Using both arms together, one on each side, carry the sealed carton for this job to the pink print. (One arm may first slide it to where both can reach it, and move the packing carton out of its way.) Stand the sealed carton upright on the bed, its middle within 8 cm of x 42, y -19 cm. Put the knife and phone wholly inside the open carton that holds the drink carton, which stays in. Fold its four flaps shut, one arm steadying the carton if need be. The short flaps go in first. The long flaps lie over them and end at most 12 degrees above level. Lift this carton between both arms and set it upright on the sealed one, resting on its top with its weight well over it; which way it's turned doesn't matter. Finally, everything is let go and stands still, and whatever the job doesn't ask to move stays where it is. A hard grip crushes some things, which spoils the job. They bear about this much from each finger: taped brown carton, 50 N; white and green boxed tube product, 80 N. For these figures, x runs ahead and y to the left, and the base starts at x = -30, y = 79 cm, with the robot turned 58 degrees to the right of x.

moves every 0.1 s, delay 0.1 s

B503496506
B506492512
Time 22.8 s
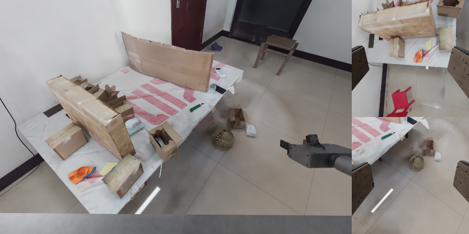C548 R610634339500565576600499501078e609606193 L372559317501581558577536448078e321570286 E500547

B509488517
B511486519
B511485521
B511485521
B511485521
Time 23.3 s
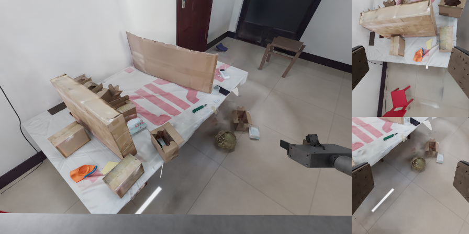C548 R613636345500565576600499502078e613608198 L376561321500581558578537448078e325572290 E500547

B512485521
B512485521
B512485521
B512485521
B511485521
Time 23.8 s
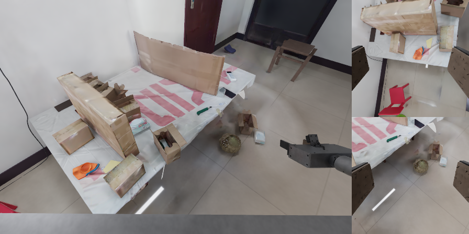C548 R614635341499565576600499502078e614606194 L376559316500581558578537449078e326571284 E500547

B511485521
B511485522
B512485522
B512484521
B512484521
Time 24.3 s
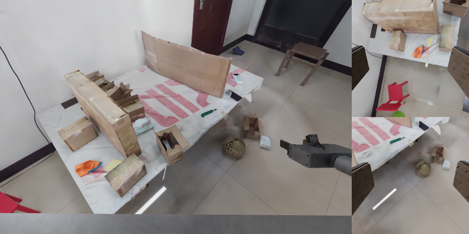C548 R610636339499565576600499502078e611608192 L373561315500581558578537449078e322572284 E500547

B511484521
B511485521
B511485521
B512485521
B512485522
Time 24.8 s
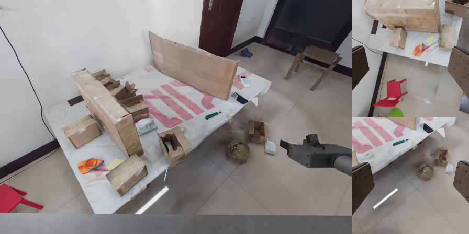C548 R610634339500565576600499502078e610605193 L373558316500581558578536448078e322569285 E500547

B512485521
B511485521
B511485521
B511485521
B511485521
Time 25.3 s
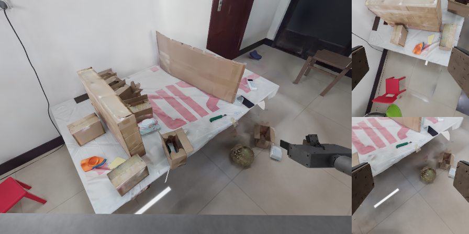C548 R613636340500565576600499501078e612608193 L375560317501581558577536448078e324572286 E500547

B512485522
B512485522
B512484521
B511484521
B511484521
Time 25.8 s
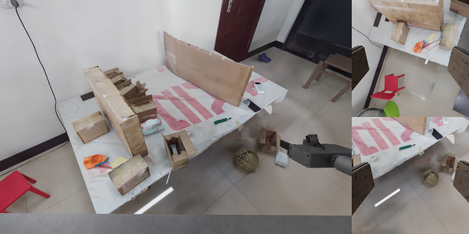C548 R614636340500565576600499501078e614607193 L377560318501581558577536448078e326572286 E500547

B511485521
B511485521
B511485521
B511485521
B511485522
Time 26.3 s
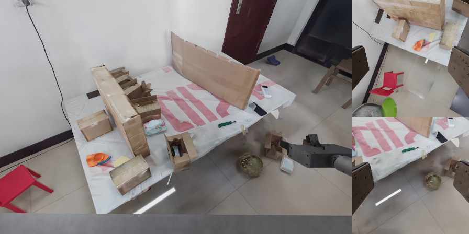C548 R612634339500565576600499502078e612606192 L375559315500581558578536448078e324570284 E500547

B512485521
B512485522
B512484522
B511484521
B511484521
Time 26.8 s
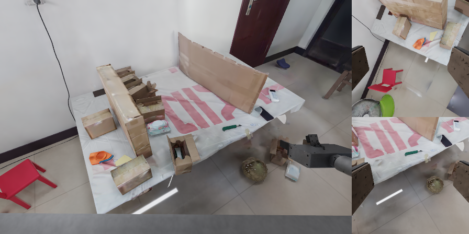C548 R614635344499565576600499502078e615606197 L377559320500581558578536449078e326571288 E500547

B511485521
B511485521
B511485521
B511485522
B511485521
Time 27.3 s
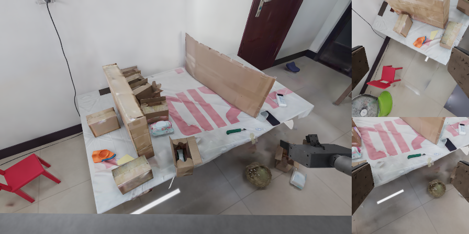C548 R614637338500565576600499501078e613609191 L376561316501581558577536448078e325573285 E500547

B511485521
B511484521
B511484521
B511484521
B511485522
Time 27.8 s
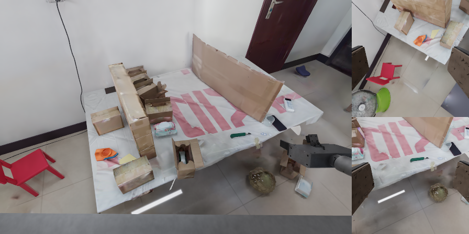C548 R610633341500565576600499502078e610604194 L372557318501581558577536448078e321569286 E500547

B511485522
B511485522
B511485521
B511484521
B511484521
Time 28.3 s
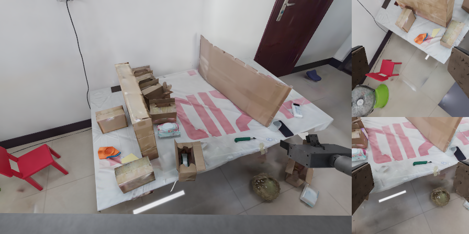C547 R610633337500565576600499501078e609605190 L372557315501581558577536448078e321569283 E500547

B511484521
B511485521
B511485521
B511485521
B511485521
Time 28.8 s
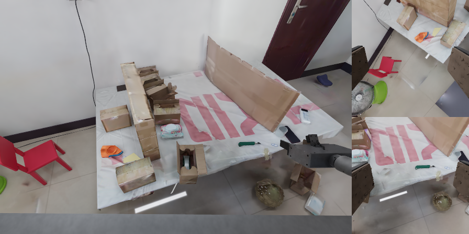C548 R609635341500565576600499501078e609607194 L372559318501581558577536448078e321571287 E500547

B511484521
B511484522
B511484522
B511485521
B511485521
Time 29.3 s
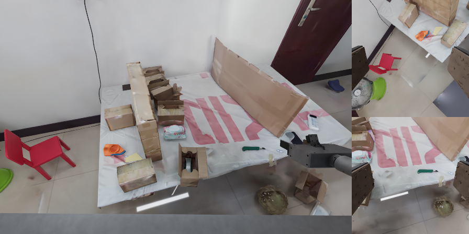C547 R610636339500565576600499501078e609607192 L372560317501581558577536448078e321571285 E500547

B511485521
B511485521
B511484521
B511484521
B511484521
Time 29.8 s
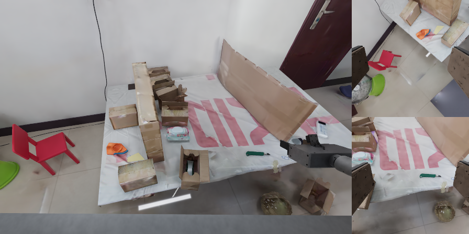C547 R611636340499565576600499502078e612608194 L374561316500581558578536449078e323572284 E500547

B511485521
B511485522
B511485522
B511485521
B511484521
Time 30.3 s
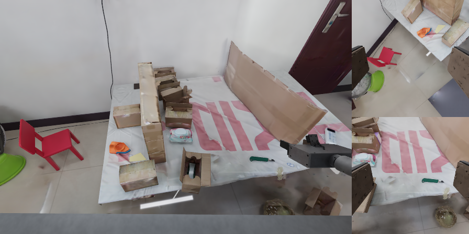C548 R616637338500565576600499502078e616608192 L379561315500581558578536448078e328572284 E500547

B511484521
B508488516
B505492510
B502496505
hold
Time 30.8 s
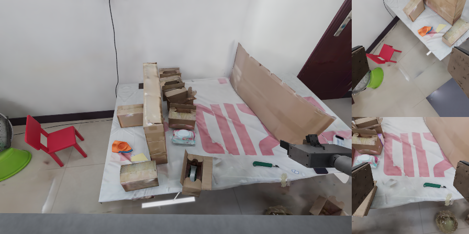C548 R613636339499565576600499502078e613607192 L375560315500581558578536449078e325572284 E500547

hold
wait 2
L501500501e501501500
L505501506498502498500e502504500
L510503512497505495500e504509500
L515505519496507493500e506514499
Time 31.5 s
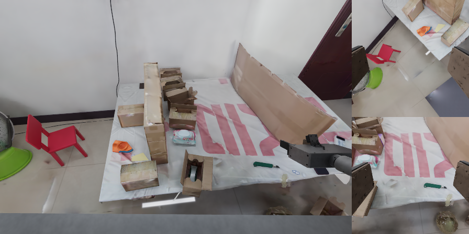C548 R613636338500565576600499501078e613607191 L377560317503582557577534446078e325572284 E500547

L518507526495509491500e508517499
L520510533494510489500e510520499
L521514539494509488500e512523498
L521519546495509488500e514525497
L520526552496509487500e516528495
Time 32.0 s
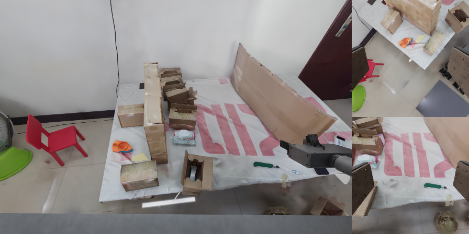C548 R613636338500565576600499501078e613607191 L387565334528584547571515431078e330582283 E500547

L517536556497508487500e519531492
L514548559498506489500e521532491
L511561560499505491500e522531489
L509574558499505493500e523531488
L507587552500504496500e525530486
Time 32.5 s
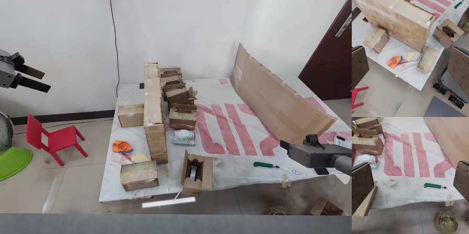C548 R613636338500565576600499501078e613607191 L395592368551577539561500420078e342599278 E500547

L507599543500503499500e527530484
L507610532500504502500e528528483
L508617520501505505500e528527481
L510621506501506507500e529525480
L512620493500508508500e529522480
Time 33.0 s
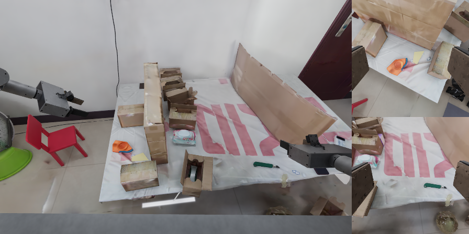C548 R613636338500565576600499501078e613607191 L397643384550578537554505416078e354612271 E500547

L514616482500509509500e528519482
L516608474500510510500e527517482
L517599466500511510500e526514483
L518587463500512509500e524512484
L518574462500512508500e521510486
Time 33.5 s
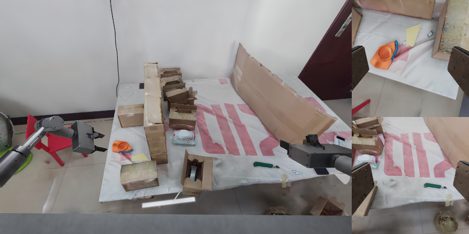C548 R613636338500565576600499501078e613607191 L404699373542586529535514408078e368622261 E500547

L517560466500511506500e518508488
L514547470500509505500e514506490
L511532478500506504500e510504492
L507518487500504502500e506502495
L503507495e502501498
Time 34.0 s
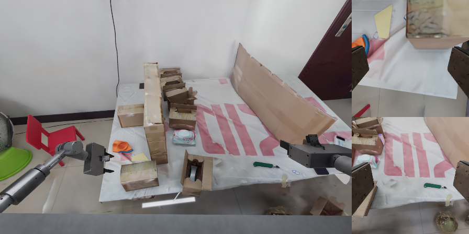C548 R613636338500565576600499501078e613607191 L411725358537590523518517403078e375625256 E500547

hold
hold
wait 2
R499502501e500501501
R498509503499500502500e501504505
R495518505497500505500e502508510
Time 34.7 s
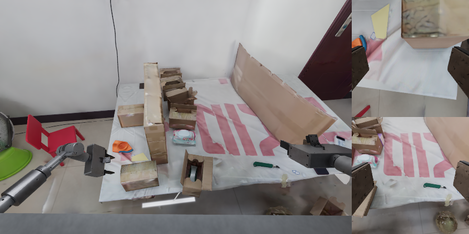C548 R613637338500565576600499501078e613608192 L411726358537590523517517403078e376625256 E500547

R491526508495500507500e503512516
R486534511494499508500e504515521
R482540514493499509500e504517525
R477545515491499511500e504519531
R471548517490498512500e503520536
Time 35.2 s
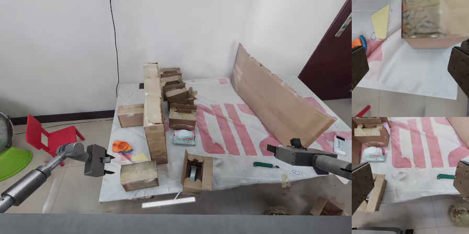C548 R607654343490572568599513501078e614615202 L411726358537590523517517403078e376625256 E500547

R465550518489497512500e502520540
R460551518487497512500e502520544
R456550517486497512500e501518548
R452548517485496512500e499516551
R449545515484495511500e497514555
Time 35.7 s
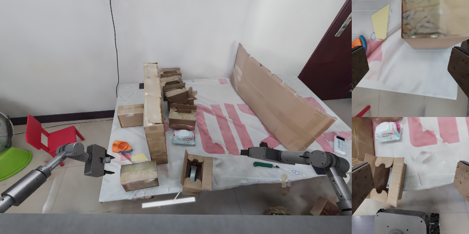C548 R586681351469582549593536499078e615624224 L411726358537590523517517403078e376625256 E500547

R448540514484495510500e495511556
R447536511484495509500e493507557
R449530509483494508500e492503559
R452525507483494506500e490500560
R456519506483495504500e488496559
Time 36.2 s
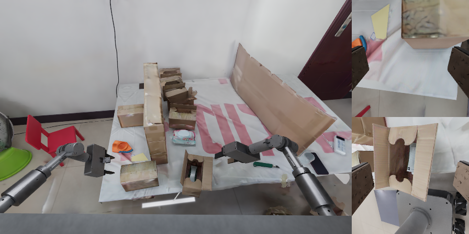C548 R560702356452586518586550494078e611628253 L411726358537590523517517403078e376625256 E500547

R459514504483495503500e487492557
R464509503484495502500e486488555
R470504502485495500500e485485552
R475500502485496499500e484483549
R479496502486497499500e484481545
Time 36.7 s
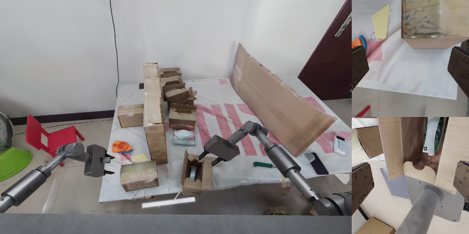C547 R540706359449585487586550486078e604620283 L410723360537590523518517403078e375622258 E500547

R483493502488498498500e485480540
R487491502489498497500e486480535
R490490501490499497500e487480532
R492489502491499498500e488482527
R495491501493499498500e489483522
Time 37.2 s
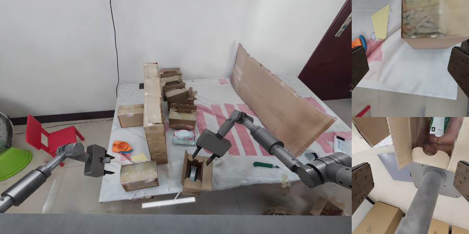C548 R534705356453582467588542479078e598614299 L411726358537590523517517403078e376625256 E500547

R496491502495500498500e492487516
R497493501496500498500e494490512
R498496501e496493508
R499498501e498497503
hold
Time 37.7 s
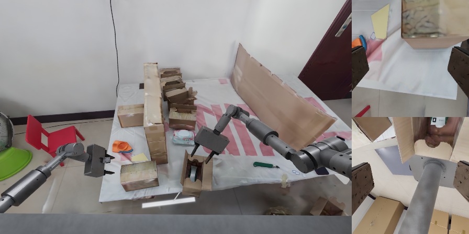C548 R532702356455580461589538476078e594608307 L411726358537590523517517403078e376625256 E500547

hold
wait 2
R495498498494500506500
R490496496488499512500
R487491496490501514500
R490495501493500508500e483488521 L499502500e497515495
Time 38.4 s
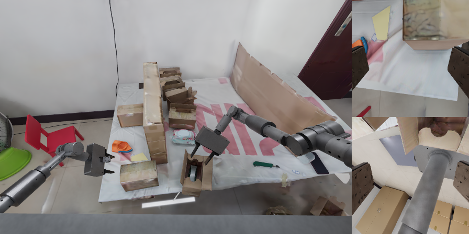C548 R531697357447570452585545472078e591597318 L413722361538590523517518403078e376623258 E500547

R493496498494501507500e487510508
R494500501493499507500e490524502
R494497498494500508500
R495499498494499506500 L500496500
R498503502495498503500 L500495500
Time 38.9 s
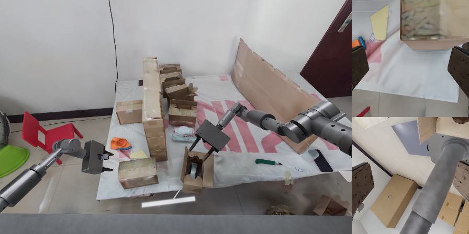C548 R528686358438557447578552466078e587591325 L414715364538590523517517403078e375624259 E500547

R494500499495500507500 L500493500
R495499499495500506500e499526501 L499492499
R498502501495498503500 L499492499
R498499500495499506500 L500491499
R497498503494498507500 L500491500
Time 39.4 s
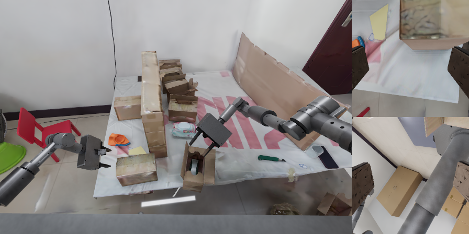C549 R525676351434547442574556462078e585593319 L412707356538590523516517403078e370627249 E500547

R497497501494501508500 L500491499
R498500500494500506500 L500491499
R499502503495497504500 L500491499
R500496504495500507500 L500491499
R500497504495500506500 L500491499
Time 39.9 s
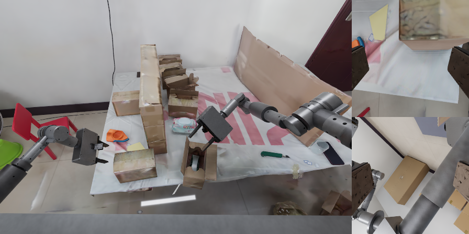C548 R526660358430534437568560458078e588589329 L414693362538590523517518403078e372624255 E500547

R501502504496498503500 L500491499
R501497504495500507500 L500491499
R500496504496500507500 L500491500
R500501503497498503500 L500491500
R503496506495501507500 L500491499
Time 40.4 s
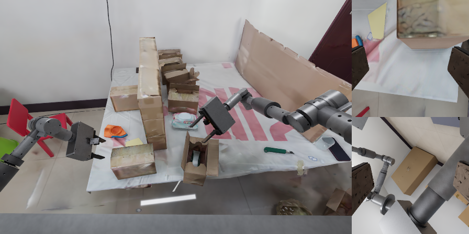C548 R521645355428522434562563453078e586587325 L409681357537590522517517403078e364624252 E500547

R503496507495499507500 L500491499
R504492507495502508500 L499491499
R503495505495500507500 L499491500
R501501505496497504500 L500491499
R503496507495500507500 L500491499
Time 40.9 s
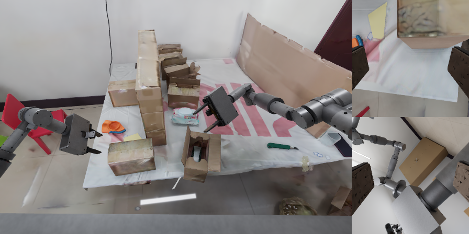C548 R525629362425508435553566447078e591585330 L412669361537590522517517403078e365622258 E500547

R503496506496500507500 L500491499
R501501505497497504500 L500492499
R503495506495500507500 L500491500
R503495506496500507500 L500491499
R502501505498497504500 L500491499
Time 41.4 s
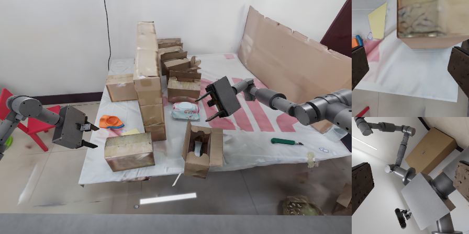C548 R528615362423495436545567441078e593584328 L413657360538590522515517403078e363622262 E500547

R503497506496499505500 L500491499
R502497507496498505500 L499491499
R503496507496500507500 L499491500
R502498506496498506500 L500491500
R501501503498498503500 L500491499
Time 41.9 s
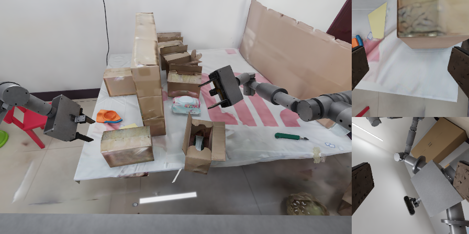C548 R526600363425484435540567437078e591581328 L410645358537590522517517403078e359619264 E500547

R500502501 L500491499
L499491499
L500491499
L500493499
L500496500
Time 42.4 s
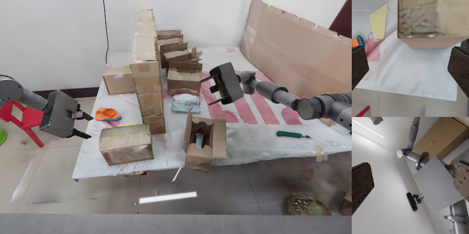C548 R526594365427482434540567437078e591578330 L409637357537590523518517403078e359616266 E500547

hold
hold
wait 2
R499502499501499499500e499501500
R495507495503498496500e498504498
R491515490505495492500e496507496
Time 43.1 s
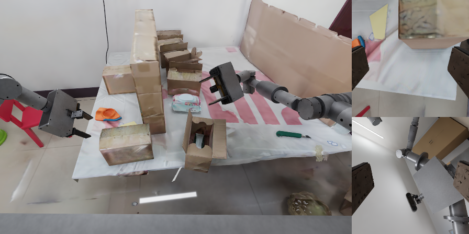C548 R525594364427485433542567439078e591578330 L409636357537590523518517403078e359616266 E500547

R489522487508494488500e493508496
R487528484511492484500e492512493
R486533483514492482500e490513491
R486537484516492480500e488516489
R488538487519494479500e488518487
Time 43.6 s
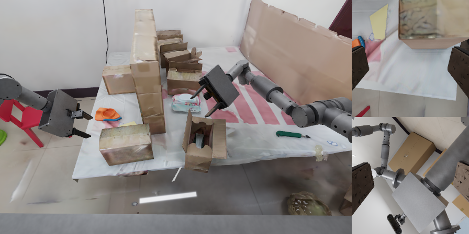C548 R519607357437518425566563459078e588583327 L409636357537590523518517403078e359616266 E500547

R490539491521495478500e488520485
R493537497522497478500e487518485
R495532503524499478500e487518484
R496526509525502480500e487518483
R498518514526504482500e487517483
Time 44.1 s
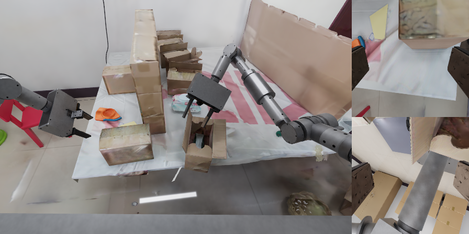C548 R515624356458568440589542484078e581591320 L409636357537590523518517403078e359616266 E500547

R500510517526505484500e488516483
R500503519524507487500e488514484
R501496519523508489500e489513485
R503491517521508492500e490511486
R504488515518507494500e491510487
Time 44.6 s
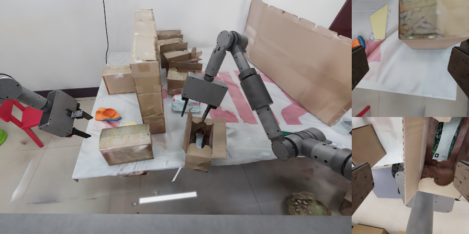C548 R516626365474595482596524487078e575599311 L409636357537590523518517403078e359616266 E500547

R504488512514507496500e493507490
R503490509510506497500e495505493
R502494505506503498500e497503496
R500498501e499502498
hold
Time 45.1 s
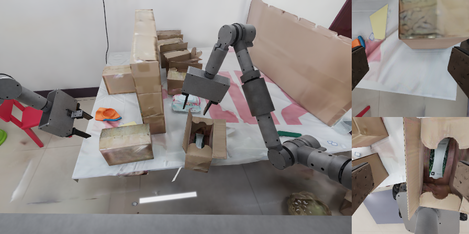C548 R517621370479598503596521483078e573602307 L409636357537590523518517403078e359616266 E500547

hold
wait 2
R500512499501501498500e501505495
R499539495505502491500e503517483
R497565488510503485500e506528469
R495574480513501483500e507532460
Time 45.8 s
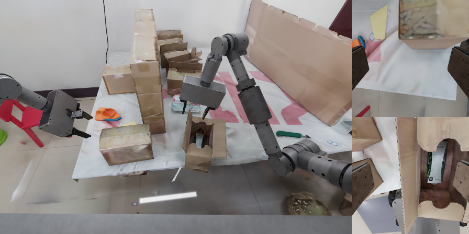C548 R517632369488599510597514481078e573605303 L409636357537590523518517403078e359616266 E500547

R493564477513498486500e506528461
R493540482509498492500e505518473
R497516491503499497500e502508489
R499504498
hold
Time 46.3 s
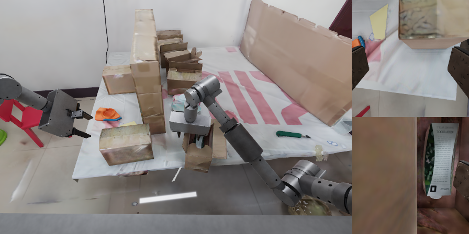C548 R514654360504597524599500483078e575615289 L409636357537590523518517403078e359616266 E500547

hold
hold
R500500500500500500460
R500501500500500500460
R500501500500500500460
R500501500500500500472
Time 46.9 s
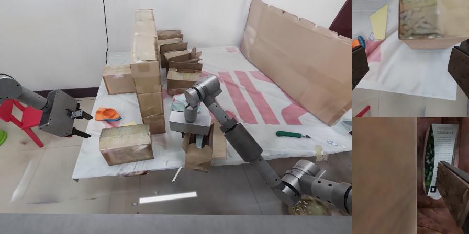C548 R514654360504597524599500483036e575615289 L409636357537590523518517403078e359616266 E500547

R500500500500500500486
R500500500500500500495
hold
hold
hold
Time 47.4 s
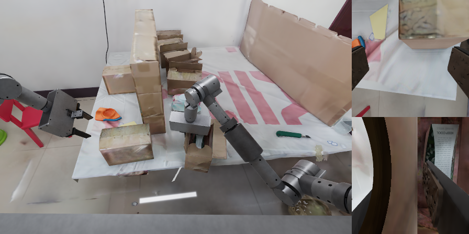C548 R514654361504597524599500483017e575615289 L409636357537590523518517403078e359616266 E500547

hold
R501501500500500500489
R500501500500500500489
hold
hold
hold
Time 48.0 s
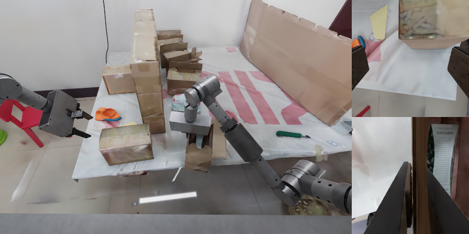C548 R514654361504597524599500483003e575615289 L409636357537590523518517403078e359616266 E500547

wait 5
R501501500501500500496
R500500500
hold
R500501500500500500505
hold
R507490504500499500500
R514480508500497500500
R516486509500495500500
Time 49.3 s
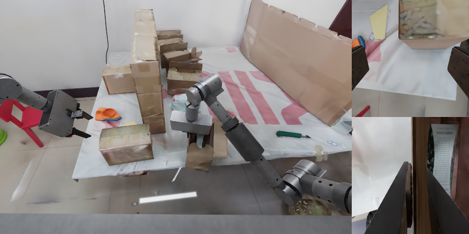C548 R515652361504597524599500485003e576615290 L409636357537590523518517403078e359616266 E500547

R514496508500494500500
R513500507500495500500
R513500507500495500500
R513500507500494500500
R513500507500494500500
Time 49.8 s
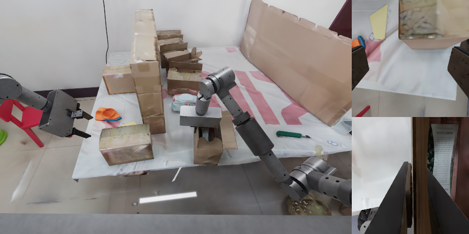C548 R523649366501597525600500497003e583615293 L409636357537590523518517403078e359616266 E500547

R510501505500496500500
R510501505500495500500
R511501506500494500500
R513500507500494500500
R513500506500494500500
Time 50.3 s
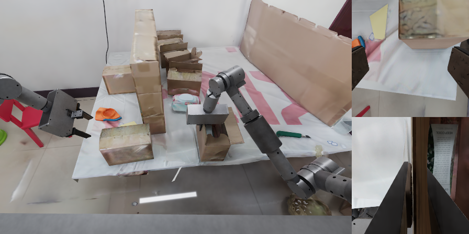C548 R528649368498597525600500506003e588616294 L409636357537590523518517403078e359616266 E500547

R513501507500494500500
R513501507500494500500
R509501504501497500500
R509501504500497500500
R511501506500494500500
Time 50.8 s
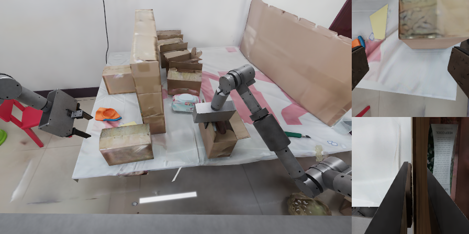C548 R534649371495597524599501516003e594616295 L409636357537590523518517403078e359616266 E500547

R513500507500494500500
R513500506500494500500
R512500506500494500500
R511501506500495500500
R510501505500496500500
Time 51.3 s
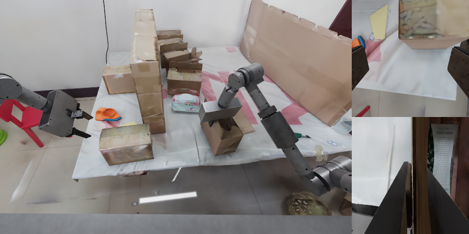C548 R540649375493597524597500526003e599616296 L409636357537590523518517403078e359616266 E500547

R506501503
R505502503500499500500
R506504503500498500500
R506504503
R505504502500498500500
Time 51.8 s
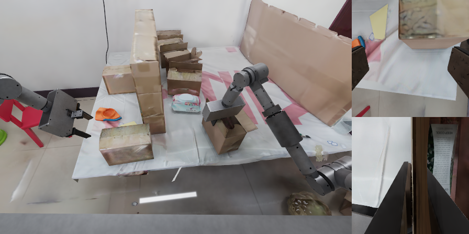C548 R543650377492597524595500530003e602615296 L409636357537590523518517403078e359616266 E500547

R505503502
R505503502
R504503502500499500500
R503503502
R503503502
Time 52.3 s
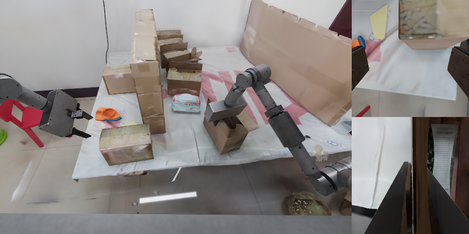C548 R546652378492597524595500532003e604615296 L409636357537590523518517403078e359616266 E500547

R503502502500499500500
R503502501
R503502501500499500500
R502502501
R502502501
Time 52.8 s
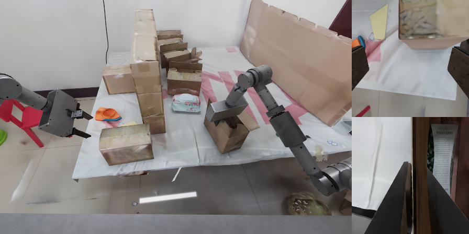C548 R547653379491597523594500533003e605615296 L409636357537590523518517403078e359616266 E500547

R502503501
R502503501
R502503501
R502503501
R502503501
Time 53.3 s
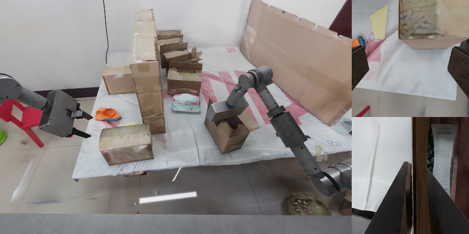C548 R548654379491597524594500533003e606616295 L409636357537590523518517403078e359616266 E500547

R501503501
hold
hold
hold
hold
R500500500500499500528
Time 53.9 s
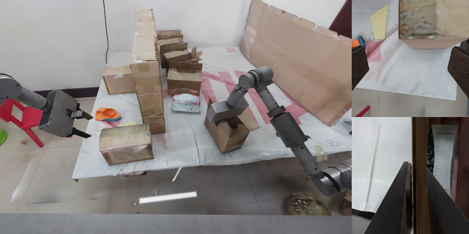C548 R548654380491597524594501533003e606616295 L409636357537590523518517403078e359616266 E500547

R500500500500499500528
R500501499500500500513
hold
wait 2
R494477498
R489453496
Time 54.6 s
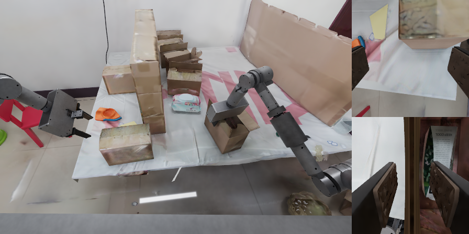C548 R548652379491597523594500534031e606615296 L409636357537590523518517403078e359616266 E500547

R486465497
R486489496
R487498495
R486498495
R486498495
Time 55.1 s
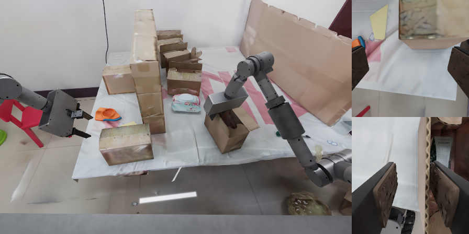C548 R542641378491597525594500534031e601612301 L409636357537590523518517403078e359616266 E500547

R486498495
R489499496
R493476494498500500520
R494452491497500499520
R494450494498500499517
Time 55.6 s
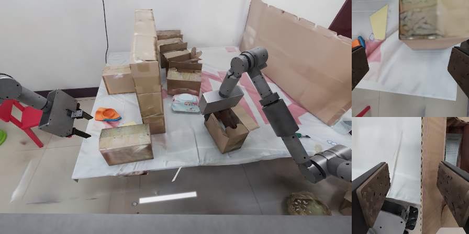C548 R537634374492597522594500534048e597610303 L409636357537590523518517403078e359616266 E500547

R496459495498500499512
R498478497
R499494499
hold
hold
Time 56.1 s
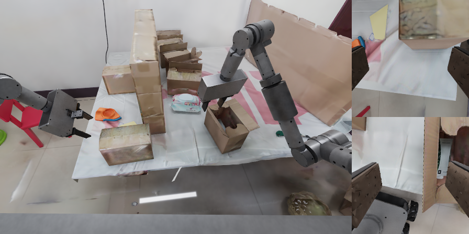C548 R535620373493598520594500534062e592604311 L409636357537590523518517403078e359616266 E500547

hold
R498501500500499500500e499500500
R494503501500496500500e498500500
R488504501500491501500e496501499
R483506500500486501500e493501498
R477508499501483501500e491502498
R472509499501480501500e490502497
R468509498501477502500e489501497
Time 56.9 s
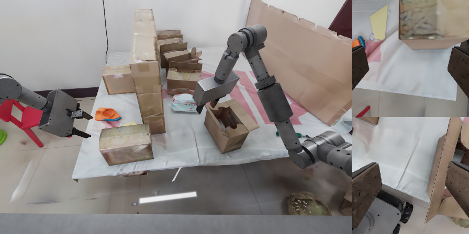C548 R527623373487597518584501555062e589604310 L409636357537590523518517403078e359616266 E500547

R465510497502475502500e488502496
R463511496503474502500e487502495
R461511495504474503500e487502495
R461510494504473503500e487502495
R461510493505473503500e487501495
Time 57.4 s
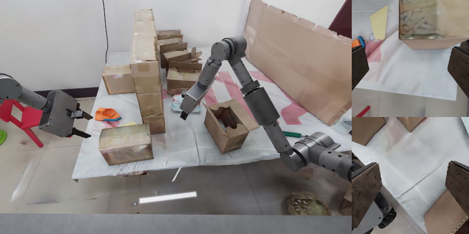C548 R509628371475596515549499587062e583605308 L409636357537590523518517403078e359616266 E500547

R461510492505474504500e487502494
R462509491505475504500e487502494
R465508490506477503500e488501495
R468508490506479503500e489501495
R471507491505481503500e490501496
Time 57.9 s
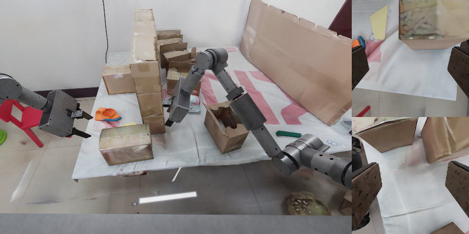C548 R488633366462592510500490599062e576605305 L409636357537590523518517403078e359616266 E500547

R475506492504484503500e492500496
R480504493504487503500e493501497
R485503495503491502500e495501497
R491502497502495501500e497500499
R497501499e499501500
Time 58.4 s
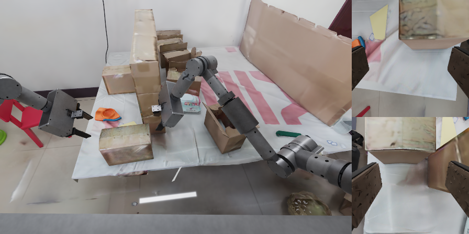C548 R479635363457590507481483597062e573605304 L409636357537590523518517403078e359616266 E500547

hold
hold
hold
hold
R499506499 L501506497500500500485
R498512498 L502511494500500500485
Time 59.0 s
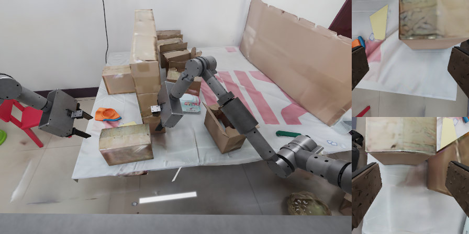C548 R478635363457590507480483596062e572605303 L409636357537590523518517403074e359616266 E500547

R497514498 L502513492500500500494
R498515498 L503513492
R498514498500501500500 L503513492
R498514498 L503513492
R498514498 L502514492
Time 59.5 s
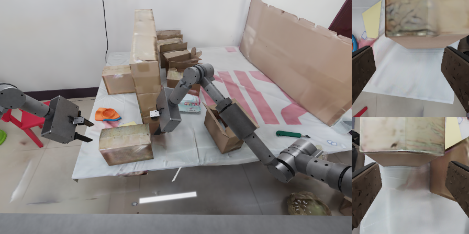C548 R477641362456590507480482596062e572607301 L410641353537590523518517403064e360617260 E500547

R498514499e494505491 L502514492
R498510499e494503492 L502509495
R498510498 L502509498
R498512499 L502511500
R498513500 L502513499
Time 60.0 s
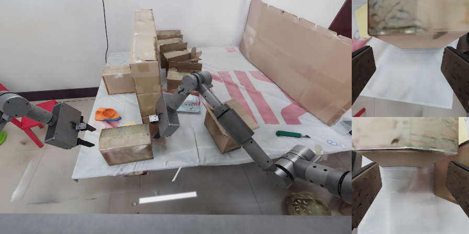C548 R476647362456590508481482596062e571609298 L411647351537590523518518403064e361618255 E500547

R498511499 L502512499
R498510499 L502511499
R498510499 L502509499
R499509500 L502508499
R499508500 L501508500
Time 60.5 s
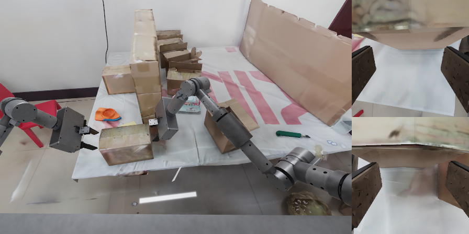C548 R474652362456590508481482597062e571610296 L412652351537590523518518403064e362619253 E500547

R499507500 L501507500
R499506499 L501507500
R499505499 L501506500
R499505500 L501505499
R499505500 L501505499
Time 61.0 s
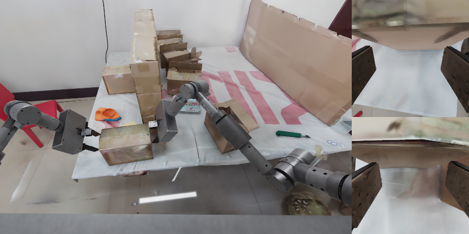C548 R474655362456590508481483597062e571610296 L413655351537590523518517403064e363619252 E500547

R499505500 L501505500
R500504500 L501504500
R499502500 L502502500
R498501499 L502501500
R498501499 L502501501
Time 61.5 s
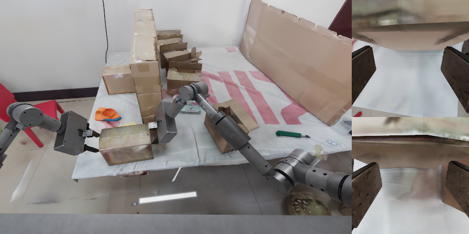C548 R474657361456590507481483597062e571610295 L413656350537590523518517403064e363620251 E500547

R497501500 L503501501
R497501500 L503500500
R498500499 L502500500
R498500499 L502501501
R497500500 L503501501
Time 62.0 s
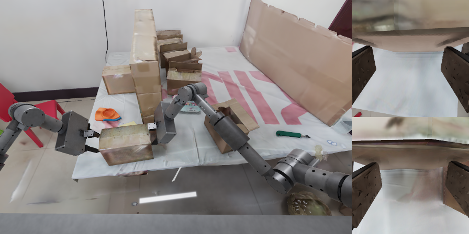C548 R473658361457590507481483597062e570610295 L414657350537590523518517403064e364620251 E500547

R497500500 L503500500
R497501499 L503501500
R497501499 L503501501
R497500500 L503500501
R498500499 L502500500
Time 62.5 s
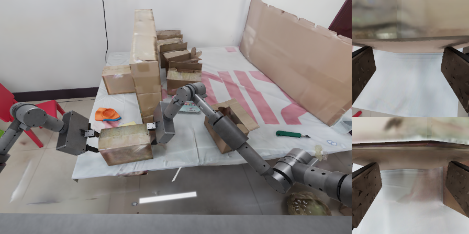C548 R472658361457590508482483597062e570610295 L414657351536591523518517403064e364620252 E500547

hold
hold
L502501500
L502501500
R498500499
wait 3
R496498499 L503498500
R495496499 L505496501
R501476495 L509477498501501500500
R507456492500501500500 L514457494
R515452488 L521452491
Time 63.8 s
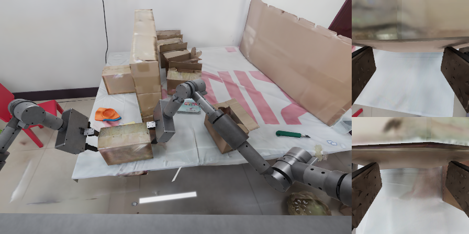C548 R474652360459591508482484597062e570609296 L415651350534591523518517403064e365620254 E500547

R521455484 L527455488500502499500
R524457482500501501500 L530456486
R524457482 L530456486501502499500
R524457482500501502500 L531456485
R524457481 L531456485501502499500
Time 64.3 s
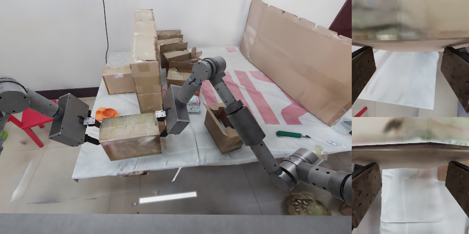C548 R486629352459591509483483597062e574610297 L428628343535591522517517403064e369619268 E500547

R524457481 L530456486
R524456482500501501500 L530455486501503499500
R524456482 L531455486501503499500
R523456482500501501500e492491509 L531455486
R523457483e490489510 L530456486
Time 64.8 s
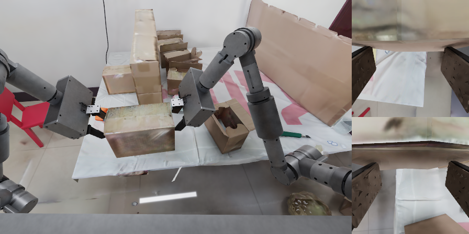C548 R500606343459591509485484598062e575608300 L442606335535591521515517403064e381615289 E500547

R522458482500501501500 L530456486501502499500
R511475489 L519473492
R501492497 L509490499e504494509
R497499500 L504499500e496499501
R497499500 L504499500
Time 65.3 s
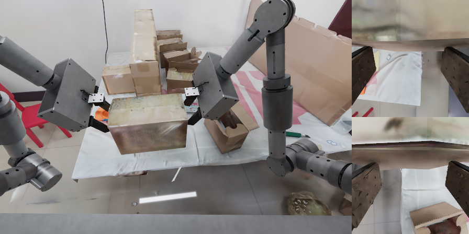C548 R508593338459591510487484598062e572604304 L450593330535591522513518403064e394608304 E500547

R497499499 L504499500
R497499499 L503499500
R497499499 L503499500
R497499499 L504499500
R497499500 L504499500 B502495500
R497499500 L503499500 B505491501
R497499499 L504499500 B507486501
R497499499 L504499500 B508484500
R497499499 L503499500 B508483500
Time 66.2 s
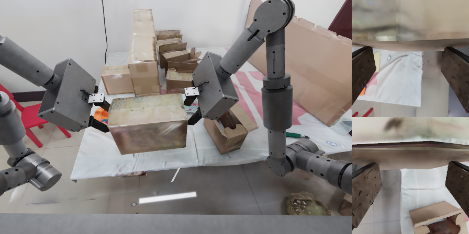C548 R509593338459591510487484598062e572604304 L450593331535591522513518403064e394608304 E500547

R497499499 L503499501 B508483500
R497499500 L504499501 B508483500
R497499500 L504499500 B509483500
R497500499 L504499500 B509483500
R497499499 L504499500 B509483500
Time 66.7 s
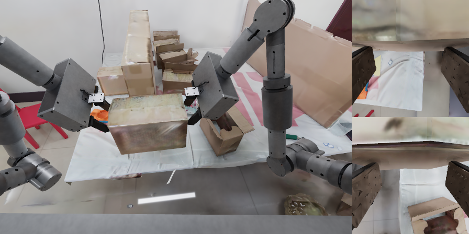C548 R512593340460591510488484598062e575604305 L453593334535591521512518402064e396608308 E500547

R497499499 L503499500 B508483500
R497499499 L503499500 B508483500
R497499500 L504499500 B508483500
R497499500 L504499500 B508483500
R497499499 L504499500 B509483500
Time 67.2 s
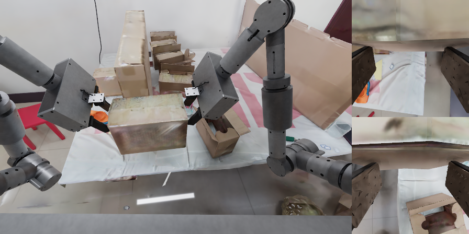C548 R509594340460591510488484598062e572605306 L450593334535591521512518402064e394609308 E500547

R497499499 L503499500 B509483500
R497499499 L503499500 B509483500
R497499499 L504499500 B508483500
R497499500 L504499500 B508483501
R497499500 L503499500 B508483501
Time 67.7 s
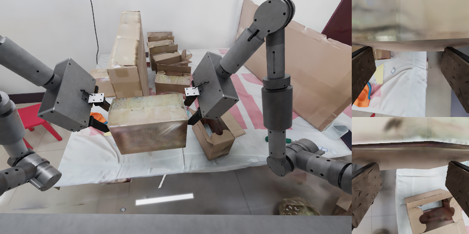C547 R512594339460591510488484598062e575605305 L453594333535591521512518402064e396609308 E500547

R497499499 L503499500 B508483500
R497499499 L504499500 B509483500
R497499499 L504499500 B509483500
R497499499 L504499500 B509483500
R497499500 L504499500 B508483500
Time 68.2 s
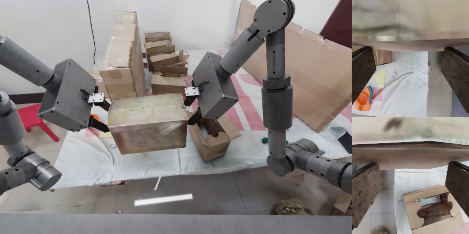C548 R510595339460591510487484598062e574606305 L452594332535591522513518403064e396610306 E500547

R497499500 L503499500 B508483500
R497499499 L503499500 B508483500
R497499499 L504500500 B508483500
R497499499 L504500500 B508483500
R497500499 L503499500 B508483500
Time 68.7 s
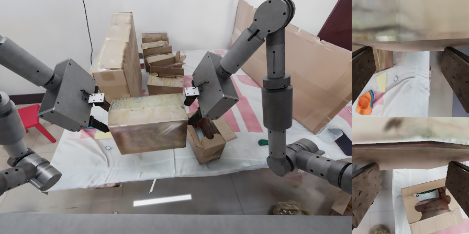C547 R511594338460591511489484598062e574605303 L453593333536591521511518402064e396609307 E500547

R497500500 L504499500 B509483500
R497499500 L504499500 B509483500
R497499499 L503499500 B509483500
R497499499 L503499500 B508483500
R496499499 L504499500 B508483500
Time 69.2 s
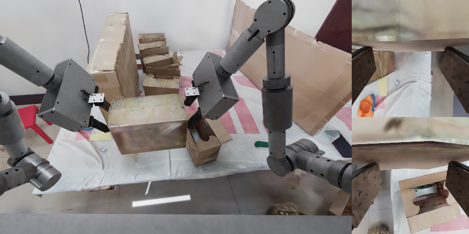C548 R509597336460591510489484598062e572608301 L451596330536591521511518402064e394612305 E500547

R497499500 L504499500 B508483501
R497499500 L503499500 B508483501
R497499499 L503499500 B509483500
R497499499 L504499500 B509483500
R497499499 L504499500 B509483500
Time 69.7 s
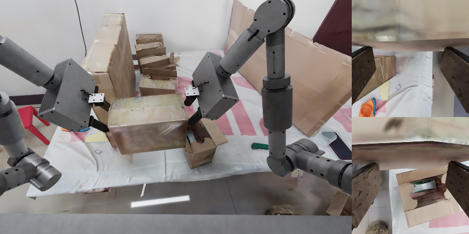C548 R509593336460591510488484598062e573604302 L451593329535591522513518402064e394608303 E500547

R497499500 L503499500 B508483500
R497499499 L503499500 B508483500
R497499499 L504499500 B508483500
R497499500 L504499500 B508483500
R497499499 L503499500 B509483500
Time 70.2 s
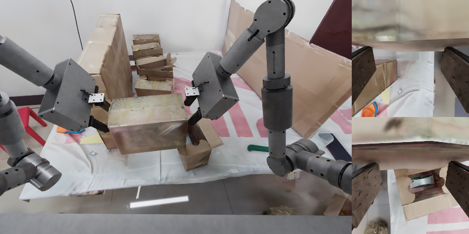C548 R511595338460591510488484598062e575606304 L453595332535591522513518402064e396610305 E500547

R497499499 L503499500 B509483501
R497499500 L504499500 B509483501
R497499499 L504500500 B508483500
R497499499 L503499500 B508483500
R497499499 L503499500 B508483500
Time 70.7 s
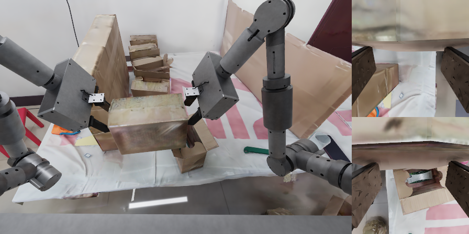C549 R512597334460591511489484598062e575608299 L453597328536591521511518402064e396612302 E500547

R497499500 L504499500 B508483500
R497499500 L504499500 B509483500
R497499499 L503499500 B509483500
R497499499 L503499500 B509484500
R497500499 L504499500 B508483500
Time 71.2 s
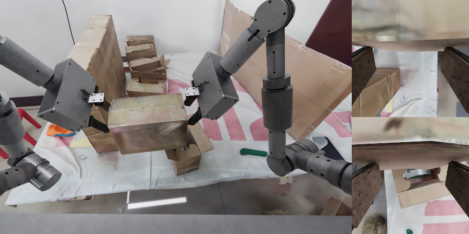C548 R511595339460591510489484598062e574606304 L452594333535591521511518402064e395610307 E500547

R497499500 L504499500 B508483500
R497499500 L503499500 B508483501
R497499499 L503499500 B508483500
R496499499 L504500500 B508483500
R497499499 L504500500 B508483500
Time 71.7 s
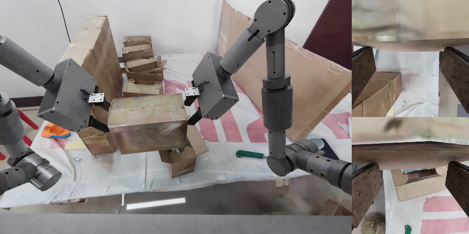C548 R509597339460591511490484598062e572608303 L450597334536591521510518402064e393612309 E500547

R497499500 L503499500 B509483500
R497499500 L504499500 B509483500
R497499499 L504499500 B509483500
R497499499 L503499500 B508483501
R497499499 L503499500 B508483500
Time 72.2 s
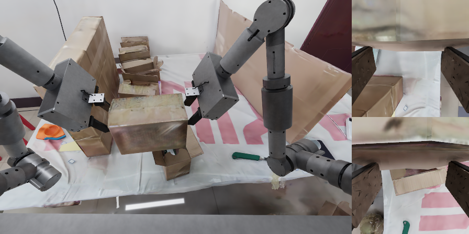C548 R510594338460591510488484598062e573605304 L452594332535591521512518402064e395609306 E500547

R497499500 L504499500 B508483500
R497499500 L504499500 B508483500
R497499499 L504499500 B509483500
R497499499 L503499500 B509483500
R497499500 L503499500 B509483501
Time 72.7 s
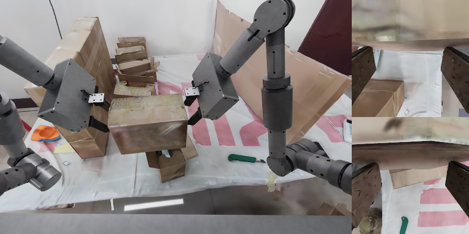C549 R511596338460591510488484598062e574606304 L452595332535591521512518402064e396611306 E500547

R497499500 L504499500 B508483500
R497499499 L504499500 B508483500
R497499499 L503499500 B508483500
R496499499 L503499500 B508483500
R497499500 L504499500 B509483500
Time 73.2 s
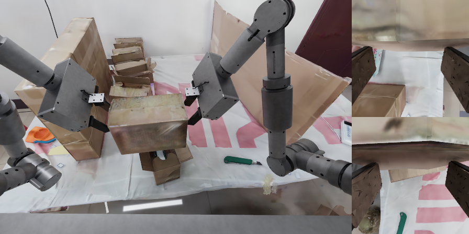C548 R511596340460591510488484598062e574606306 L452595334535591521512518402064e396610308 E500547

R497499500 L504499500 B509483500
R497499499 L504499500 B506488500
R497499499 L503499500 B504492500
R497499500 L503499500
R497499500 L504499500
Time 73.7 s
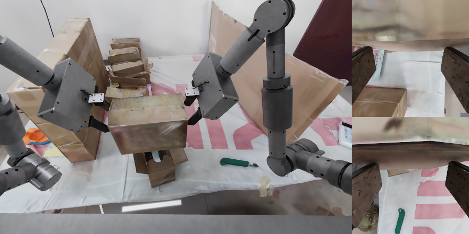C548 R512593338460591510488484598062e575604303 L453593331535591521512518402064e397608305 E500547

R497499499 L504500500
R497499499 L503499500
R500501503 L507500505500501499500
R503502507500501501500 L510502510500502499500
R504502508 L511503512
R504502508501501501500 L511502511500502498500
R505502508501502501500 L512502511
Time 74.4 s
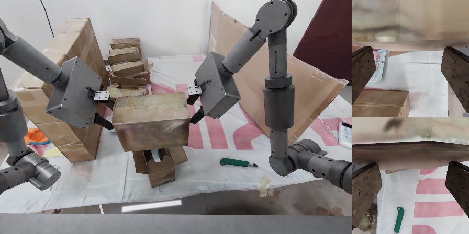C548 R514595340460591511490484598062e577605304 L456594335536591521510518402064e396608306 E500547

R505503508 L512502512500502499500
R504503509500501501500 L511502512e496497504
R504502509 L511502511500501499500
R502501505 L509501507
R502501505500501501500 L509501507500501498500
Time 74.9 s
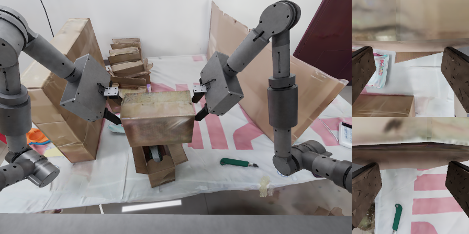C548 R519602344461591512493484598062e581611304 L460602341536591519507518402064e396612307 E500547

R503502507 L510502510500502498500
R504502508501501502500 L512502512
R505502508501501502500 L512502511501502499500
R505502508500501501500 L512502511
R504502508500501501500 L511502511500502499500
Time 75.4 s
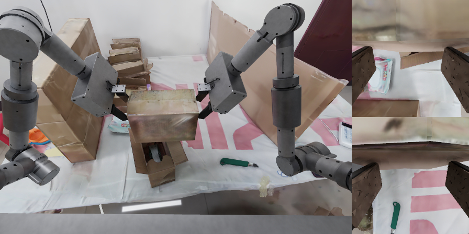C548 R523604348460591513495484599062e584612304 L464603346537591519505518402064e396611308 E500547

R504502508501501501500 L511502511
R504502509501501501500 L512502512
R502501506 L510501508500501498500
R502502506500501501500 L509501507
R503502507 L511501509500502499500
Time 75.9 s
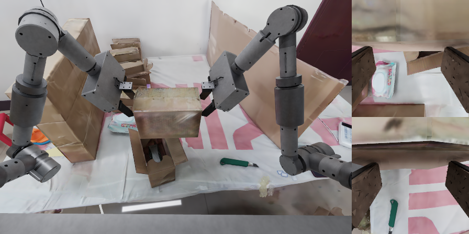C548 R526605352461591514498484599062e587612305 L467605352537591518502518402064e397610310 E500547

R504502508501501501500 L512502511
R505502508 L512502511
R505502508500501501500 L512502511500502498500
R504502509 L512501511
R504502509500501501500 L512502511500502499500
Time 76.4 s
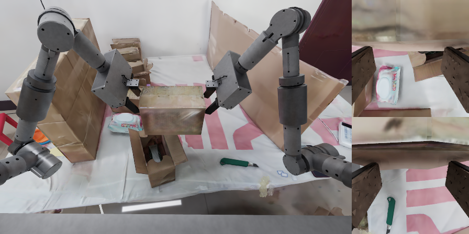C548 R530607356461591515501484599062e590613305 L471607358538591516499518402064e398608312 E500547

R504502508501502501500 L512502511
R501501505 L509500507
R502502505 L509500507500501498500
R503502507500500501500 L511502509
R504502509500501501500 L512502510499501499500
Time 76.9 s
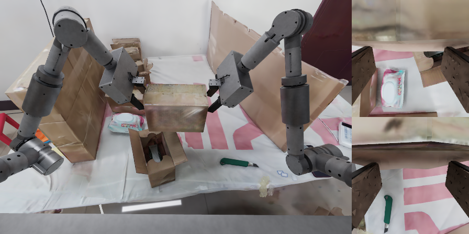C548 R534609361462591516504484599062e592613305 L475608363538591516497518402064e399606314 E500547

R504502509 L512502511500502499500
R505502508501501501500 L513501511
R505502508 L513502510500502499500
R504503508500501501500 L512502511
R504503508500501501500 L512501511500501498500
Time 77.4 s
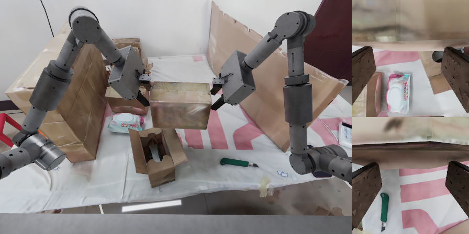C548 R537610365462591517506484598062e595613305 L478610369538591514494518402064e401604316 E500547

R502501505 L510500506
R502501505500501501500 L510501506500501499500
R503502507 L511502509499502499500
R504502509501501501500 L512501511
R504502509 L513501510500502498500
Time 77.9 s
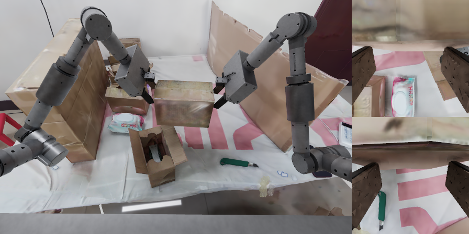C548 R540612368463591518509484598062e596613306 L482611374539591513491518402064e403602318 E500547

R504502508500501501500 L513502510
R504502508 L512502510
R504502509501501501500 L512501510500502499500
R504502509 L513501510
R502501505500501501500 L510500507
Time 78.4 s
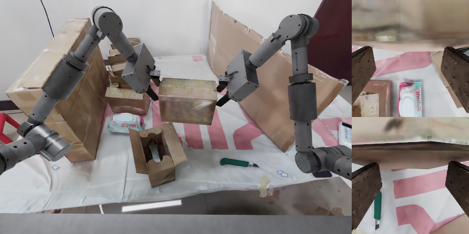C548 R544613373463591519512484598062e599613306 L486613380539591512489518402064e405599321 E500547

R502501505 L510501506500501499500
R503502507500501501500 L512502508
R504503509 L513502510500502499500
R504503509501501501500 L513501510
R504502508 L513501510500502498500
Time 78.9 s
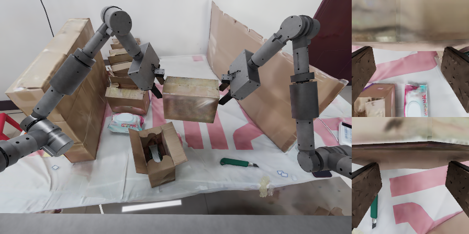C548 R548615376464591520514484598062e601613306 L489614385539591512487518403064e408596323 E500547

R504502508500501501500 L513501510
R504502508500502501500 L512502510499502499500
R504502508 L513501510
R501501506 L510500506
R501504505 L509503505500501498500
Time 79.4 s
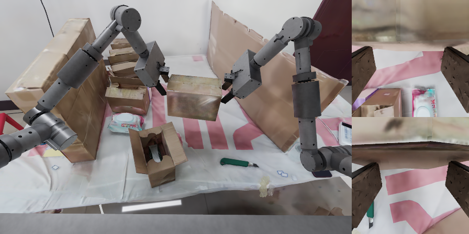C548 R552617381464591521517484597062e603613306 L494616391539591510483518403064e411592325 E500547

R502507506501501501500 L510507506
R502509506 L511508506
R502509506 L511508507500501499500
R502509506500501501500 L511508507
R502509506 L511508507499501499500
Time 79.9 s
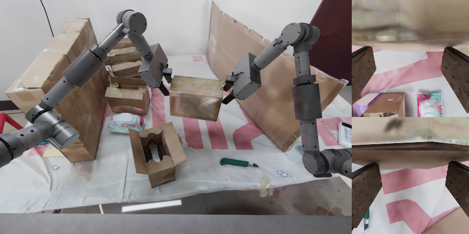C548 R554621384465591522519484597062e604614305 L496621396540591509481518403064e413590326 E500547

R502509506 L511508507
R502508507500501501500 L511508507500501499500
R501505504 L508504503
R498507501 L506506500
R497511501 L505511499
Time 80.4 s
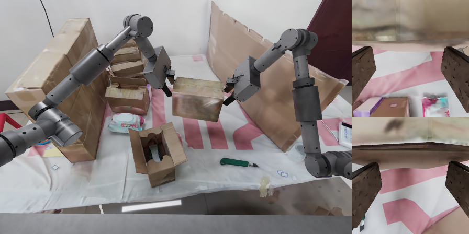C548 R556625386465591523520484597062e606615304 L499624399540591509480518404064e416589327 E500547

R497513501 L505514499
R497513500 L505513499
R497514500 L505513499
R497514500 L505514499
R497514500 L505514499
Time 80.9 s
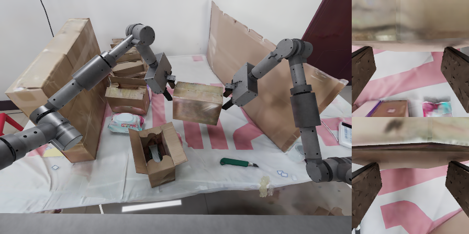C548 R557633386465591523520484597062e606617300 L499632399540591509480518404064e416591325 E500547

R497513500 L505513498
R496508500 L504508498
R496508500 L504508499
R497511500 L504511499
R497513500 L504513498
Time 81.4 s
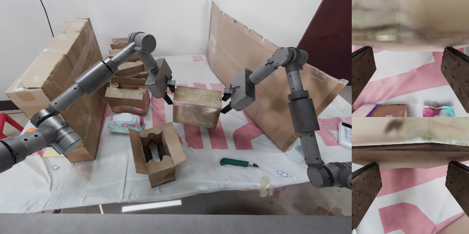C548 R557639387465591523520484597062e607619297 L499638399540591509480518404064e416593324 E500547

R496513500 L504514498
R496513500 L504514498
R497514499 L504514498
R497514499 L504514498
R496513500 L504513498
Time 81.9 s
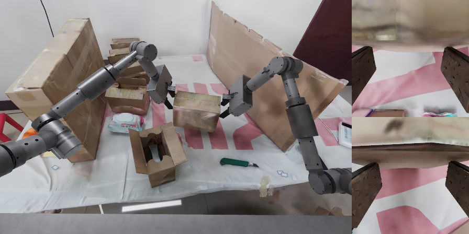C548 R557647386465591523520484597062e607621294 L499646399540591509480518404064e416596322 E500547

R496508500 L504508499
R496508500 L504508499
R497510500 L505510499
R497511500 L504512498
R496510500 L504510498
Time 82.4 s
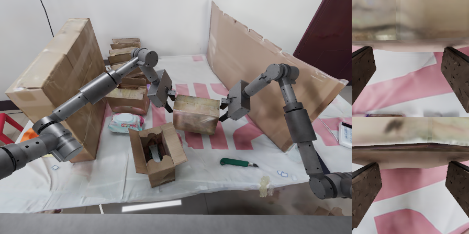C548 R557652387465591523520484597062e607623292 L499651399540591509480518404064e416597321 E500547

R496509499 L504509498
R497508499 L504508499
R496507500 L504507499
R496506500 L504506498
R496505500 L504506498
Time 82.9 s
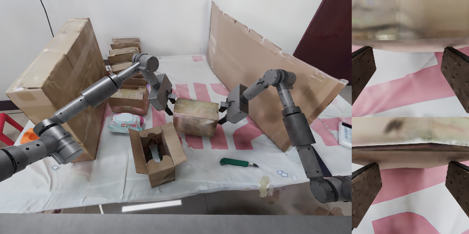C548 R557657386465591523520484597062e607624290 L499656399540591509480518404064e416599320 E500547

R496505500 L505505498
R496504500 L504504499
R497503500 L504504499
R497503500 L504503498
R496503500 L504503498
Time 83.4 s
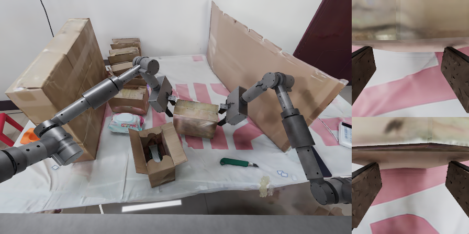C548 R557660386465591523520484597062e607624289 L499659399540591509480518404064e416599319 E500547

R496502500 L504503499
R496502500 L504502499
R496501500 L504502498
R496500500 L504501499
R496501500 L504501499
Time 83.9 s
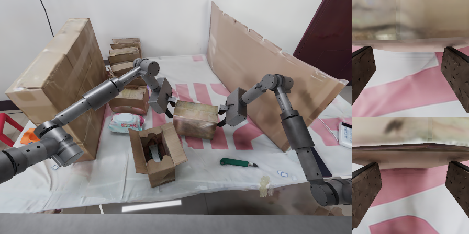C548 R557662386465591522520484597062e607625288 L499660399540591509480518404064e417600319 E500547

R496501500 L504501498
R497501500 L504501498
R497501500 L504502499
R496501500 L504502499
R496501500 L504501499
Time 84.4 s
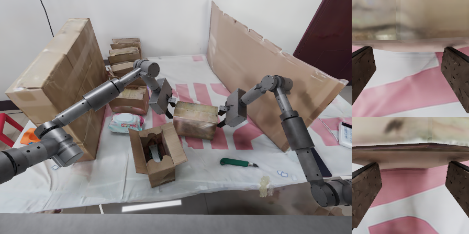C548 R557663386465591523520484597062e607625288 L499662399540591509480518404064e417600319 E500547

R496501500 L504501499
R496501500 L504501498
R496501500 L504501498
R497501500 L504501499
R497500500 L504500499
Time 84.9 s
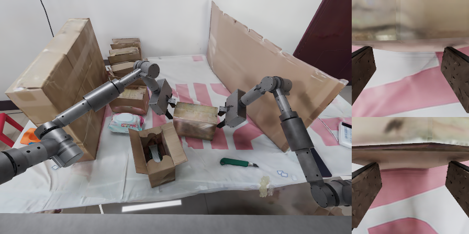C548 R557664386465591523520484597062e607625287 L499663399540591509480518404064e417600319 E500547

R496499500 L504499499
R496499500 L504499499
R497499500 L504499498
R497499500 L504500499
R496499500 L504500499
R496499500 L504499499
R497499500 L504499499
R502502499 L499501500
R507504498 L493504501
R506503498 L495503500
R509488495 L493487499
R514472493 L489472499
R513462481501500500489 L499462487
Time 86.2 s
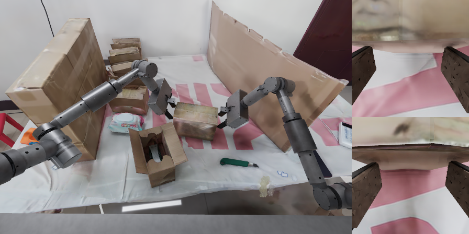C548 R558660384463590522519484597062e609625286 L499659398543590508479518404064e415601318 E500547

R511457471501500500489 L510457475
R509457466500500500484 L515454469
R508457465500500500487 L515455468
R508457465500500500484 L515455469500501500506
R509457465500500500488 L516455469500501500506
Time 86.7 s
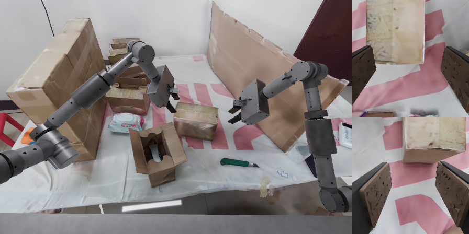C548 R563637369463590523519483597039e612626284 L503635385543590508480518404065e414601318 E500547

R509457466500500500484 L517454469500501499506
R508457466500500500487 L517454468
R508456466501500500485 L516453468
R508456466501500500488 L516453468
R507460469500500500487 L516458471501501500505
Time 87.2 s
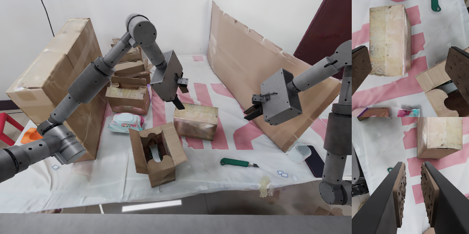C548 R568615350463590523519484597012e613623289 L511612368543590508480518404073e420597320 E500547

R506463472500500500490 L515462474501501500505
R503479485 L508478486
R501495497e506498504 L503493496
Re508500500
hold
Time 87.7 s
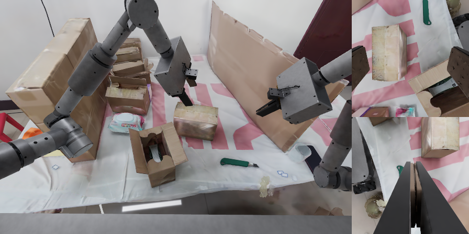C548 R570602341463590523519483597000e611619297 L516599359543590508478519404077e425593322 E500547

hold
hold
L497503500e498503498
L490510498498498499500e492513494
L480518495497496497500e485525486
L470526491496495495500e477535477
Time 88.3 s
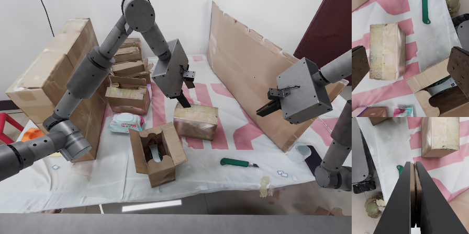C548 R570602341463590523519483597000e611619297 L514601359544589507480518404077e423596319 E500547

L461532487494493495500e471542468
L452535484494491494500e467545460
L445536481494489494500e464547450
L439536476494488495500e463544442
L436534472494486495500e464539435
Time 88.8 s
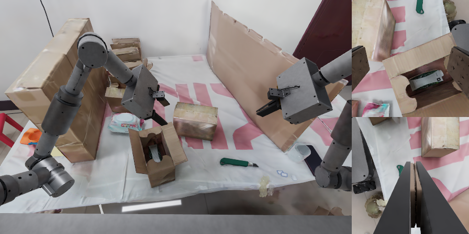C548 R570602341463590523519483597000e611619297 L491617351553585507496510401077e408617300 E500547

L434530469495485496500e466533430
L435526467495485497500e469525430
L440521467496486498500e473517433
L446516468497488500500e478510439
L455511471497489501500e484505449
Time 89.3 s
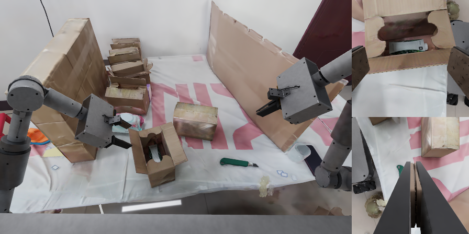C548 R570602341463590523519483597000e611619297 L459629335555582514522502402077e392631268 E500547

L467507478498492500500e489502461
L481504486499495500500e493501476
L493502494e497500491
L499501499
hold
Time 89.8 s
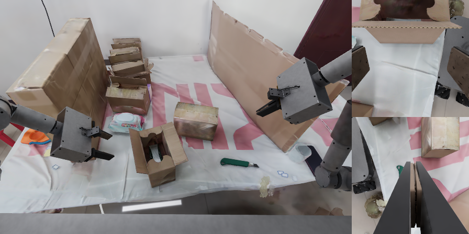C548 R570602341463590523519483597000e612619296 L447631327553583518532500405077e387632252 E500547

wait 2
R502502499500501501500e502502497
R507508497497504503500e507507488
R515516493494509505500e513512476
R523523489492513507500e519516463
R531528484491516509500e524518451
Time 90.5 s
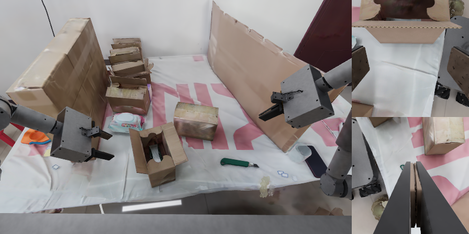C548 R574607339460589521529490595000e616622289 L447631327553583518532500405077e387632253 E500547

R537530479489520510500e526517441
R542530475488523510500e527513435
R546528471488524509500e527508429
R548525467488526508500e526501426
R548521465489526506500e523495425
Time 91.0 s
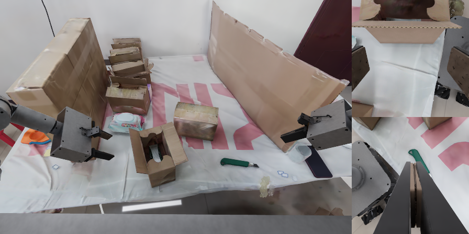C548 R595621327452585522563516576000e628628258 L447631327553583518532500405077e387632253 E500547

R546516465490525505500e519489429
R543511466491523504500e515485434
R538506468493520502500e512483442
R531503472494516501500e508483452
R523502479495512501500e505486465
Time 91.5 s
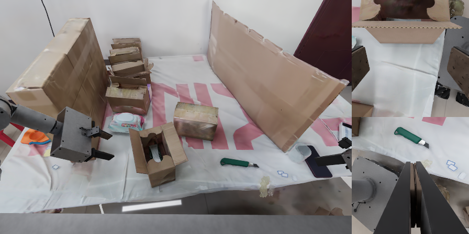C548 R617627311456586528586531540000e637623225 L447631328553583518532500405077e387632253 E500547

R513501488498507500500e502491479
R505501495e500497491
hold
hold
hold
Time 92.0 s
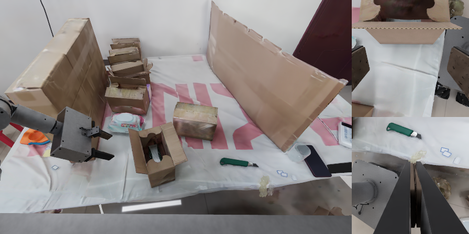C548 R622627306459586529589532531000e639618216 L447631327553583518532500405077e387632253 E500547

hold
R504502504500502502500e502500500
R514508516500508505500e505498499
R527516530499516508500e509495497
R542525539499522510500e512492495
R555534541499526511500e514490493
R565541537498529510500e514489492
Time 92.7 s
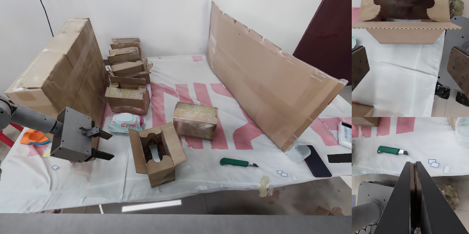C548 R636635320457581540589545507000e642616215 L447631327553583518532500405077e387632253 E500547

R570545528497530508500e513489492
R567545518497527506500e512490493
R556538508497521504500e509492494
R535524502498513502500e506495497
R514509501500505500500e502498498
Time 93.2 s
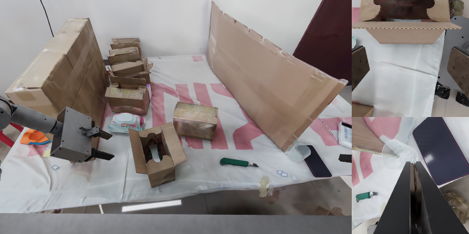C548 R668655331469578554577554465000e648611212 L447631327553583518532500405077e387632253 E500547

R502502500
hold
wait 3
R502506505499502502500e501503506
R506521516499507508500e499511519
R506539529498512515500e496519534
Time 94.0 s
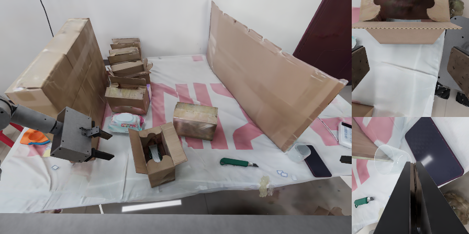C548 R671659332470578555573556461000e648612214 L447631327553583518532500405077e387632253 E500547

R501550538497514519500e494522545
R492553540496513520500e492521548
R485547535496510517500e492516542
R487531524497506511500e494510528
R494512511499503504500e498504512
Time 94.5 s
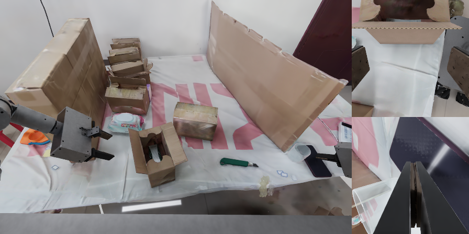C548 R669683349459571558543571444000e645620232 L447631327553583518532500405077e387632253 E500547

R498502502
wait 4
R500502500
R500503500
R500504500
R500504500
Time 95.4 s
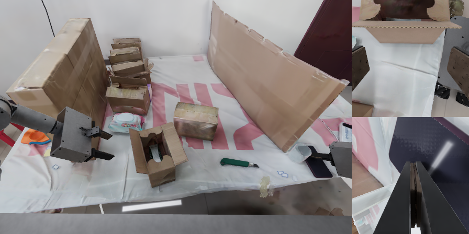C548 R667685351459570558541571443000e644622235 L447631327553583518532500405077e387632253 E500547

R500504501
R501504501
R501504500
R500504500
R500500500
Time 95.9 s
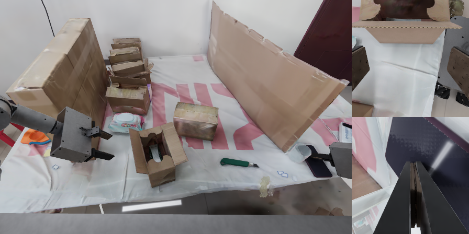C548 R668686351459570559540572443000e644622235 L447631327553583518532500405077e387632253 E500547

R500500500
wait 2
R500504498
R500507496
R501505491
R502503487
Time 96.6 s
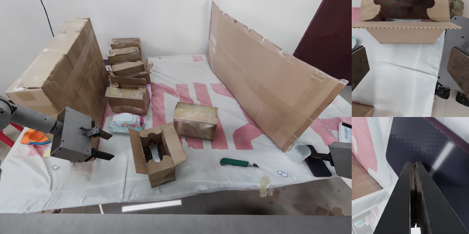C548 R668686352459569560540572444000e644622235 L447631327553583518532500405077e387632253 E500547

R502504486
R501503488
R501503488
R501504488
R501503490
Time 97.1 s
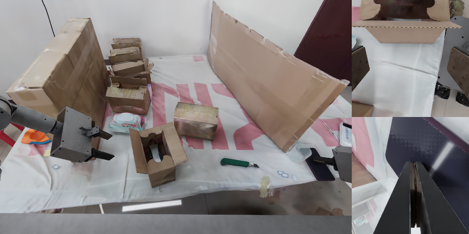C548 R669686346459569560540573444000e643621231 L447631327553583518532500405077e387632253 E500547

R501504491
R501503491
R501503492
R501503492
R500503493
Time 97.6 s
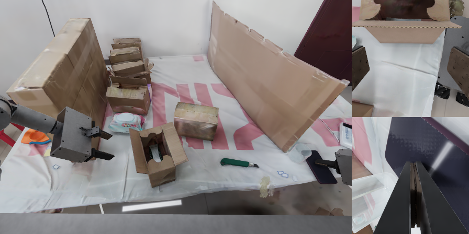C548 R669686343459569560540572444000e642621228 L447631327553583518532500405077e387632253 E500547

R500504494
R501504494
R501503494
R501503494
R500503495
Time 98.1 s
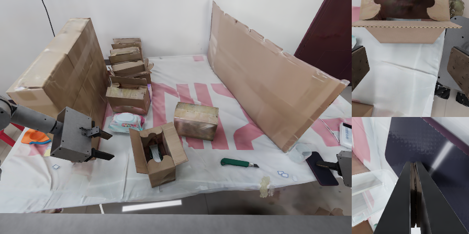C548 R669686341459569560540573444000e642621227 L447631327553583518532500405077e387632253 E500547

R500503495
R500503494
R501504494
R501503494
R501503495
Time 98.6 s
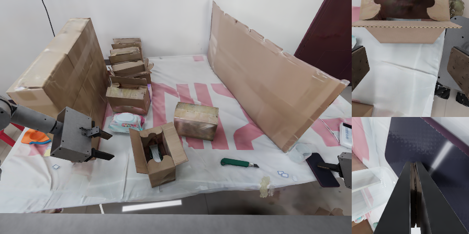C548 R669686339459569560540573444000e642621225 L447631327553583518532500405077e387632253 E500547

R501504494
R500503496
R500503497
R500503498
R500503498
R500503498
R500503498
R500503498
R500503498
R500503497
R501497493500499500500
R502490490
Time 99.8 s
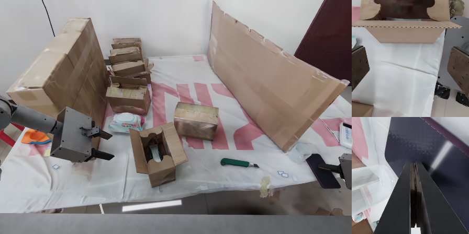C548 R670686337459569560540572444000e641620224 L447631327553583518532500405077e387632253 E500547

R504493487502499502514
R506497488504498504507
R507499487504498504500
R507498488504498504500
R507498488505498504500
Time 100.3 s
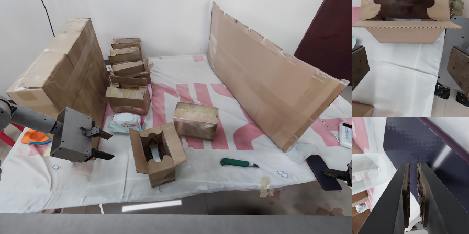C548 R671684330453564561539577449006e642619222 L447631327553583518532500405077e387632253 E500547

R507498488505497504500
R505499492503498503500
R505499493503499503500
R506499490504498503500
R507499488504498504500
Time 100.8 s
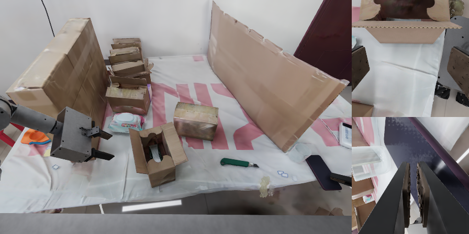C548 R674684324447557563536582456006e644618223 L447631327553583518532500405077e387632253 E500547

R507498489504498504500
R507498489504497504500
R507499488505497504500
R505499493503499502500
R505501494503499503514
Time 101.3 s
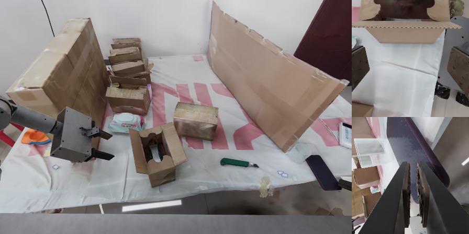C548 R677683317441549565532587463006e649616226 L447631327553583518532500405077e387632253 E500547

R506503491506498505514
R508504489506499506505
R505502494504500504500
R503505498504500504521
R502509499505500505521
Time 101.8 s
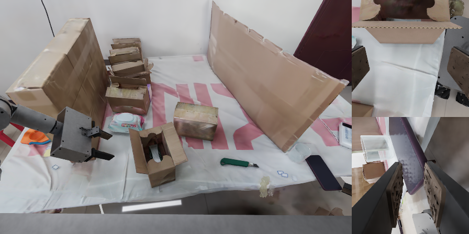C548 R680685313437538567526592472027e654614231 L447631327553583518532500405077e387632253 E500547

R502509500505500505506
R499506504503500503500
R496503507
R494503506
R495503505
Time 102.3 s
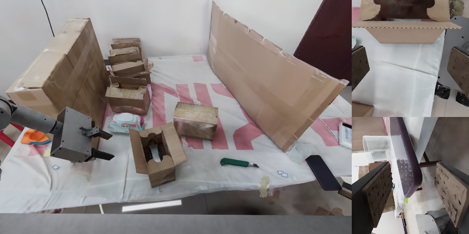C548 R680687314435531569521595477041e659612239 L447631327553583518532500405077e387632253 E500547

R495503505
R496502505
R496502504
R497502504
R497502503
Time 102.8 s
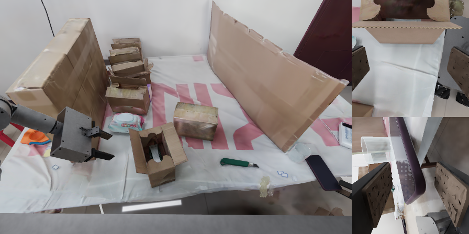C548 R678688317435531569521595477041e657614239 L447631327553583518532500405077e387632253 E500547

R497502503
R498502503
R498502503
R497501503
R498501502
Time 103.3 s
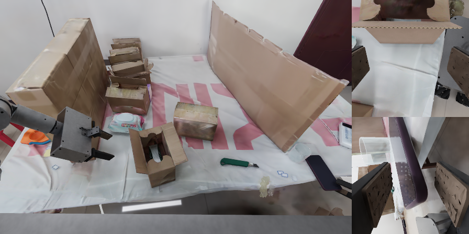C548 R677689318435531569521595477041e657614240 L447631327553583518532500405077e387632253 E500547

R498502502
R498502503
R497502503
R497502502
R498501502
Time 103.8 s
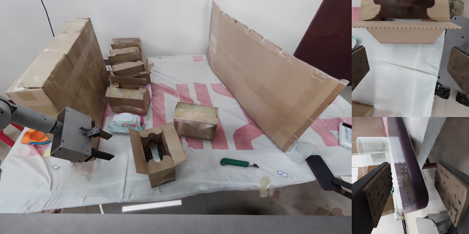C548 R676690319435531569521595477041e656615240 L447631327553583518532500405077e387632253 E500547

R498501503
R499501502
hold
hold
hold
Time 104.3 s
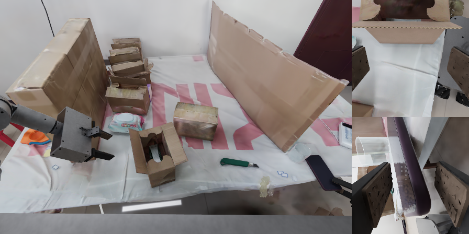C548 R675690320435531569521595477041e655615240 L447631327553583518532500405077e387632253 E500547

R500500500501500500460
R500501500501500500460
R500501500500500500478
R500502499499500501481
R500502499499500501482
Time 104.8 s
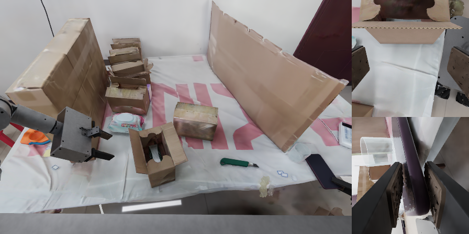C548 R675688321434529570521596480019e655615240 L447631327553583518532500405077e387632253 E500547

R500502500499500500482
R505482487
R511462475
R510455468498500499485
R507453468497500497491
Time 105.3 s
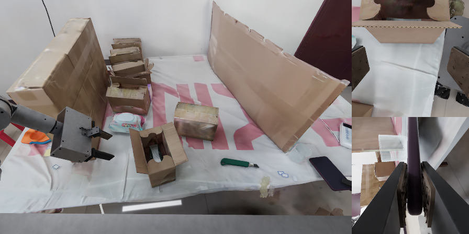C548 R677678315434530569521595479010e653615231 L447631327553583518532500405077e387632253 E500547

R493454473496497490491
R481458477493495485491
R476462479492495483491
R475464479492495483491
R476464480492494483491
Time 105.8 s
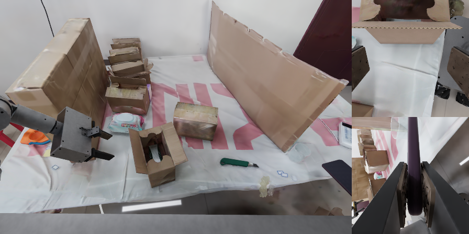C548 R671656303439552560542585469011e643611207 L447631327553583518532500405077e387632253 E500547

R477464481492494483491
R477464481492495483491
R477463480492495483491
R479466482492495484491
R481469484493495485491
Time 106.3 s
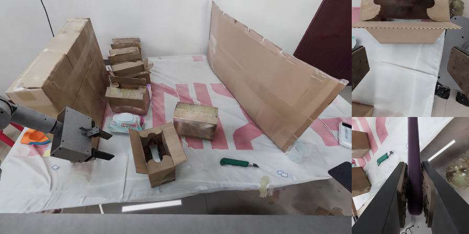C548 R658637293454576545568563463011e639600190 L447631327553583518532500405077e387632253 E500547

R490483491496497492491
R498496497
hold
hold
hold
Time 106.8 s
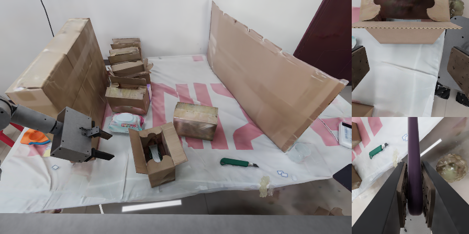C548 R654631289460583539575554462011e640596187 L447631327553583518532500405077e387632253 E500547

R498502501e499503501
R489505506500499502491e500508506
R476508514499497505491e502516514
R463511521498494506491e504523524
R452512525497492507491e503529531
R442510529496491508491e502533539
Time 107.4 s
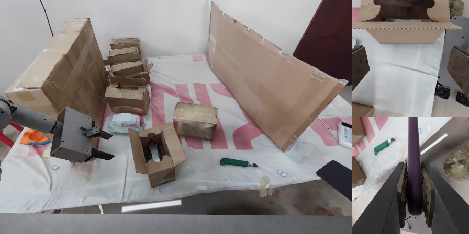C548 R643634296453581535573558464011e640602194 L447631327553583518532500405077e387632253 E500547

R435507531496489507491e501535546
R429504531497487505491e499535553
R425500529496486503491e496534559
R424494527496485501491e494531567
R425489524498484499491e491527571
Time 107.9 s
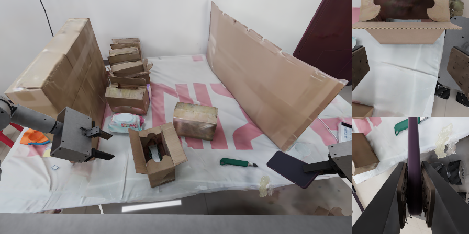C548 R602636312439578514574563475011e638620224 L447631328553583518532500405077e387632253 E500547

R428486520499485495491e487521574
R433483516501486492491e485515576
R439480513503487490491e482508577
R446479511505489488491e479502576
R453478510507491486491e478495574
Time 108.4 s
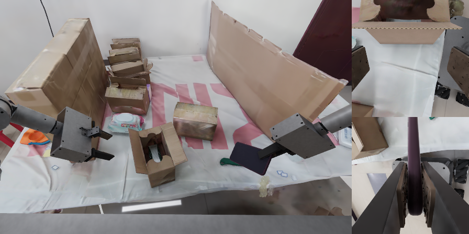C548 R572629319448585501585552493011e632627258 L447631327553583518532500405077e387632253 E500547

R460477509509493486491e477489570
R467477509511495486491e476485564
R474478509512497487491e477482558
R479479509512499489491e478480551
R483480509512500490491e480479544
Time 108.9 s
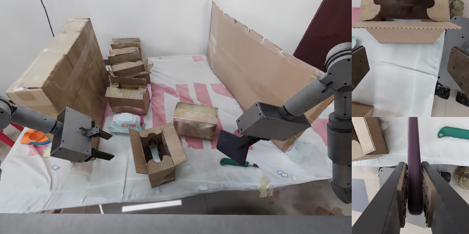C548 R554618323470595512595529507011e621621291 L447631327553583518532500405077e387632253 E500547

R487482508512501492491e482480537
R490485506510501494491e485483528
R493489504507501495491e489487521
R496493503504500497491e493492512
R498497502e498497504
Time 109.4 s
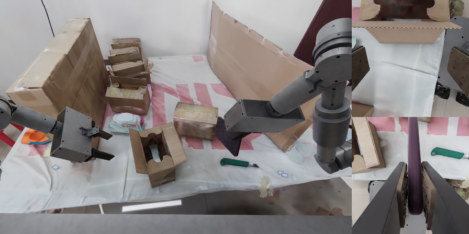C548 R548610325483594528598515509011e613613307 L447631327553583518532500405077e387632252 E500547

hold
hold
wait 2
R495500502e496501500
R482501507500500501491e485503499
R465502513500499502491e471504498
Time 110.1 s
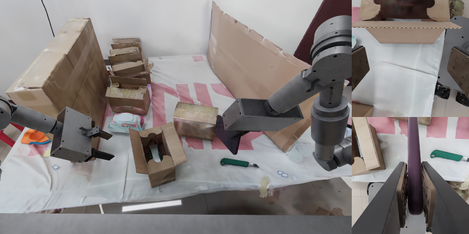C548 R547610327483594529598515509011e610612308 L447631327553583518532500405077e387632253 E500547

R450503517501498502491e458504497
R439505517501497501491e449503494
R433508514502495499491e443501490
R431510509504494496491e441499486
R434511504505494494491e443497483
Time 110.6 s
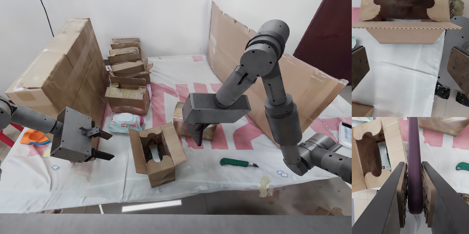C548 R514613336482593531598513516011e585613304 L447631327553583518532500405077e387632252 E500547

R440510499506493493491e449495482
R450509495506493493491e457495482
R463506494506494494491e468496484
R478503495504497496491e481497490
R491501497e492499496
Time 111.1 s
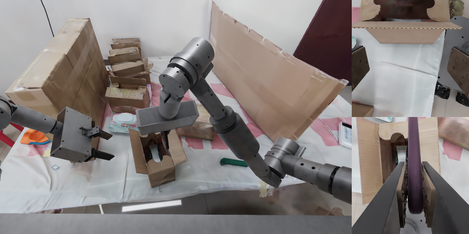C548 R492618334488592538596501527011e566611297 L447631327553583518532500405077e387632252 E500547

R498501499
hold
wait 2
R500506500
R501512500
R502515499
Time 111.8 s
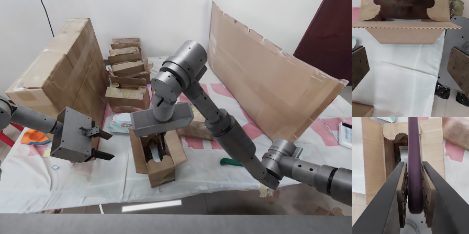C548 R491619334489592539596500528011e564611295 L447631327553583518532500405077e387632252 E500547

R501515499501500500491
R501515499
R501515499501500501491
R502515500
R502515500
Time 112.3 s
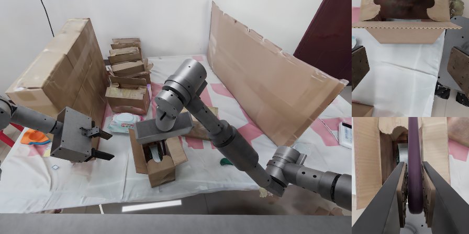C548 R491626333488591540596501528011e568615292 L447631327553583518532500405077e387632252 E500547

R501510500
R501510500501500500491
R502513500
R502515499
R502515500501500500491
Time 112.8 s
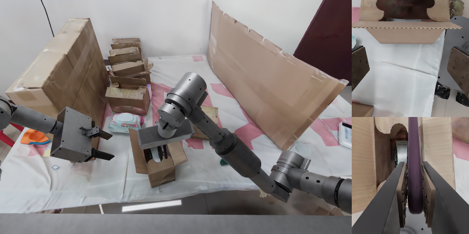C548 R492632333488590541596500528011e572619290 L447631327553583518532500405077e387632252 E500547

R502515500
R502515500
R502514500501500501491
R502514499
R502511499
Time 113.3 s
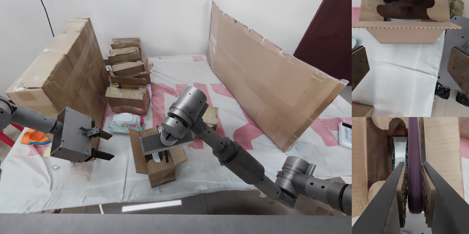C548 R492640333487590542596501529011e576622287 L447631327553583518532500405077e387632252 E500547

R501511500501500500491
R501513501e509503501
R501514501502500500491e510503501
R502515501
R501515500
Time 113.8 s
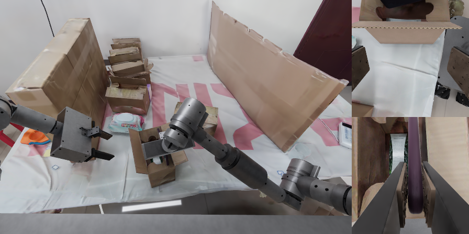C548 R493646333486589544596501529011e580624286 L447631327553583518532500405077e387632252 E500547

R501515500501501500491
R502515500502500501491
R502515500
R501511500
R500509500
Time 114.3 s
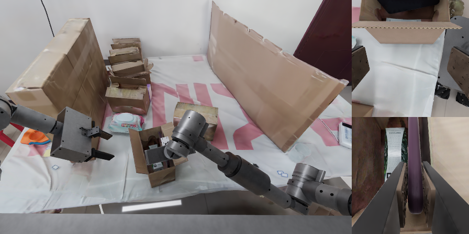C548 R493653334486588546596501529011e585626283 L447631327553583518532500405077e387632253 E500547

R500510500501501500491
R500511500
R500510501501500500491
R500508501
R501508500
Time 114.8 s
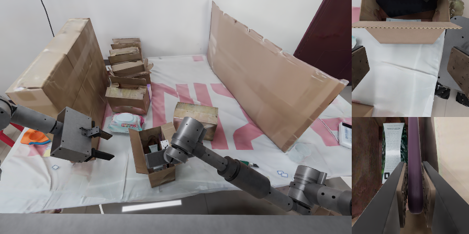C548 R493658334486587547596500528011e586627282 L447631327553583518532500405077e387632253 E500547

R501507500501500500491
R500506500
R500506500
R500506500
R500505501501500501491
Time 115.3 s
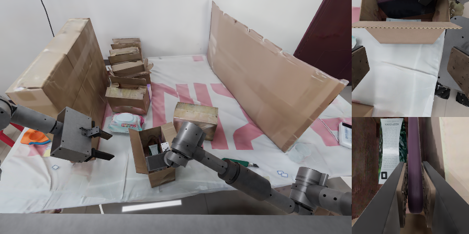C548 R493661334486586548596500528011e587627281 L447631327553583518532500405077e387632253 E500547

R500504501
R500504500
R500504500
R500504500
R500504500
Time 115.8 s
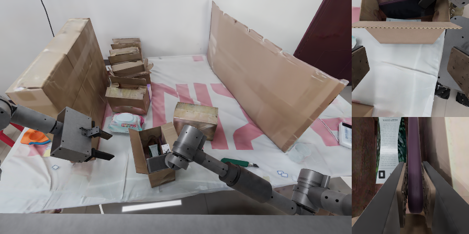C548 R493663334485586549596501528011e589628280 L447631327553583518532500405077e387632253 E500547

R500504500
R500504500501500500491
R500504500
R501504501
R501504501
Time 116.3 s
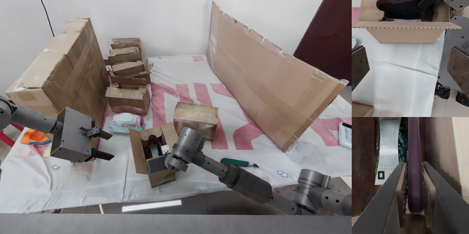C548 R493665334485585550596500529011e589628280 L447631327553583518532500405077e387632253 E500547

R500503500
hold
hold
hold
hold
R500500500500500500514
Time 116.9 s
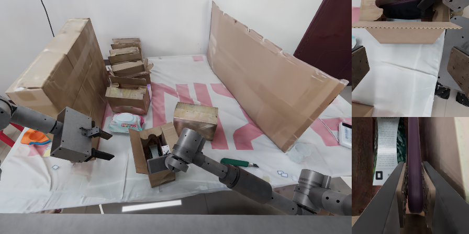C548 R493666334485585550596500528011e589628280 L447631327553583518532500405077e387632253 E500547

R500500500500500500510
hold
hold
hold
hold
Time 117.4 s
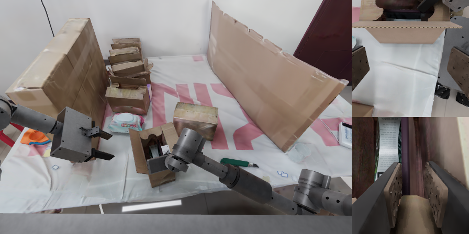C548 R493665334485585550596501528021e589628280 L447631327553583518532500405077e387632253 E500547

hold
R499480500
R497459499
R500451501499500500507
R505452500497500499507
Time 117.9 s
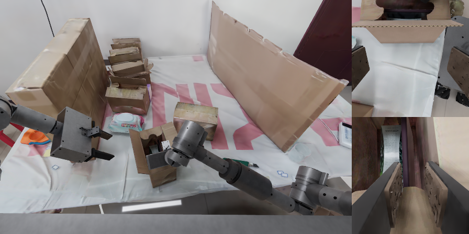C548 R494653334486586549596500528025e586626284 L447631327553583518532500405077e387632253 E500547

R511454502493500498518
R515455504491500498516
R515458503491500498518
R514461502492500498513
R507478502496500499500
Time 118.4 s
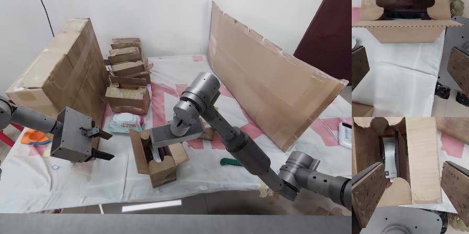C548 R501632335490592537596500528055e578620291 L447631327553583518532500405077e387632252 E500547

R501494501
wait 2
R501501500500501500500e501501499
R504504502499505501500e502501500
R509507505498509501500e505502500
R515510507497513501500e507503500
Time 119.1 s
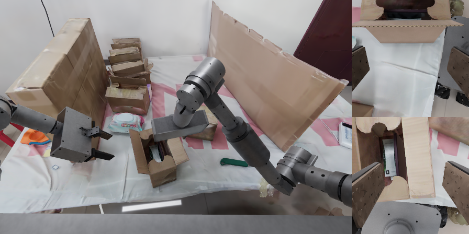C548 R502629336490593535597501524056e576618294 L447631327553583518532500405077e387632253 E500547

R520513508496517502500e509503500
R524515509495521502500e511504500
R528517510495524501500e512504500
R531518510495527501500e513504500
R533519509495529501500e515505499
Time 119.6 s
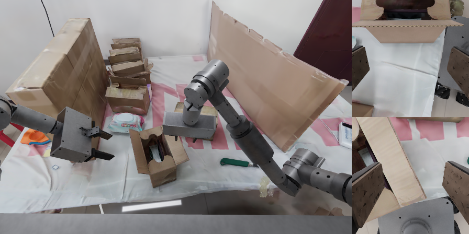C548 R514636340499596529599505486056e581619294 L447631327553583518532500405077e387632253 E500547

R536520509496530501500e517505499
R538521508496531501500e518506498
R540521507496532500500e518505498
R540521505497533499500e518505498
R540520503498533498500e518504497
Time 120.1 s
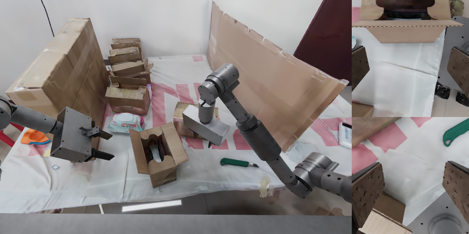C548 R533646344512598518575503433056e590621293 L447631327553583518532500405077e387632253 E500547

R541519502498532498500e518504497
R540517501499531497500e517504497
R538516500500529497500e516503497
R535515499500527497500e515503497
R532513498500525496500e513502497
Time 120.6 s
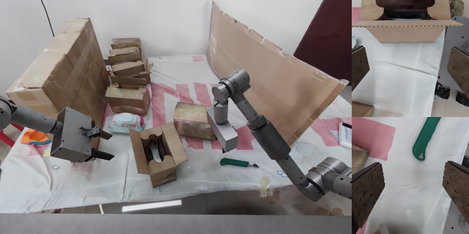C548 R553655345523597506526500403056e598623292 L447631327553583518532500405077e387632253 E500547

R528511498500522496500e511502498
R524509498500519497500e510502498
R520507498501515497500e509502498
R514505498501511498500e507501498
R508503498500506499500e504501499
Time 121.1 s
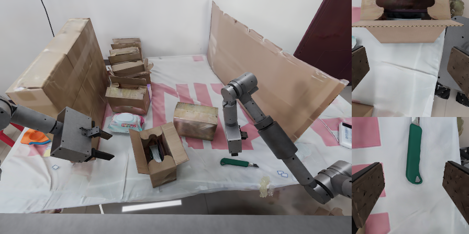C548 R566660344529596497491500400056e604624290 L447631327553583518532500405077e387632253 E500547

R503502499e501501499
hold
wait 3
R502509501500500502500e504503494
R507531501500500506500e513509480
R512554499501501511500e523514464
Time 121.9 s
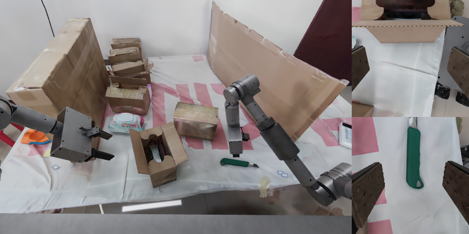C548 R568664344528596496487500401056e606625288 L446631327553583518532500405077e387632253 E500547

R517564495501502513500e528515454
R519558492501503511500e525512456
R514538493501503507500e516507469
R506515496501501503500e507503486
R502503498
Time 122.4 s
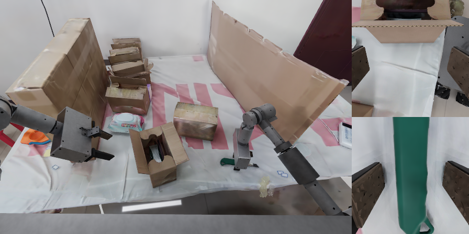C548 R575689342511599497483499401057e616630270 L447631328553583518532500405077e387632253 E500547

hold
hold
hold
R499501500500500500494
R500501500500500500494
R500500500500500500488
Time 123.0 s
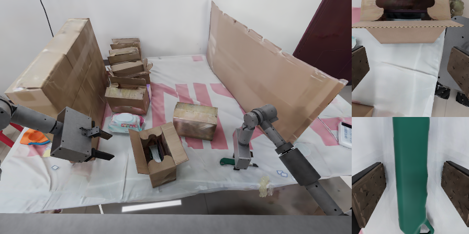C548 R575689342510599498484500401053e617631270 L447631327553583518532500405077e387632253 E500547

R500500500500500500488
R500501500500500500488
R500501500500500500488
R500500500500500500488
R500500500500500500488
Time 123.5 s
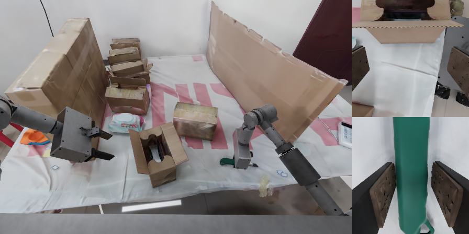C548 R575689342510599498484500401032e617631270 L447631327553583518532500405077e387632253 E500547

R500501500500500500488
R500501500500500500494
R500500500500500500494
R497478499500500500494
R494456499500500500504
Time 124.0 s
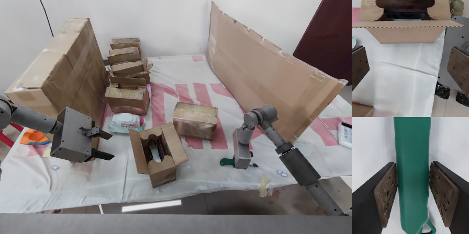C548 R575688341510599497484499401030e616630271 L447631327553583518532500405077e387632253 E500547

R483451498
R475455494
R470457492
R468457492
R468457493
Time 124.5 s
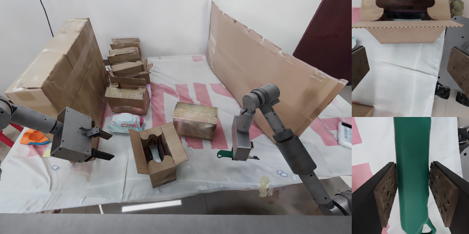C548 R565664339510599498483499401030e609628279 L447631327553583518532500405077e387632253 E500547

R468457493
R468457492
R468457492
R472462493
R476468494
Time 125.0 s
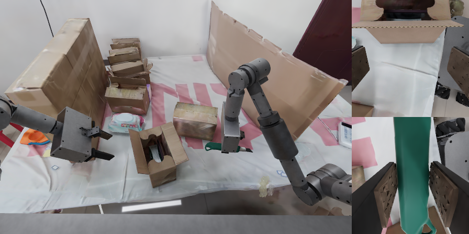C548 R549642335511599498484499401030e594624290 L447631327553583518532500405077e387632253 E500547

R487482497
R496495500
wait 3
R499500500500499500500e499500500
R495501502500496501500e498500501
R491502503499491501500e496499501
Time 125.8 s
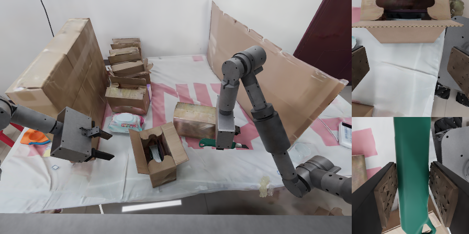C548 R543635333510600498486500401030e587620294 L447631327553583518532500405077e387632253 E500547

R486502504499487501500e494498502
R482503505500484502500e493498502
R478503506500480503500e492498502
R475504506500477503500e491497503
R472504506500474503500e490496503
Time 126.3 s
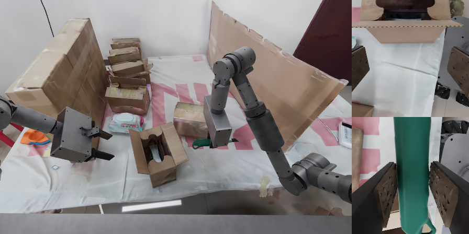C548 R535637336507600500515499401030e585619295 L447631327553583518532500405077e387632253 E500547

R469504505500472503500e488495503
R467504505501471503500e487495503
R466505504501470503500e487495503
R465505503501469503500e487494503
R465505502501468503500e487494503
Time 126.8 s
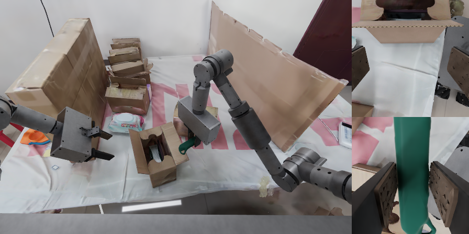C548 R519639339500600503564502423030e579617296 L447631327553583518532500405077e387632253 E500547

R465505502502468502500e486494502
R465505501503469502500e486494502
R465505499503470502500e487494502
R467505499502471502500e488494502
R470504498502473502500e489494501
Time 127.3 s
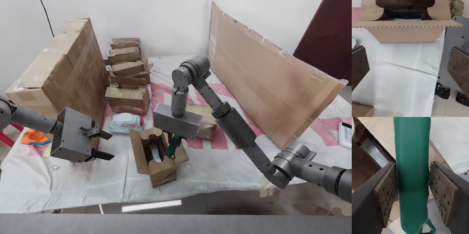C548 R501642340494600505596507471030e572614297 L447631327553583518532500405077e387632253 E500547

R472504497503475502500e490495500
R474504497503477501500e491496500
R478504497503479501500e491496500
R481503498502483501500e493497500
R485503498502487501500e494497500
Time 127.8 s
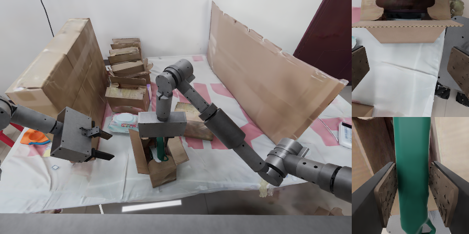C548 R487644339489599506598510517030e567611298 L447631327553583518532500405077e387632253 E500547

R489502498502490501500e496498500
R494501499501494500500e498499500
R498500500e498499501
hold
hold
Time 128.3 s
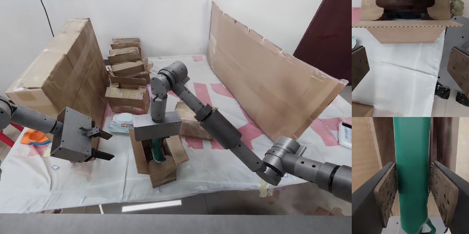C548 R484645338487599506596510527030e566610297 L447631327553583518532500405077e387632253 E500547

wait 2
R499507500
R499512499
R499514499
R499515499499500501500
R499515499
R500515499
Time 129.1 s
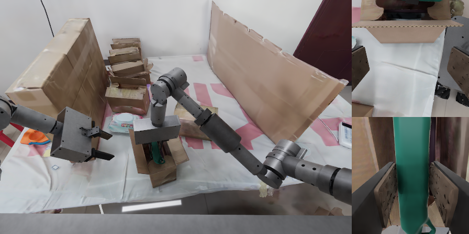C548 R483650338486599506596511527030e567612296 L447631327553583518532500405077e387632253 E500547

R500515500
R499514499
R499510499
R499509500
R500510500
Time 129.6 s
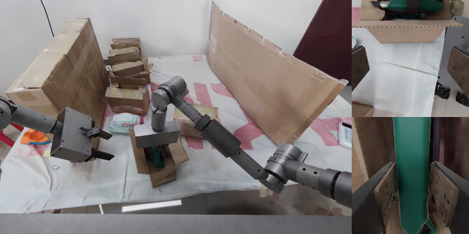C548 R482656338486599506596512527030e568614294 L447631327553583518532500405077e387632253 E500547

R500509500
R500509499
R500508500
R500507500
R500506500
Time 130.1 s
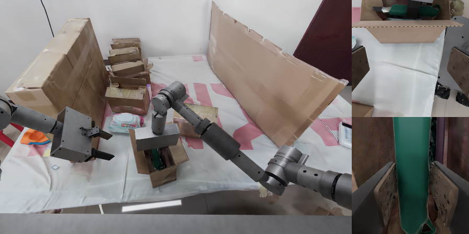C548 R482661338486599506595512527030e568615293 L447631327553583518532500405077e387632253 E500547

R500506499
R500506499
R500505500500500501500
R500505500
R501504500
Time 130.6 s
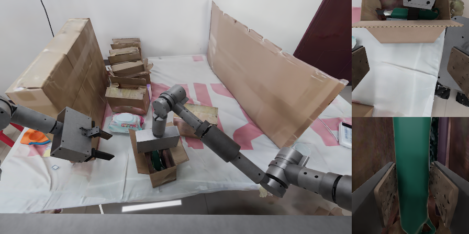C548 R482664337486599506595512527030e569616292 L447631327553583518532500405077e387632253 E500547

R500504500
R500504500
R500504500
R500504500
R500504500
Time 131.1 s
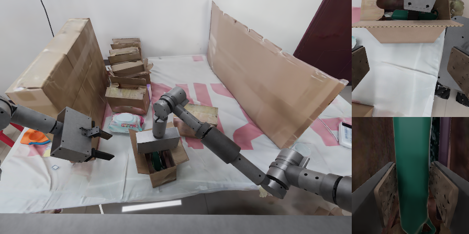C548 R482665338485599506595513527030e569616291 L447631327553583518532500405077e387632253 E500547

R500504499
R500504499
R500504500
R500503500
hold
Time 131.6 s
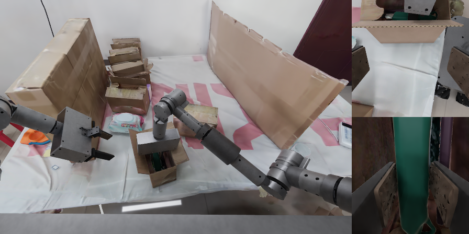C548 R482667338485599506595513527030e570617291 L447631327553583518532500405077e387632253 E500547

hold
hold
hold
R499500500500500500514
R500500500500500500512
hold
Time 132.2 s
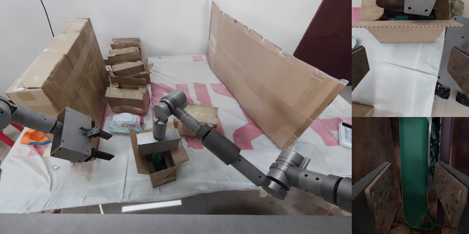C548 R482667337485599506595513527040e570617291 L447631327553583518532500405077e387632253 E500547

hold
hold
hold
R501478501
R502456501
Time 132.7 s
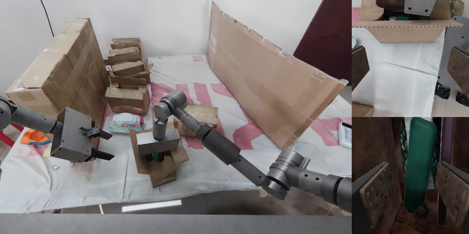C548 R483666337486599505595512527042e570616292 L447631327553583518532500405077e387632253 E500547

R506447506504497500509
R511448510508494499509
R515454515511491499519
R517459517513489499516
R517465516513491498516
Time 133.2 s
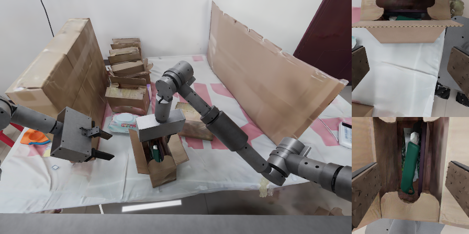C548 R488639342485597518591506541067e570612299 L447631327553583518532500405077e387632253 E500547

R515468514512492498512e505498506
R508482508506495499500e500501499
R502496502
hold
hold
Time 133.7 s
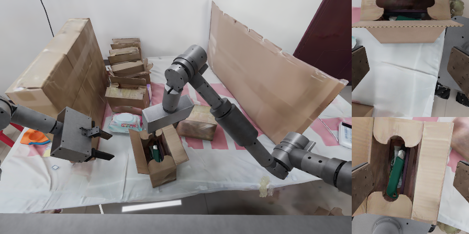C548 R492630346485595527588500547078e573611302 L447631327553583518532500405077e387632253 E500547

hold
Re501501500
R501502500499497500500e503501500
R503505501499493499500e505502501
R505508502498490499500e508503501
R506510502497487499500e510503502
R507511502496485499500e511503502
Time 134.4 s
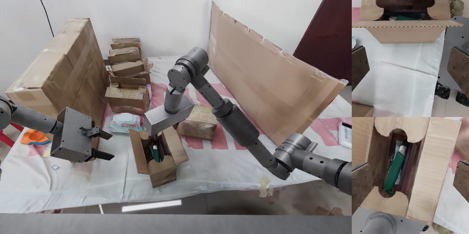C548 R493633346483596523581500558078e575612302 L447631327553583518532500405077e387632253 E500547

R508511503496483500500e513503502
R509512503496481501500e515504503
R510513503496480502500e517504503
R511512503496479502500e517504502
R512511503497478503500e518504502
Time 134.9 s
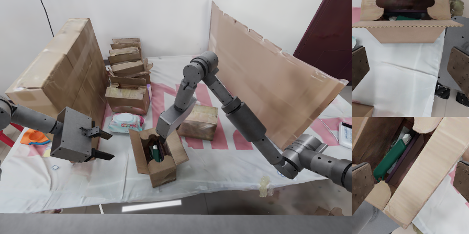C548 R497639347477597509555506583078e582613303 L447631327553583518532500405077e387632253 E500547

R512510503498478505500e520504501
R513509503498478506500e521504501
R513508503499479507500e520504500
R513507504500480508500e520504500
R513505504500480509500e520503500
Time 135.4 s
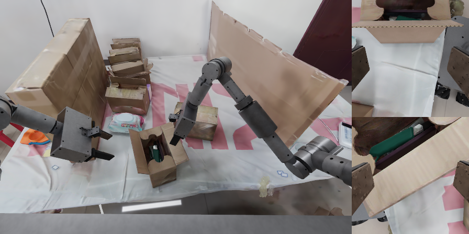C548 R503643348466594494515512598078e592615304 L447631327553583518532500405077e387632253 E500547

R513503505501481509500e518502500
R512502505502483509500e517502499
R512502504502485509500e517502499
R511501504503487509500e516502499
R510500504503489508500e514501499
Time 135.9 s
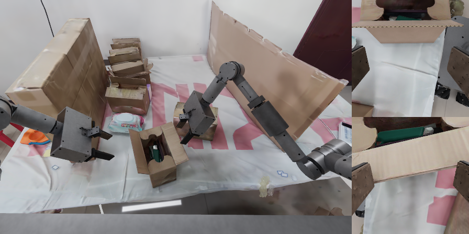C548 R509644351454587484480507598078e601616304 L447631327553583518532500405077e387632253 E500547

R509499504502490507500e511501499
R507499504502492506500e508500500
R505499503502495504500e506501499
R503500502501497502500e504501499
Re502500500
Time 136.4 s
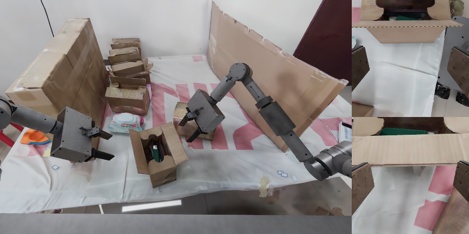C548 R513644352447583480465500594078e606616303 L447631327553583518532500405077e387632253 E500547

hold
hold
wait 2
R500504499 L503505501
R500507499 L506510503
R500509500 L507513503
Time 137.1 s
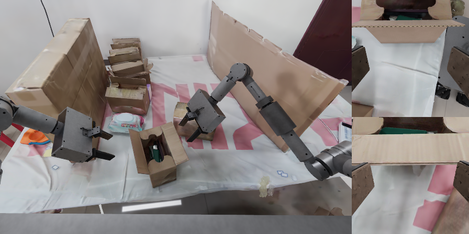C548 R513644353447582480465500594078e606616303 L447632328553583518532500405077e387632252 E500547

R500509500 L507513503
R499509499 L507512503
R499509499 L507512503
R500509500 L507512503
R500509500 L508512503
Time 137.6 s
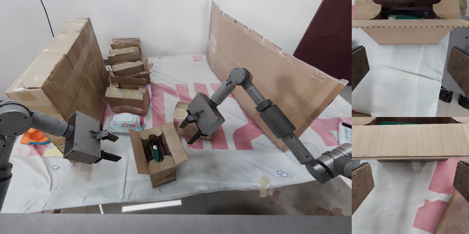C548 R513648353447583481466500594078e607617302 L451638330553583518532500405077e388632249 E500547

R500506500 L505509502
R498506499 L505508502500499500500
R497508499 L507510503
R497509498 L509512503
R497508498 L509512504
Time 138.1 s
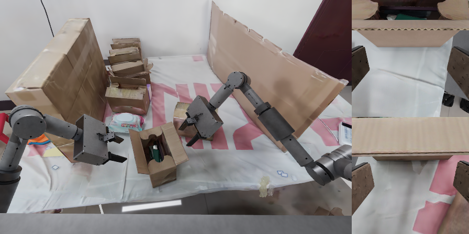C548 R513652353447583481466500594078e607618300 L454643331553583519533500406077e390632247 E500547

R497509499 L508511504
R497508499 L507510503
R494507497 L509509503
R490506496 L511508504
R488506495 L512507504
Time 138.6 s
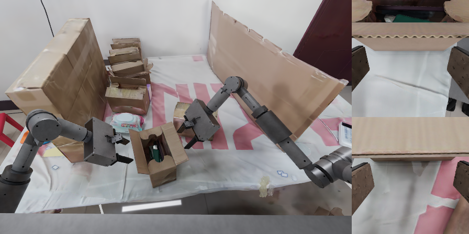C548 R510656352447583481466500594078e605619299 L458649333552583519533500406077e392633246 E500547

R492504497 L508504502
R494496498 L505500501
R493491498 L503498501
R492489498 L503497502
R492488497 L504497502
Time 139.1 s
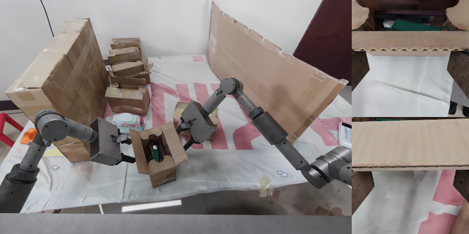C548 R507656350448583480466501594078e603619299 L462650334553583519533500406077e393633247 E500547

R492488497 L504497502
R492488497 L504497501
R494491498 L504497501
R492494497 L506498502
R489495496 L509498503
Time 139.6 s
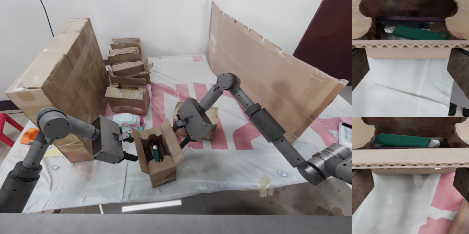C548 R502650349448583480466501594078e600618301 L464648335553583519533500406077e395633250 E500547

R487495495 L511498504
R487496495 L511498504
R487496495 L510498504
R488499496 L510500504
R489502497 L510502504e498500508
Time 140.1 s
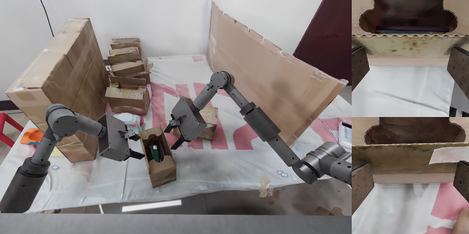C548 R497648346447583480466501594078e597617301 L469647337553583519533500406077e397633253 E500547

R491503497 L510502503e497500507
R491502496 L509502503
R492502496 L508502503
R493502497 L507502503
R494501498 L506502502
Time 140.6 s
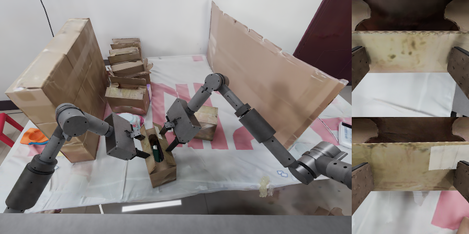C548 R492649345447583480466500594078e594617301 L473648339552583518533500406077e398633256 E500547

R494501498 L506501502
R495502498 L505501502
R496502499 L504501501e495500505
R498502499 L502502501e494500503
R498503499 L501504501
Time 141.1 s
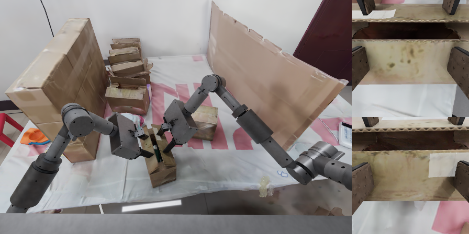C548 R489649344447583480465500594078e592617301 L476649339553583519533500406077e398633257 E500547

R498504500 L501504500
R499504500 L501504500
R499503500 L502503501
R499503500 L501503500
R499503499 L501503500
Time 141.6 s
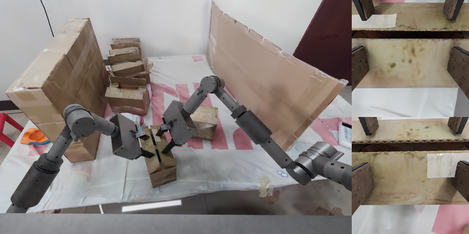C548 R489650344447582480466500594078e592617301 L477650340553583519533500406077e398633257 E500547

R499503499 L501503500
R499502500 L501503500
R499502500 L501502500
R499503500 L501502501e495500502
R499503499 L500503501e495500502
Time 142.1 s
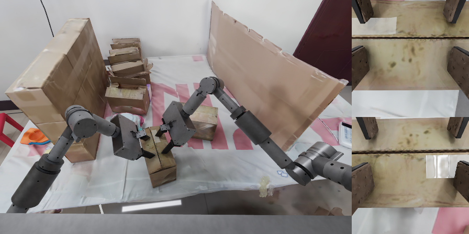C548 R488651344447582480466500594078e592617300 L477651340553583519533500406077e398633257 E500547

R499502499 L500503500
R500503500 L500502500
R500503500 L500502500
R500503500 L500503500
L500502500
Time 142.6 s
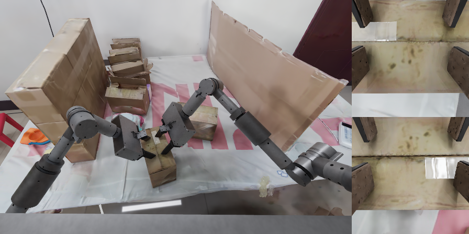C548 R488652344447582480466500594078e591618300 L478652340553583519533500406077e397633257 E500547

Re498503496
Re498503496
hold
L500502500
L500503500
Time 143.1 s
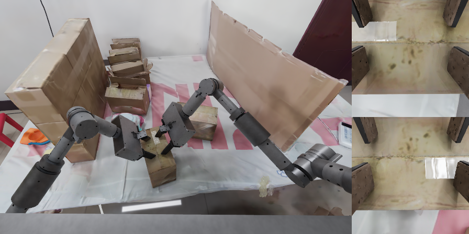C548 R488652344447582480465500594078e591618299 L478652340553583519533500406077e397633257 E500547

L500503500
L500502500
hold
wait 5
R508492502 L492491497
R516482505 L485480494
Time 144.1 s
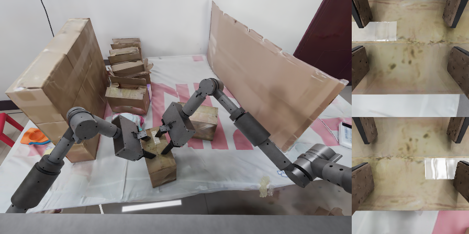C548 R488652343447582480465500594078e591618299 L478652340553583519533500406077e396633257 E500547

R515489505 L485487494
R514500506 L486499495
R513504505 L486505495
R513505505 L487505495
R513505505 L487505495
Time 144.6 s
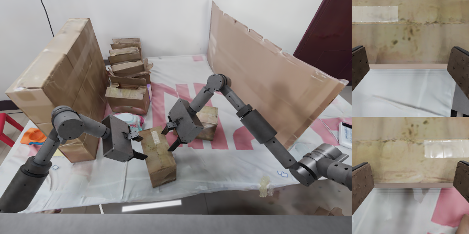C548 R495650346447583480465500594078e595618300 L470649337553583519533500406077e393632254 E500547

R513504504 L487505495
R511503504 L489504496
R506508502 L494508498
R501512500 L499512500
R499513500 L500513500
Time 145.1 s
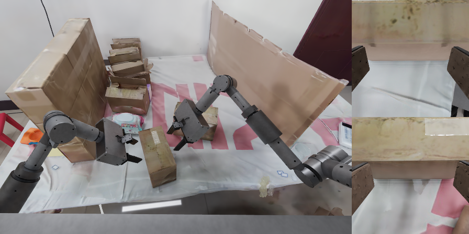C548 R500652348447582480465500594078e598619299 L465652335553583519533500406077e390632250 E500547

R499512500 L500512500
R500510499 L500510499
R500509499 L501509500
R500509500 L501509500
R500508500 L500508500
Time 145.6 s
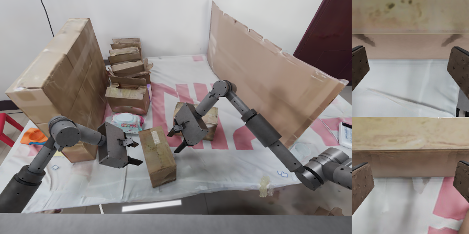C548 R500658348447583481466500594078e599620298 L465658336553583519533500406077e389632247 E500547

R499507500 L500507500
R499507500 L500506500
R500506499 L500506500
R500505499 L500506500
R500505500 L500505500
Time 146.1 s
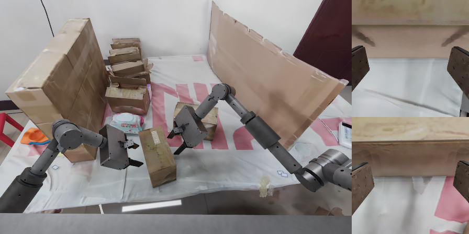C548 R500661348447583481466500594078e599620297 L465661336553583519533500406077e389632246 E500547

R500503500 L501503500
R498502500 L502502500
R497501499 L502501501
R497500499 L502500501
R497501499 L503500501
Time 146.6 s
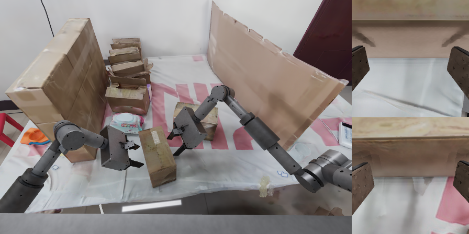C548 R500662348447582480466500594078e598620297 L465662336552583519533500406077e389632245 E500547

R497501499 L503501501
R498501499 L502501501
R498500499 L502500501
R498500499 L503500501
R498500499 L503500501
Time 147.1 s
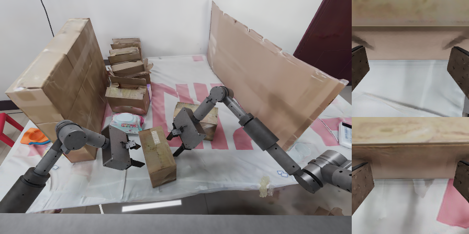C548 R499663347447582480466500594078e598621296 L467662336552583518533500406077e390632246 E500547

R498501499 L502500501
R497501499 L502501501
R497500499 L503501501
R497500499 L503500500
R498501499 L502500500
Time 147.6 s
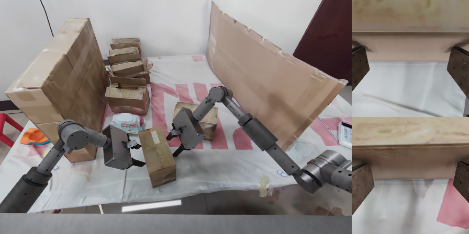C548 R498663347448583481466500594078e597621296 L467663337552584519534500406077e390632247 E500547

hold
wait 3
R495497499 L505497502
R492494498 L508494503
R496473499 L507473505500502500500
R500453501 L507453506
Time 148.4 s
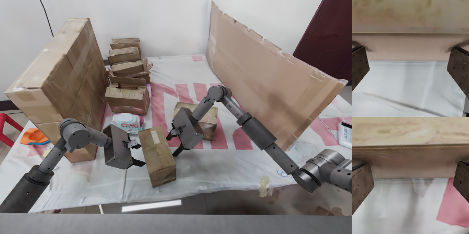C548 R498662347449584481466501594078e596620298 L467661337550585517534500406077e392632250 E500547

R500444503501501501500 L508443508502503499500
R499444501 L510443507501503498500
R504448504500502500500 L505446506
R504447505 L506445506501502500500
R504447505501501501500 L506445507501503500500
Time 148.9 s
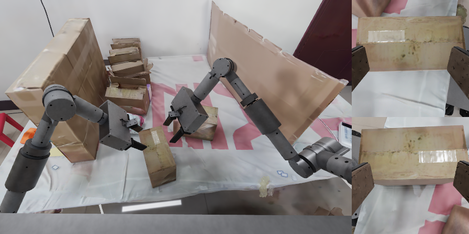C548 R497634347447583481468501595078e594614305 L472633340553583516530500405077e397631270 E500547

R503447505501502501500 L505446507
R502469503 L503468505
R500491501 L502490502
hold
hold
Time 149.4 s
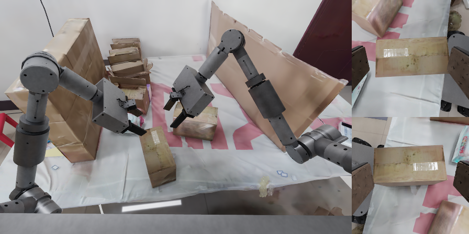C548 R498616349446582483470499595078e592608311 L474616342553583516528501404077e403626285 E500547

hold
R501505500 L498505499
R502511499 L495511497
R502514499500499500500 L494514496
R502514500 L495514496
R502513500 L495514496500499500500
R502513499500499499500 L494514496
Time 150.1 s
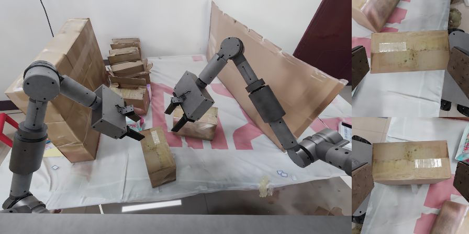C548 R499622348446582483469500595078e593610309 L471622340553583515528500404077e400628280 E500547

R502513499 L494514496
R502513500 L494514496500499500500
R501510500e498506493 L496509497
R501509499e497506493 L497509497
R501512499500499501500 L496512497
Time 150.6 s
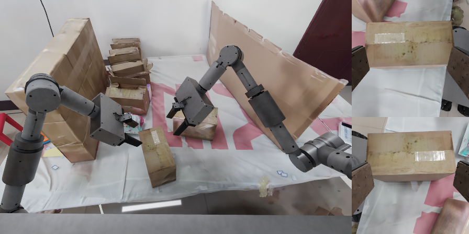C548 R500628349447583483469500595078e595612307 L469628338553583516529500404077e397630272 E500547

R502514499 L495514497500499500500
R502514500 L495514496
R501513500 L495514496
R501513499 L494514496499499500500
R502514499500499500500 L494514496
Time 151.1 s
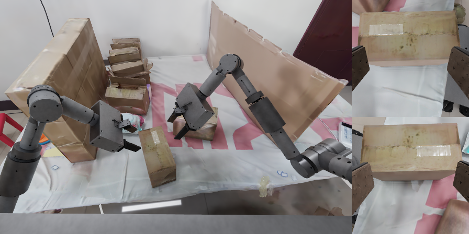C548 R501634349446583482468499595078e596615304 L467634337553583517530500405077e394632265 E500547

R502514499 L495514496500499500500
R501509500 L497510498
R501509500 L498510499
R500513500 L498513499
R500515499 L498515498
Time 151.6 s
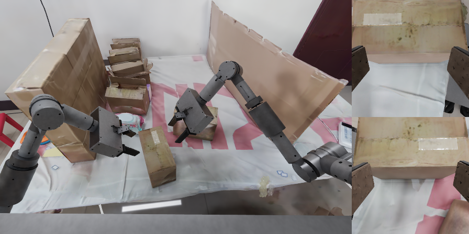C548 R502640349446582482467499594078e597617302 L465640336553583518531500405077e392632258 E500547

R500515499 L498515498
R501515500500499500500 L498515499
R501514500 L499515498500499500500
R500514499 L499515498
R500515499 L498515498
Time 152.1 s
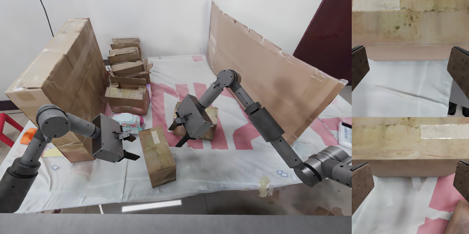C548 R502648349447583482466499594078e598618300 L464647335553583518532500405077e391632252 E500547

R500510500 L498510499
R500509500 L500510500
R499512500 L501513500
R499515499 L500515500
R500515499 L500515500
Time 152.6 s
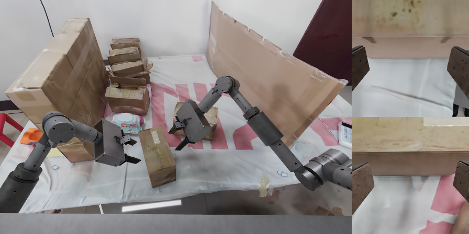C548 R502654349447583482466499594078e598620298 L464653335553583518532500405077e390632248 E500547

R500515499 L501515500
R499513500 L501514499
R499512500 L500512499
R500511500 L500511500
R500510499 L500511500
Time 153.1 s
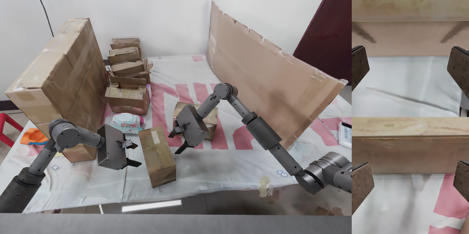C548 R501660349447583482466499594078e598621296 L464660335553583518532500405077e389632245 E500547

R500507499 L500507500
R498506499 L502506500
R496506499 L504506501
R496506499 L504506501
R497505499 L503505501
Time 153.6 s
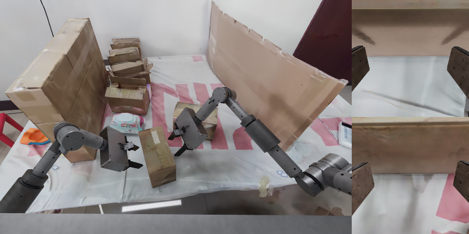C548 R500664348447583481466499594078e598622295 L465664336553583518532500405077e390632244 E500547

R496503498 L504503501
R495502498 L505501502
R495501499 L505500502
R496500499 L504500502
R497500499 L503501501
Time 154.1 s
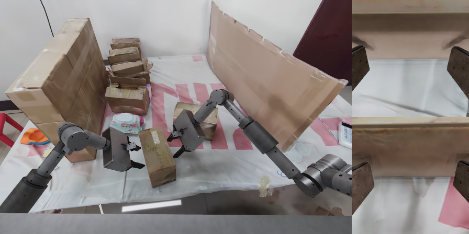C548 R499666347447582481466500594078e597622294 L466665336553583518532500405077e391632245 E500547

R497500499 L503501501
R497501499 L503500501
R497501499 L503500501
R497500499 L503500501
R495497498 L505497502
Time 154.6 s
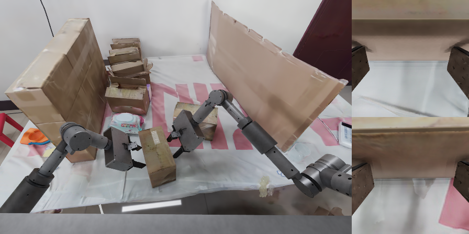C548 R498666347447583482467500594078e596622294 L467666337552584518533500405077e391632245 E500547

R492495497 L508495503
R494496498 L507496502
R496498498 L504498502
R497499498 L504498501
R497499499 L504498501
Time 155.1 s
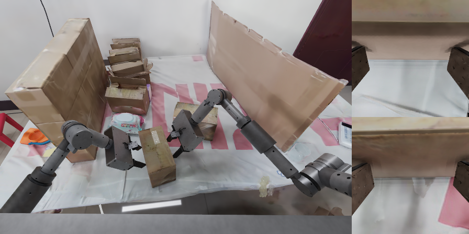C548 R498666347449584482467500594078e596621295 L467666337550585518533500406077e392632247 E500547

R496498499 L503498501
R496498498 L504498501
R497499498 L504498501
R497498499 L504498501
R496496498499499501500 L504496502
R495494498 L505493502
R494491498 L506491502
R494489497 L507490502
R494486497 L506486502
R494483497 L506483501
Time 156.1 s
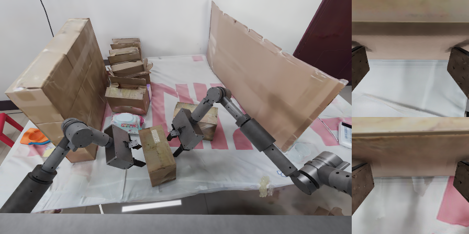C548 R498664348450585482467501594078e595621296 L467664337549585517533500406077e393633248 E500547

R494488497 L506488501
R494493496 L505495502
R494495496 L505497501
R494495496 L505497501
R494495496 L505497501
R494495496 L505496501
R493495495 L505497501
R493495495 L505497501
R495484497 L506487502
R496474498 L507477503500502498500
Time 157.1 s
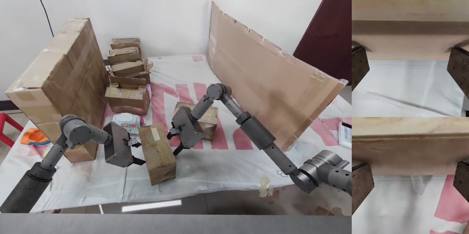C548 R498661348451585482467500594078e594620297 L467660338549585517533500406077e393633251 E500547

R495464498499500503500 L509466505501502498500
R495458498 L509460505501502499500
R495452498499500503500 L509455506
R495450497499501503500 L509453506501503498500
R495449497499501504500 L509453506501503498500
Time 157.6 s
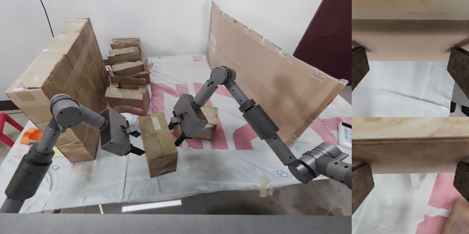C548 R500644349452586484469500595078e593616302 L469642340549586516531500405077e397632264 E500547

R496449497498500504500 L509453506501502498500
R496449498498500504500 L510452506
R495448497499500504500 L510452506501502498500
R494467496498500504500 L508470503
R492485494498499504500 L507489501
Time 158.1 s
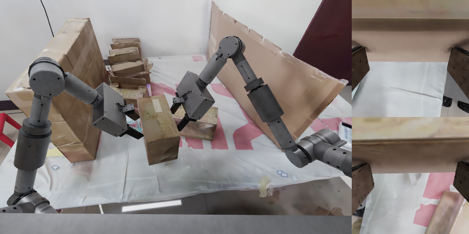C548 R502622352451586486472500596078e591610310 L471620343550585516529501404077e403627283 E500547

R492493493498499503500 L506497500
R492493493498499503500 L505497500
R492493493498499504500 L505497500
R492493494498499504500 L506497500
R492493493498499504500 L506498500
R492493493498499504500 L505498500
R492493493498499504500 L505497500
R496493497498500503500 L509497504
R500492502498501503500 L513498509500502498500
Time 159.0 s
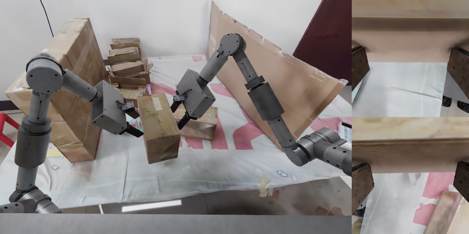C548 R502622352451586485472500596078e591609310 L471620343550585515529500404077e403626285 E500547

R502493504498501504500 L515498511501503498500
R502493503498501504500 L515498511501503498500
R501493502498501504500 L515498511
R501492503498501504500 L515498511500502499500
R501492503498500504500 L514498511
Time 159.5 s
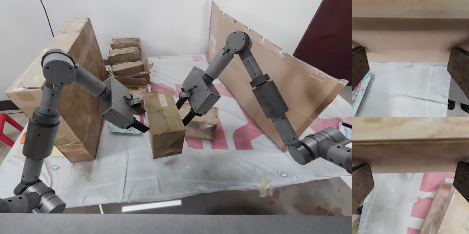C548 R507622356451586487475500597078e594609311 L476620349551585514525501403077e405625289 E500547

R500492503498500504500 L514498511501502498500
R496492499498500504500 L511498506
R497492498498500504500e498501498 L511498506
R499492501498500504500e499501499 L513498509500502499500
R501493503498501504500 L515497511500503498500
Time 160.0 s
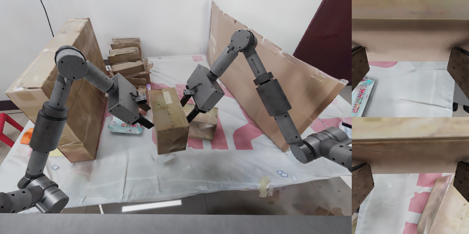C548 R511622360451586488477500597078e596608312 L479621353551585513523501403077e407623293 E500547

R501493503498501504500 L515497511500503498500
R501493503499500504500 L515497510
R500493503499500504500 L515497510501502498500
R501493504499500504500 L515497510
R501493504498500504500 L514497510500502498500
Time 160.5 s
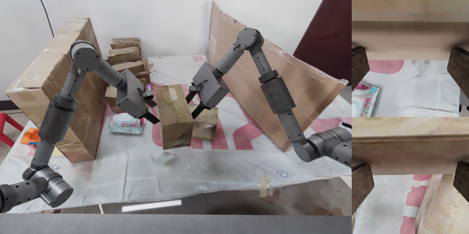C548 R516622365450586490480500598078e598608312 L484621359551585511520501402077e409620298 E500547

R497493500498500504500 L511497506
R497493500499500504500 L511497507
R500493503499500504500 L513498509501502499500
R501493504499500504500 L515497510
R500493504499500504500 L515497510500502498500
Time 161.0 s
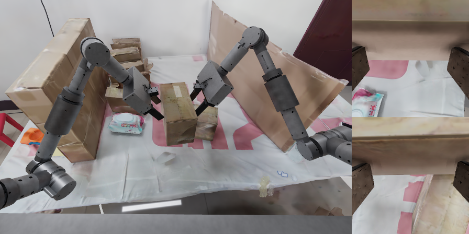C548 R520622369450586491483500598078e600607313 L488621364551585510518501402077e410617301 E500547

R500493504499501504500 L514497511500502498500
R501493504499500504500 L514497511500502498500
R501494504499500504500 L515497510
R501494505499500504500 L515497510500502498500
R497493501499500504500 L511497506
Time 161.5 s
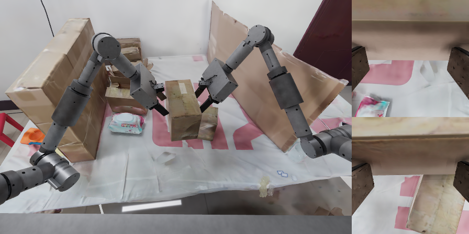C548 R525622374449586492486500599078e603606314 L493622370552585508514500401077e413613306 E500547

R497493501499500504500e497500500 L511497506
R500494504499500504500 L513498509500501499500
R501495505499500504500 L515497510500502499500
R501494505499500504500 L515497510
R501493505499500503500 L515497510501502498500
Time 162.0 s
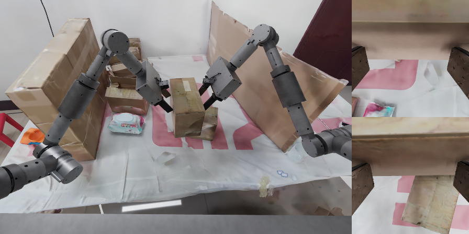C548 R529623378449586493488501599078e604605315 L497622374552585506512500401077e415610310 E500547

R501493505499500503500 L515497510500502498500
R501494506500501504500 L515497511500502498500
R501494506500501504500 L515496511
R497494502499499504500 L511496506
R498494502499499504500 L511496506500501498500
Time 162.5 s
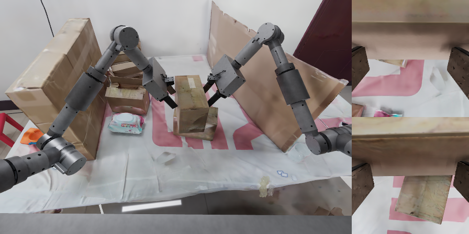C548 R534623382449586495491500600078e606604316 L502622380552585505509500400077e417605314 E500547

R500494504500500503500 L513497508500502498500
R501493505500501503500 L515497510
R502494506500500504500 L515497510500502498500
R501495506499500504500 L515497510
R500494505499500504500 L514497509500502499500
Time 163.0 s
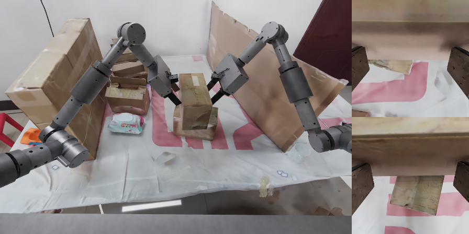C548 R538623386448586496494501600078e608603317 L506623385553585503506500400077e420601317 E500547

R499493505500500503500 L513496508
R498494504500500503500 L512496508
R499494503500500503500 L511497507501501498500
R497494502500499504500 L510497504
R496496501500499504500 L509498503
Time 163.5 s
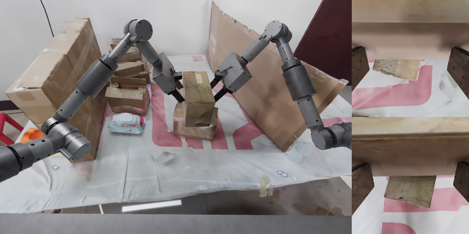C548 R542623390448585497496501600078e610602318 L509623389552585502504500400077e422597320 E500547

R496497501500500503500 L509500503500501498500
R496498500 L509500503
R496498500499499503500 L509500503500501499500
R495498501500499503500 L508500503
R495497500500499503500 L508499503
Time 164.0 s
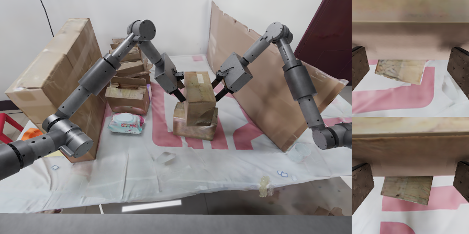C548 R544625392448585498497501600078e611601318 L511624391552585502503500400077e423595321 E500547

R495497499500499503500 L508499502
R494497499500499503500 L506500500
R493498498500499503500 L506500499
R493498498500499503500 L506500499
R493498498500499503500 L505500499
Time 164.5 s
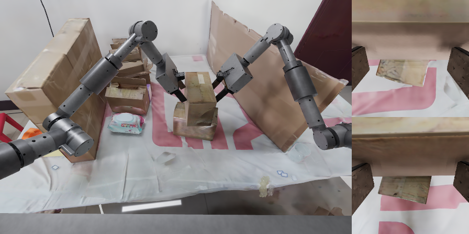C548 R544626392448585498497500600078e611602318 L512625392552585502503500400077e424594322 E500547

R493498498500499503500 L505500499
R493498497500499503500 L505500499
R493498497 L505500499
R493497498 L506500499
R493497498 L506500499
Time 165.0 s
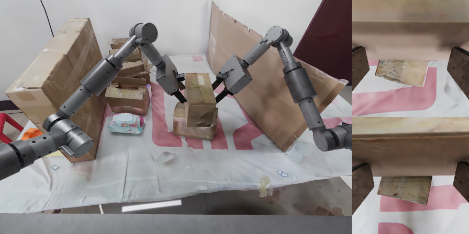C548 R544627392447585498497500600078e611602317 L512627392552585502503500400077e424595321 E500547

R493498498 L505500500
R493498498 L505500499
R493497498 L505500499
R493497498 L505500499
R493498498 L505499499
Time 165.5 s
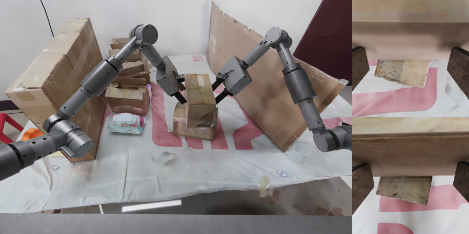C548 R544628392447585498497500600078e611603317 L512628392552585502503500400077e424595321 E500547

R493497498 L505499499
R493496498 L505498499
R493495498 L506498499
R493495498 L506498499
R493495498 L505497499
R493495497 L505497499
R493495497 L505497499
R493495498 L505497499
R493495498 L505498499
R493496498 L505499499
R493497498 L505499499
R493497498 L505500499
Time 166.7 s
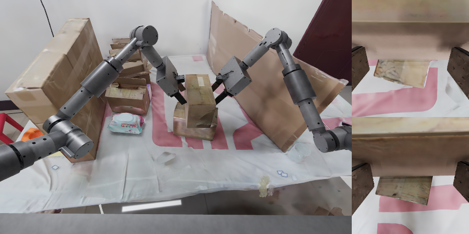C548 R544629392447585498497500600078e611603316 L512629392552585502503500400077e424596321 E500547

R493497498 L505499499
R493497498 L506498499
R493496498 L505498499
R493496498 L505498499
R493496498 L505498499
R494496498 L505498499
R494496498 L505498499
R493496498 L505498499
R493496498 L505498499
R499499498 L500500499
R505501498 L495502499
R508503499 L492504499
R505501499 L495503499
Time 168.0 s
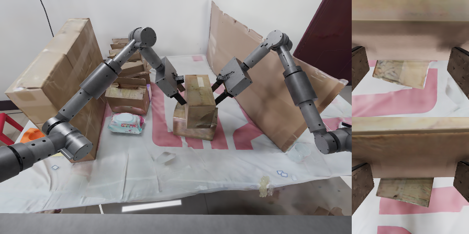C548 R544629392445583498497500600078e613603316 L512629391554584502503500400077e423597320 E500547

R509484498 L491485497
R516468496 L485468495
R513456487 L490456486
R509451477 L498451477
R506450474 L501450473
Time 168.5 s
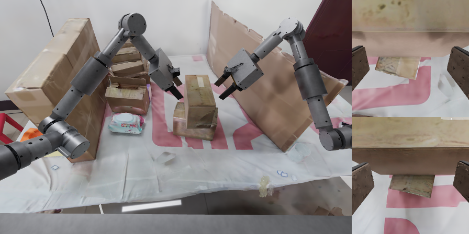C548 R549615387444583497495500600078e615601317 L508615387555583502503501400077e420596321 E500547

R506451474 L501451473
R504471486 L501471485
R501492497 L501492497
hold
hold
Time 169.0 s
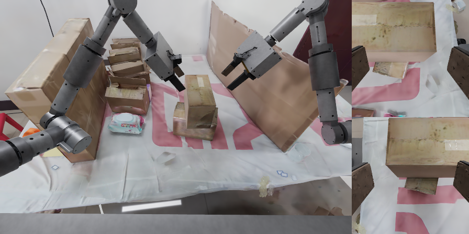C548 R551599379443582498495499600078e616598319 L509599378556583502502501400077e422594323 E500547

hold
hold
hold
hold
hold
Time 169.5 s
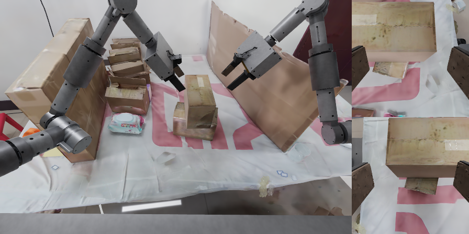C548 R551599379443582498495499600078e616598319 L509599378556583502502501400077e422594323 E500547

hold
hold
hold
hold
hold
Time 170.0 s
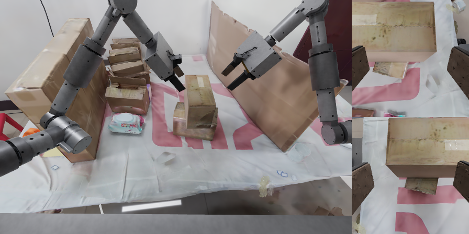C548 R551599379443582498495499600078e616598319 L509599378556583502502501400077e422594323 E500547

hold
hold
hold
hold
hold
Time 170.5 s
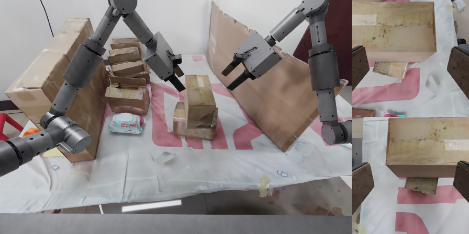C548 R551599379443582498495499600078e616598319 L509599378556583502502501400077e422594323 E500547

done
